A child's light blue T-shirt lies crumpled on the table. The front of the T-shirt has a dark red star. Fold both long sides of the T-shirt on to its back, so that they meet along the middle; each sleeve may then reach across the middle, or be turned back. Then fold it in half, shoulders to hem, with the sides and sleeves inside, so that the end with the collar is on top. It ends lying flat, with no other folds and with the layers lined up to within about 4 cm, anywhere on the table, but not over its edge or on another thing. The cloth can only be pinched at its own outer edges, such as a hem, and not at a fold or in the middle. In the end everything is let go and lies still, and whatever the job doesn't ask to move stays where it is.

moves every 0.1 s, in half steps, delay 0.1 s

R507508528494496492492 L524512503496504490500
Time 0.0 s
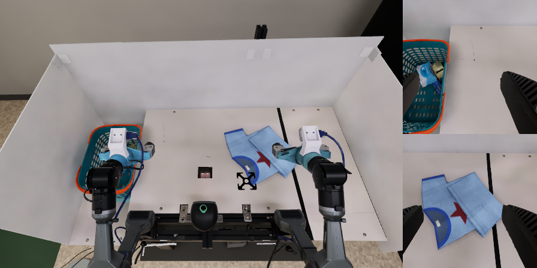C556 R576675351501568573600497501094 L434672352501563577600501498094

R514514556488490484492 L550524505491508478500
R516516570485488480495 L560528506489508474500
R518512579489486478490 L564532508485508474500
R518510585495486478491 L570534510483508474500
R523510591497484476495 L570534512481508475500
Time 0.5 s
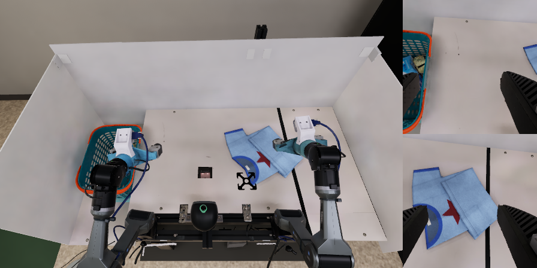C556 R578679361503575566599488509080 L443675352513567573599488493094

R520504567499488482500 L550524511487504482500
R522502567499488482491 L552524512486504484500
R524506573499488480491 L568526512481504483500
R524506585499484478494 L578532514479504483500
R522504565500488484500 L558522512486502486500
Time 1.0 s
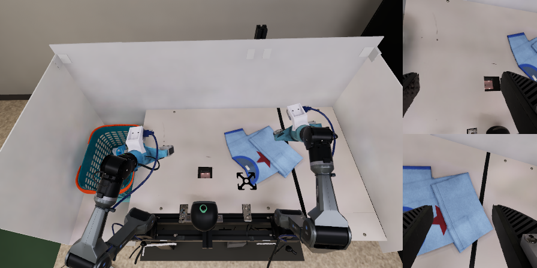C556 R580684376505578562596478520069 L454682353524574562596475492094

R524504567500488484491 L556520514486502490500
R524506573499486482491 L564524514484502490500
R525508587497484480495 L578528516480504491500
R520504565500488486500 L558516514488502492500
R515498538502494490500 L562516516488500494500
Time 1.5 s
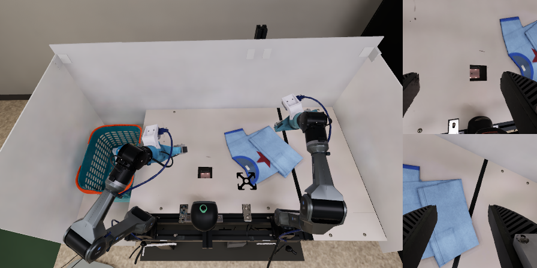C556 R584688390507580560590470530060 L466689354529582550595469496094

R510492516504498494500 L572520516486500494500
R508488510 L586524515482500493500
R508488510 L562516514490500494500
R508490508 L564518510490500496500
R506492506 L572520506490498496500
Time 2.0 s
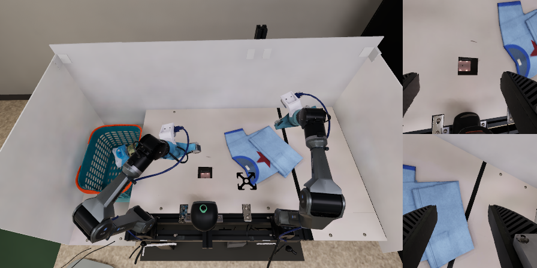C556 R585688393508580560589467532060 L478695356530587539595468499094

R506496504 L588528505488498494500
R504498502 L564518508492498496500
L564520504494498496488
L572522500494496496488
L586528495492496496493
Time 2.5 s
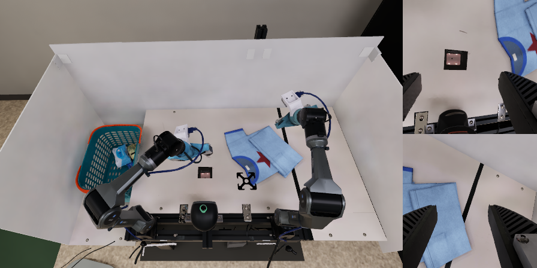C556 R585687393508579561589466532060 L490702356529590531595468504086

L564520500496496496500
L564520496496496496488
L570522494496496496488
L584530490496494496493
L566522494
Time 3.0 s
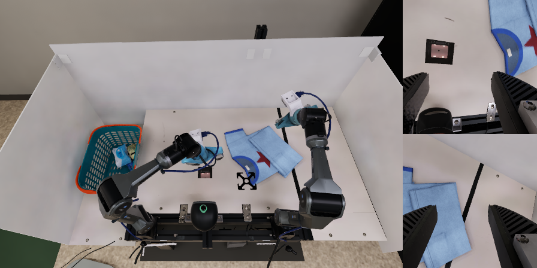C556 R586687393508579561589466532060 L503708354528592526595469509071

L566522492498496496488
L572522492498496498488
L586528487496494498493
L566522490
L566522490498494496489
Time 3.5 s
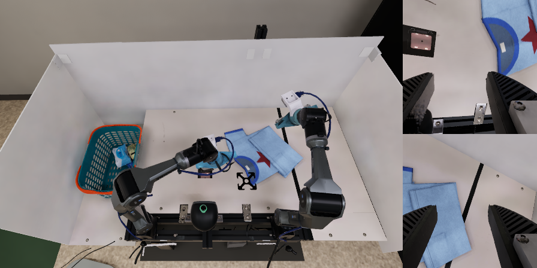C556 R586687393508579561589466532060 L516715351526594523595471514059

L572524490498494498489
L586530487498494498493
L564522488
L564524488498496498488
L570526488498496498489
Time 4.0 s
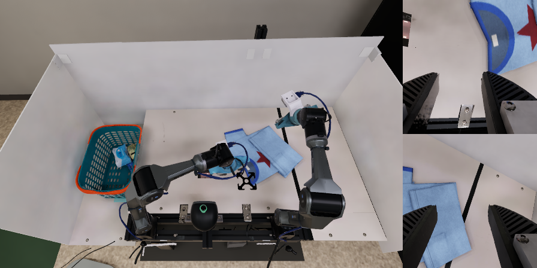C556 R586687393508579561589466532060 L528722348524595521594472519046

L580528486498494498494
L562524484
L550522487498496502488
L544518489498496502488
L540516491498498502493
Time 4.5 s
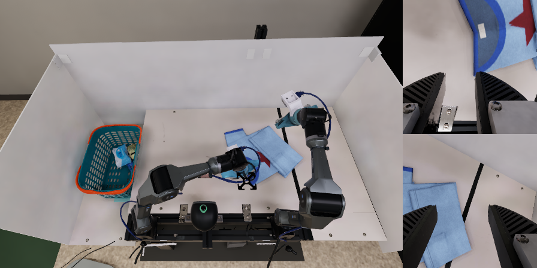C556 R586687393508579561589466532060 L540728346523595519594473523030

L536514489
L530510491500498500500
L526506491
L524506491
L522504493500500500500
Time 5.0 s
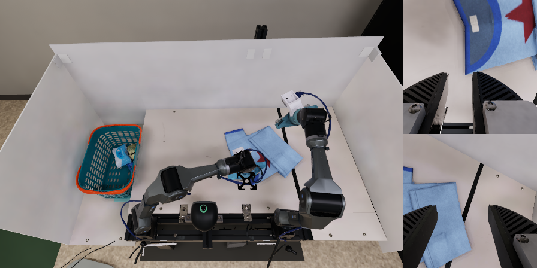C556 R586687393508579561589466532060 L545731345521596519593474525026

L522506493
L520506493500500500500
L516502492
L512500492
L508498494
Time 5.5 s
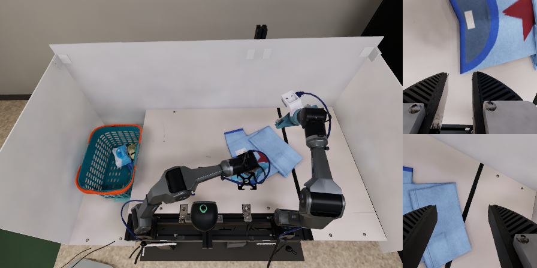C556 R586687393508579561589466532060 L548733345521596518593475526026

L506498496
L506496496
L506498496
L506498496
L504498498
hold
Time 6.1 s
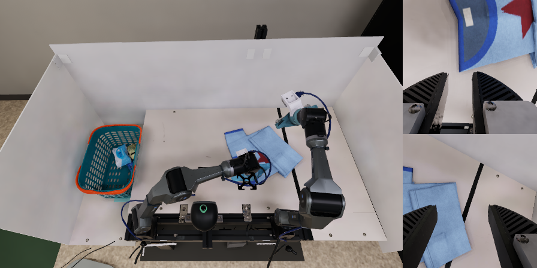C556 R586687393508579561589466532060 L549732344521596518593475525026

hold
hold
hold
L500528512496500504500
L503552522494500508500
L503564528494500508500
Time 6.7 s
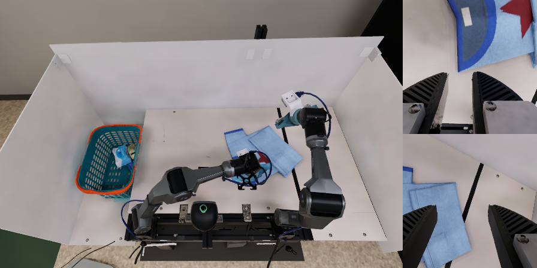C556 R586687393508579561589466532060 L550734344520596518594476525026

L501546520494500506500
L502536516494500502500
L506528516494500500500
L508528512
L508528510494502500500
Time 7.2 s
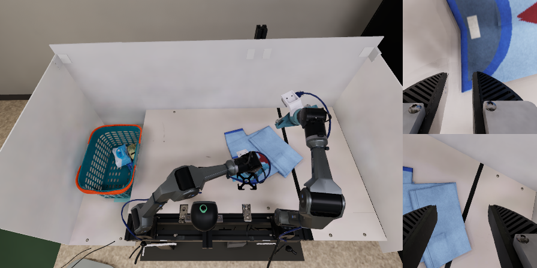C556 R586687393508579561589466532060 L549744349514598516595482526026

L508520508
L508514508
L508512506
L508514504
L508516506
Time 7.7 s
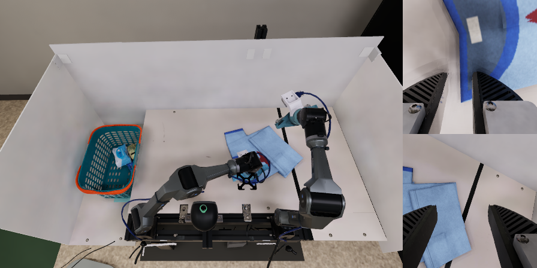C556 R586687393508579561589466532060 L549748350513598514595484525026

L508512504
L506512504498500498489
L504510502496498498489
L500512502496498500493
L498512500
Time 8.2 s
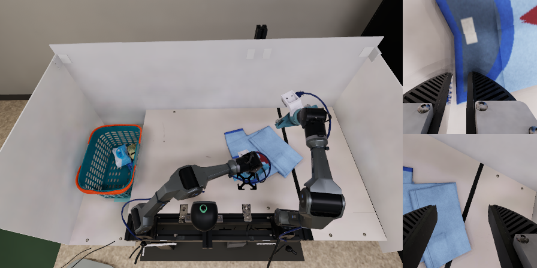C556 R586687393508579561589466532060 L551748350515598515595482525015

L498512498
L496512498
L496512496
L496514498
L496514498500502502485
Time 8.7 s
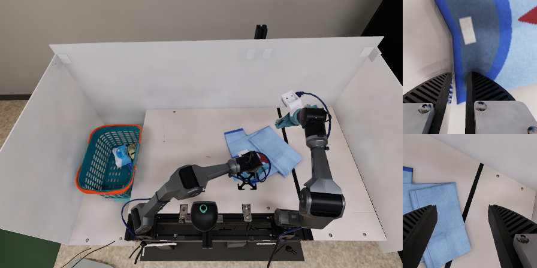C556 R586687393508579561589466532060 L551748350515598514595482526015

L496512500500502502485
L496514498500502502488
L496512498500500502488
L496512498500500502488
L494512500
L496512500
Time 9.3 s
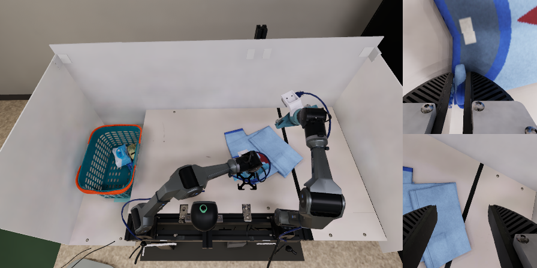C556 R586687393508579561589466532060 L551748350516598514595481526012

L496512498
L496510498
L496510498
L496510498
L496512498
L496512498
L496510498
L496512498
L496510498
L496510498
L496510498
R482514511496488492500 L486510500498504504490
R465530521491474482500 L478508503496508506490
R453540529489464474494 L470506503494512508490
R445544534489458470494 L462504501494514510490
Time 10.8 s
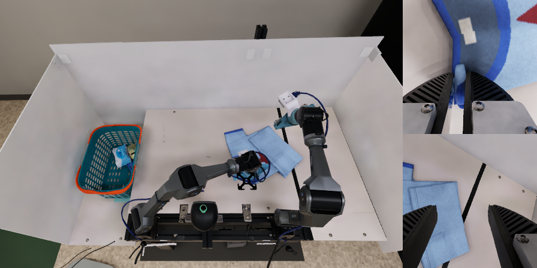C556 R583690395508580559584463539059 L551749351517598513595480523012

R447542534489458470493 L456502503494514510490
R447542534491458470500 L452502503494512512490
R447540534491458472495 L450500503494512512490
R445538536493456472500 L448498504494512512490
R445536536491456472495 L438498506494516514490
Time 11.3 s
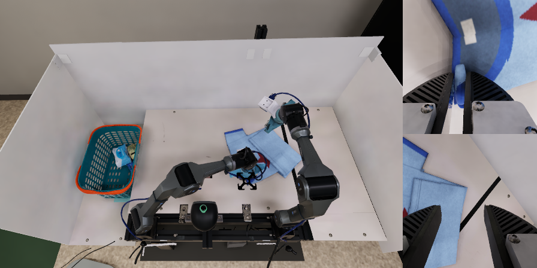C556 R573700401507584554561453564050 L547748351517598510598482513012

R445536534491456472500 L430496510494520516490
R445536534491456472495 L412496517497528520490
R445536532491456472500 L397496523499536522490
R463524521495470482500 L413496519499526520490
R463522521495470482500 L415496522499530518490
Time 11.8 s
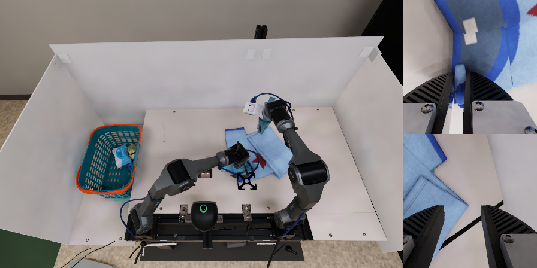C556 R563709408507587550529451582043 L536748354512599506599488495012

R459524523495468482500 L411494525499536518490
R467518521496474484500 L421496520498532516490
R463524519493470482494 L415494526498534516490
R457528521493466480494 L409494531496536514490
R464522517494472484500 L423494526498530514490
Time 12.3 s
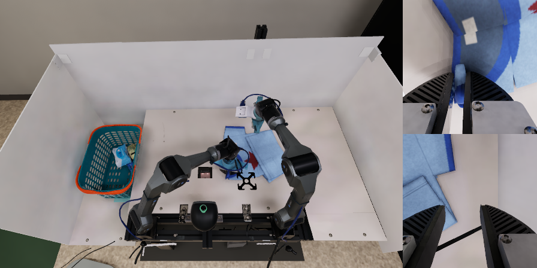C556 R556714413506588548508452587039 L524748358507600503596494473012

R464526515491470482500 L419494532498532512490
R460530517491466480500 L417494534498536512490
R466524513492472484500 L427494530498532510490
R464528513491470482494 L425494536498534510490
R460530515489468482494 L421494540498538510490
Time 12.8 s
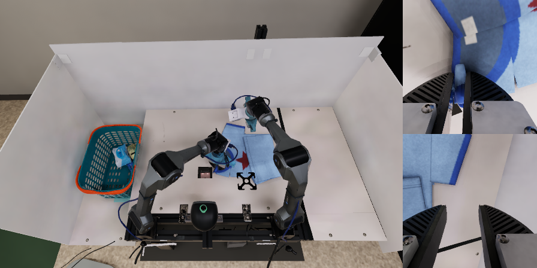C556 R549721418506589545483457589036 L511748364504600501587497452012

R466522513492472484500 L431494534498532508490
R464524513492470484500 L431492536498534508490
R464524511492470484500 L433492536498532508490
R466522511492472484500 L437492536498534506490
R478516505494480488500 L453492523498524506490
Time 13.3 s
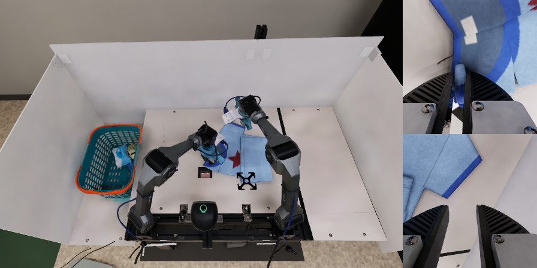C556 R543726423506591542462464585032 L500748373503600500575498434012

R482512501494484490494 L460494517498520506490
R482510501496486492494 L464492515500516506490
R482508503496486492500 L466492515500518504490
R484508500496486492500 L468492515500516504490
R486506498496488494500 L468492515500512504490
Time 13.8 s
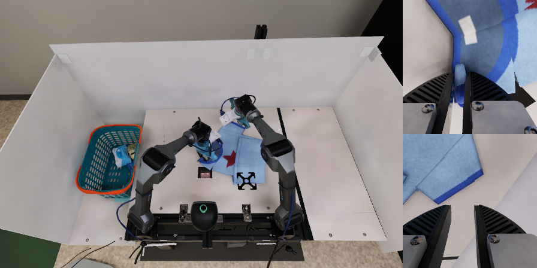C556 R539730425506591540451468581026 L494748377503600500565498424012

R486506498496490494500 L470492515500510504490
R486504498496490494500 L472492513500510504490
R486504496496490494500 L474492513500510504490
R488504494496492496500 L476492513500508504490
R492502494496494496500 L480492509500506504490
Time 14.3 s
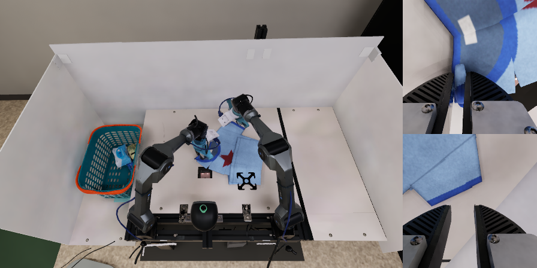C556 R537732427506592539445471578026 L491749379503600500559498420012

R494500492 L484492506
R494498492 L486492504
R496496490 L488492504
R496496492 L488492504
R496498490 L488492504
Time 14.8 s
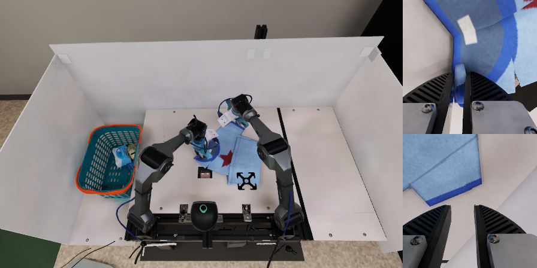C556 R537732427507592538443472577026 L490749379503600499558498419012

R496498492 L488492504
R496498496 L494494502
R498498498 L500494502
L504496502
L504496502
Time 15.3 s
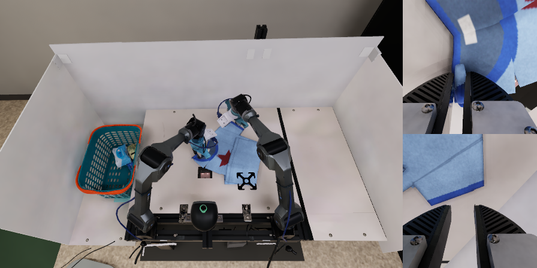C556 R536732426507592537442473577026 L488748380500600499558499419012

L504496502
L504496502
L504496502
L504498502
L504498502
L504498500
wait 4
L504498500502506498490
L504498500502514498490
L506498498504520498490
L506498496504524498490
L506498496504524498490
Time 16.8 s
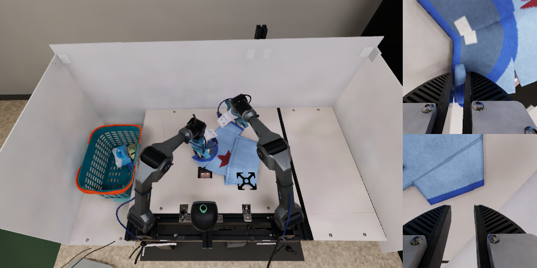C556 R536732426507592537442473577026 L488748380500600499553499415012

L506498496504524498490
L504498496504518498490
L504498496504510498490
L502498496
L502498496
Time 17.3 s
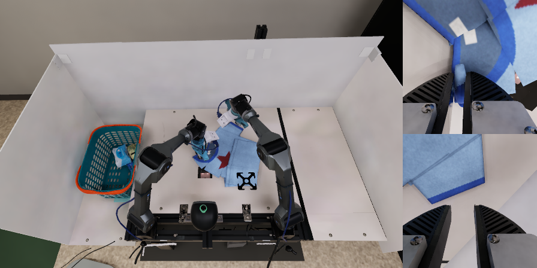C556 R536732426507592537442473577026 L489748379502600501543500410012

L502498496
L502498496
hold
hold
hold
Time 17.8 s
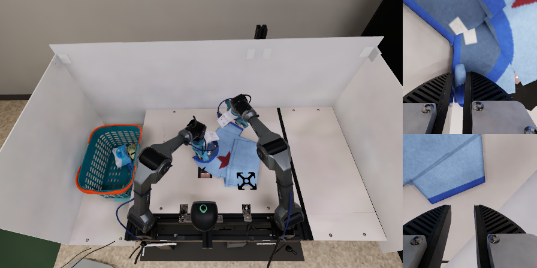C556 R536732426507592537442473577026 L489748379502600501542500409012

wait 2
R484510510502494496500 L500496502508494494490
R473518519504488494500 L500494502516488490490
R467526521504486492500 L502494502518484487490
R476524515502488492500 L502494504514486490490
R480522515502490492500 L502496506512486492490
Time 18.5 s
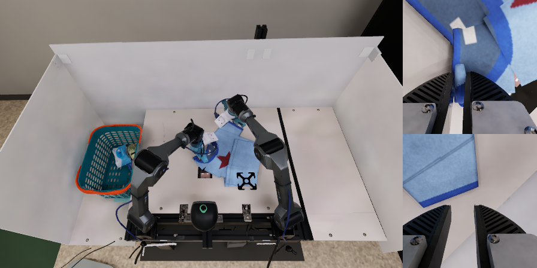C556 R532734428507592539438473574026 L489748378506599508546504411012

R482518517502490494500 L502496506512488492490
R484516514502492494500 L502496506512488492490
R486516512502492494500 L502496506510490492490
R488518510502494494500 L500494506510490494490
R490516510502494494500 L500496506510490494490
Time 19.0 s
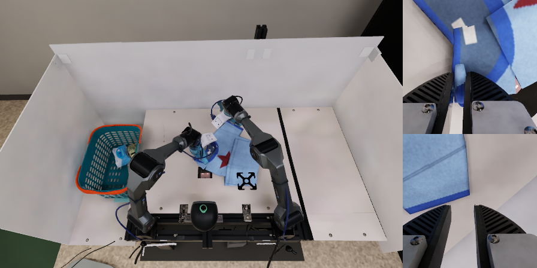C556 R529736431508591541433474570026 L489747378510598515551508414012

R488516510502494494500 L500496506510490494490
R488514508500494494500 L502496508508490494490
R494512506500494496500 L502496508506492496490
R500510502 L502496506504494498490
R502508500 L500498506
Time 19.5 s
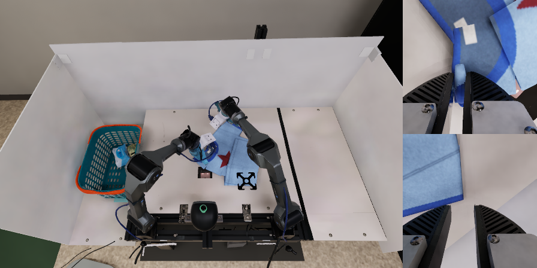C556 R526738432508590542430475567026 L489747378512597520554510417012

R502508498 L500498506
R502508498 L500498506
R502508500 L500498504
R502508500
R502506500
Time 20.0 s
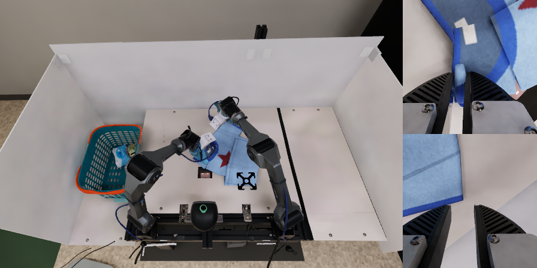C556 R526738432508590542429475566026 L489747379512597521556511418012

R502506498
R502506500
hold
hold
hold
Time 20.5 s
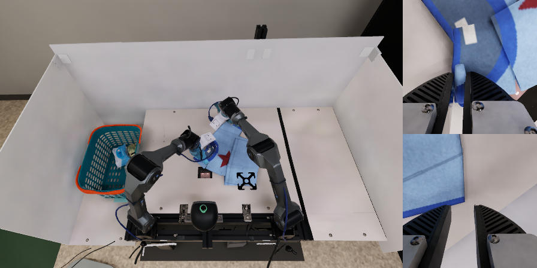C556 R526739432509590542429476566026 L489747379512597521556511418012

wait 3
R498520502500502498500
R496536504498502496500
R494546504498502494500
R494546502498504494500
R492528504
R492516508
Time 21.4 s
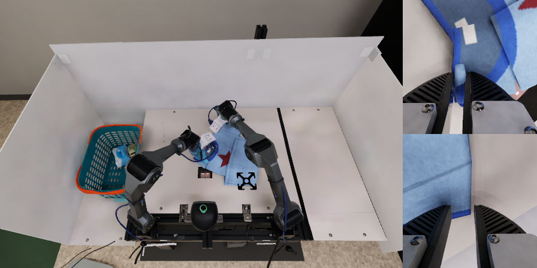C556 R527747432513591540428481567026 L489747379512597521556511418012

R494512510
R494518510
R494522510
R494526510
R494526506
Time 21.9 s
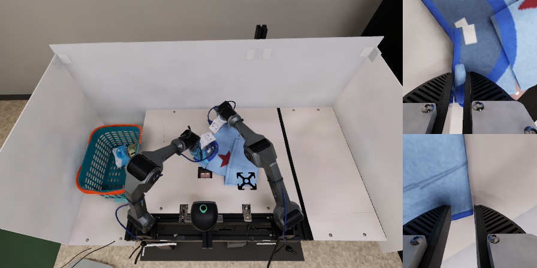C556 R527747433513590541428480567026 L489747379512597521556511418012

R494526504498502502488
R494526502496502502488
R496526500496502500493
R500526496
R500524494
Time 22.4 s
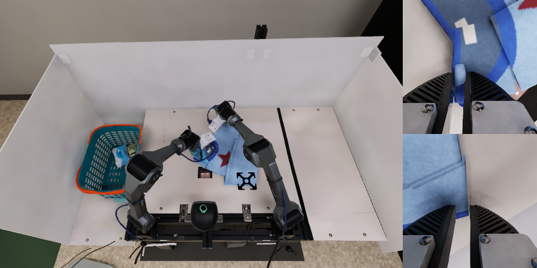C556 R526747435513589543428479566016 L489747379512597521556511418012

R498524494
R500524494
R500526494
R500526494496502500484
R500526494496502500484
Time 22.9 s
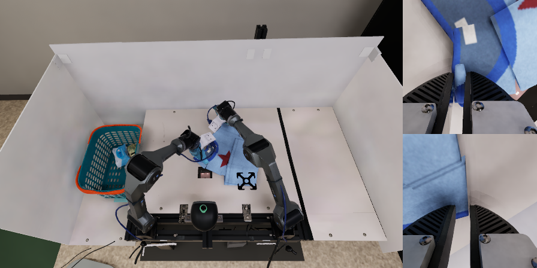C556 R526747435513589543429478566014 L489747379512597521556511418012

R504526492494502498489
R504526492494500498489
R504524492494500498489
R504524492
R502524492
R504524492
R504524492
R504524492
R504522492
R504522492
R504524492
R504524492
R504524492
R504524490
R504524490
R504524492
R508500490494500514490 L502476500502488508490
R512476490493498530490 L504450498504476514490
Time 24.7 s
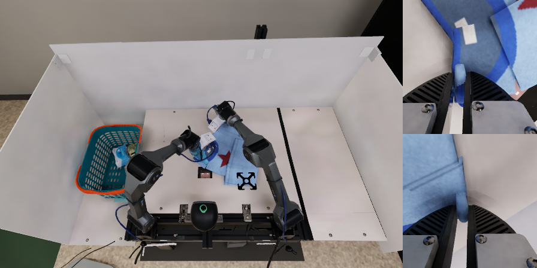C556 R525747436512589544429477566011 L489747379512597522556511418012

R516456490491500542490 L504428500507472520490
R518434489489502546490 L500418500507472524490
R514414494493506544490 L490416508509482524490
R510394500499506542490 L482416517511492524490
R510376504505508538490 L473422527517508524490
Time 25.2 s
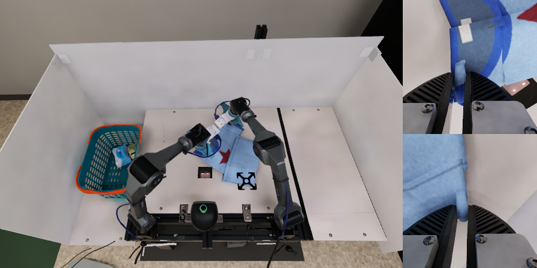C556 R528745434489593535439466572011 L490732381496596529565524428012

R510366508511510536490 L469424535525518523490
R510356512515512538490 L465418543527528521490
R510350514517514540490 L465408549527534519490
R512348512515516540490 L466400553527536519490
R512350508513516540490 L462398557525534519490
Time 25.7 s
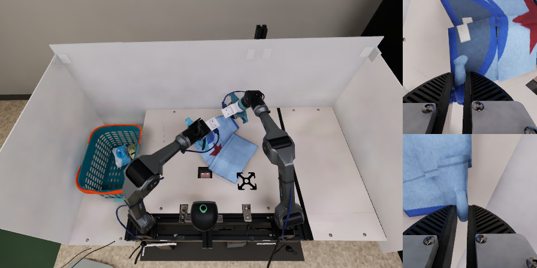C556 R531730436471588538457452577011 L485716389490589545549543424012

R512348504515518536490 L462398559527530523490
R512344502517520532490 L466398561527528523490
R510340498519524525490 L470400561529524527490
R510338494521526521490 L472400561529522529490
R510340490523528517490 L472400561529520531490
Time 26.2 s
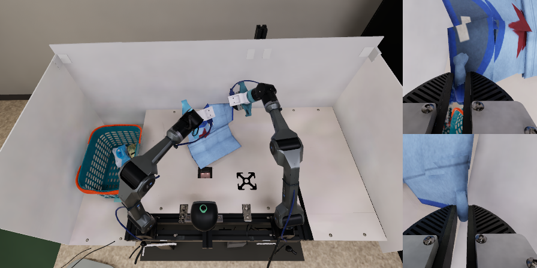C556 R533712437461579546479443580011 L478697402489578562525562426012

R512338490524528515490 L472400561529518531490
R514340490528530513490 L474404563527516533490
R514340490528530511490 L476408565527514535490
R510338492532530511490 L478406565525514535490
R510338492532530513490 L476404567525514533490
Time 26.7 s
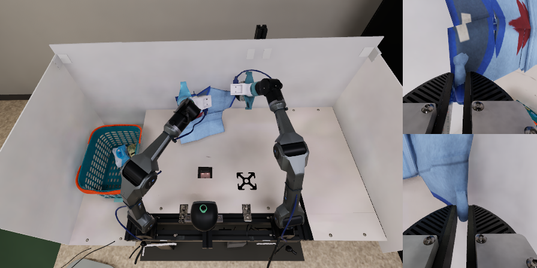C556 R536692437466572560500436577011 L473677414484561577501578438012

R508338496538530513490 L478404565529514529490
R506336500544528513490 L482406565531514525490
R502336506550528513490 L484408564535514519490
R498338508554526512490 L486408562536514515490
R496344508556526510490 L488410560536516509490
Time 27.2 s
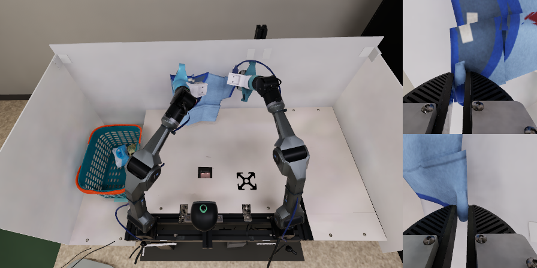C556 R535674440476557578518423562011 L468659427483543589482587455012

R498348508556526508490 L490410560538516507490
R498348508558526506490 L490410560538516505490
R500344506558526506490 L494410560538518505490
R500344506558524504490 L494410558538518503490
R500346506558524502490 L494412556536518501490
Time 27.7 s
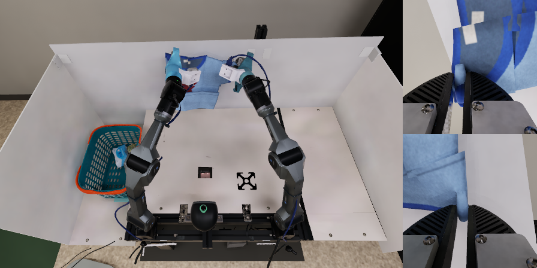C556 R532657446491531595527409532011 L464642440491519598474594480012

R504374496544516503490 L501440538524514499490
R508402486530510503490 L507468520514508500490
R511422480518504503490 L510490508506506498490
R513428478516502506490 L514496504504504496490
R515432476514502504490 L512498504
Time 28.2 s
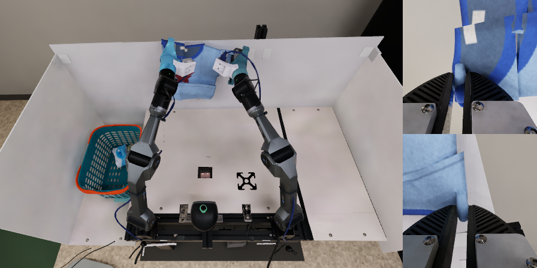C556 R530647450499514599528405514011 L462634447496506600472596493012

R513436476512502504490 L510500504
R511440478512500504490 L508500504
R511450480510500504490 L508500502
R508470486 L506500500
R500488494 L504498498
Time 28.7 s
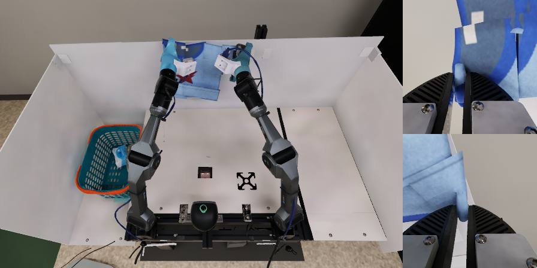C556 R532640447500509600529405509011 L463634447497506600473596494012

R496502502 L502496498
R496508504
R496508504
R496508504
R496508504
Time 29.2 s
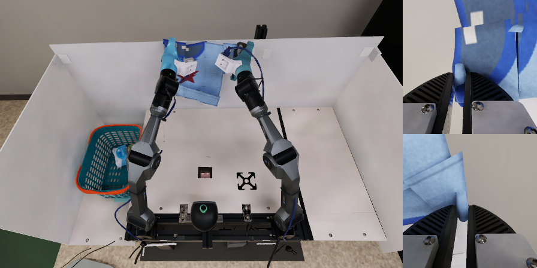C556 R532638447499508600530405507011 L463634447498506600474596494012

R498508502
R498508502
R498508502
R500506502
R500504502
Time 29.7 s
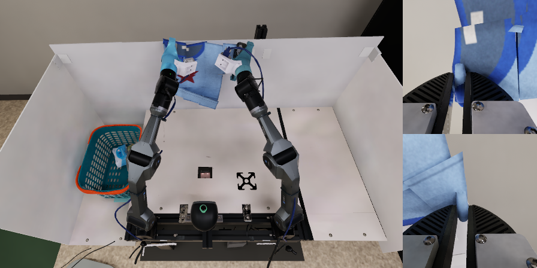C556 R532638447499508600530405508011 L463634447498506600474596494012

hold
hold
hold
hold
hold
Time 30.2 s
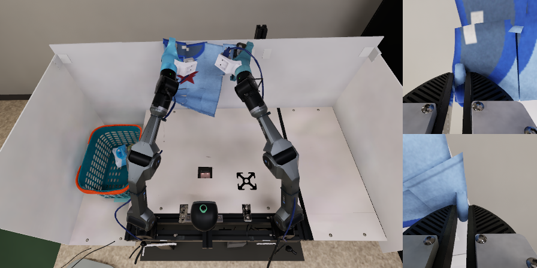C556 R532639447499508600529405508011 L463634447498505600474596494012

hold
hold
hold
hold
hold
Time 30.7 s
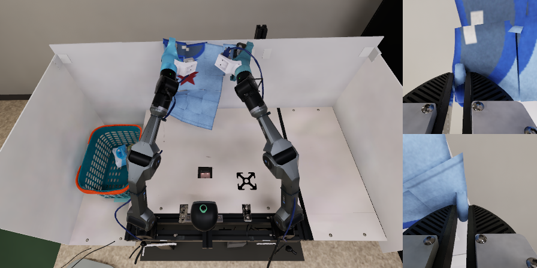C556 R532639447499508600529405508011 L463634447498505600474596494012

hold
hold
hold
hold
hold
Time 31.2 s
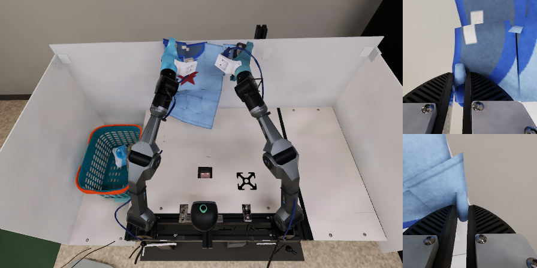C556 R532639447499508600530405508011 L463634447498505600474596494012

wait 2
R502522486484496498490 L502524486486496500490
R505546470468490499490 L505546470474494501490
R507564454456486499490 L505564454464490501490
R514564444452486499490 L506570444460490499490
R516562436452486499490 L502572438460488499490
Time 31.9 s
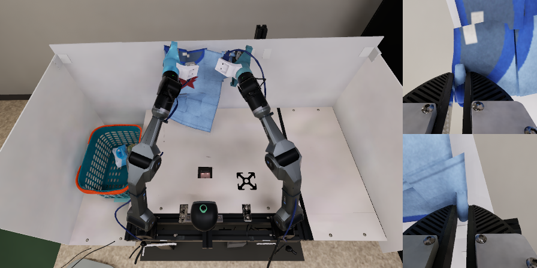C556 R530647443493525597528408526011 L464640442493518598473594481012

R512562430454486497490 L500572434460488499490
R508544446466490497490 L499554450470492499490
R508546444468490497490 L498554448474492497490
R508550442468490497490 L498558442474492495490
R510544444472490499490 L500556446476492495490
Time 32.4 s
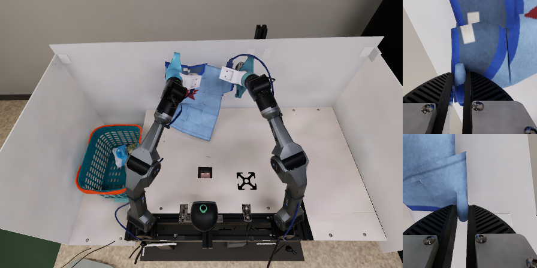C556 R531658431486550585524418552011 L464650430487539591474588459012

R508548442472490499490 L498558444476492497490
R508554438474490499490 L496562440478494497490
R508562434472490497490 L496570434478494497490
R507544450480494497490 L497552452486496496490
R507542450480494499490 L497550454486496494490
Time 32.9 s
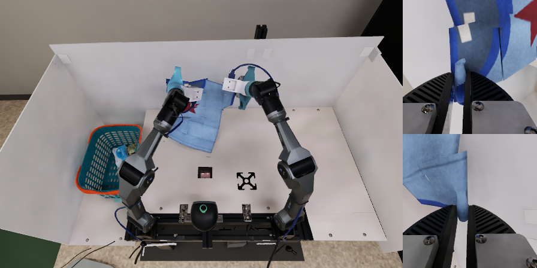C556 R532668419481565573518429568011 L465661417485552584478581445012

R506548446480492499490 L497554450484496494490
R504558436476490497490 L496566440480496495490
R505544450482492499490 L497554452484498494490
R505546450482492499490 L499558450482498493490
R504552446482492499490 L500564446480500491490
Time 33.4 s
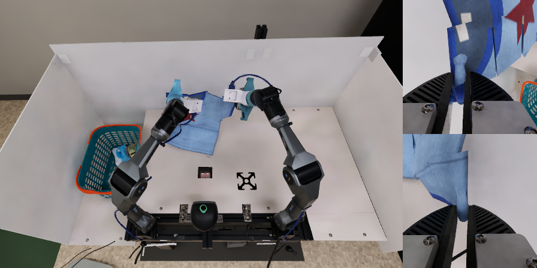C556 R532678409478575562513439578011 L464670407484560578481576438012

R504560438478492497490 L502574436476500489490
R505544454484494498490 L501558452482500491490
R503544452484494498490 L501558452482498493490
R500550446482492497490 L500564446480498493490
R502560438480490497490 L500576438478498491490
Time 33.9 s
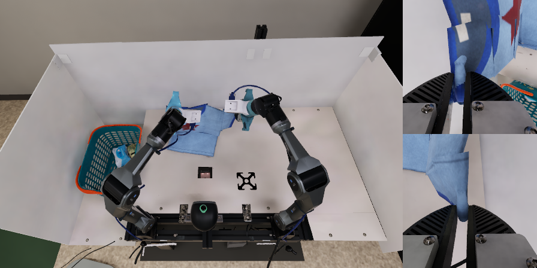C556 R532688399476582552508448585011 L464680397488569571484570430012

R501546450484492496490 L501562450480498493490
R498548448484492496490 L501564450480496493490
R496552444482492497490 L502568446480494493490
R496562436480490497490 L500578436476494493490
R497546452486492496490 L501562450480496495490
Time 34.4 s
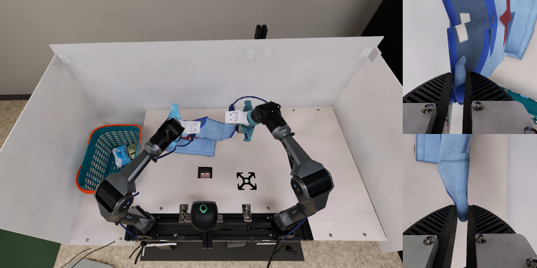C556 R533699390477588541503459591011 L464691387490577563489562422012

R497546452492494498490 L499562450482494499490
R497550450 L498568444482492501490
R496562442502498502490 L496580436480490503490
R497548456 L494564448484492502490
R499548460508502502490 L493564450486490504490
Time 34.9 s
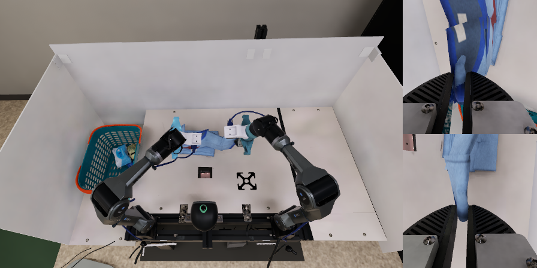C556 R532710379476591535498464593011 L464702377489583554492553416012

R499550458512504502490 L492568446490490504490
R501562452516504504490 L492578440490490506490
R501546464512502502490 L491560456492492506490
R501546466516504504490 L493558460502494508490
R499550464520504503490 L495562458510494510490
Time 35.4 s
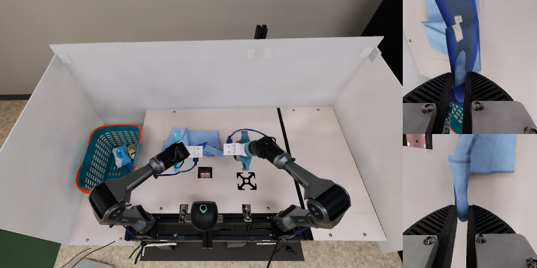C556 R531721369475588541499457590011 L464714367484586548495548413012

R501558460522506505490 L493570452514492512490
R499560462524504505490 L493570456518494509490
R499552468524504505490 L493562462518496507490
R497542474522504505490 L493556468518496507490
R497528482516504506490 L491540478512496506490
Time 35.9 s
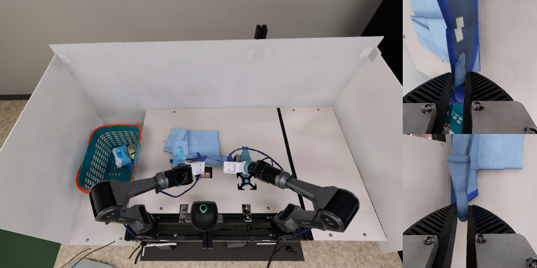C556 R531733362476580555502444583011 L464726358479579557493557418012

R498522486514504506490 L491536482510498506490
R500520488512502504490 L490534484508500506490
R502520488510502504490 L490534484508500506490
R502520490508502502490 L490530486508500506490
R504520490506502500490 L490528488506498506490
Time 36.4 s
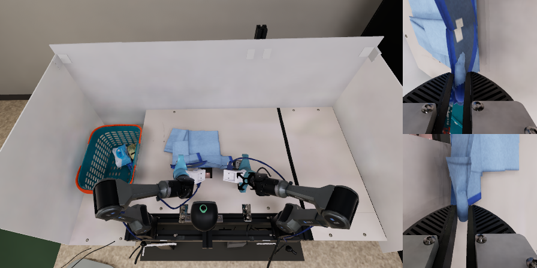C556 R530737359473573563505436577011 L465731355479574563493564423012

R508522492506502498490 L490526490506500506490
R510522494506504498490 L488524490506500506490
R512520496508504498490 L488524490506500506490
R512514500506504496490 L488520492504498506490
R512508502506504496490 L488514496502498506490
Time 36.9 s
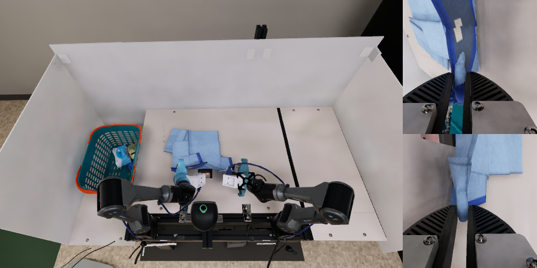C556 R529740356471571565506434575011 L465734353479571567493567426012

R512504504504502496490 L486510498500500506490
R514504504 L486510498500500506490
R514504504 L486510498500500508490
R512504504 L486508498500498506490
R510502504 L488506498
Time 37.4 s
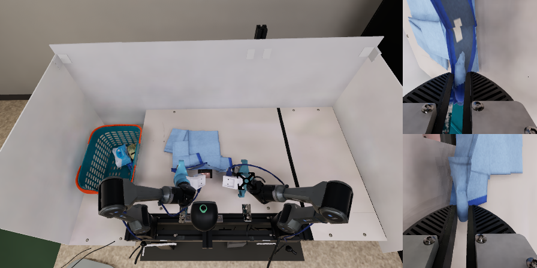C556 R529741356472570565506433574011 L465735353479571567493568427012

R506502504 L490504498
R504502502 L492502500
L494502500
hold
hold
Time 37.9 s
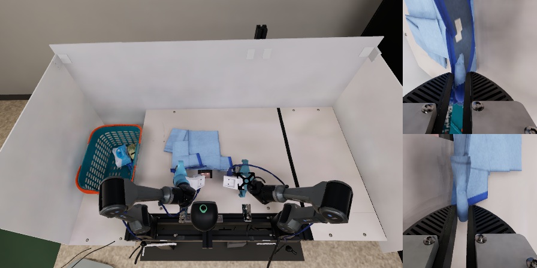C556 R530741357473570566506433574011 L464736353477571567492567427012

hold
hold
hold
hold
hold
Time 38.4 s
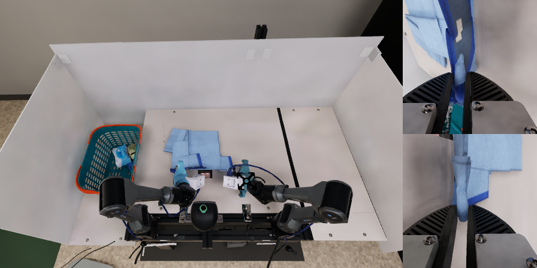C556 R530741357473570566506433574011 L463736353477570567492568427012

hold
hold
hold
hold
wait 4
R500500500500500500530 L500500500500500500529
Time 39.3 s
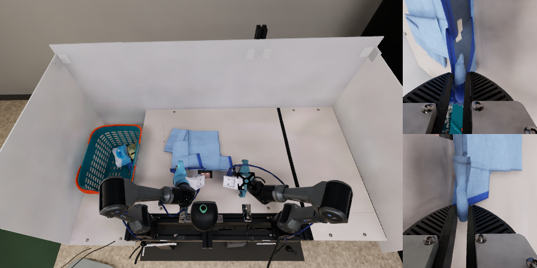C556 R530741357473570566506433574011 L463736353477570567492568427012

R500500500500500500530 L500500500500500500529
R500500500500500500522 L500500500500500500522
R500500500500500500505
hold
hold
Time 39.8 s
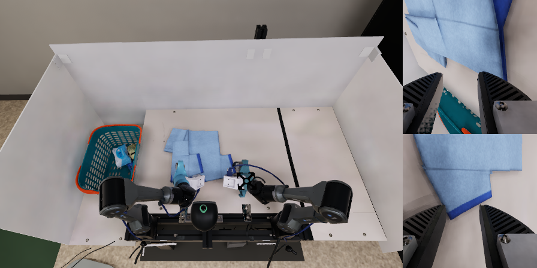C556 R530741357473570566506433574039 L463736353477570567492568427039

hold
R500486500486504504500 L502490500496502484500
R500474498472506509500 L502482500493504468500
R498464498466508509500 L506474500487504456500
R486464496472504513500 L508484496489504466500
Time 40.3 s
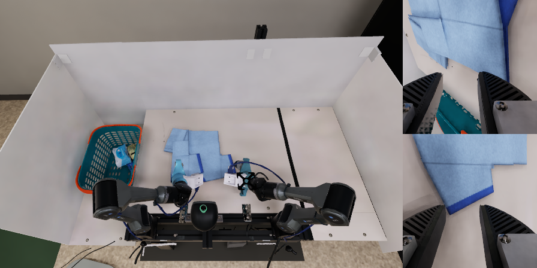C556 R532740357476575561508439579039 L463734353484573567498567426039

R482458495470504515500 L510484494485504466500
R486452498466508513500 L512480494481504463500
R488444500462512509500 L512472494475502457500
R490448496462506507500 L518466493471502455500
R494456498462502503500 L526460495469502455500
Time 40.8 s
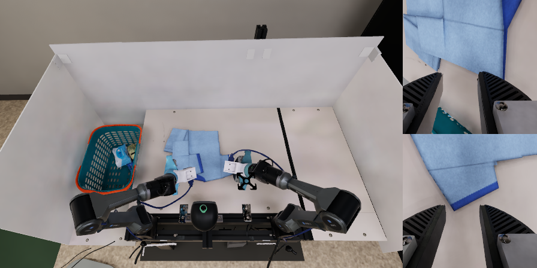C556 R532734356477588542518461590039 L461731352499583556513555418039

R502474502468484499500 L528456499469498459500
R504486504472470497500 L528454501469496463500
R506496508478460495493 L528458511473488469500
R508498510482456493493 L527466519473480477500
R510500512486454490492 L527476531477470481500
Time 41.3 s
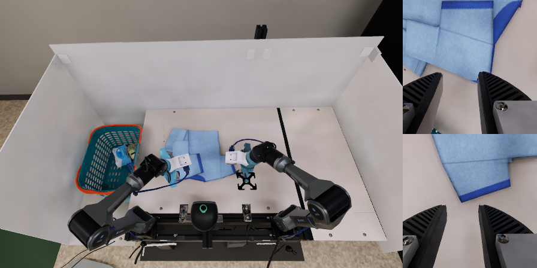C556 R534731355478596518504483598035 L464725352516592536529530409039

R510500514488452490500 L525480539480462485500
R510500514490454490494 L525482545482456487500
R510500514492458488500 L525484547484452486500
R506498512496468492500 L525484549484452486500
R506496510500478494500 L525482549484452488500
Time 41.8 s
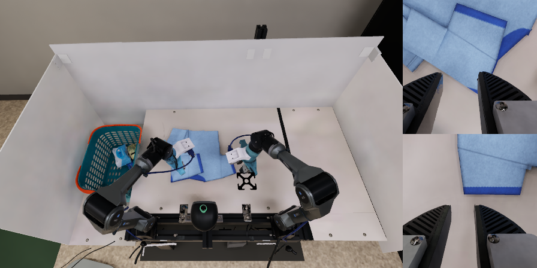C556 R537732357483599501473494596026 L467723360513596525554515417039

R504494510502488498500 L525482547486452488500
R500492512504494500500 L525484545486450488500
R496492512 L533494541486450488500
R496492512 L539504537486450488500
R496492510 L551516531488450488494
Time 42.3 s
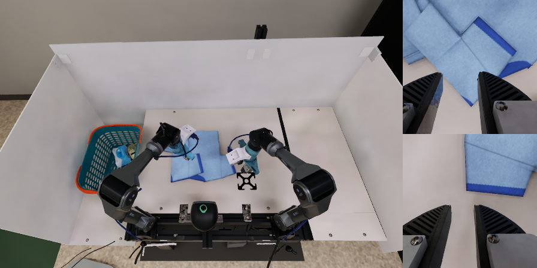C556 R538733357486599499467496594026 L471722369508598518580504440039

R494492510 L559524526488452488494
R496494508 L563524522490456488493
R498496506 L559520518494460490500
R498498504 L550516515496466490500
L538504513498478492500
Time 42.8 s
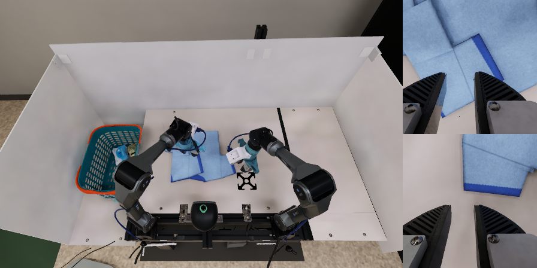C556 R538732358486599500466495594026 L480729373506599511595498468030

L534500513500484492495
L532500513502486492495
L532500511500486492500
L532500511500486494500
L532498513502488494500
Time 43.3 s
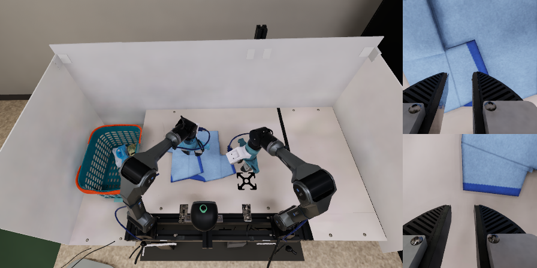C556 R538732358486599500466495594026 L483732375505599509598497480026

L532498509500488492500
L528500509500488494500
L524496507502492494500
L520492505502496494500
L516490506504500494500
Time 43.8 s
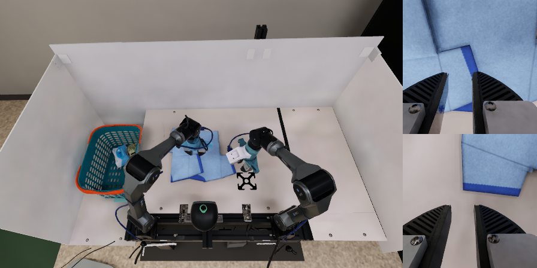C556 R538732358486599500466495594026 L486734376504600508599497488026

L516488506504500494500
L516488506504500494500
L516488506504500494500
L514490506502502494500
L510492504
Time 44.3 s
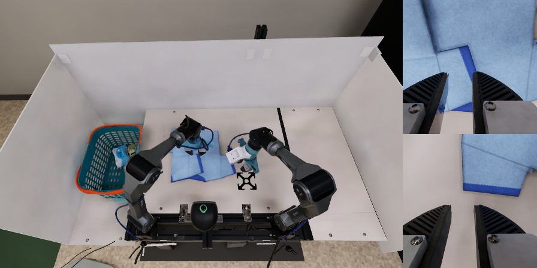C556 R538732358486599500466495594026 L487733376505600509599496489026

L506494504
hold
hold
hold
hold
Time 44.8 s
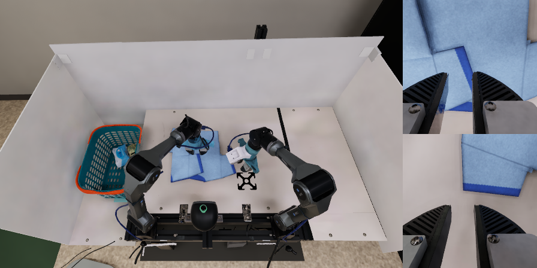C556 R538732358486599500466495594026 L488733376506599509599495488026

R484520498496500508500 L502520504494486500500
R468538497494498516500 L504538504488474498500
R456554495493498520500 L506554504484466500500
R456556493491498520500 L504558502482464505500
R466544495492498516500 L502544502486472504500
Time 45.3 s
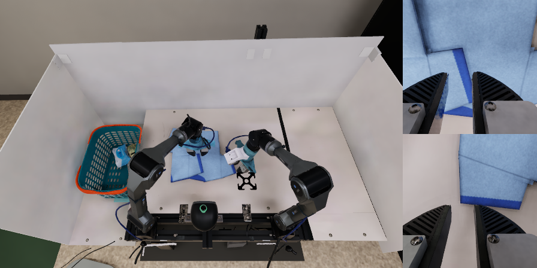C556 R533737358478597497466495594026 L489738377506600504600494500026

R474538495494498512500 L500536502490478506500
R480534495494498508500 L498532498494482506500
R484532492494498506500 L498530498494484506500
R488526492496498504500 L498526498496488506500
R490524492 L498524498496494506500
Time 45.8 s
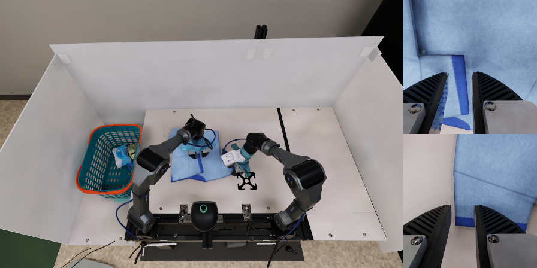C556 R527744358470595493466496594026 L490745378503600499599497514026

R492522492 L500522498498496506500
R494522492 L500522498498498506500
R494522490 L498522498500500506500
R494520488 L496520500500500506500
R496516488498498500489 L496514500500500506489
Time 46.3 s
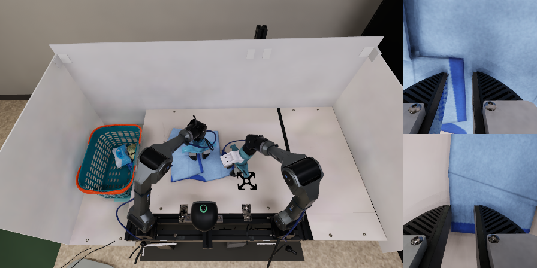C556 R526747358469595494467495594026 L490748378502600498599499517026

R498510490498498500489 L494514496498500506489
R500506490498498500493 L494514496498502506494
R500506490 L494514494498502506500
R500506490 L494514494498502506500
R500506490 L492514494498502506500
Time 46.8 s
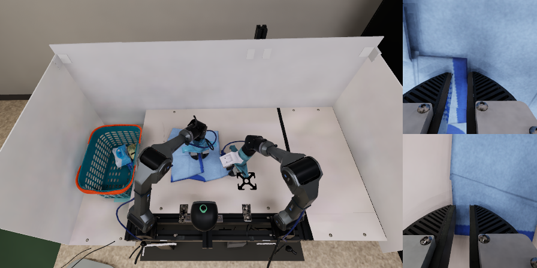C556 R526748358468595493467495594015 L491748378501600499599499517016

R500504492 L494512494
R500504496 L494512496
R500504498 L496512494
R500504498500500500485 L496512494498500502484
R500502498500500500485 L496512494498500502484
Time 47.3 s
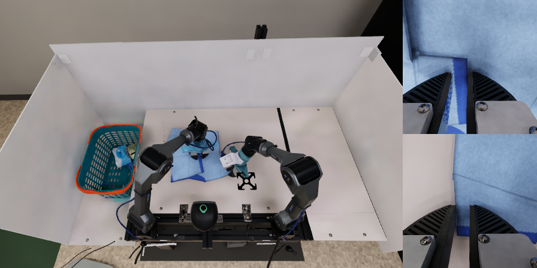C556 R526749357469595493466496594013 L490748378500600500599500516014

R500504498500500500489 L496512494496500502489
R500502498500500500489 L496510494496500502489
R500502498500500500489 L496510494496500502489
R500502496 L496510494
R500502496 L496510494
R502502496 L496510494
L496510494
L496510494
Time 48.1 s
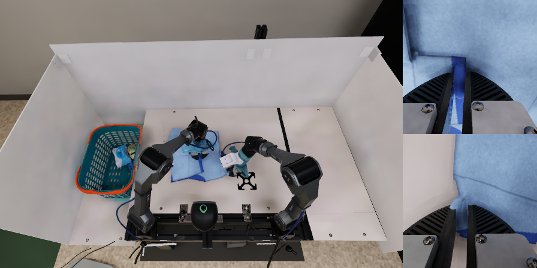C556 R526749357468595493467496594011 L490748378500600500599500516011

L496510494
L496510494
L496508494
L496510494
L496510494
L496510494
L496508494
L496508494
R508496500 L494480496502500494490
R514490500 L492450496506500486490
R516488500 L492440496506498484490
R520488499 L496416502513498480490
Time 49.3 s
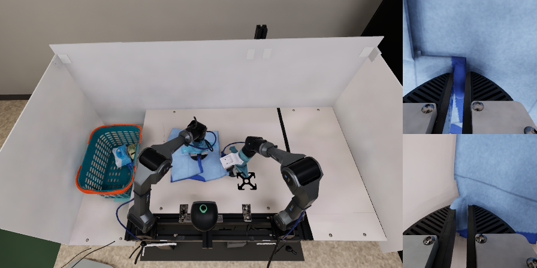C556 R526749357468595493466495594011 L489747377501600499599499516011

R524490499 L500394508521498475490
R522490501 L500400508521500477490
R524490503 L496396508523500477490
R526490505 L492394508527500479490
R524490505 L492406506525498481490
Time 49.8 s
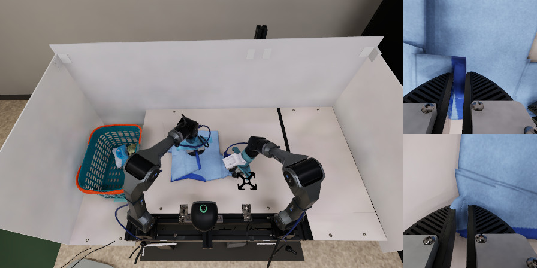C556 R529749356468595492466496594011 L487733377511599509598488516011

R524490505 L480406507525500479490
R524490505 L464406507523500475490
R522488505 L464416507519500477490
R522488505 L460416507521502473490
R524488505 L454414505521502471490
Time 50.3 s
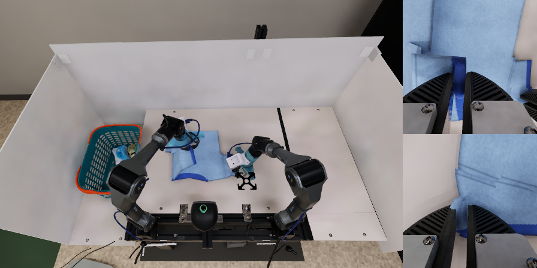C556 R533749356468594492466496594011 L481720378521596520596476515011

R522490507 L462422503519504473490
R524488507 L450434505521502469490
R526488507 L440448502523502463490
R530488505 L428466502525502457490
R530488505 L426476506529502455490
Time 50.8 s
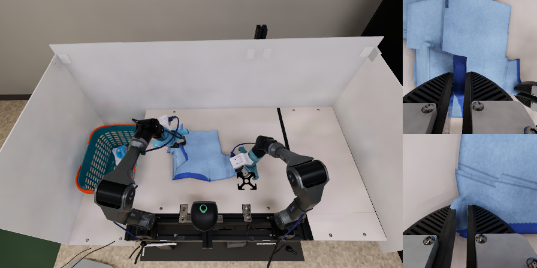C556 R536749356468594492466497594011 L469713377539588526589457513011

R524488505 L448476510527502467490
R524488505 L450486511527504469490
R526488505 L448496508527504467490
R522488505 L460492505523506473490
R522488505 L474508507517508477490
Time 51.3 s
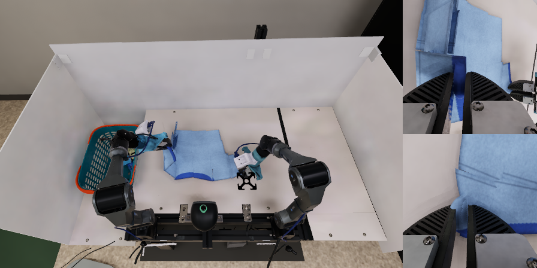C556 R540749356468594492466496594011 L455716378558573536576436508011

R522488505 L486520506513510482490
R522488505 L486528504514510484490
R520488505 L488524504512506486490
R518488505 L492514506512506490490
R516488506 L496506508512504492490
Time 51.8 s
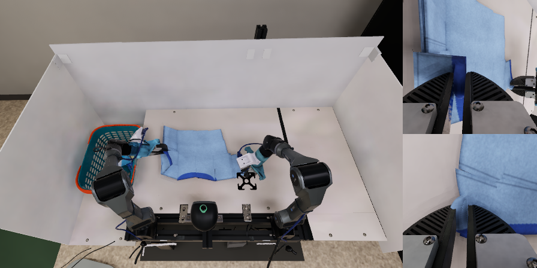C556 R543749356468594492466496594011 L451725377567565535569428503011

R514488506 L498500508512504492490
R512488506 L498496510510504492490
R512488506 L498492510510502494490
R512488506 L496490510510502494490
R512488506 L498490510510502494490
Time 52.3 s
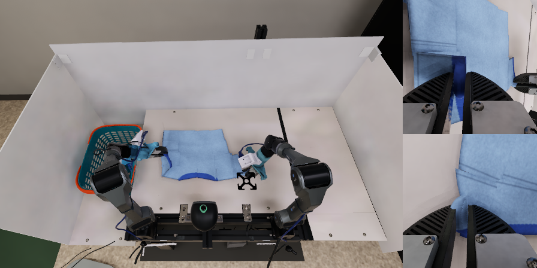C556 R545749356468594492466497594011 L450730377570563533566425501011

R510488506 L498490508510502494490
R510488506 L500486508510500494490
R508488506 L500478508510500496490
R508488506 L500474510510500496490
R506490506 L500474510510500498490
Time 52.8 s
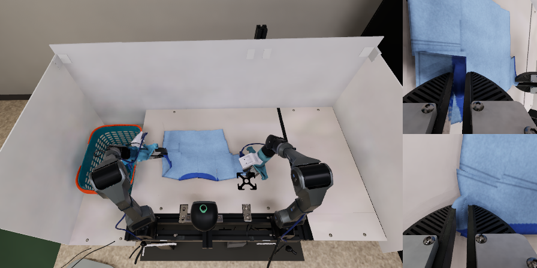C556 R546748356468594492466497594011 L450733377572562533565424500011

R502492506 L500474510510500498490
R500494508 L500474510510500498490
R500496508 L500476510508500498490
R500498506 L500480508508500498490
L500486506
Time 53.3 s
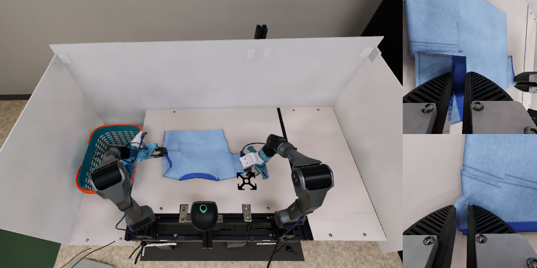C556 R546747356468594492466496594011 L450731377573560534564423499011

L498492504
L498496502
hold
hold
hold
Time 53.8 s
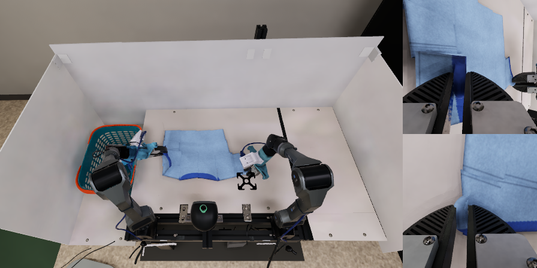C556 R546747356468594492466496594011 L450730378573559535564423497011

hold
R510500502500506492490 L488508500488502512490
R522500503498514486490 L478516499479504525490
R532500505497522480490 L468522497469504537490
R536500503499524478490 L466530493467504543490
R536502503501526478490 L462532493469502545490
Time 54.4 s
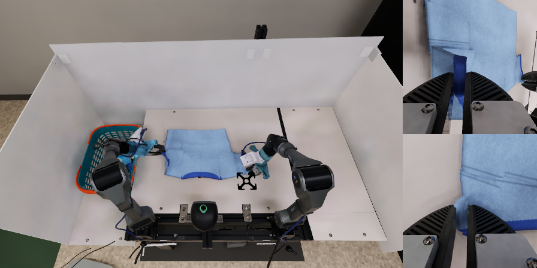C556 R550747357474596494472499596011 L447730378566570527572431503011

R536502503503526478490 L460532495471502545490
R524504501502518486490 L470526497481500533529
R514504498500510492490 L480520499489498520529
R506506494 L490518500494498508522
R502506494 L494514502496500504500
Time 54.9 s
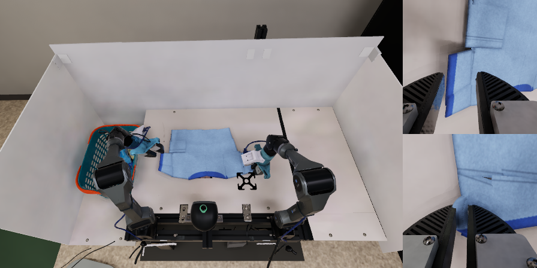C556 R555746358484599498484499599011 L442734377550585515585448510037

R500506494 L494512502
R500506494 L496512502
R500504494 L496510500
R500504496 L488480496508500508500
L478448495516498510500
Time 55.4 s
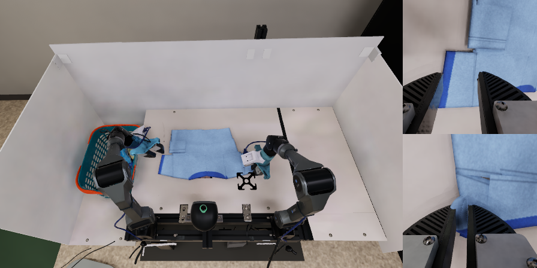C556 R555747358484599498484500599011 L441735377549586514586449510039

L474436493520498511500
L478446487520508513500
L483462482521518517500
L489480480521530523500
L495494478521536525500
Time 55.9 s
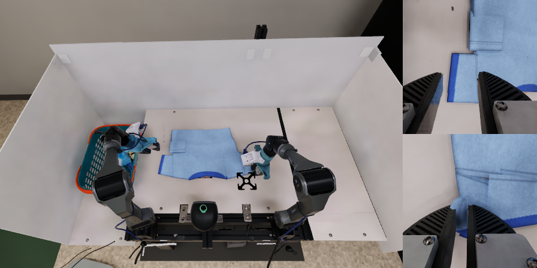C556 R555747358484599498484500599011 L437725377542588525590457499039

L499502478519540527500
L499506482517540528500
L500506484517542528500
L500506484515542528500
L499506482515542528500
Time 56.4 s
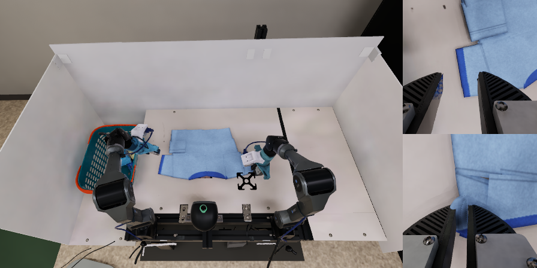C556 R555747358484599498484500599011 L437726373533591525592475470039

L499504482513542528500
L497504482511542526495
L498504484511544526495
L497506482509544526500
L499506482507546526500
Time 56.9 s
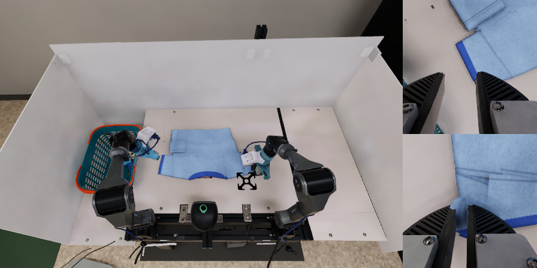C556 R555747358484599498484500599011 L437727369524594524582494443035

L499506482505546526500
L497506482505546524500
L497506482503546524500
L497506480503546522500
L499506480501546522500
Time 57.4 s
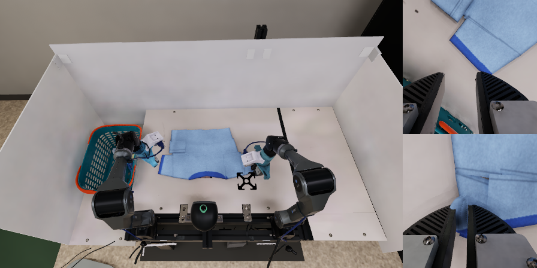C556 R555747358484599498484500599011 L436728366515597520559507420034

L499506478499546522500
L499506478497548520495
L499508476495548518495
L499508474493548518500
L499508474490550516500
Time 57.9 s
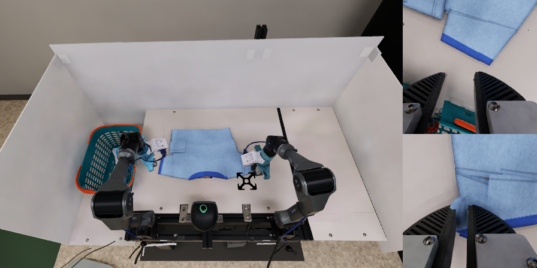C556 R555747358484599498484500599011 L436729364508598517529514405030

L497508474490550516500
L497508474488550514500
L499508476488550514500
L499508476486550512500
L499508478486550510500
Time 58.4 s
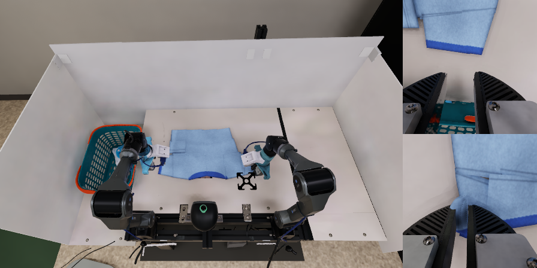C556 R555747358484599498484500599011 L435730361503599510495510401030

L499506478486550508500
L497504482490534506500
L498502488494520504500
L498502492496506502500
L498502492
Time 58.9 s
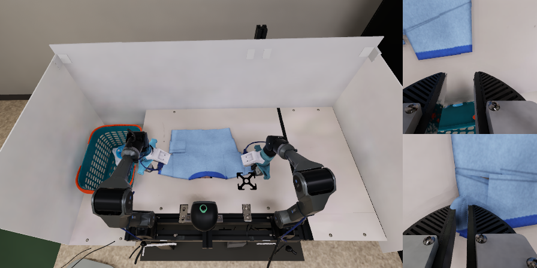C556 R555747358484599498484500599011 L435731359501600505471505404030

L500502494
L500502494
L498502494
L498502496
hold
hold
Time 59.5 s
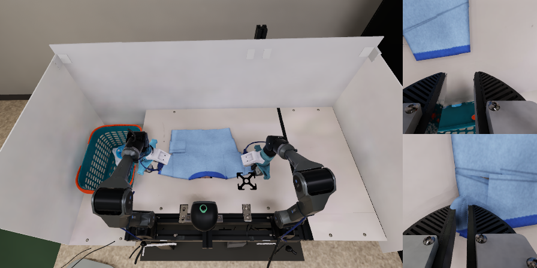C556 R555747358484599498484500599011 L435731358501600504470504405030

hold
L518524495496498500500
L536546493494496500500
L548562491494496500500
L536548495496496500500
L530544497498494500500
L526540499
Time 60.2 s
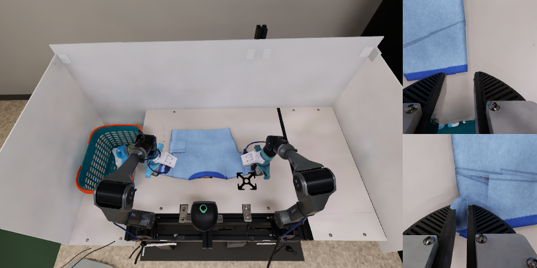C556 R555747358484599498484500599011 L441739356500600499471499404030

L526540497498496500500
L524536499
L520530499
L512526500
L508524500
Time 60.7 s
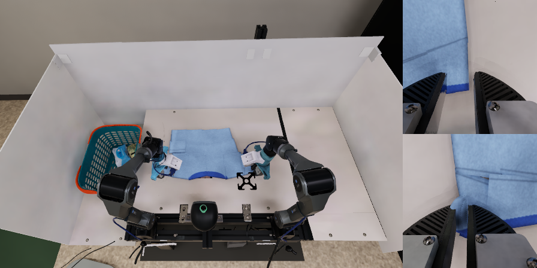C556 R555747358484599498484500599011 L445745356499600497472497404030

L504522500
L504522500500496500500
L504522500
L504516500502498500485
L502510500502500498485
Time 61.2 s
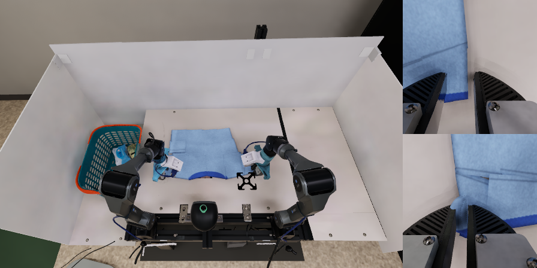C556 R555747358484599498484500599011 L446749355499600496473496404027

L502506498502500498491
L502504500
hold
L502504498
L500504498
L500504498
L500504498500498500484
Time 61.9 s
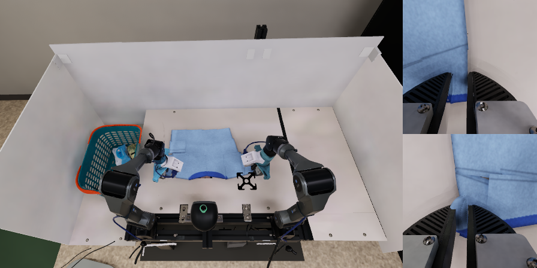C556 R555747358484599498484500599011 L446750355499600497473497404016

L502504498500498500484
L502506502500498500489
L502504502500498500489
L502504502500498500489
L502504502
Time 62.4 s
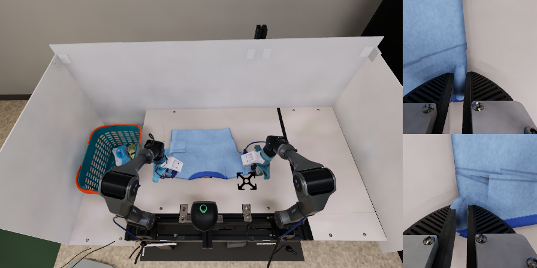C556 R555747358484599498484500599011 L446750355499600498473497404011

hold
hold
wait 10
R499472518508492490490 L503468518500502500490
R499444536515484480490 L503432536500504500490
R497416546517482477490 L503400550508504496490
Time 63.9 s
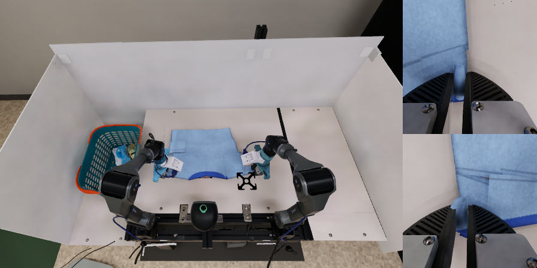C556 R555746359487599498482499598011 L446748357499600498474498404011

R495398550516484484490 L502378552514504492490
R495390542520492497490 L495374540522500483490
R495388532524498507490 L495372530525498479490
R493388524529504517490 L495376520531494475490
R495390522531506521490 L494380516535494475490
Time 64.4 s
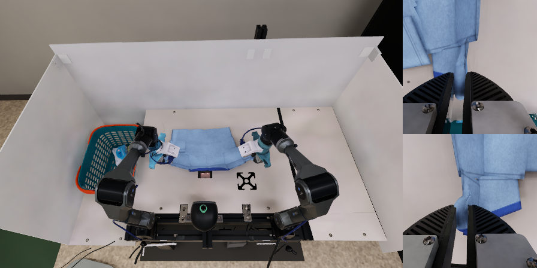C556 R554728367493599511473487596011 L446729367508599510475512404011

R491390520533508525490 L494380514537494473490
R489390520533508527490 L494380514537494473490
R489388524533508527490 L494380516539494475490
R489386528533506527490 L497380518539496475490
R487382538533506525490 L495376530539496479490
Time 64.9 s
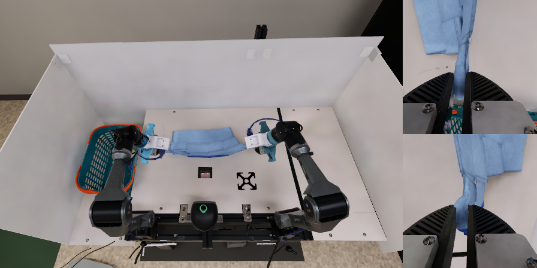C556 R553709371480593531483465592011 L444710371523591534485537408011

R487378546535504523490 L495370540539496481490
R486372558535504519490 L496364552540498487490
R486368568536504515490 L494362558540498489490
R486366578536506511490 L494360566538498493490
R488370584536506509490 L492362572534496495490
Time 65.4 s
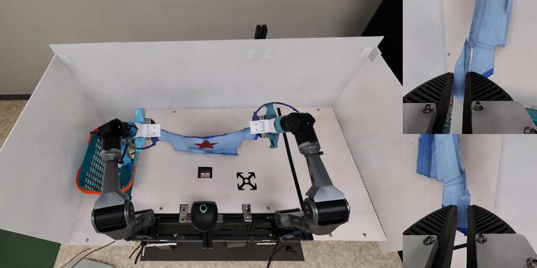C556 R551686383471580552490444582011 L442687383531577557494561421011

R489376592536508509490 L492368580534496495490
R491378598538506509490 L493372586536496495490
R493386610542506509490 L497382594538496495490
R495392618544506509490 L497386604540496495490
R499408610542504507490 L499400596538496495490
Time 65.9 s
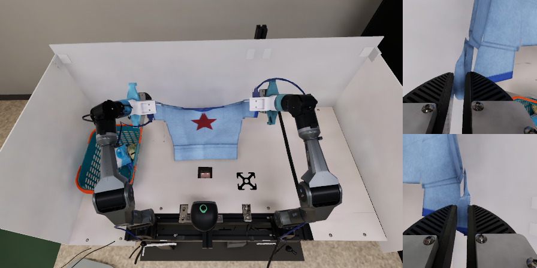C556 R548665402470565570495426567011 L440667402530562572498576436011

R501420598540502507490 L505412586534498497490
R503428588536502507490 L508420574532500497490
R502440564528502505490 L507434550526502499490
R502438564528502505490 L507432548526502499490
R502434568530502505490 L508428554528502499490
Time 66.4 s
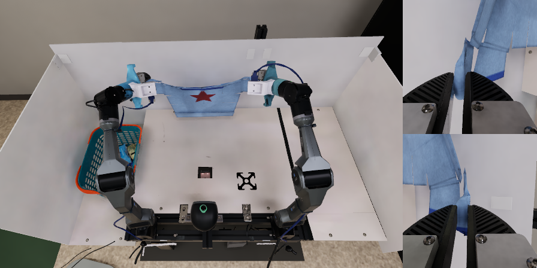C556 R548656420469550581497414552011 L439658421530548582501586449011

R504428576534502507490 L508422562530500499490
R506436562530502507490 L507430546526500499490
R506440552526502505490 L507434538524500499490
R505442544524502505490 L507436530522500499490
R505442540522502505490 L507436526522500499490
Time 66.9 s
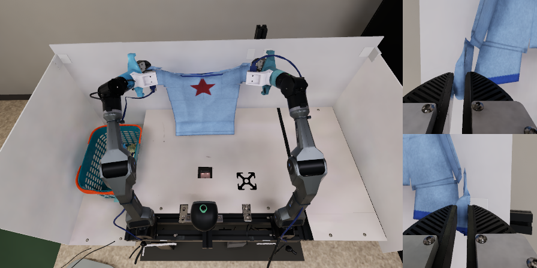C556 R547650433469538587498408539011 L439652434530538588501592460011

R505448536520502505490 L507440520520502499490
R507452528518502505490 L506444514518502499490
R507456522518502503490 L506448508516502502490
R509456518516502504490 L506450504514500502490
R509456518516502504490 L508450502514500500490
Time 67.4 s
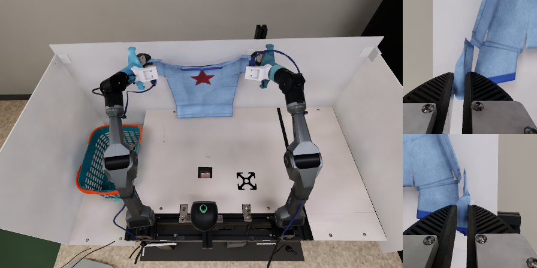C556 R547647440468532589499406533011 L439649441530532590502594466011

R506456516516502506490 L508450502514500500490
R506458516514502506490 L504450502514500500490
R506460510514502506490 L502454496512500502490
R508462506512502506490 L502458492510500502490
R508466500510502504490 L504460486508500500490
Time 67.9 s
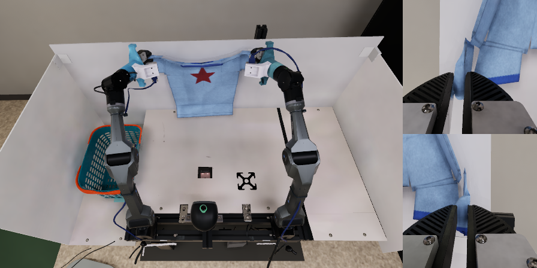C556 R547645443469528591499404529011 L440647444530529591502595469011

R508468500508502504490 L504462484508500500490
R508468500508502504490 L504462484508500500490
R508468498508502504490 L504464484508500502490
R506476498506502504490 L504466484508500502490
R504482498504502504490 L504470486506500502490
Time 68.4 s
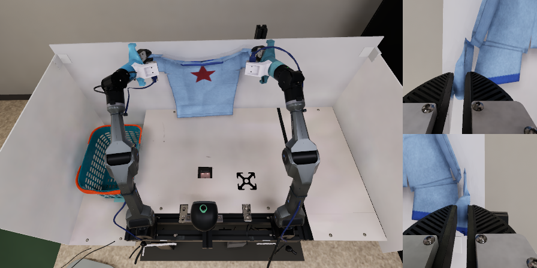C556 R547643444469526591500404527011 L440645444530528591502596470011

R502486498 L502478490
R502490498 L500490496
R500494498
L500506500
L500506502
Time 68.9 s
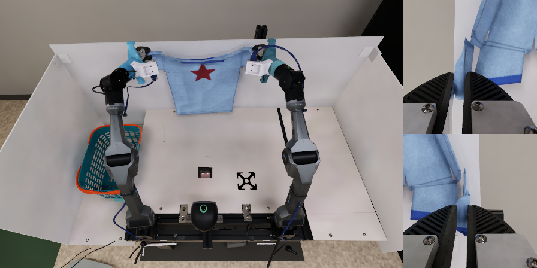C556 R548641444469524592501403526011 L440641443530525592501596473011

L500506502
L500504502
L500504500
hold
hold
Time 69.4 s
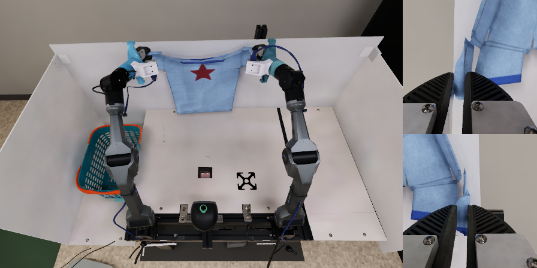C556 R548641444469524592502403526011 L440641443529525592501596473011

hold
hold
hold
hold
hold
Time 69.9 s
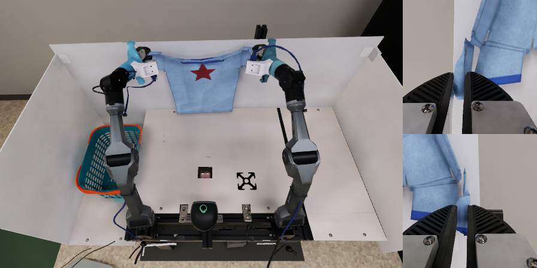C556 R548641444469524592502403526011 L440641443529525592501596473011

hold
hold
hold
hold
hold
hold
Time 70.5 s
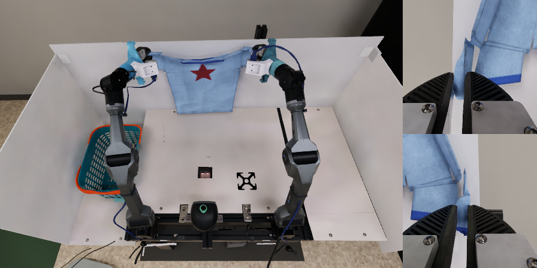C556 R548641444469524592502403526011 L440642443529526592501596473011

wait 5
R499520476486498498490 L499520476486502500490
R501540452472498497490 L501538452474504501490
R501544452470498495490 L499538452474504501490
R500558446464498495490 L496542444472504501490
R500572442460498493490 L492550440468502501490
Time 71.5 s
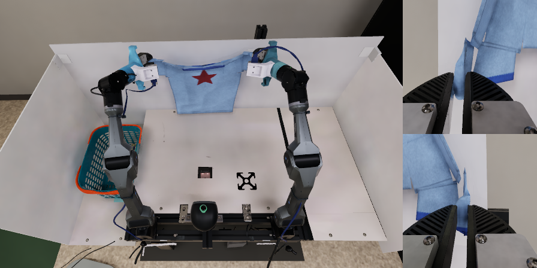C556 R548643437469532589501406535011 L442646436532536588500593462011

R500568446464498493490 L492548446470502501490
R498574442464498493490 L492552444472500503490
R498578440466498493490 L492558442474500503490
R498582438466496495490 L492562440476500503490
R500582436468496495490 L492562438478500503490
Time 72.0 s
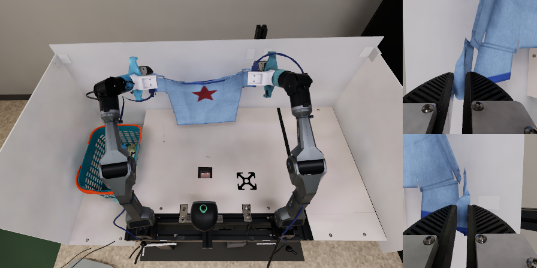C556 R548653425469551580498415553011 L442656424534552578498584445011

R500580432470496495490 L492560436478500505490
R500580430470496495490 L492560432478500505490
R498562448478498495490 L493542452486500504490
R498562446478498495490 L493544450486498504490
R498566440478498495490 L492548446484498504490
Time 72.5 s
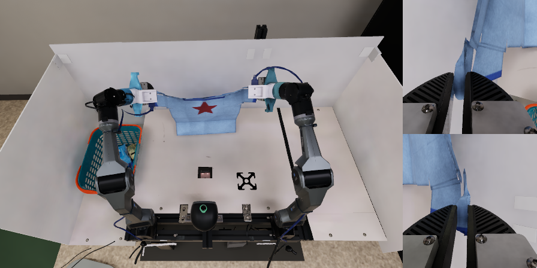C556 R549664413469563571496424565011 L441667411534563570497575434011

R500574430474496495490 L492556436482498507490
R500564442478496497490 L492544448486498506490
R500564440478496497490 L494546446486498504490
R498568434478496495490 L494550442486498504490
R498574426476496495490 L494558434484498504490
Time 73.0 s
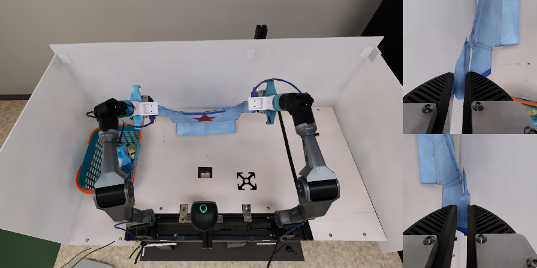C556 R549673401470571564494432573011 L441675399531570564495569427011

R496562440478496497490 L494546448486500504490
R498564438478498497490 L494546448488500504490
R498568434476498495490 L494550442486500504490
R500576424474496495490 L494558432484500506490
R500564438478496495490 L492546448488500504490
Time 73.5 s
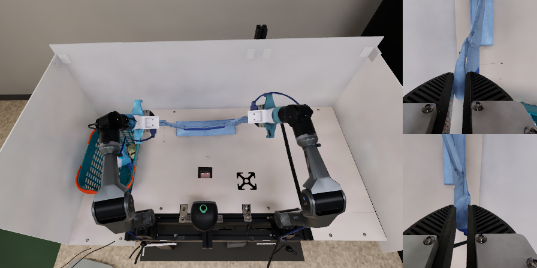C556 R549682389470578556493440580011 L442685386530576557494562421011

R500566438478496495490 L494548448486500504490
R500570434478496495490 L496554444484500504490
R500580426476496495490 L496564434482500507490
R500566440478496495490 L496552448484500504490
R502568440478498493490 L496554448484500504490
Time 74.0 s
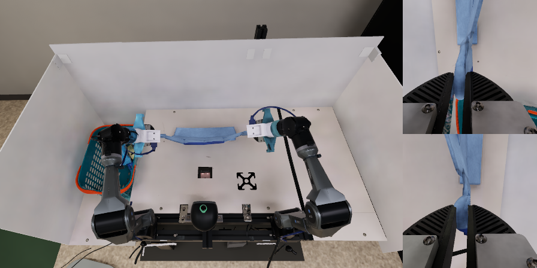C556 R548693377471584547491449585011 L441695374528582551492554416011

R502572436476498493490 L498558444482500505490
R502582428472498491490 L498566436480500505490
R502566442478496493490 L499552450484500504490
R502568442476496489490 L499554450482502505490
R502574438474496485490 L500560448478504507490
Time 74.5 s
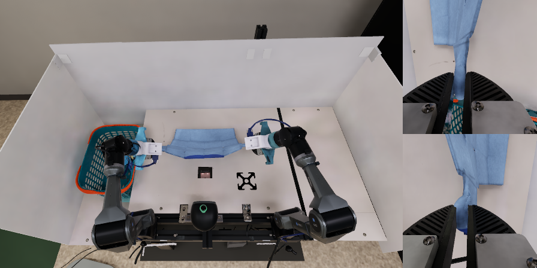C556 R548703367473589537489459590011 L441705364526587542491546412011

R506584430471498481490 L500572440474504507490
R506568444476498485490 L501554454480504505490
R508568444475496483490 L499556454478504509490
R508574442473496479490 L501562452474506513490
R508576442471496479490 L499564452472506513490
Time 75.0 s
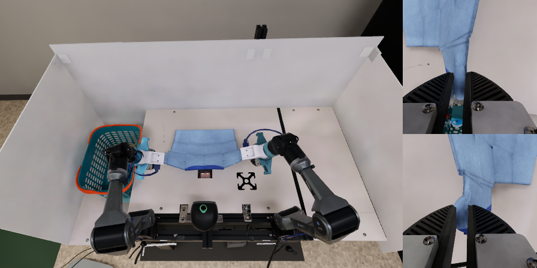C556 R547714357480594527485470594011 L441715355523592530487534407011

R510584442469492475490 L497570452469508521490
R510592442465490471490 L497578454465510527490
R512598442465486469490 L495584454461512531490
R514596446465484469490 L493584458463514533490
R513570460473488477490 L491558474475510523490
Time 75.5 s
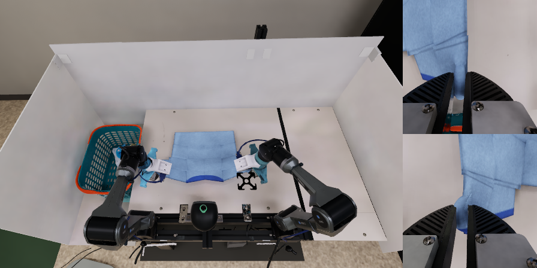C556 R547728349493599511476488596011 L442729345510599509476511403011

R511564468482490485490 L493552480482508517490
R511560472486492488490 L494550484488508510490
R511562472486490488490 L496552484490508508490
R511548476488492490490 L496540488492506506490
R511542478490492490490 L496534490494504504490
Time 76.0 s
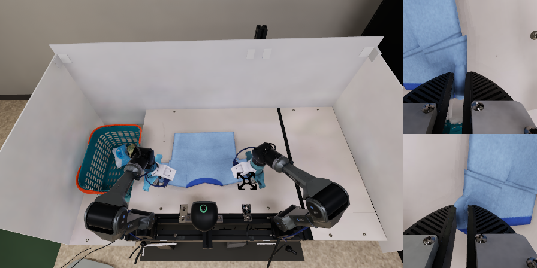C556 R547737345499600504471496596011 L441738342502600500471500404011

R511540478490492492490 L496530490494504504490
R513540476490494492490 L496530490494504504490
R513538476490494492490 L498528490494506504490
R513536476490492492490 L498528490496506502490
R513536478490492492490 L496526490496506502490
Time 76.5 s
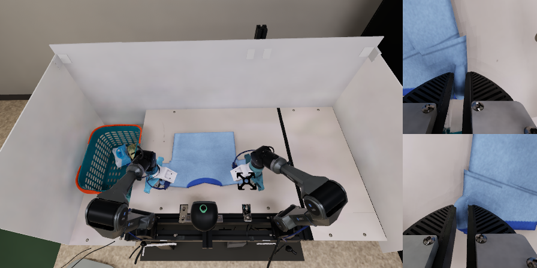C556 R547742345499600504470496595011 L441743341501600499469500405011

R513536476490492492490 L496526490496506502490
R513532476490492492490 L496522492494504504490
R513526478490492492490 L496516492494504504490
R513522478490494492490 L496512492494504502490
R513520478490494492490 L496510492496502502490
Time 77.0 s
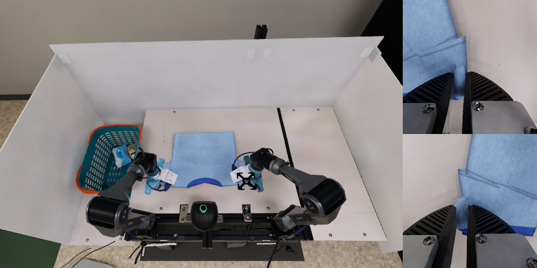C556 R547745344499600504469496595011 L442745341501600500468500405011

R515520476490494492490 L496510492496502502490
R515518476490494492490 L494508492494502502490
R513514480492496492490 L496506494
R510512486494498494490 L496504496
R510510488494498496490
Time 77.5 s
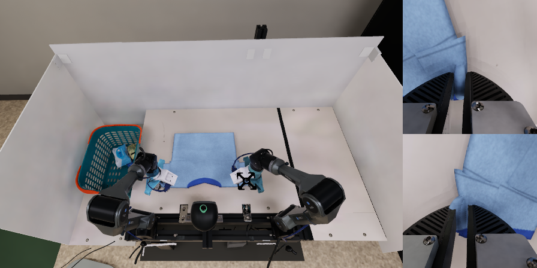C556 R547746343500600503467497594011 L441747340501600498467498406011

R510508490494500496490
R508506492
R506504494
R504502496
hold
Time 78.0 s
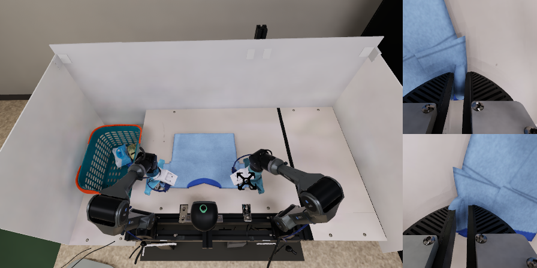C556 R548747342501600500466500594011 L441747340500600498466498406011

hold
hold
hold
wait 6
R501456520504504502490 L501456518506496498490
R501412536508508504490 L499414536510490496490
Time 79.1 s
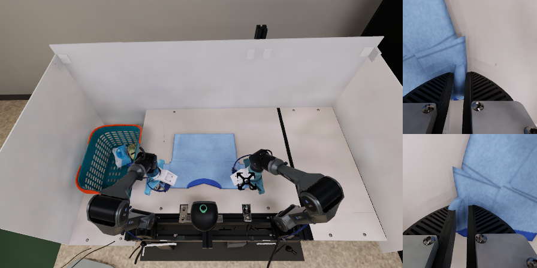C556 R549747341502600499466501594011 L441746340500600497467497406011

R498382558516512512490 L500386556520486487490
R494372572525512517490 L500380564525486481490
R492382576529510523490 L502390566531488475490
R492390576531510527490 L508400568533488473490
R490394576533510531490 L510404572535488471490
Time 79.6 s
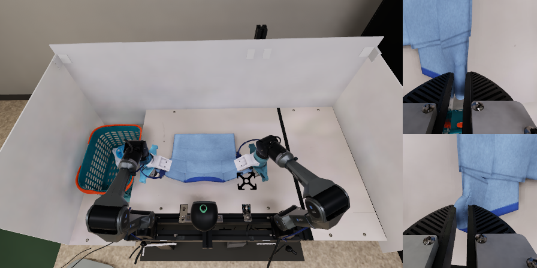C556 R550728353497600509474490596011 L439727351508599511475512404011

R488394576533510531490 L510402576537488471490
R486390580533508531490 L510398580537490471490
R486388584533508531490 L510396584539492473490
R487382592535506529490 L509394592537494477490
R487382598537504527490 L509394598533494479490
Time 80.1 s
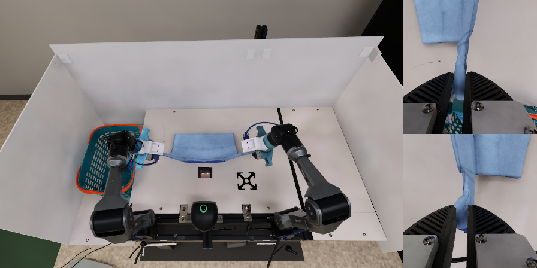C556 R550711368481594527484470594011 L440709366523591533486537408011

R489380608537502521490 L507392608534496483490
R489380614539502517490 L507388612534496485490
R489376618540504515490 L505388612534498487490
R491374618540504513490 L505386614536498487490
R491372618542504511490 L505384614536496487490
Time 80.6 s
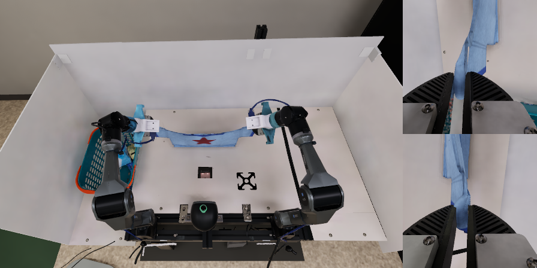C556 R549692389472585546490450586011 L440690388530581551491556417011

R493370618544504511490 L505382614536496489490
R493370614546504511490 L503380614540494489490
R493368610550504513490 L503380610544492487490
R493366604554504512490 L505380604548492487490
R493364600558504514490 L507378600550492487490
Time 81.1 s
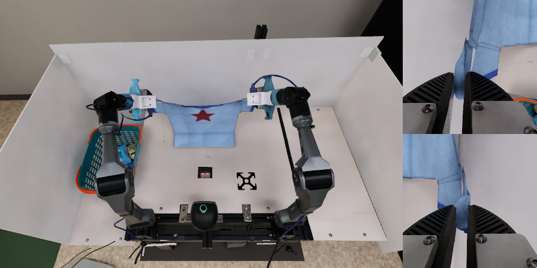C556 R549673412470570565493430572011 L439672410532566568495573431011

R495360598560504514490 L509374598552492488490
R495358596562504514490 L509372596554492490490
R497354594564504514490 L509370594556492490490
R499352590564506514490 L507368592558490492490
R499350588564506514490 L507366590558490492490
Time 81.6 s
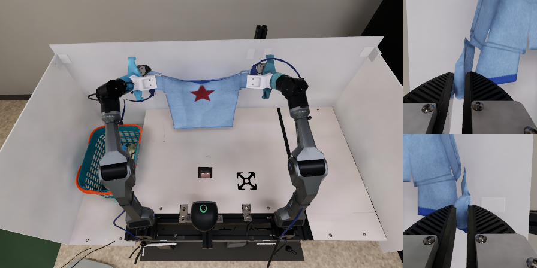C556 R548655433468543585498411545011 L439654431530542586501590456011

R500348584564508512490 L505364588558490492490
R502380552548506511490 L506398556542492493490
R499414518532504509490 L505432524526496493490
R496436496520500507490 L504456502514498494490
R494442488516500508490 L504460494512498494490
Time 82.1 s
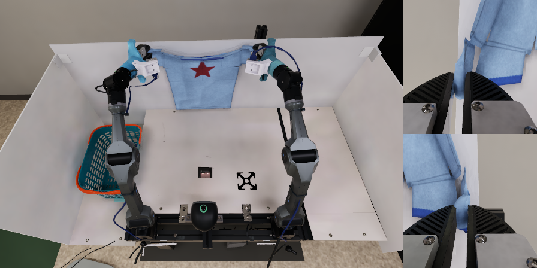C556 R549642448471520594502402521011 L440641446527520594502598478011

R494444488514500508490 L502462492510498494490
R496446488514500508490 L502462492510498494490
R496452488512500508490 L504466492510498494490
R498468492508500506490 L502472494508498496490
R498478492 L502482494
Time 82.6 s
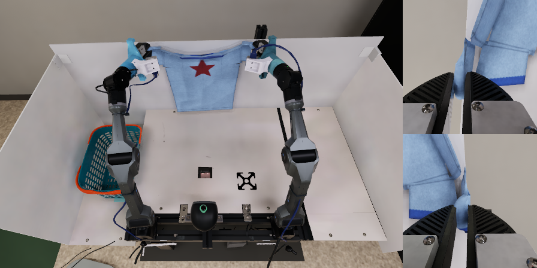C556 R548637447470515594504401516011 L440638446526517595504598481011

R500484492 L502492496
R500490494
R500496496
hold
hold
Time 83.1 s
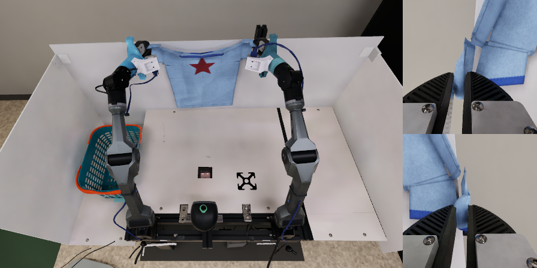C556 R548635446470512595505401514011 L440636446526515595505598483011

R500504502
R500504502
R500504502
R500504502
hold
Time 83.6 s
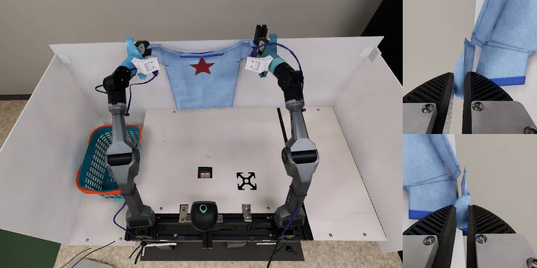C556 R548635446470512595505401514011 L440636446526515595505598483011

hold
hold
hold
hold
hold
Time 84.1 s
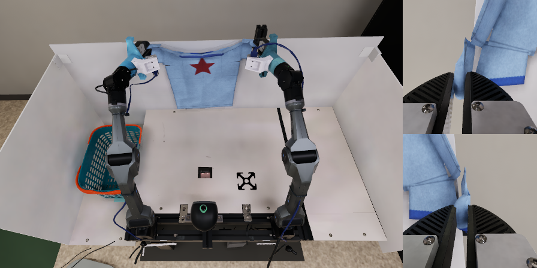C556 R548634446470512595505401514011 L440636446526515595505598483011

hold
hold
hold
hold
hold
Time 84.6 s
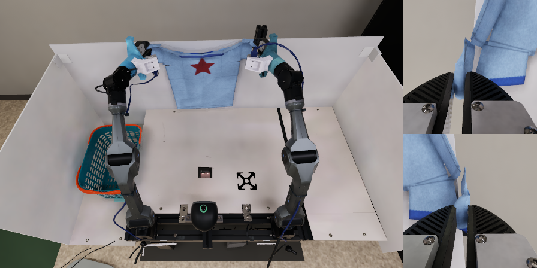C556 R548634446470512595505401514011 L440636446526515595505598483011

hold
hold
hold
hold
hold
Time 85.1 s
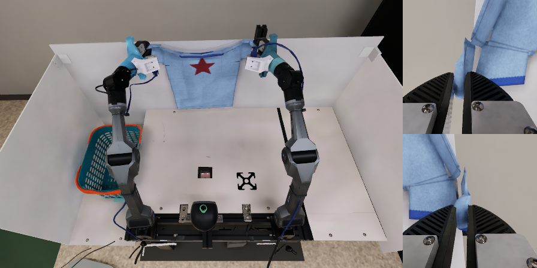C556 R548634446470512595505401514011 L440636446526515595505598483011

hold
hold
hold
hold
hold
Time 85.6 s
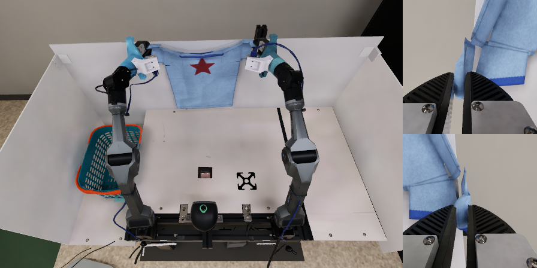C556 R548635446470512595505401515011 L440636446526515595505598483011

hold
hold
hold
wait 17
R499522476486498498490 L501522478486504500490
R501544454470498495490 L501544456472508503490
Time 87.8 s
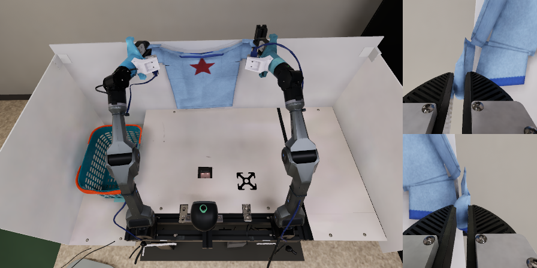C556 R548635446470513594505401515011 L440636446526516595505598482011

R501542456470498497490 L499540458472508503490
R504544448466500495490 L495544450470506503490
R504550440464500495490 L490550444466504505490
R504540448470500495490 L489542452472504505490
R504544444472500495490 L489550450472502505490
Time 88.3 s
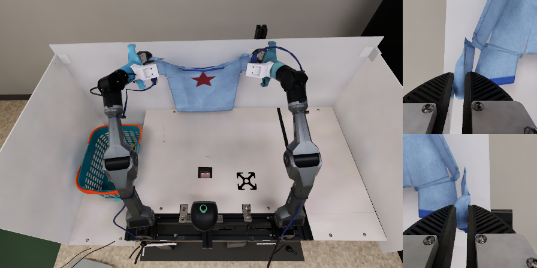C556 R548644437468534589502407536011 L442644435533534588503593463011

R504552440470500495490 L486558446472502507490
R502548448474500495490 L487552454478500507490
R502552444472498495490 L487554450478500507490
R500558438472498495490 L486558446478500507490
R500550444476498495490 L487550452480500507490
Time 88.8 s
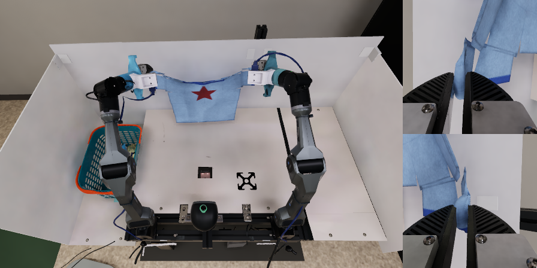C556 R548653426469550581499415553011 L442653424534549580501585448011

R500552442478500495490 L488552448480500509490
R500554436478500495490 L488556442480500509490
R500548444480500497490 L489548450484500508490
R500550438480498497490 L488550446484500508490
R500554434480498497490 L488554442484498508490
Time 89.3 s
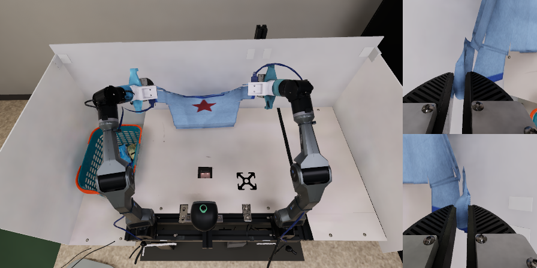C556 R548662415469562572496424564011 L442662413534559573499578437011

R500548440484500496490 L487550450486498508490
R498550438484500496490 L486552446484498508490
R500554434482500497490 L488554442484500508490
R500546442484500496490 L488548448486500508490
R500550440484498496490 L488550444486500508490
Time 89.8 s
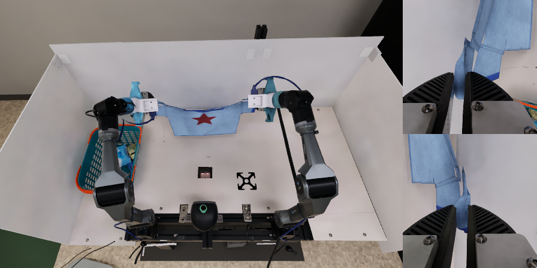C556 R548671403470570564495431572011 L442671401532567567498571430011

R500554434482498497490 L488554440484500508490
R500548440484498496490 L488548448486500508490
R500552436484498496490 L488552444486500508490
R500556432484498496490 L490556440486500508490
R500550440486500496490 L490548448488500506490
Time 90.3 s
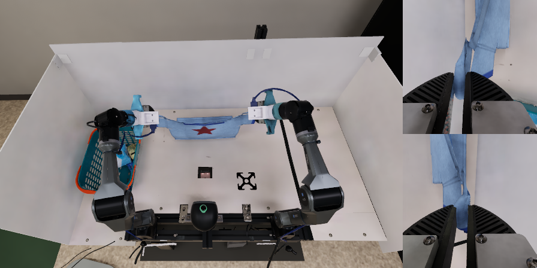C556 R548680392470576557493438579011 L442680389531573561496565424011

R500552440484500494490 L490552446486500506490
R500558436482498495490 L490556442484500508490
R502558434482498495490 L490558442484502508490
R502564430480498495490 L490564438482502509490
R502568430480498495490 L490568436482502509490
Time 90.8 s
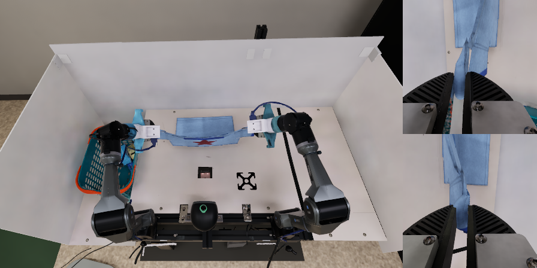C556 R548689380470582549491447584011 L442689378529578555495558419011

R502572426478498495490 L492572432482502509490
R502558442482498495490 L491554450486502506490
R502558442482498493490 L491556450484502506490
R502564440480498491490 L492560446482502507490
R504574430478498489490 L492570438478504509490
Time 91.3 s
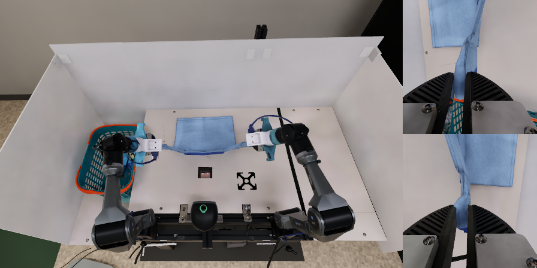C556 R548700369472588539489456589011 L442700366528584547494551414011

R504558444482498491490 L493556450482504509490
R506560446482500487490 L493560450480504509490
R506566442479498483490 L494566448478506509490
R508576438475498479490 L496574442474508507490
R508582438475496477490 L494578442470510513490
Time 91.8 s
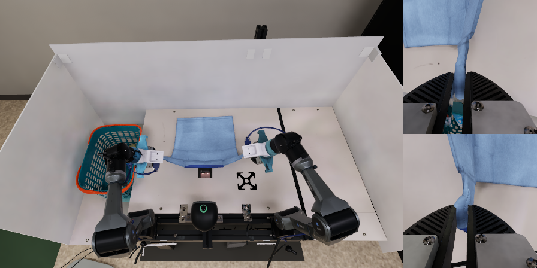C556 R548711358478593528485468594011 L442712356525589537491540409011

R508582438473496475490 L496580440467512519490
R511568450477496479490 L495562452473510519490
R511568456477494477490 L491564458471510525490
R511574456475490475490 L491570460467512529490
R513582454473488473490 L491578458463514533490
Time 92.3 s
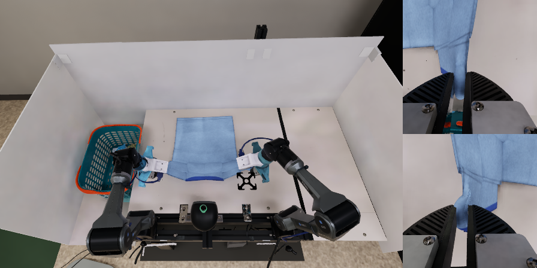C556 R547723349488598515479483596011 L442723347518596520481523405011

R513586454471486473490 L487580460463514533490
R511560468481490481490 L487556474473510525490
R509554474488492486490 L487552480482508517490
R509552480494492490490 L490550484488508512490
R509556478494492492490 L491552482490510510490
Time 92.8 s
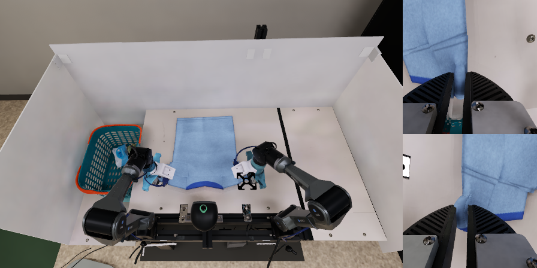C556 R547735343499600502471497596011 L442735341504600502473503404011

R511542482494494492490 L492538486492508508490
R510536484496494494490 L492532488494508506490
R510534486496494494490 L492530490494508506490
R510534484496494494490 L492532488494508506490
R510532484496494494490 L492530490494508506490
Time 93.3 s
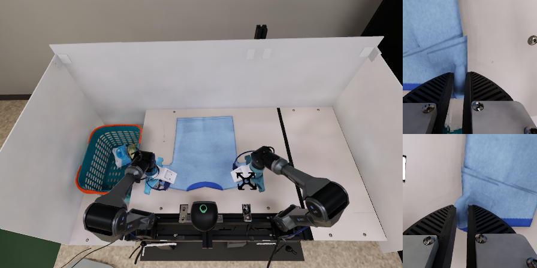C556 R548741342500600501470499595011 L442741340502600500471500404011

R510530484496494494490 L492528490496508504490
R510530484496492494490 L492526490496508504490
R512530484496492494490 L492526488494508504490
R512526484496492494490 L492522490494508504490
R512520484496494494490 L492516490494506504490
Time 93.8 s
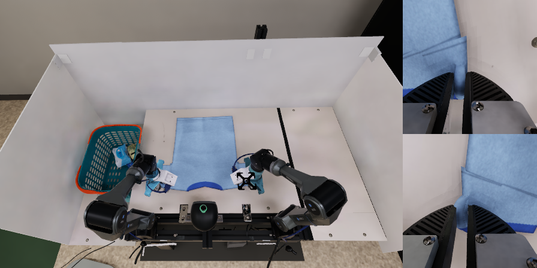C556 R547745341500600501469499595011 L442745339502600500469500405011

R512516486496494494490 L492512492494506504490
R512514486496496494490 L492510492494506504490
R512512486496496494490 L492510490494506504490
R512512486496496494490 L492508490494504504490
R512512486496496494490 L492508492496504504490
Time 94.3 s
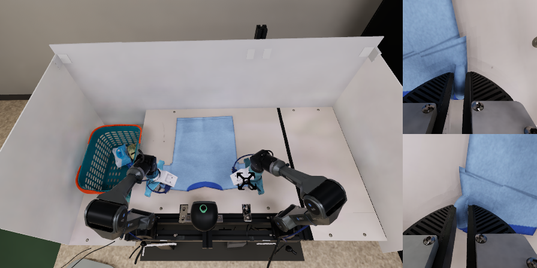C556 R547746341500600501468499595011 L442746338501600499468499405011

R510510488496496494490 L494504496
R508506492 L496502498
R504504496
hold
hold
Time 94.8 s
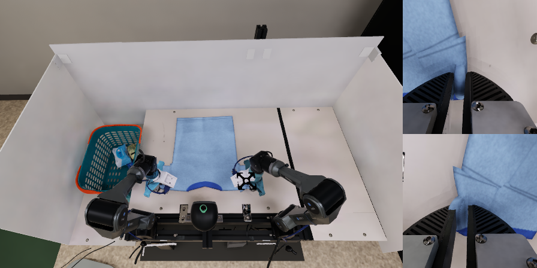C556 R548747340502600500466501594011 L441746338500600498467498406011

hold
hold
R500500500500500500529 L500500500500500500529
R500500500500500500529 L500500500500500500529
R500500500500500500523 L500500500500500500523
R500498502500500500505 L500500500500500500505
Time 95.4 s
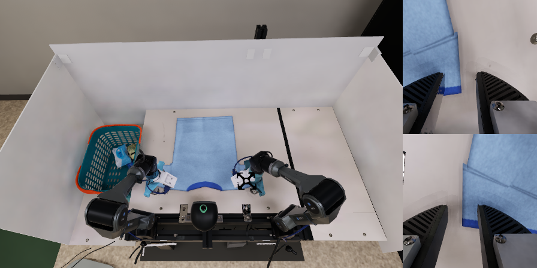C556 R549747340502600500466501594037 L441747338500600498467498406037

hold
hold
hold
R500462502504502502500 L504466502504498498500
R500426502506504502500 L506430504510496496500
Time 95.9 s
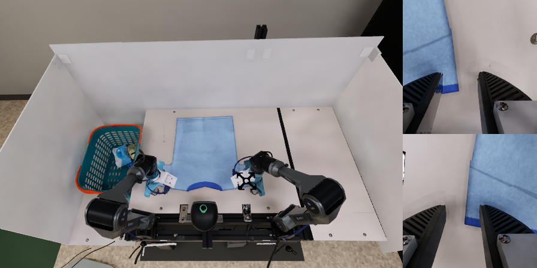C556 R549747339502600500466501594039 L441746338500600498467498406039

R504406506510512504500 L516412510512488494500
R508404508514520506500 L526412515514480494500
R516420510518532507500 L541430523512466492500
R520434511522538511500 L553444528510458490500
R522444513524544513500 L559454534510452488500
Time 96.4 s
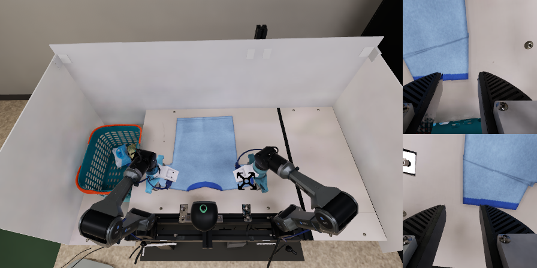C556 R550732341500600508475492597039 L446733341502600505476506403039

R523446517524546513500 L563460536508448486500
R525450517522548513505 L563464536506446484500
R526450515522548515505 L565464536504446484500
R527448517523548517500 L567464536504448484500
R525448519525548519500 L567464536503448482500
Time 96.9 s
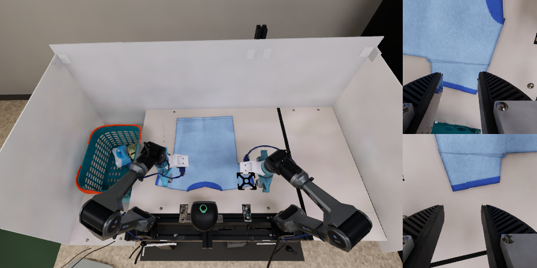C556 R554723343497597523506477597044 L458726347507599511510511401039

R525446519523548519500 L567464536503448482500
R525446519523546519500 L567464538503448480500
R527444519523546521505 L569462538501448480500
R527444517523546521505 L569462540501448480500
R527442517521546523500 L569460540501448478500
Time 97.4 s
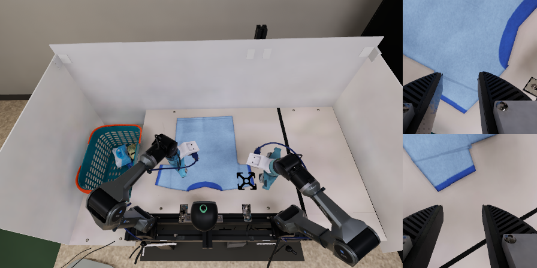C556 R559715346495592538537466587047 L471721354512598516544509410039

R527442517521546523500 L567462538501450478500
R527442517519546523500 L569466538501450478500
R527442517519546523500 L575470538499450478500
R527444517517544526500 L581484536499450480500
R527444517517542526500 L587496535499450482500
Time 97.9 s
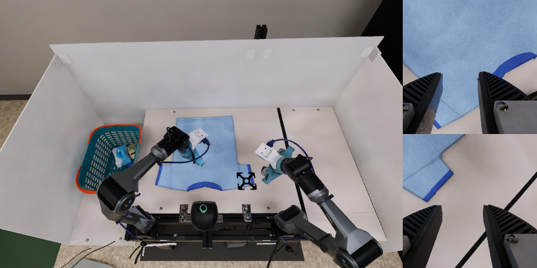C556 R563706349497587550565464567048 L486716361517597519571502430039

R520456511513530518500 L567500528502464488500
R516458510513528518506 L567508526502466490495
R516460510513528520506 L571514526502466490495
R520458509513528520500 L575516526502466490500
R520456511513528520500 L581520526504464490500
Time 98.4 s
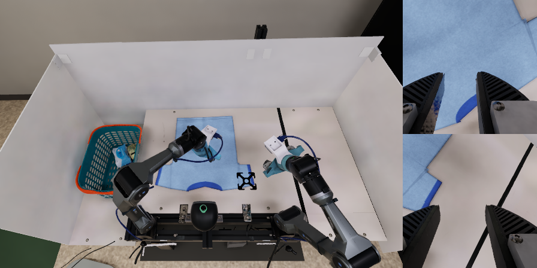C556 R567699351498583555581468550054 L499721365515597521587497450035

R514454512513528522500 L583522526504464490500
R512454510513528522500 L583522526504464490500
R512454510513528524500 L583522526502464490493
R514454510513528524500 L583522526502464490493
R514456510513528524500 L581522524502464490500
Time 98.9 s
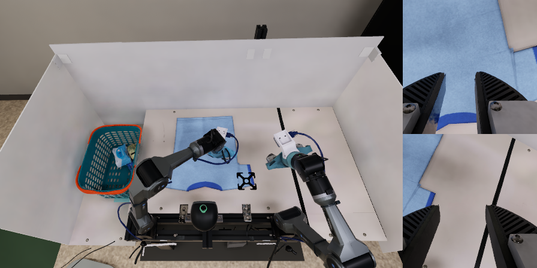C556 R570693354500580560591475532054 L515729369512596524596496472031

R512458508513526522500 L573520520502466492500
R510460508513522520500 L562518516502470492500
R508462508511518518500 L552512514502474494500
R506466508510516516500 L544506515502478494500
R504468506510512514500 L536502513502482496500
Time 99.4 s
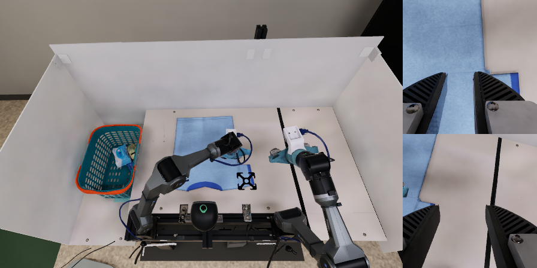C556 R573688355502577563597484517054 L528736372509596527599493492029

R502474504508510512500 L526498511502486496500
R504472506510512512506 L516492508502492496500
R504470506510512514506 L508488506502494496500
R506466506512514514500 L504484506
R506464508512514514500 L504484506
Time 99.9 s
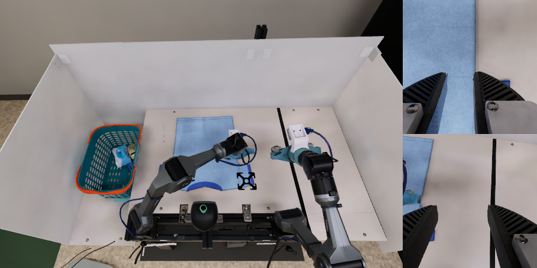C556 R574686356502576565599490509059 L532738373508596527600493498029

R504464508512514516500 L504484506
R506466508512514514500 L504484506
R502472506510508510500 L504488504
R498476506510504508500 L502492504
R498480504508502506500 L500494502
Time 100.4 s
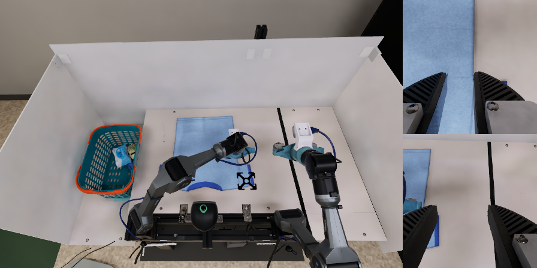C556 R576683356503574567600495501059 L533737373508596528600492499029

R498480504508502504500 L500496500
R498480504508500504500
R498480504508500502500
R498484504506500502500
R498490502
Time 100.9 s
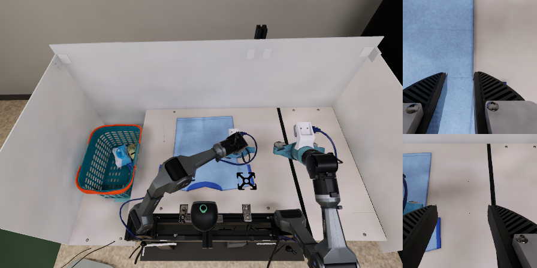C556 R576682357502573568600497500059 L533737374508596528600491499029

R498494500
hold
hold
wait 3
L506522516498502502500
L511540528
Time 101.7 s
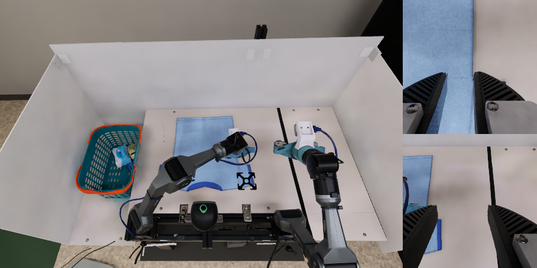C556 R575681357502572569600497500059 L533736374509596528600491499029

L513552536496504502500
L509546528
L509540526
L511534522
L515532520
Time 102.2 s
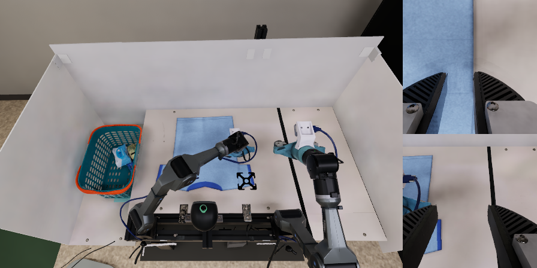C556 R575681357502572569600497500059 L534744378507596527600494498029

L512530516
L510524512496500498500
L508522510
L508522510
L504524508
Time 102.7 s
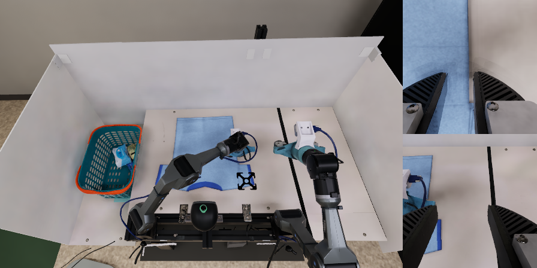C556 R575681357502572569600497500059 L535747380507596527600493498029

L504526508
L504520508496500498486
L506516506498500498486
L504516504498500498492
L502516504
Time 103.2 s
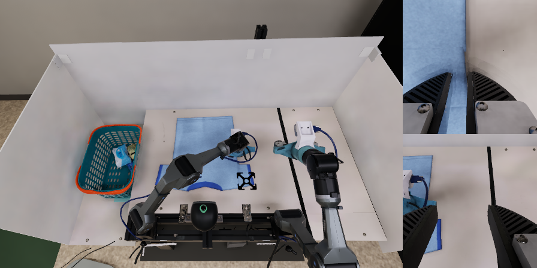C556 R575681357502572569600497500059 L536749381507596526600493497016

L500518504
L500518504
L502518502
L502518502
L500516500498500500484
L500516500498500500484
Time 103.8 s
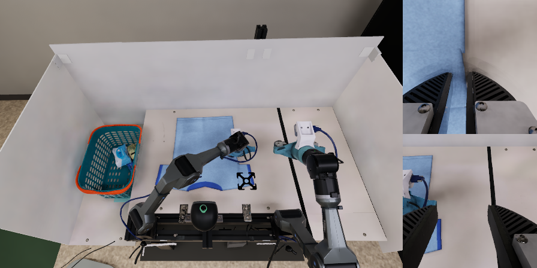C556 R575681357502572569600497500059 L536749381508596526600492498015

L500516500498502500487
L500516500498502502488
L498516502498502502488
L498514502
L500512502
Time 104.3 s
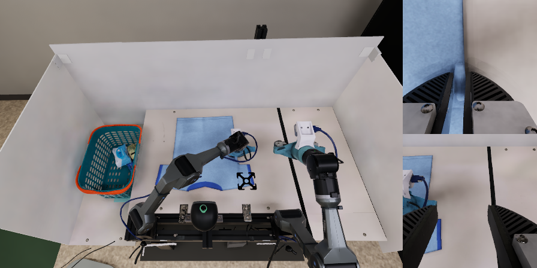C556 R575681357502572569600497500059 L536749381509596526600492497012

L498514502
L498514500
L498514500
L498514500
L498514500
L498512500
L498514500
L498514500
L498514500
L498514500
L498514500
L498514500
L490484500496500492490
L482456501496500484490
L474432501493502478490
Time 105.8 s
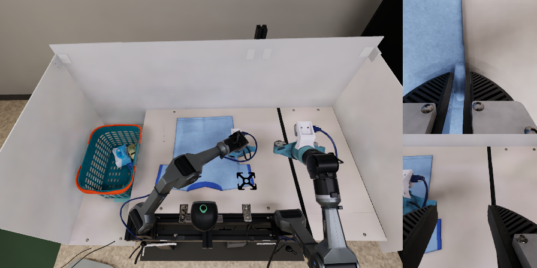C556 R575681357502572569600497500059 L536749381511596525599490497012

L476436501496500484490
L478416501495502478490
L476402499495502470490
L482414495495504472490
L476418497497504466490
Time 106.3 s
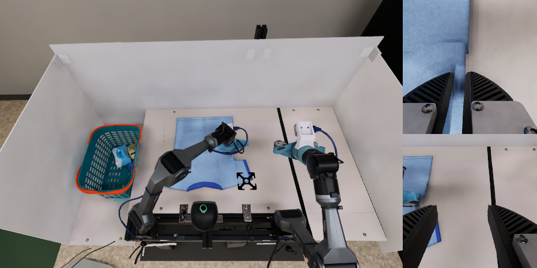C556 R575681357502572569600497500059 L531739382524595519597476498011

L470424497497506460490
L466426495491508454490
L464422497487508452490
L450428495487510452490
L438436492487510452490
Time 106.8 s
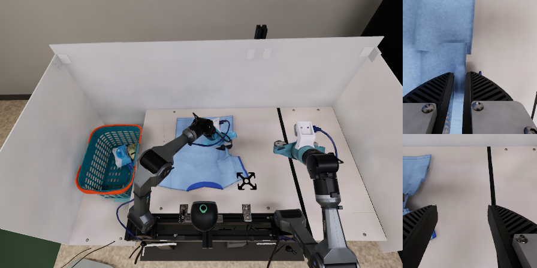C556 R575681357502572569600497500059 L523729382548587510588452499011

L456450489493510466490
L454468487497508470490
L447484484501508472490
L437490482501508472490
L440506488503506474490
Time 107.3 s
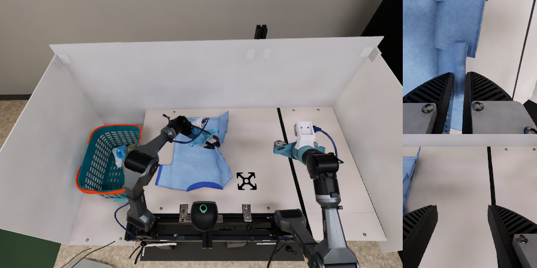C556 R575681357502572569600497500059 L510727383566575505575434501011

L446516490503506478490
L460516487503506482490
L470526489504506490490
L476540489502506496490
L490524488502506496525
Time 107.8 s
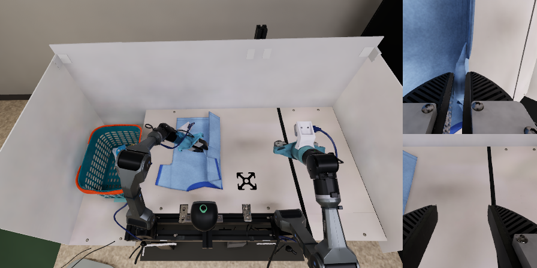C556 R575681357502572569600497500059 L497736383573568506568427501011

L498504492504504496525
L506486494504504496519
L510478496504504496500
L510478496502504494500
L510478496502504494500
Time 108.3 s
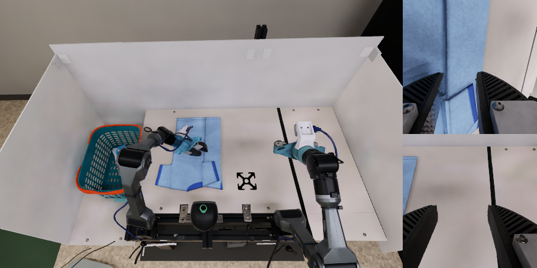C556 R575681357502572569600497500059 L495740382572569505569428501035

L510478496502504496500
L492456494
L474434493504500498500
L458422491506500498500
L462446495
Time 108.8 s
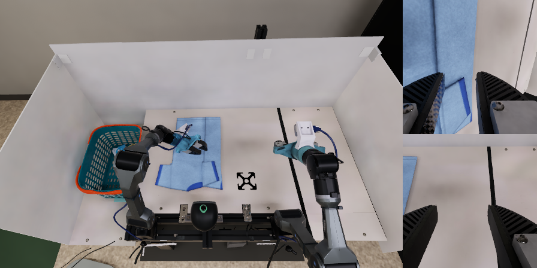C556 R575681357502572569600497500059 L495733381574567506567426499035

R472510505496496508500 L460454489506498502500
R442520510490494516500 L456454485510496504500
R422528512489492524500 L447448480512494506500
R446526514489496518500 L459464481508496504500
R448528516486496514500 L457472479510496506505
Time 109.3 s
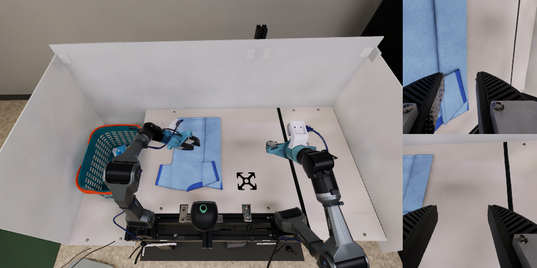C556 R566682357492574567600507505059 L486721380574566513567426495035

R434532518484494514500 L453474475514494508505
R419534520483492519500 L445468470520492507500
R436526518486496516500 L455474477516494508500
R434522518488496512500 L453474479518492509500
R426524518486496512500 L449474477518492511500
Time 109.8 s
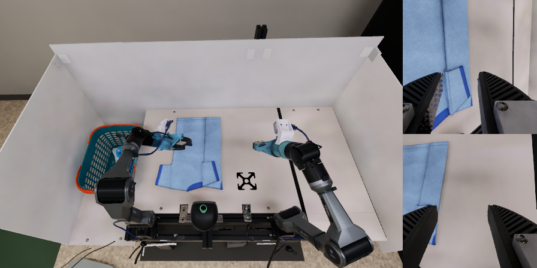C556 R554688360482580557598517508059 L477713376571565525569428491039

R417526520484496512500 L443470474522490513500
R439522520488498508500 L453478481518492511500
R439522520488498506500 L455478479518492513506
R430524518488498506500 L451474477518490515506
R419526520486498508500 L443470474521490517500
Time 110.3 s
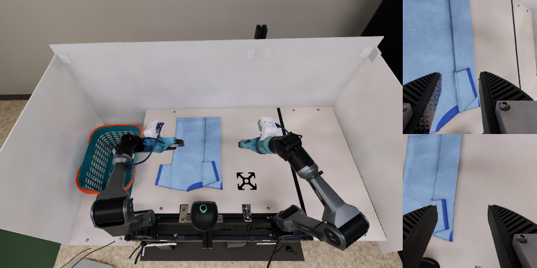C556 R540693362475584548597524508059 L469706372565565539574435485043

R434522518488500506500 L453478479516492514500
R434522518488500504500 L455480477514492516500
R428524518488498502500 L453478477515490518500
R421530520486498502500 L447472474517488522500
R436526516488498500500 L455480479513490518500
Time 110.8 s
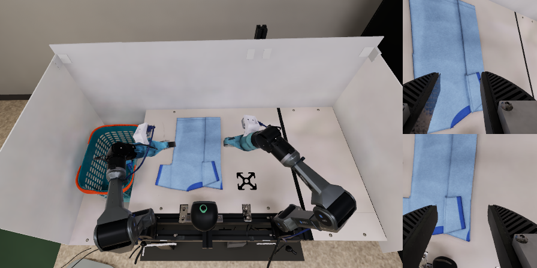C556 R526698365472588539596527507059 L460699367556565552581444482045

R436526514490500500500 L457480481513490518506
R428526514490500500500 L453478481513488520506
R420532516488500498500 L449472479515488524500
R438528514490500498500 L458478485511490520500
R442532512494500496500 L460478485511490522500
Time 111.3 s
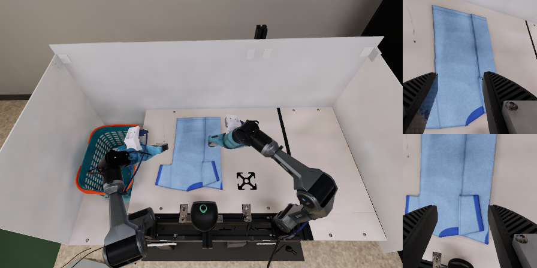C556 R511703368472591531596528506059 L451694363544565562588456483051

R438536510494500496500 L456476485511488524500
R428540512494502494500 L451470483513486528500
R444534510498502494500 L460476489511488522500
R446536510500504494489 L460476489509488522500
R442540510502504494489 L456474487507486524500
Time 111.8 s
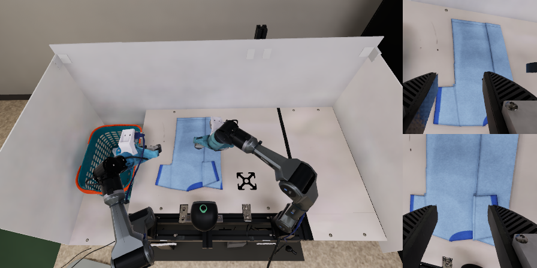C556 R497710368474593527596526505057 L445689360531565569595471485051

R430546512504504496493 L449468483509484528500
R446538512504504496500 L458474487507486522500
R446540510506502496492 L458474487505486524507
R440540510506502496492 L454470485505484526507
R430546512508504496495 L447466484505482530500
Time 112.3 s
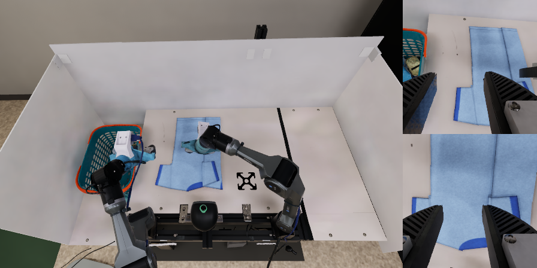C556 R485718369477593528597523503044 L438684357515565574599487491055

R446540510506504496500 L454470489505484524500
R446540508506504496492 L452466491505484524500
R440542508508504494492 L450462489505484526500
R434544512508504494495 L448458488505484528500
R452540509506504494500 L454464489505486524500
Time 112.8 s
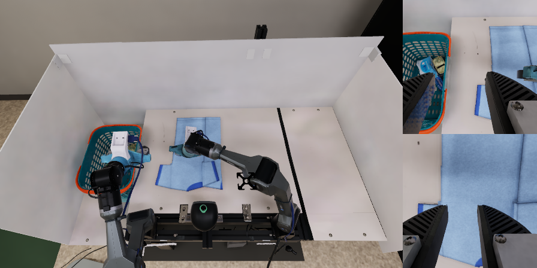C556 R472726370480593532598521502034 L430680353498566575600504499057

R462536505504502492492 L466478493502488514500
R468532505504502492492 L480486499502492506500
R470528507504502492495 L490490502504496502500
R478526507504502494500 L492490504
R484522506504502494500 L494490504
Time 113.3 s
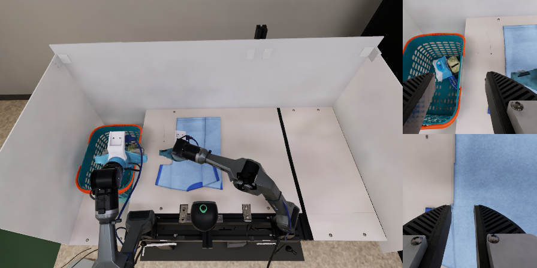C556 R462733370482592534598518502026 L426677351490566575599512503057

R488518506504502494500 L496490504
R490514504504502494500 L498490506
R492514504502502494500 L498490506
R492514506502502494500 L498492504
R492514506502502494500 L498496502
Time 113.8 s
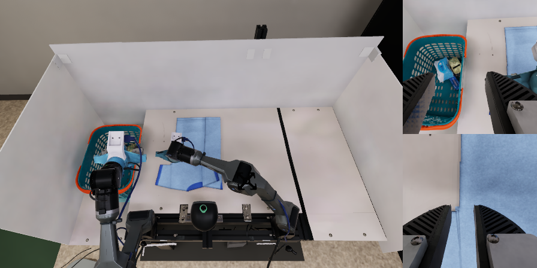C556 R458736370484592535599517501026 L425676352489565575599512504057

R498512504
R502510504
R506506504
R506504506
R508504506
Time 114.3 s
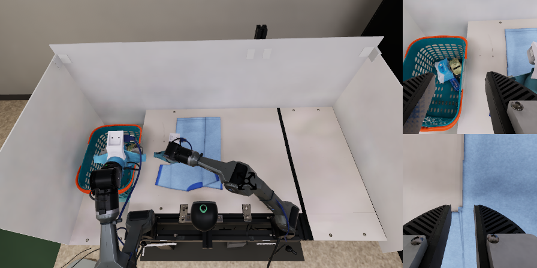C556 R457737370485593535599516501026 L425676352489564576599512504057

R508504506
R506504506
R506506502
R504504500
hold
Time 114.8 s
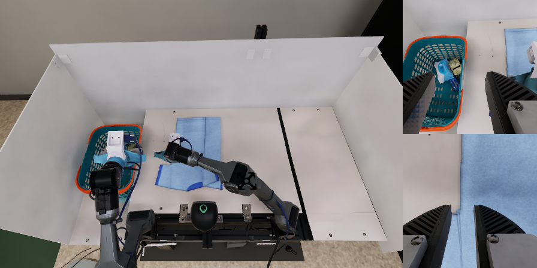C556 R458738371486592536599514501026 L425676352489564576599512504057

hold
R497520518
R493536532500502502500
R489544536
R491528532
R489518530
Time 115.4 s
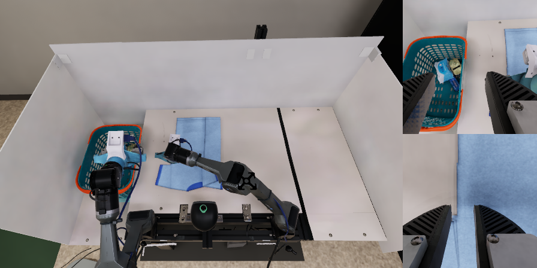C556 R458744373488593535599513500026 L425676352489564576599512504057

R487512528
R485510526502500506500
R487512522
R489512518
R488510516
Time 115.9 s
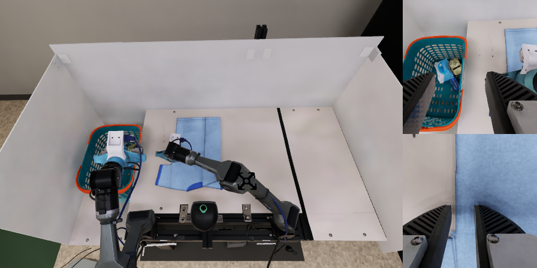C556 R456748377488593536599513498026 L425676352489564576599512504057

R490514516
R492518516
R494516514498498502489
R496516512498498502489
R498518510498500500493
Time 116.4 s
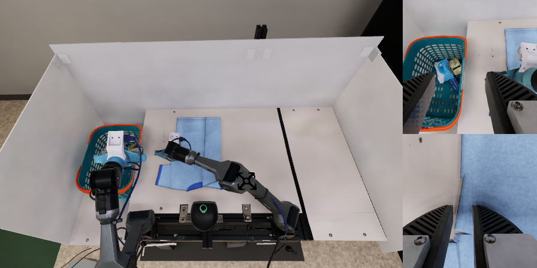C556 R455748378486592537599516499019 L425676352489564576599512504057

R502518508
R504516506
R504516506
R504518506
R504520504
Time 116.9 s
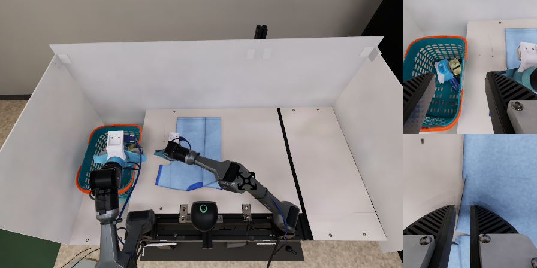C556 R454748379485592537599516499016 L425676352489564576599512504057

R504518502498500498484
R504518502500500498484
R506520502498500498488
R506518502498500498488
R506518502498500498488
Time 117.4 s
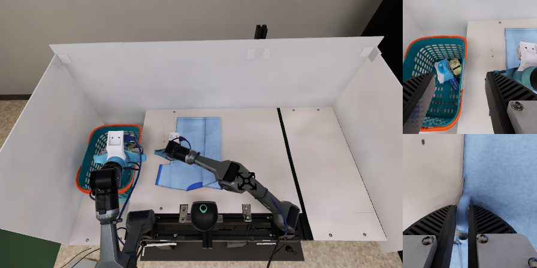C556 R454748379485592536599517499013 L425676352489564576599512504057

R506518502
R506518502
R506516502
R506516502
R506518502
R506518500
R506516500
R506516500
R506516500
R506516500
R506516500
R506516500
R506516500
R516488498492496504490
R524460497484494514490
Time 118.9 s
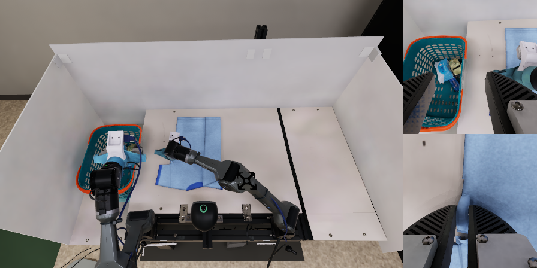C556 R454748380483592536598518499013 L425676352489564576599512504057

R530438497481494521490
R538416499479494525490
R534396495481492533490
R516394494489492532490
R518392495489490540490
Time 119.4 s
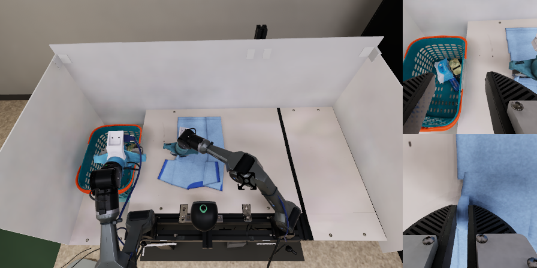C556 R462743380472594520596529498012 L425676352489564576599512504057

R526396493487488544490
R544402491485486550490
R554404494487486550490
R534420495495490538490
R538440495501492534490
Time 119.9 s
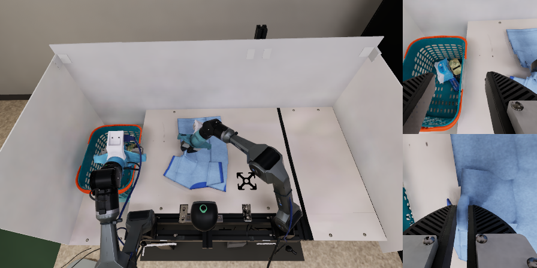C556 R473731379448585505585552496012 L425676352489564576599512504057

R548458493505494534490
R560468490507494536490
R560486498509496532490
R554502502509498528490
R544510501511498522490
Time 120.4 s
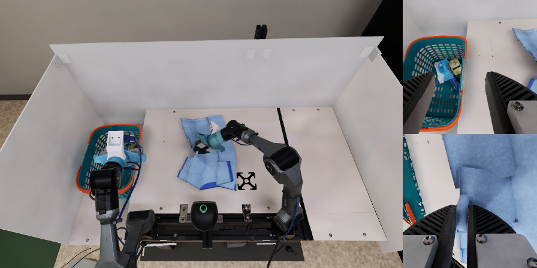C556 R486732378433574502574567495012 L425676352489564576599512504057

R536520501510498514490
R528528503512496508490
R512510506512496506490
R500494508510498504525
R492480506508498504525
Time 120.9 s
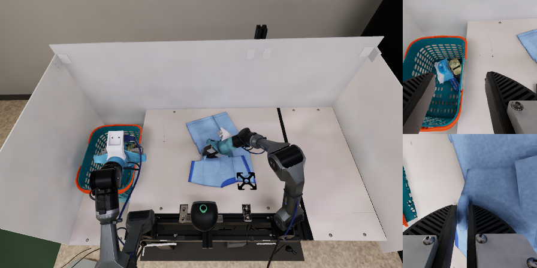C556 R495742377429570503570571497014 L425676352489564576599512504057

R490478504506498504519
R488474502506498504500
R486472502506498504500
R488474502504498504500
R488476502504498504500
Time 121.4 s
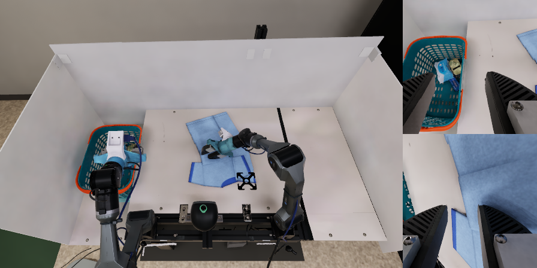C556 R496742378429571504571571497035 L425676352489564576599512504057

R506454500506498504500 L520516507494504492500
R526436495 L542534515488506484500
R542424489504500502500 L559548518483508476500
R538450491 L538544515484504484500
R546460489504502496500 L538548515482504487494
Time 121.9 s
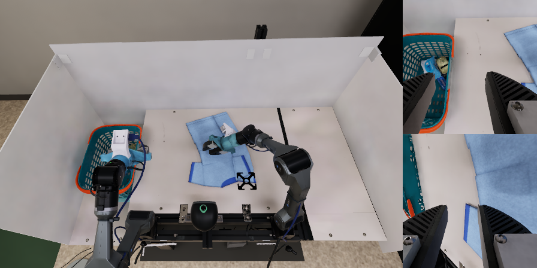C556 R498731378427568508568573500035 L432679354498567574600504500057

R554462482506502494500 L551552519480506485494
R565456478508504494500 L565562522475508481500
R548470483506504496500 L547548519482504487500
R551474480508504494506 L549548519482504489495
R559476478512506492506 L557550520480504489495
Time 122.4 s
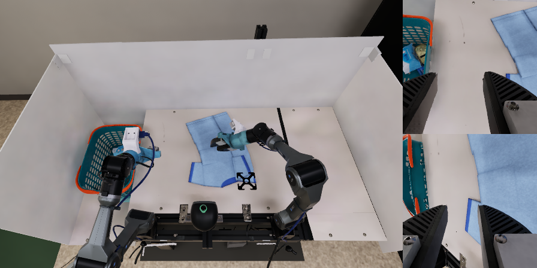C556 R507721376429568514570572504036 L441688357507576565600494496051

R573470476518508489500 L567560524476506487500
R556478482514506492500 L551548517480504491500
R558478482514508490500 L551548517480504493500
R564476482516508488500 L559554518478502495500
R575470478520510485500 L567558520476504495500
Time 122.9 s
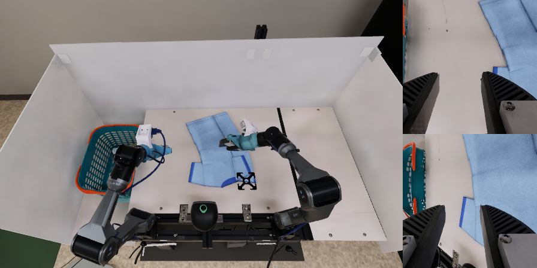C556 R518713373432569526573568509040 L451697361514583554599487494047

R558482484514508490500 L551544517482502497500
R558482482514508488506 L551546519482502499491
R563480480514510486506 L559544520482502499491
R575472478517512481500 L569552522478502499495
R558482482512510486500 L553538516484500498500
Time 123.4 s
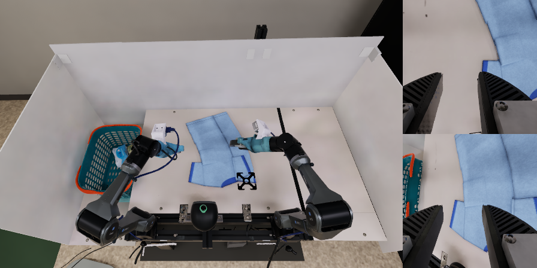C556 R530706370440569539578560514046 L462707365516590541599485494039

R558484482512510484500 L553540516484500500495
R561482480511510482500 L559542518482500503500
R571474478513512478500 L567552522478500505500
R554484484509510482500 L551540517484500502500
R554482486509510482506 L550542515484500504500
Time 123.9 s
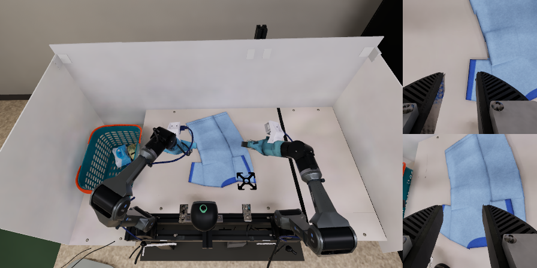C556 R541700366450571551586550515046 L473717369515595529599485495034

R560474488511510480506 L557544516482500505500
R568466486515512476500 L569552518480502507500
R552474490511510480500 L548542509484500506500
R552476490509510480500 L548544507482500509491
R558474490507512478500 L552548508480500511491
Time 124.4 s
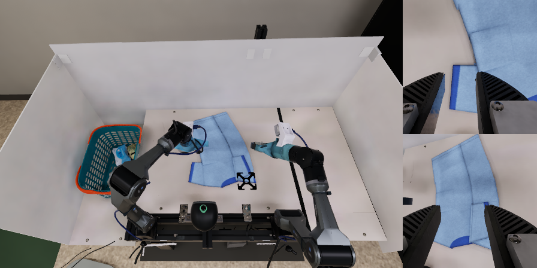C556 R551694363462571559592537514052 L484725373513597520599488496032

R566468486509514474500 L562556512478500513495
R552476490507512480500 L546544505484500510500
R556474488507514476506 L524526495490500506500
R558472488505514474506 L506508492494500504500
R562468488505514472500 L500502492
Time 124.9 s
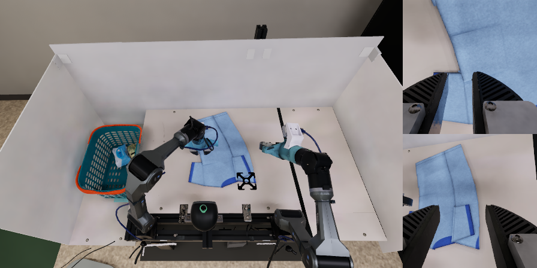C556 R561689360477572565597522510055 L493733376508599511600492497026

R546478493503510480500 L500502492
R538482493503508482500 L500504492
R534484495502508484500 L500504492
R534484495502508484500 L500504494
R530484497502508486500
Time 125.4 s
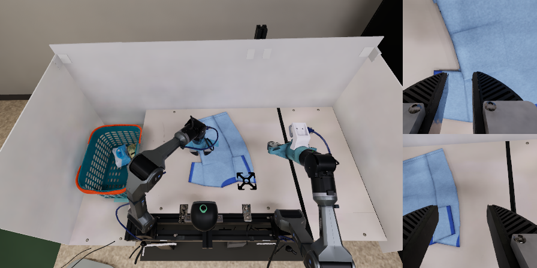C556 R569684358491573568600508505057 L493733375507599510600493497026

R526486497502506488500
R524488497502506488500
R524488497502506490500
R524488497502508490500
R520488499502506492500
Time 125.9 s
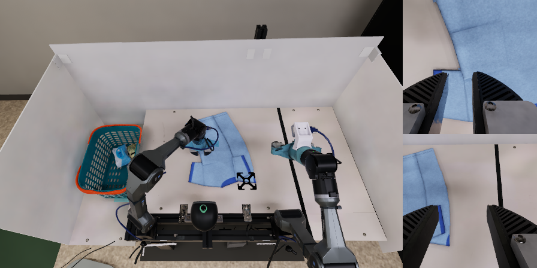C556 R573682357498573569600500503057 L493733375507599510600493497026

R516490500502506494500
R510494502
R508496502
R508496504
R508496504
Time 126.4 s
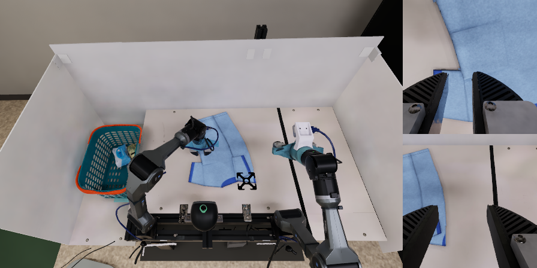C556 R574682357501573569600498501057 L493733375507599510600493497026

R506496502
R506498502
R504498502
hold
hold
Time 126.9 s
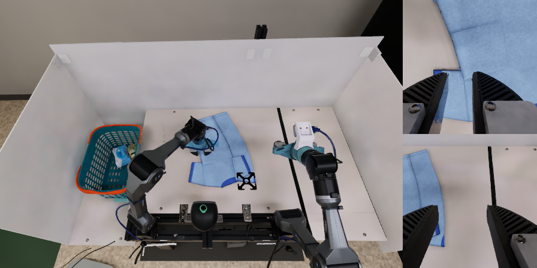C556 R575681357502572569600497501057 L493733375507599510600493497026

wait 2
R474514507494496508500 L478480497504500498509
R448526514488494516500 L456460495508500496509
R428534518485490522500 L438442494514502492506
R419544524481490523500 L428436500518502491506
R415546526481490521500 L424438500520504493505
R411546525481490521500 L426444502520506493500
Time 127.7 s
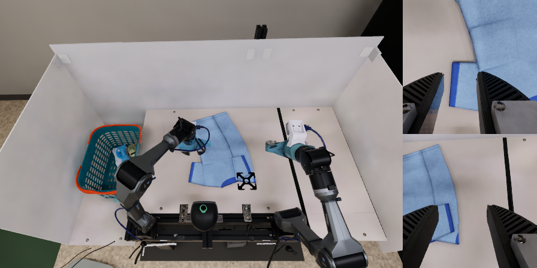C556 R566685359492576564600507504057 L483726373509599514600491496038

R413548523479492519500 L422452502520508497500
R413548523478494515500 L420456502520510499500
R413548521478494513500 L418460502520512501500
R413544523478496511500 L414462503522512503500
R415542524480496509500 L414462505522512505500
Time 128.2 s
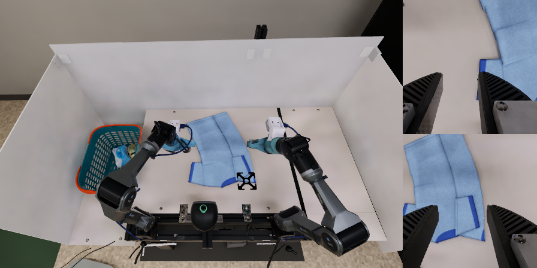C556 R549695364482584551598517506057 L467718371511597524599491490039

R415538522482496509500 L414464505522512507500
R438528514488496506500 L442472506516508506500
R438528514488496504500 L440474504516508508500
R430532514486496502500 L432472504518508509500
R419540518482496503500 L416466502520510513500
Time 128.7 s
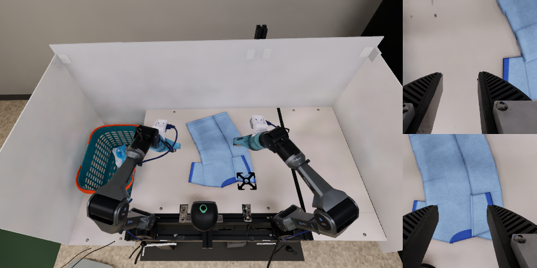C556 R537701368479588542598520506057 L453713370509594532599497483039

R438532512486498502500 L440472504516508510500
R442534510488496500500 L438472504516508512500
R436538510486494498500 L430470502516508516500
R424546512484494498500 L416466502519510519500
R442538506488494498500 L440472504516508514500
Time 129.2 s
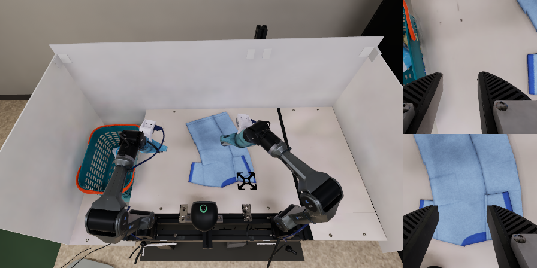C556 R525708372479592533598520506057 L439709369503592539597506478039

R444542504488494496489 L466482505512504508500
R438548504488492494489 L488488506508502504500
R430556506486490492494 L496490506
R430564504486488490489 L496490506
R432566502486486490489 L496490506
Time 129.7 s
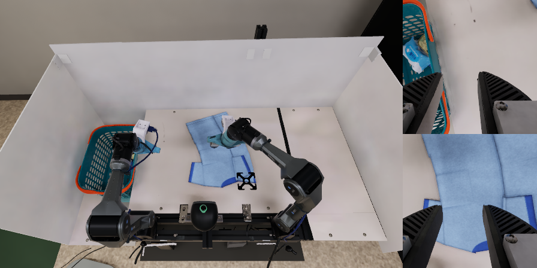C556 R513717375482595525598517509045 L433707369500590543596511476039

R438564500486486488493 L496492506
R456548495488490492500 L498494504
R462540491490490492489
R466534491490490492489
R468532491492490492494
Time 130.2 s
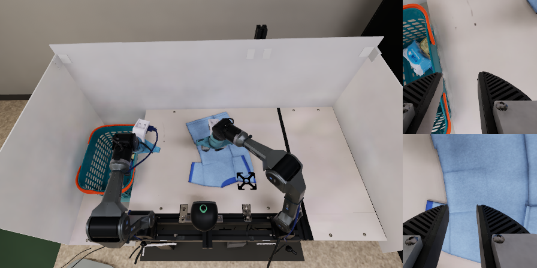C556 R503727376485597518598512514029 L433706369500590545596512476039

R472532491492492492500
R478528489492492494500
R482524491492492494500
R484522490494492496500
R484520488494494496500
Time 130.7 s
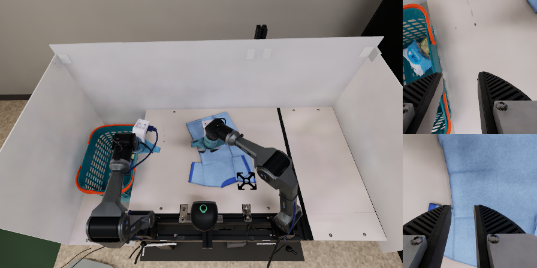C556 R498731377488598515598509518026 L433706369500590545596512476039

R484520486494494496500
R484518488494494496500
R488514486494494496500
R494512486494496496500
R496508486496496498500
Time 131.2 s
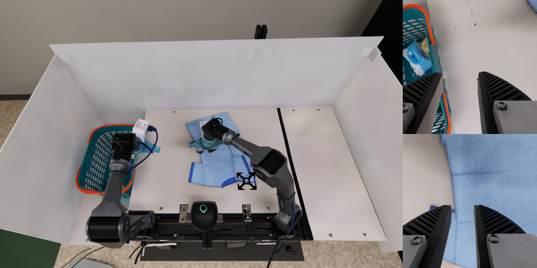C556 R496733378489598514598508519026 L433706369500590545596512476039

R496508486
R496508486
R498508486
R498506488
R500506490
R502506494
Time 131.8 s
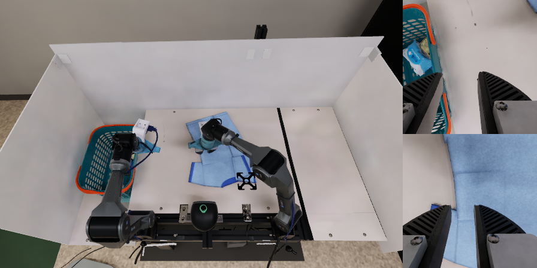C556 R495734377489599513598508520026 L433706369500590545596512476039

R504506496
R504504498
hold
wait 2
R488524508498496498500
R478544517496494496500
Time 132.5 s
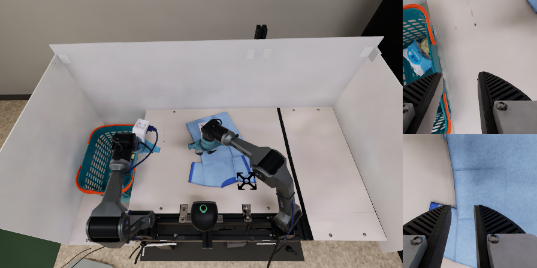C556 R496735376490599512598508521026 L433706369500589545596512476039

R473552521496492496500
R479532519
R482520517500496500500
R482514517
R482516517502498502500
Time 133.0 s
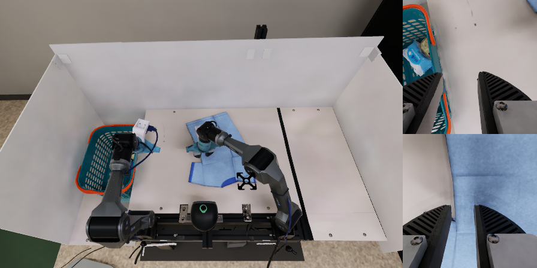C556 R493744378493600507597505524026 L433706370500589545596512476039

R482516515
R484508514
R484504514504498504500
R486504514
R486508512
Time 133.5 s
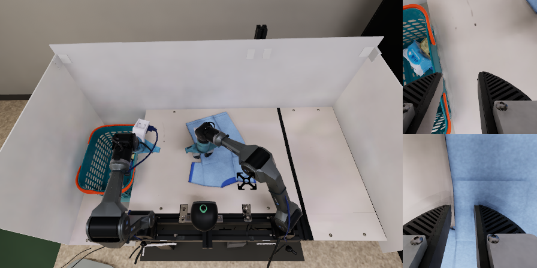C556 R492748379495600506597504525026 L433706370500589545596512476039

R488514512
R488512510502500502489
R490512508502500500489
R494510506500500500492
R496510504
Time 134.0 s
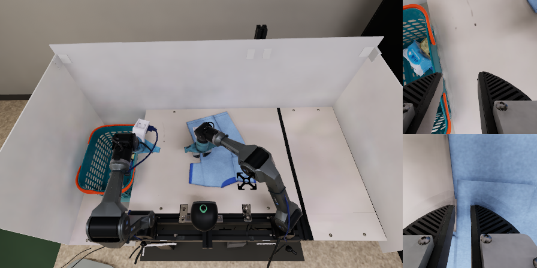C556 R491749380493599508596505526017 L433706370500589545596512476039

R498510504
R498510502
R500508500
R500510500
R502510500
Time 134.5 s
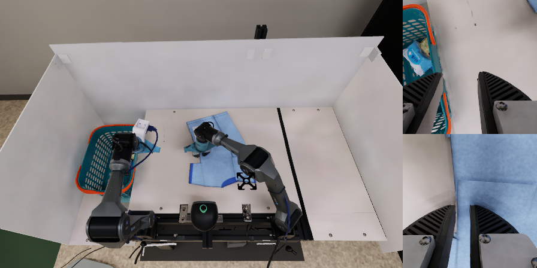C556 R490749381493599508596505526016 L433706370500589545596512476039

R502510500500500500484
R502510498500500500484
R502510498500500498489
R502510496498500498489
R504510496498502498489
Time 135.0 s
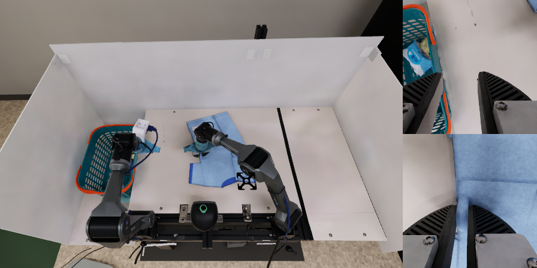C556 R490749381492599508596505526012 L433706370500589545596512476039

R504510498
R504508498
R504508498
R502508498
R502508498
R502506498
R502506498
R502506498
R504506498
R504506498
R504506498
R502506498
R502506498
R488500496500502500490
R474496493
R468492493500504502490
R476492495
R480494497500504502490
R480494499500506502490
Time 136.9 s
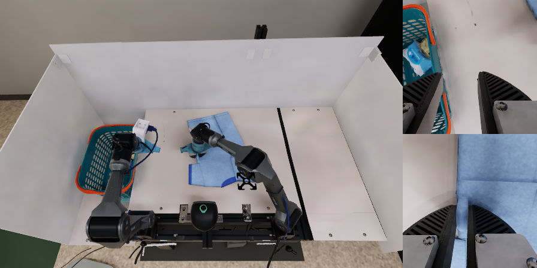C556 R485749379492599508597506525011 L433706370500589545596512476039

R480492499500506504490
R480492499500506504490
R480492497502506504490
R478492497502506504490
R478492499502506504490
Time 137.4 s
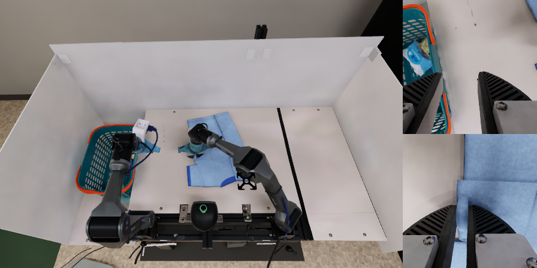C556 R482749379491599509598507521011 L433706370500589545596512476039

R484492502
R490492504
R494492504
R494492504
R494492504
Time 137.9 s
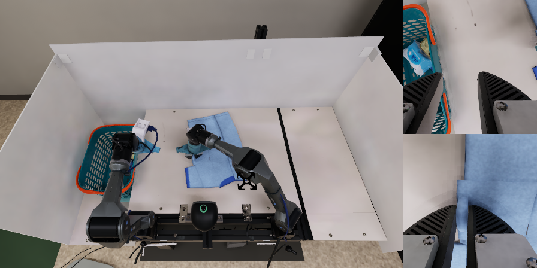C556 R481749378490599509598508519011 L433706370500589545596512476039

R494492504
R496494504
R498494502
R498494502
R500494502
R500494502
R500496502
R500496502
R500496502
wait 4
R506478502500498516490
R510460504503498530490
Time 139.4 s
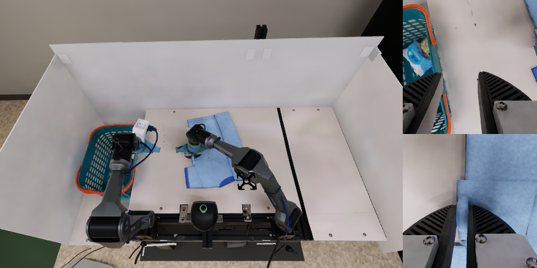C556 R480748379489599510598509519011 L433706370500589545596512476039

R512444504497498544490
R508428510494498552490
R506418512488498552490
R504414510484496553490
R510418510484496553490
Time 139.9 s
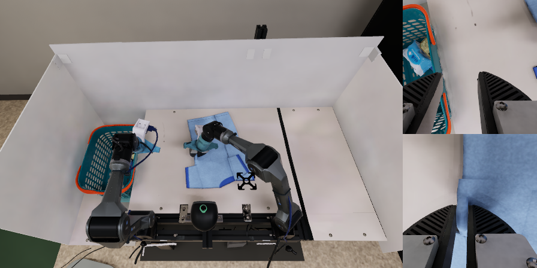C556 R484742378465594501592534518011 L433706370500589545596512476039

R516420506484496553490
R524422505488496552490
R528424505492498554490
R530424507496498556490
R530422507498500556490
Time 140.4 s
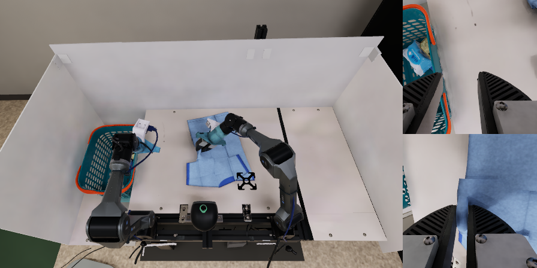C556 R488732380437577490576564511011 L433706370500589545596512476039

R534428509500504552490
R536436509503508546490
R530446509505508538490
R526456509509510530490
R524462507511510524490
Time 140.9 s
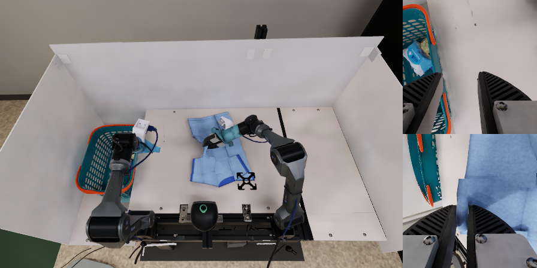C556 R496726381418556491556583505011 L433706370500589545596512476039

R522466507511510520490
R520468509510510516490
R518468509510510514490
R516468510510510514490
R518470511510510514490
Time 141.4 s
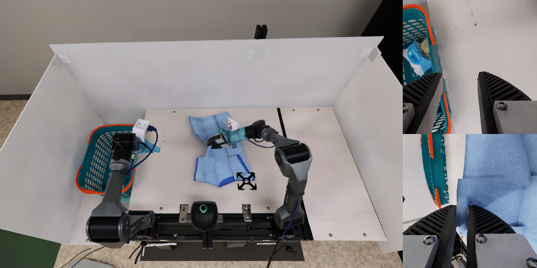C556 R500725382413549497549587504011 L433706370500589545596512476039

R516470512510508512490
R510470510508506510490
R504470508508504508490
R502470506508502508490
R502470504506502506490
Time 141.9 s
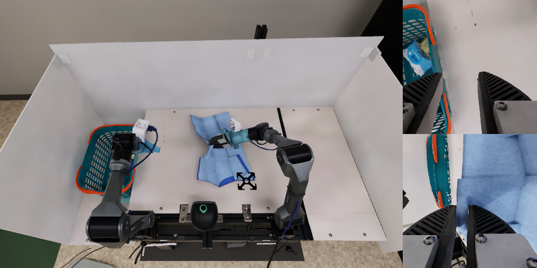C556 R502725382411546501546589503011 L433706370500589545596512476039

R502470504506502506490
R502474502504502506490
R500484502
R500492500
hold
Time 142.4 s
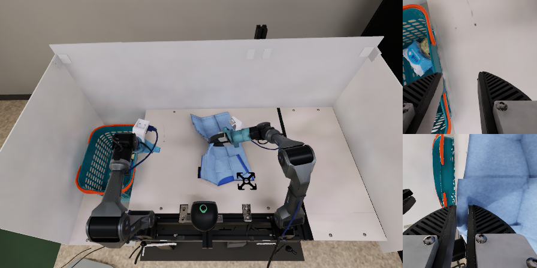C556 R502722383410544503544590505011 L433706370500589545596512476039

hold
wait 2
R508520502502502502490
R518540503502504506490
R524550505502504504490
R526556507
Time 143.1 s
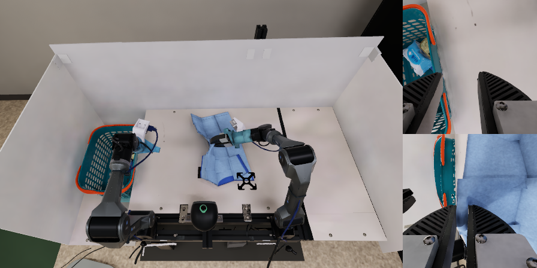C556 R504724383409542505542591506011 L433706370500589545596512476039

R532548507502504498490
R538540509504506498490
R548534511504508496490
R552532510502508494490
R538526507500506494490
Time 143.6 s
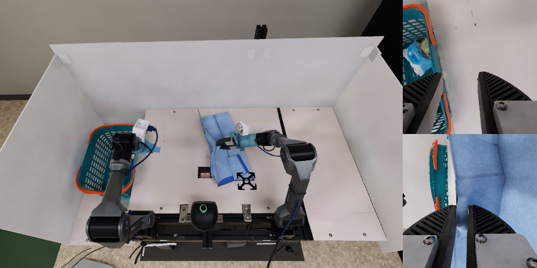C556 R511730385410542510542590507011 L433706370500589545596512476039

R532528505500498490490
R530532501498492486490
R530532501498492484490
R526528503496492486490
R520524503496492486490
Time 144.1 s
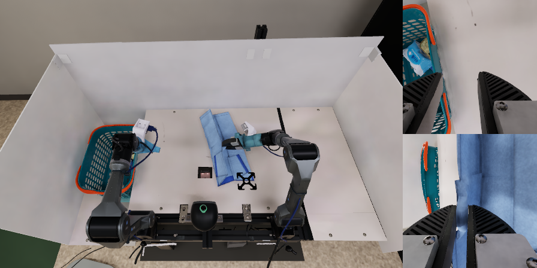C556 R518734386412547510548588508011 L433706370500589545596512476039

R516524504496490484490
R516524502494490484490
R516524502494490484490
R516526500494490484490
R512522502494492488490
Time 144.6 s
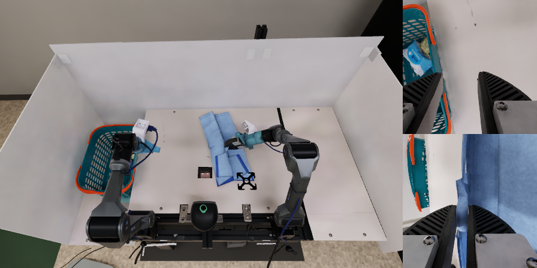C556 R521737386416555503555583510011 L433706370500589545596512476039

R508516500496496492490
R504512500496498494490
R502510502
R502510502
R500510502
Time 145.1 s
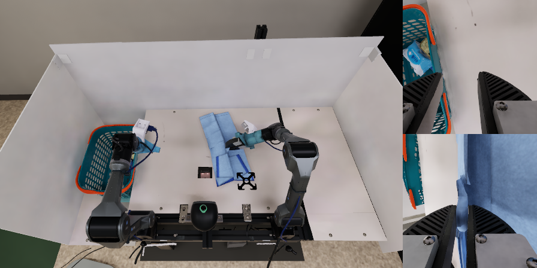C556 R522738386418558501558581510011 L433706370500589545596512476039

R500508500
R500506500
hold
hold
hold
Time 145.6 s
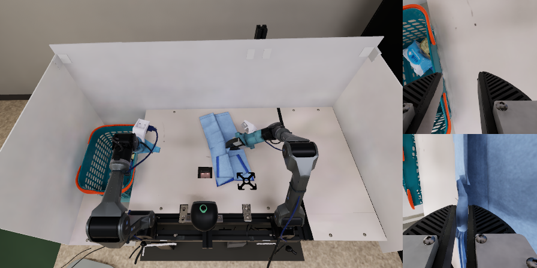C556 R523739386419559500558581509011 L433706370500589545596512476039

hold
R500500502500500500525
R500500502500500500525
R500500500500500500520
hold
hold
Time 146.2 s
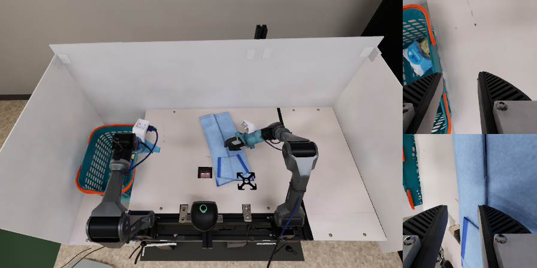C556 R523739386419559500558581509035 L433706370500589545596512476039

hold
hold
R518478497504502494500
R536454495510504488500
R544438493512506486500
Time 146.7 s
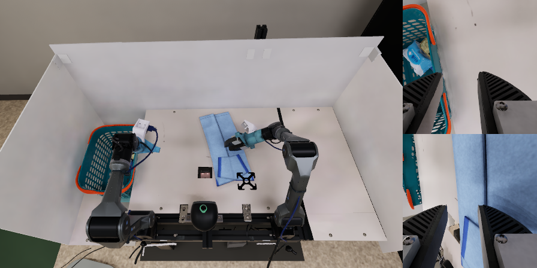C556 R523738386420560500560580510035 L433706370500589545596512476039

R550436491514510486500 L528508503498496494500
R550442487514512488500 L558518506496494490500
R549446481514512490500 L580524508496492486500
R540460487512510492500 L566524508496492488500
R538464485514510492505 L566528506494492488500
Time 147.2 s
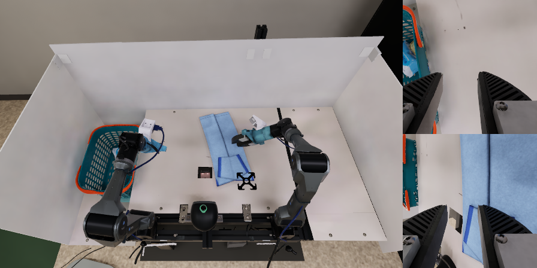C556 R532725384426566510567573515035 L441707370503590544597507478039

R539464481518512491505 L572532506492490488500
R543458477522514489500 L582536506490490488500
R538466485518512491500 L566530506492492492500
R538466485520512489500 L566528508494492492495
R539466481520514489500 L572526510494490492495
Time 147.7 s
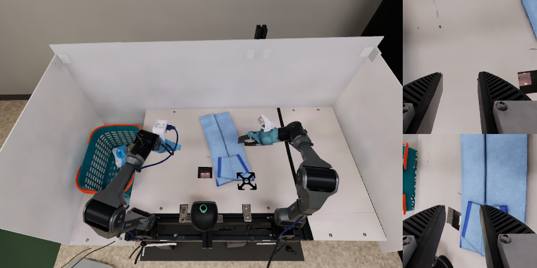C556 R538718380430568523572568518040 L455712371507591540599499483038

R545460477524516487500 L584528510494490490500
R538468483518512489500 L566522508494492492500
R538470483518512487506 L566522508494492492500
R539468481518514485506 L572524510494490494500
R543462477520516483500 L584528510494488494500
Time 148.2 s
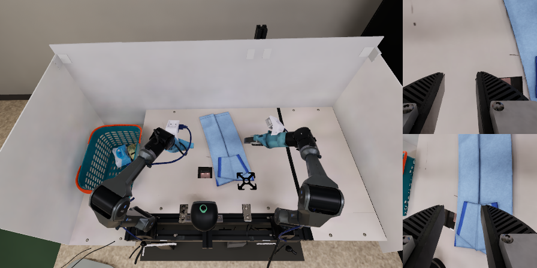C556 R545710376437569536578560521044 L469716373510592537599494489035

R536470483516514488500 L568524508494490494500
R538470483516514486500 L568524508494490496500
R539470481516516486500 L572524508494490496500
R545464479517518481500 L584528508494490496500
R538472485514514486500 L564526504494492496500
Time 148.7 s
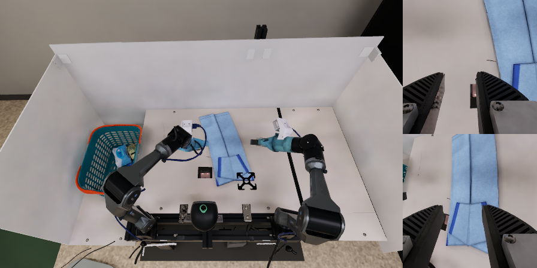C556 R551703371448570548585549521046 L484720375511593535599490496035

R538470485512514484506 L566526504494492498494
R540468483511514482506 L572526504494490498494
R543460479515516480500 L584528506494488496500
R536464483514514484500 L562526500494490498500
R534464483511512482500 L560528500492490500500
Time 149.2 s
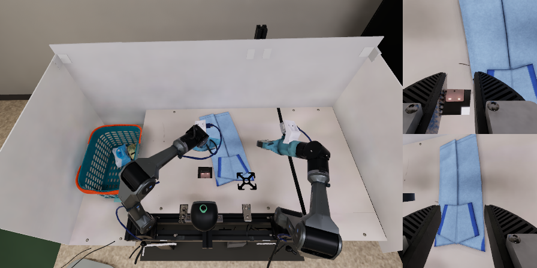C556 R558698367461572557591536517051 L500725378513594533599486503029

R535462481511514480500 L566530500492490502500
R539458479511514478500 L578532502492490502500
R532464483509512482500 L560528496492492502500
R532464483507512482506 L560528496492490502500
R531464481507512480506 L560526498492490502500
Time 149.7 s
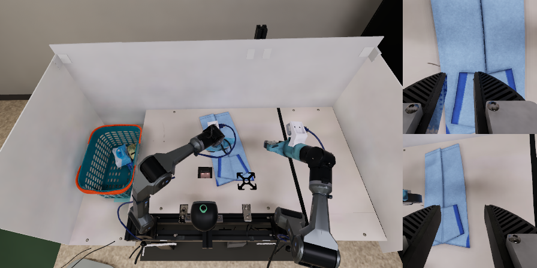C556 R565692364475573564597523512052 L514729380512595530598485509029

R531464481507512480500 L562526498492490502500
R528466483507510482500 L554526494494492504500
R522474489506508488500 L538522493494494504500
R522474489506508488500 L518516491496496504500
R520472487506508486500 L504512492
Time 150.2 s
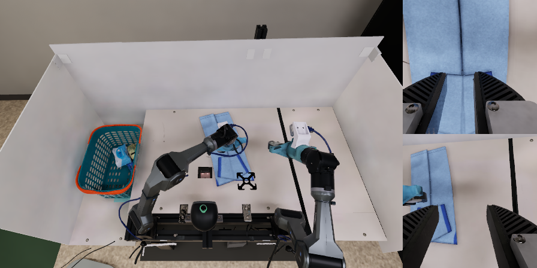C556 R570687360487573567599511507057 L526733381511595528598485515029

R522472487506510486500 L498508492
R520474489506510488500 L498508492
R520476491504508490500 L498508492
R518476493504508492500 L498508492
R518476493504506492500 L498508494
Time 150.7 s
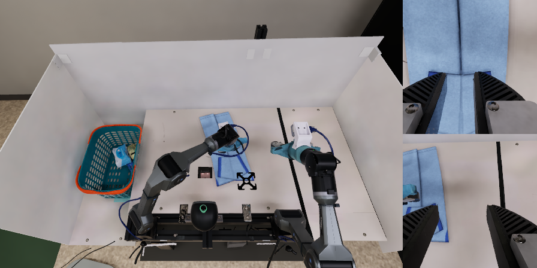C556 R573684358497574567600502503057 L526733380510595528598485516029

R516478494506506492500 L498504496
R512484496506504494500
R510486498506504498500
R506488500
R504488500
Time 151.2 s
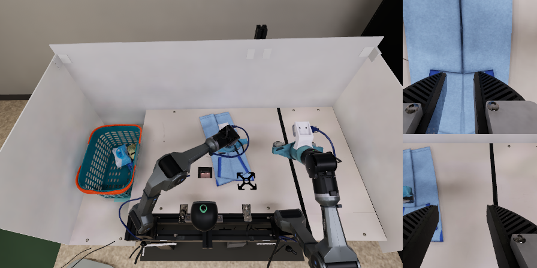C556 R575682357501574568600498501057 L526734380509596527598487516029

R502488500
R502488500
R500490500
R500492502
R500496502
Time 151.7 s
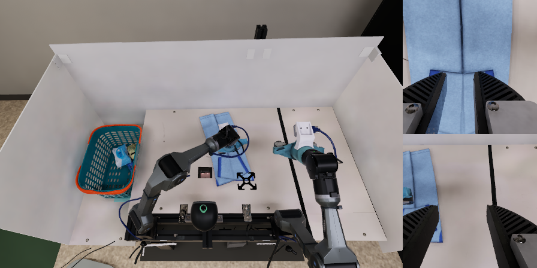C556 R575681357501573569600498500057 L526734380509596527598487516029

hold
hold
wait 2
L495522518498496502500
L491540532496492506500
L487552540496490506500
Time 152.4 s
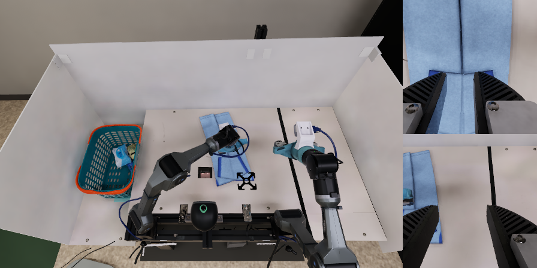C556 R575681357502572569600498500057 L526735380508596527598487516029

L485540530496492506500
L485532526498494504500
L489526524498494502500
L493526522
L495526522500496502500
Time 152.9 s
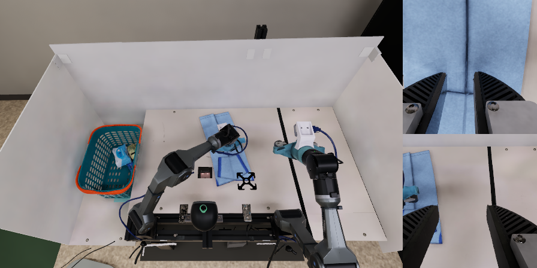C556 R575681357502572569600498500057 L524743385504597525597491520029

L497518518
L498516516
L498514514
L500516514500498498500
L498520514
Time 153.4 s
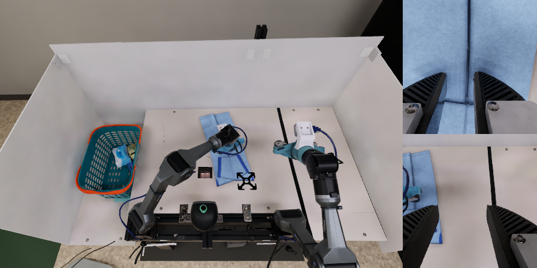C556 R575681357502572569600498500057 L524747387502597525597492521029

L498516512
L498512510500498498486
L498512508500498498486
L498512506500498498492
L498512506
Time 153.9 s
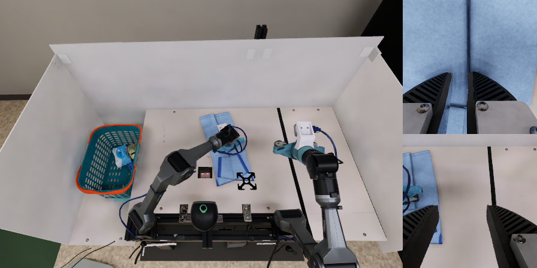C556 R575681357502572569600498500057 L524747388503597525597492521016

L496512504
L496510502
L496510500
L496512500
L496510500498500502484
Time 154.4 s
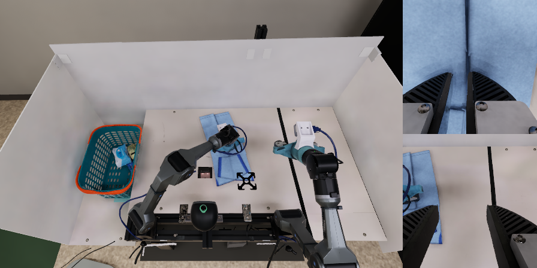C556 R575681357502572569600498500057 L524748389503597526597491522016

L496510500498500502484
L494510498496500502489
L494510496496500502489
L494510496496500502489
L494510496
L494508496
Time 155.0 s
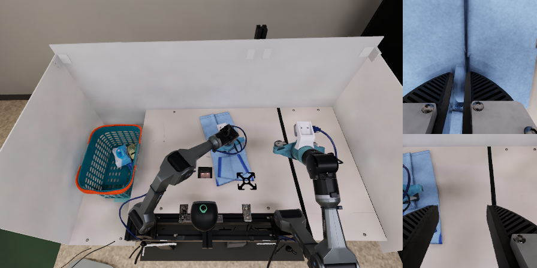C556 R575681357502572569600498500057 L524748389504597526597490522011

L496508498
L496508498
L496506498
L496506498
L496506498
L498506498
L498506500
L498504500
L498504500
L498504498
L498504500
L498504500
L498504498
L498504500
L498504500
L500504496498516500490
L500504494494532498490
L500504492490544498490
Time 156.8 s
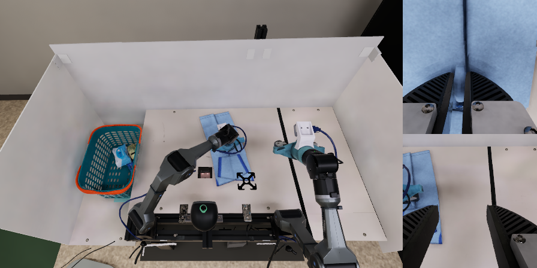C556 R575681357502572569600498500057 L524748389505597524598490518011

L500504492488548498490
L500504490490548500490
L506502484490548500490
L509502480494550502490
L511502478498552504490
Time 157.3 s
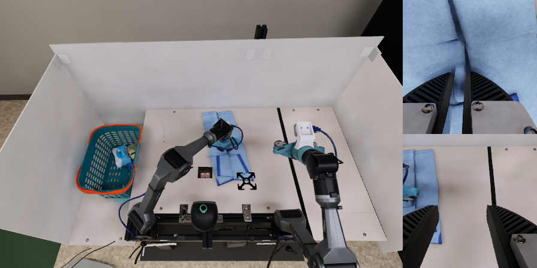C556 R575681357502572569600498500057 L523748389512598516599490488011

L511504480502552506490
L511504478502552508490
L511504478502552508490
L513504476502552508490
L513502474504554506490
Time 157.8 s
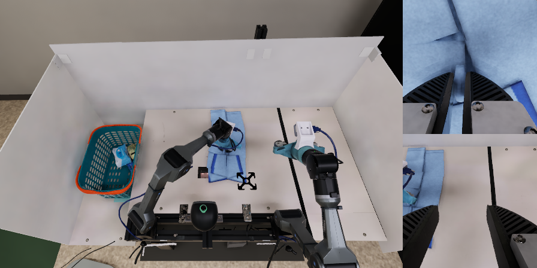C556 R575681357502572569600498500057 L523748388512598514590495456011

L515502472504554506490
L515502470504554508490
L515502470504554508490
L515500470502554508490
L513500470502554508490
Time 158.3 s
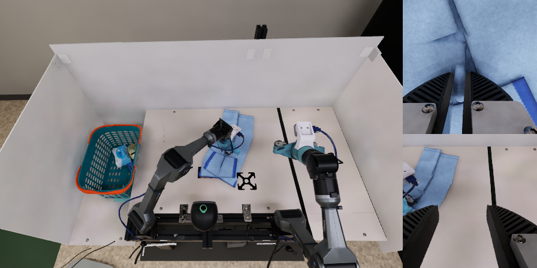C556 R575681357502572569600498500057 L523748386512598513570501429011

L513500472502554508490
L513500472504554506490
L513500470504556506490
L513500468504556506490
L515500468504554508490
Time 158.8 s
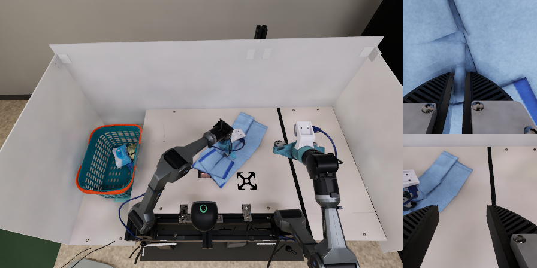C556 R575681357502572569600498500057 L523749385512599512542506409011

L515500468504554508490
L513500468502554508490
L511500470502556508490
L509498470502556508490
L511500468502554508490
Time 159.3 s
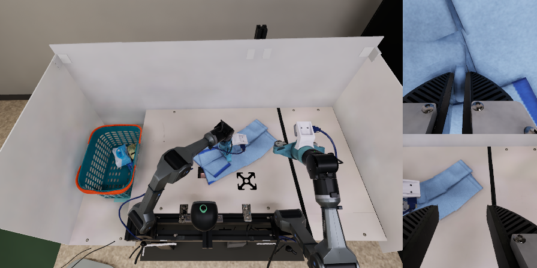C556 R575681357502572569600498500057 L523749383512599512508511401011

L511500466502554508490
L511500466502554508490
L509500466502556508490
L507500468502556508490
L507500468504556508490
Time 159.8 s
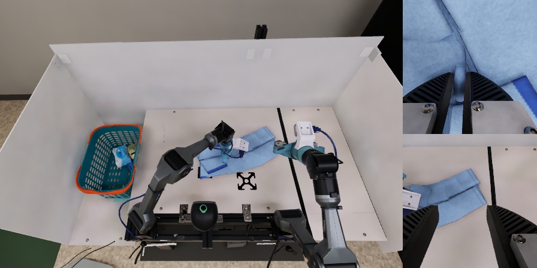C556 R575681357502572569600498500057 L523748382512599511474514404011

L507500468504554508490
L509502468504554508490
L507502470502554510490
L507502474500540508490
L505502474500524506490
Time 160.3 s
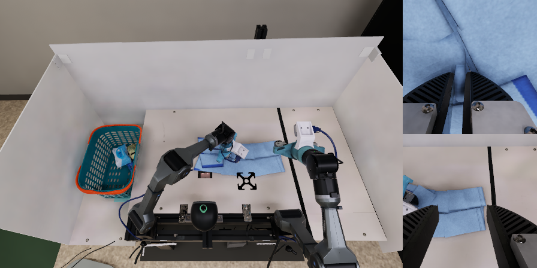C556 R575681357501572569600498500057 L524748380512599510443515419011

L503502476498512504490
L503502478498508504490
L503504478498506504490
L503504478496506504490
L501502480498504502490
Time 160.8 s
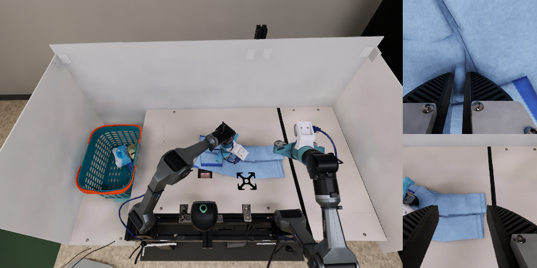C556 R575681357501572569600498500057 L524748380512599510439515423011

L498502486
L498502490
L500502492
L500502494
L500502496
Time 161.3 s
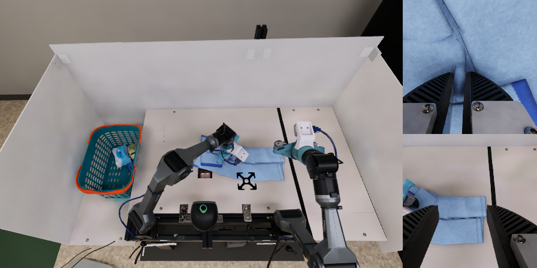C556 R575681357501572569600498500057 L524748378511599509438514423011

hold
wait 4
L502502506498486498490
L502500514498472496490
L503500520498462494490
L505500526498456492490
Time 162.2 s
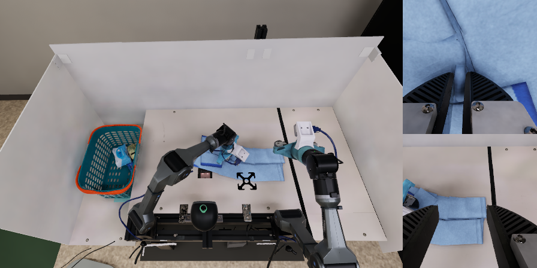C556 R575681357501572569600498500057 L524748378511599509443514419011

L503500530498454490490
L503500534498452490490
L503498536498450490490
L503498538498450490490
L501498530498464492529
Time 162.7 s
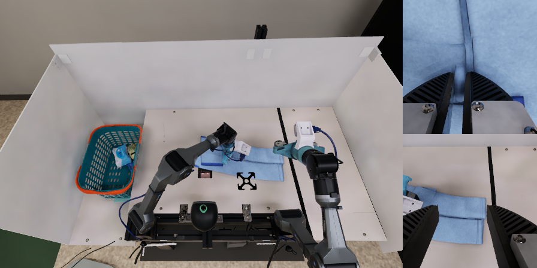C556 R575681357501572569600498500057 L526749380513599511468514406011

L499498522500478494529
L498498516500488496522
L498500514500492498505
L500500510500494498500
L502500510500494498500
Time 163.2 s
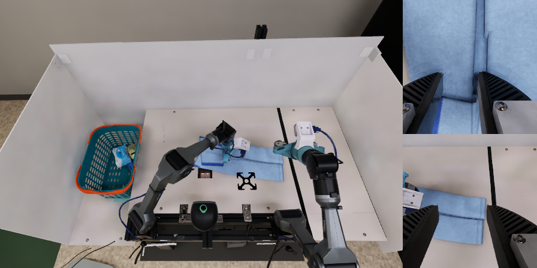C556 R575681357501572569600498500057 L526748383513598511478514403039

L502500510
L502470510506496494500
L502440510510496490500
L502424510512496486500
L490402508514490484500
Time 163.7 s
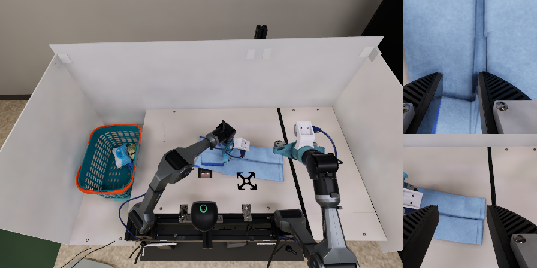C556 R575681357501572569600498500057 L525748382512599511479513403039

L480382509515486480500
L478378511517482477500
L466382511517478475500
L454390511515474476500
L450396511515472476500
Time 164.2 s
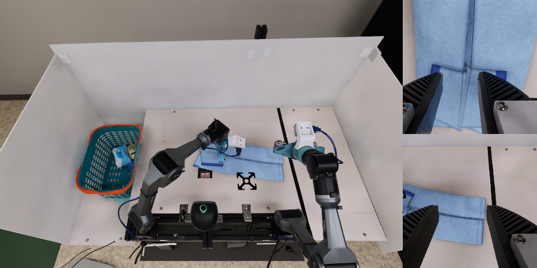C556 R575681357501572569600498500057 L518736378515598514487516402039

R476514511494498504500 L446400508515470478500
R453530523490496508500 L444404506513468478500
R435540532488496514500 L440406504513468478500
R453536529490500510500 L460418509513476480500
R453538529490500508495 L458418509515476480500
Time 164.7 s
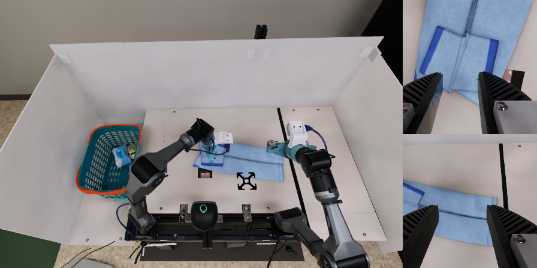C556 R568684359495574567600503504057 L504726375517597518506517402039

R447540532488500506495 L452416507515472480500
R437546538486498508500 L442412502515470480500
R451538529490500506500 L458420507515476482500
R451538529490500504500 L454422507515476482500
R443544534488498502500 L444422504514472484500
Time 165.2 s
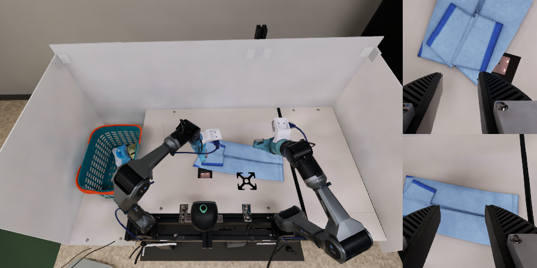C556 R557692365490579561599509504052 L493719372519595523523518404039

R435546538488500502500 L432418498514470484500
R451534529490500502500 L448424502514476484500
R449530532492500502492 L450426501516476484500
R443530536492500502492 L446426500516474484500
R431536540490500502495 L438424496516470484500
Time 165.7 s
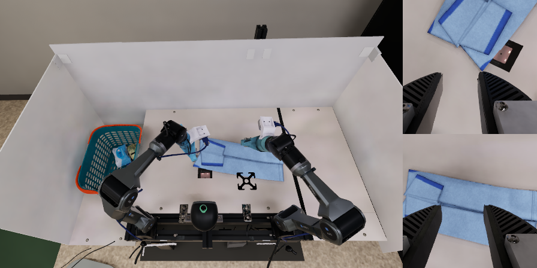C556 R547701370488584554599511504047 L482712370520594527538518409039

R447528532494500500500 L452430499516476486500
R447528532494500500500 L456434499516474484500
R443530534494500498500 L454434497518472483500
R431536540492500498500 L446430496519470481500
R447528532494500498500 L458436499518476485500
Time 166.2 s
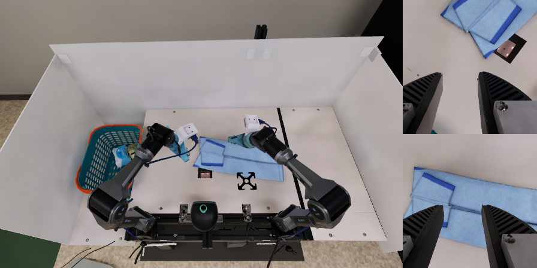C556 R535708376488587548599512504045 L472706367519593533553518417039

R447530530494500498492 L460438499520476485505
R441532532492500498492 L460440497520474483505
R431538538490500498500 L452436493521470481500
R447530530494500498500 L462440499522476483500
R447532528492500498500 L462440499522476485500
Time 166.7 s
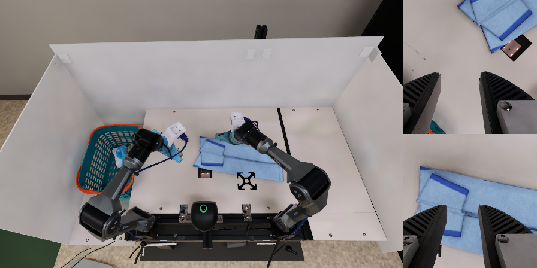C556 R524716383489590542599511503037 L464701364519590539567517428044

R439536528492502498500 L458440497522474485500
R429540532490502496500 L452436495524470483500
R447534520490502496500 L460442497522476485500
R449536520490500496492 L460442497522474485506
R445538522488502496492 L456440495524474487506
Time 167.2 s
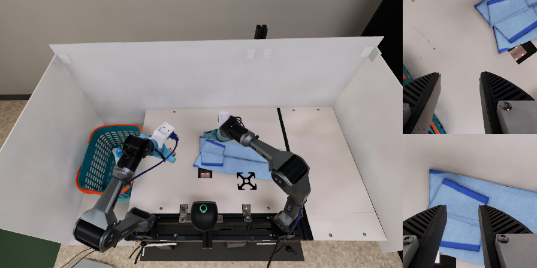C556 R512723389490592538599510503035 L457697362518587547578516440045

R435544528488502494500 L450438491524470485500
R450536517490502494500 L460442495522476487500
R448538516490500494500 L458442493524476489500
R443538520488502496500 L456442491524474489500
R433542524488502496500 L450438489526470487500
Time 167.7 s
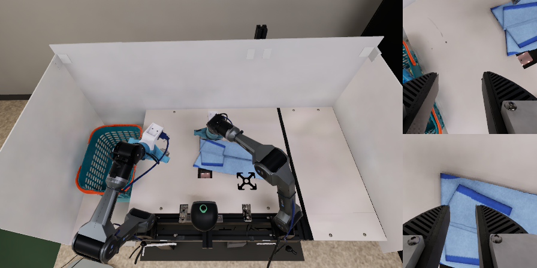C556 R501731395492594532600507502029 L449693359515583554587514454049

R450536515490502496500 L458442493524476491500
R474522503492502496500 L450438489528472491505
R490510494494500496500 L440434484532464489505
R496502492 L429430480534460489506
R498500492 L433430482532462491500
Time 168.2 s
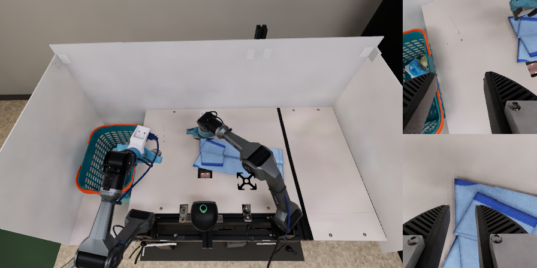C556 R494736398493596528600506502029 L440689357507578562595513472054

R498502492 L444434486530468495500
R498502492 L464442491524478497500
R498502494 L470446491524482497500
L470446491524482499500
L470444491524484499500
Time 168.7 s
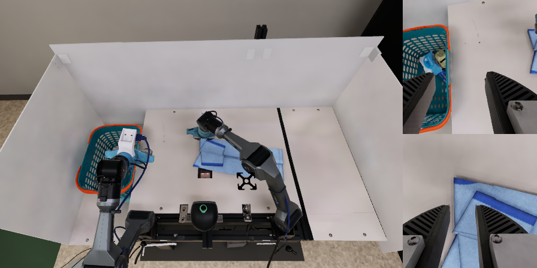C556 R494736398494596527600505501029 L432685354498574568599512490057

L472446493522484499500
L476448493522486499500
L480446493522488499500
L478444493522488499500
L478444493522488499500
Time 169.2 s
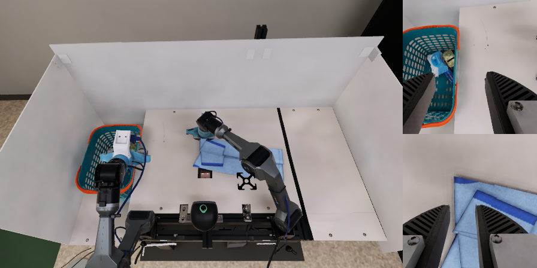C556 R494736398494596527600505501029 L428683353492571570599512498057

L484446494522492501500
L492446496522496501500
L496448496520498501500
L496450498520498499500
L496450498520498499500
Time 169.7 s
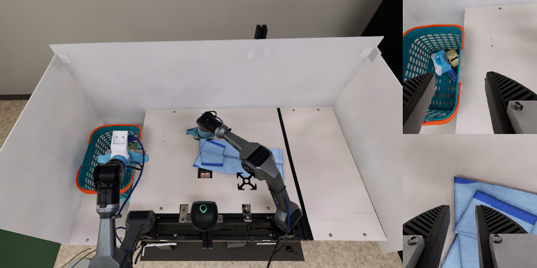C556 R494736398494596527600505501029 L426682352490571570599512502057

L496450498520498501500
L500458500518500499500
L500470502512500500500
L496482502508498502500
L500496502
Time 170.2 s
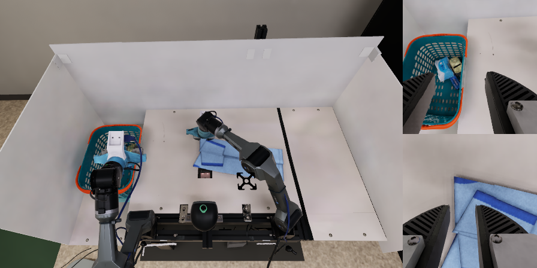C556 R494736398494596527600505501029 L425676352489565575599512504057

hold
L496502500
L498504500
hold
L500504500
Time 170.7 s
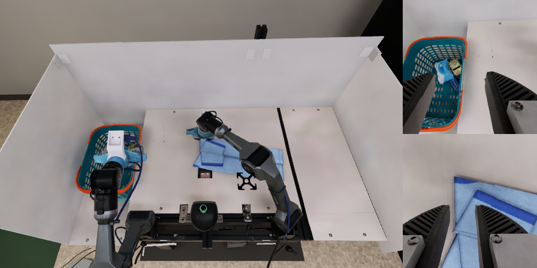C556 R494736398494596527600505501029 L425676352489564576599512505057

L500504500
L500504500
L500504500
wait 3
R492520510
R487538518
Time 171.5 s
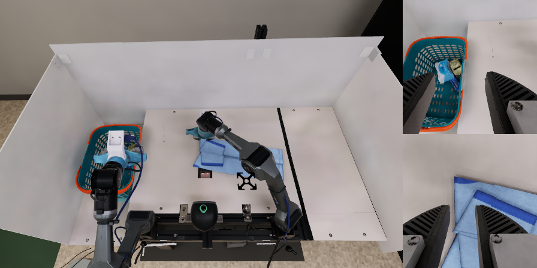C556 R494736398494596527600505501029 L425676352488564576599512505057

R483546523498498500500
R485534518
R486526516
R488520514
R488520516
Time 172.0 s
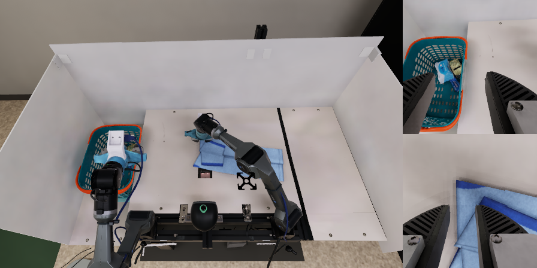C556 R491744400496597525600504501029 L425676352488564576599512505057

R490518516
R492516514
R494516514
R496520514
R496522512
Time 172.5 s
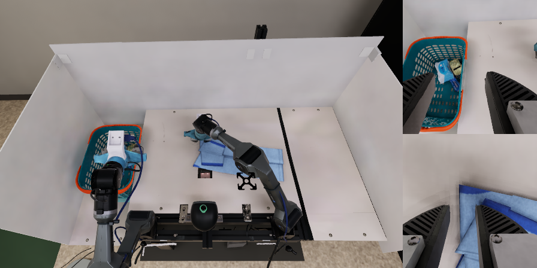C556 R490746401495597525600505502029 L425676352488564576599512505057

R498522512500498502485
R500522510498498500485
R500522508498498500491
R500520504
R502522502
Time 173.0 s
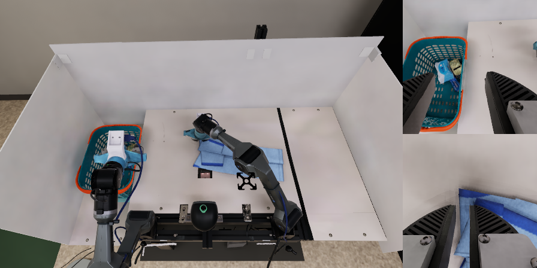C556 R489747403494596526600506502015 L425676352488564576599512505057

R502522502
R502520502
R502520500
R502520500
R502520500498500498485
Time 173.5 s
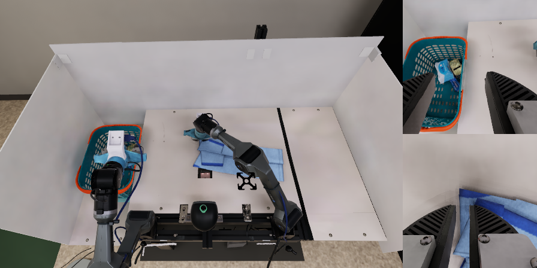C556 R489747403493596526600507503015 L425676352488564576599512505057

R504520498498500498485
R504518496498500498489
R504518496498500496489
R506518496498500496489
R506518496
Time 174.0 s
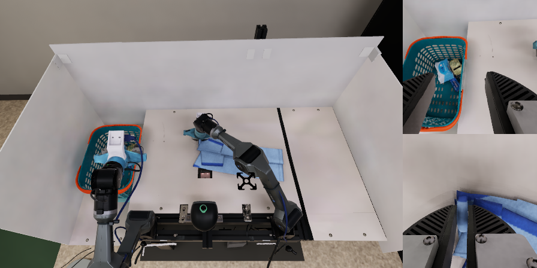C556 R489747404492596527600507503011 L425676352488564576599512505057

R506518494
R506518494
R506518494
R506518494
R506518494
R506518494
R506518494
R506518494
R506518494
R508518494
R506518494
R506518494
R514490492496498510490
R522462489497496524490
R528440489493494536490
R534420487487494540490
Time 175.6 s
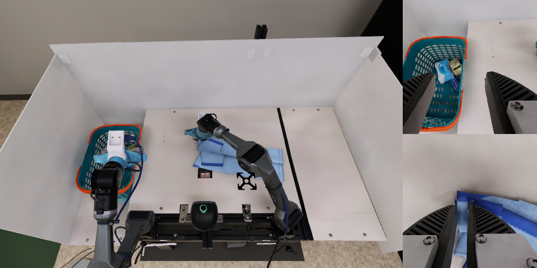C556 R489746403484595525599516504011 L425676352488564576599512505057

R532398491485492542490
R528378493485490542490
R542366489491492538490
R559362480497494534490
R575360476505498530490
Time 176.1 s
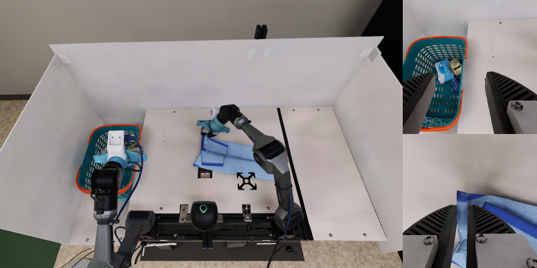C556 R498733402459590512591541501011 L425676352488564576599512505057

R587364471511500528490
R587388471513502522490
R583408472513502520490
R577424472512502516490
R577436472512504516490
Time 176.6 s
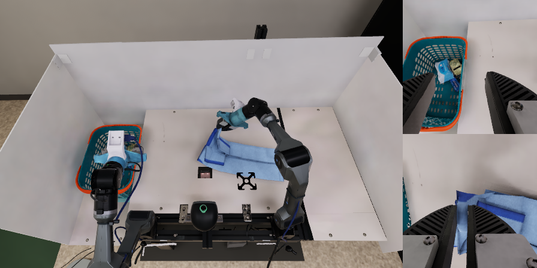C556 R515716400445582517583555499011 L425676352488564576599512505057

R579440472514504516490
R581444472516506514490
R553450476514502510490
R553458476514504510490
R559464476514504510490
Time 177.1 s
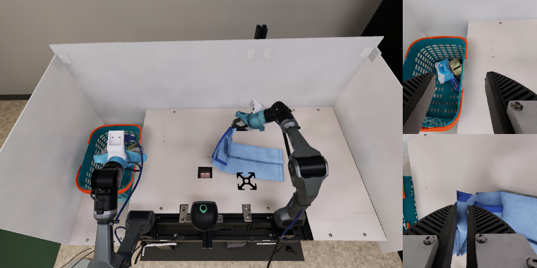C556 R531711397440576525578562497011 L425676352488564576599512505057

R573468474514506510490
R577476474514506510490
R575484472514506508490
R573490472512506508490
R545484475510502506490
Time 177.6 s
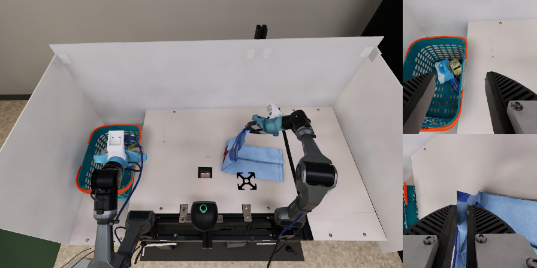C556 R547712394438571534574567493011 L425676352488564576599512505057

R543488477510502504490
R549492477512502502490
R563500474512504502490
R543492479510502502490
R539496479508500500490
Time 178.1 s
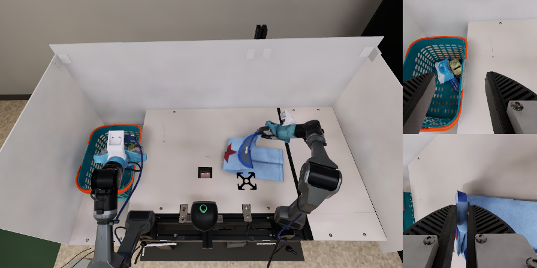C556 R561717392439569540572569490011 L425676352488564576599512505057

R543504479508500500490
R555514476506502500490
R537508481
R538512483504500500490
R542516483504500498490
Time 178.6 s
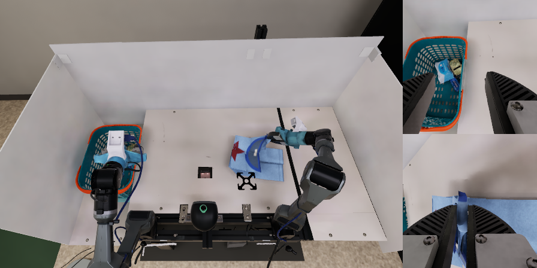C556 R572723389442569543572569487011 L425676352488564576599512505057

R546520483
R546522483502498498490
R538520485500496498490
R530516485500496498490
R518504485500494498490
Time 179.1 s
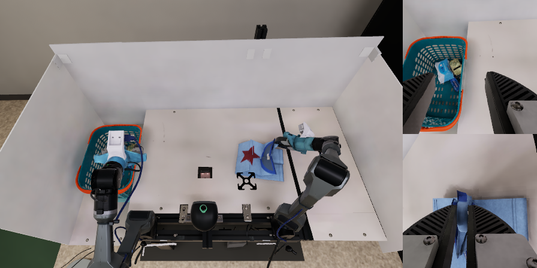C556 R583731387444570544572568484011 L425676352488564576599512505057

R514498488502494496490
R512496490502494496490
R512496492502494496490
R512494494502494496490
R510492496502494496490
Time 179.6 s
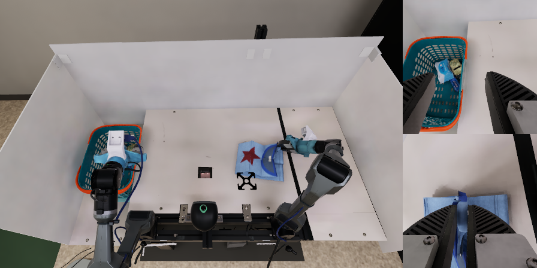C556 R586735385444571543572567482011 L425676352488564576599512505057

R510490496504494496490
R512488496504494496490
R510488498504494496490
R506484498504494496490
R502480500504494498490
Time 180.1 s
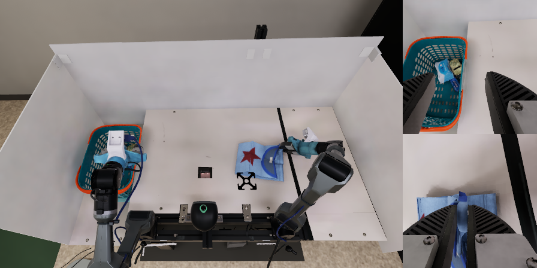C556 R589738384445572542572567481011 L425676352488564576599512505057

R500478500506494498490
R498478500506494498490
R496476498506494498490
R494476498504494498490
R496478500504494498490
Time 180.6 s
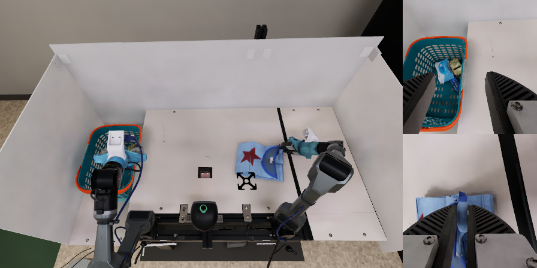C556 R589738384444572541572566481011 L425676352488564576599513505057

R496482500504496498490
R498488500
R498494498
hold
hold
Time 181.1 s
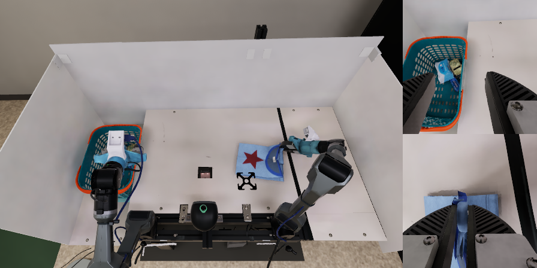C556 R589735384444572542573566484011 L425676352488564576599513505057

hold
hold
hold
hold
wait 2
R500502500500500500529
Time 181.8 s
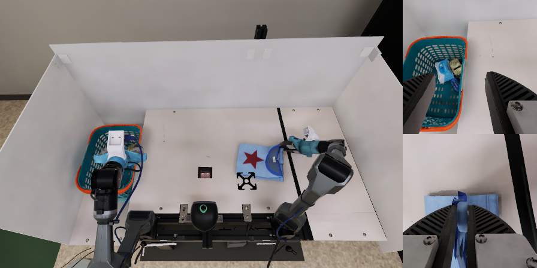C556 R589735384444572542573566484011 L425676352488564576599513505057

R500502500500500500529
R500500500500500500523
R500500500500500500505
hold
hold
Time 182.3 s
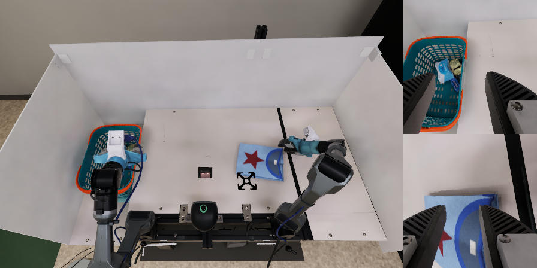C556 R589735384444572542573566484039 L425676352488564576599513505057

hold
R508464494498502486500
R518428485495506470500
R519404475499508460500
R515398470501510458500
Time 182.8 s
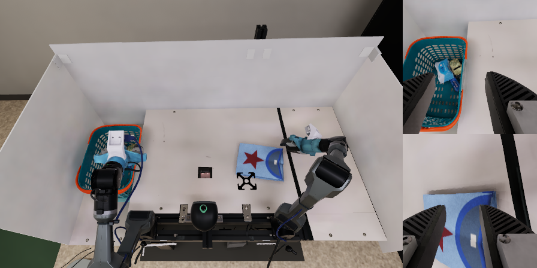C556 R591729382452577542579558483039 L425676352488564576599513505057

R501412458509508460500
R490422448513506460500
R482430442517506459500
R480438439515506458500
R482438438513506456500
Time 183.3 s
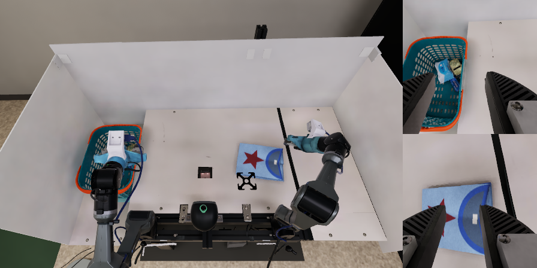C556 R589711372477584549593534485039 L425676352488564576599513505057

R484438438511506454500
R486436438505508454500
R488434438503508454500
R497454460501508470500
R508470484504510484500
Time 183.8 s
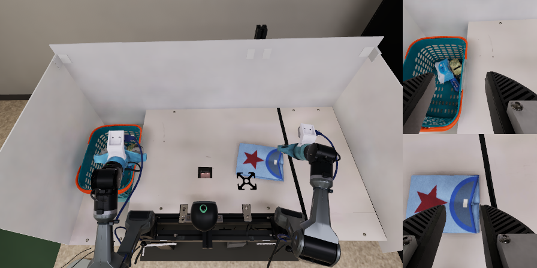C556 R584699359505585552599502487039 L425676352488564576599513505057

R508486500504506496500
R502490506
R504490506
R504490508
R502490506
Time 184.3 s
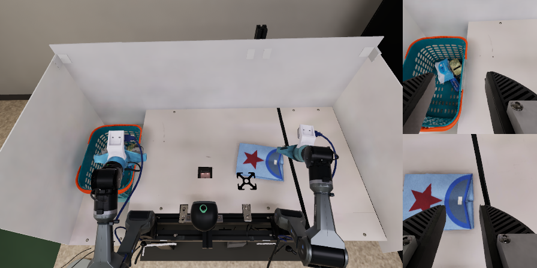C556 R585697357510585552599498484039 L425676352488564576599513505057

R500492506
R500496506
R500498504
hold
hold
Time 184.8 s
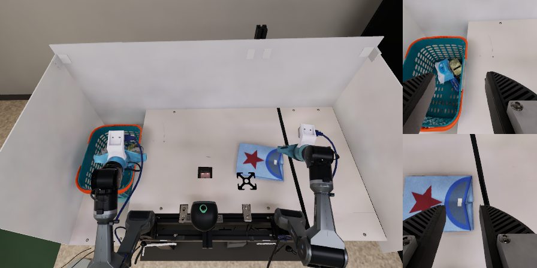C556 R585696357510584553599498484039 L425676352488564576599513505057

hold
hold
hold
hold
hold
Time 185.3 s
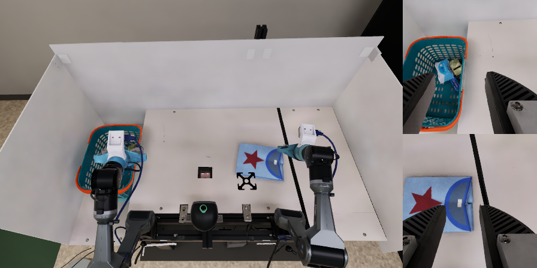C556 R585696358510584553599498484039 L425676352488564576599513505057

hold
hold
hold
hold
hold
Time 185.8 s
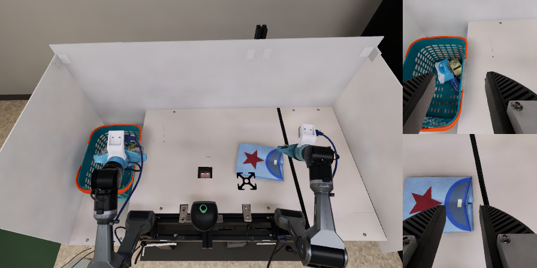C556 R585696358510584553599498484039 L425676352488564576599513505057

hold
hold
hold
hold
hold
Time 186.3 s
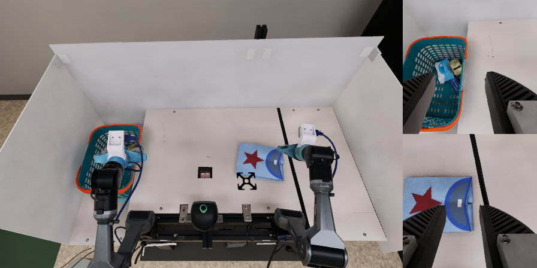C556 R585696358510584553599498484039 L425676352488564576599513505057

done
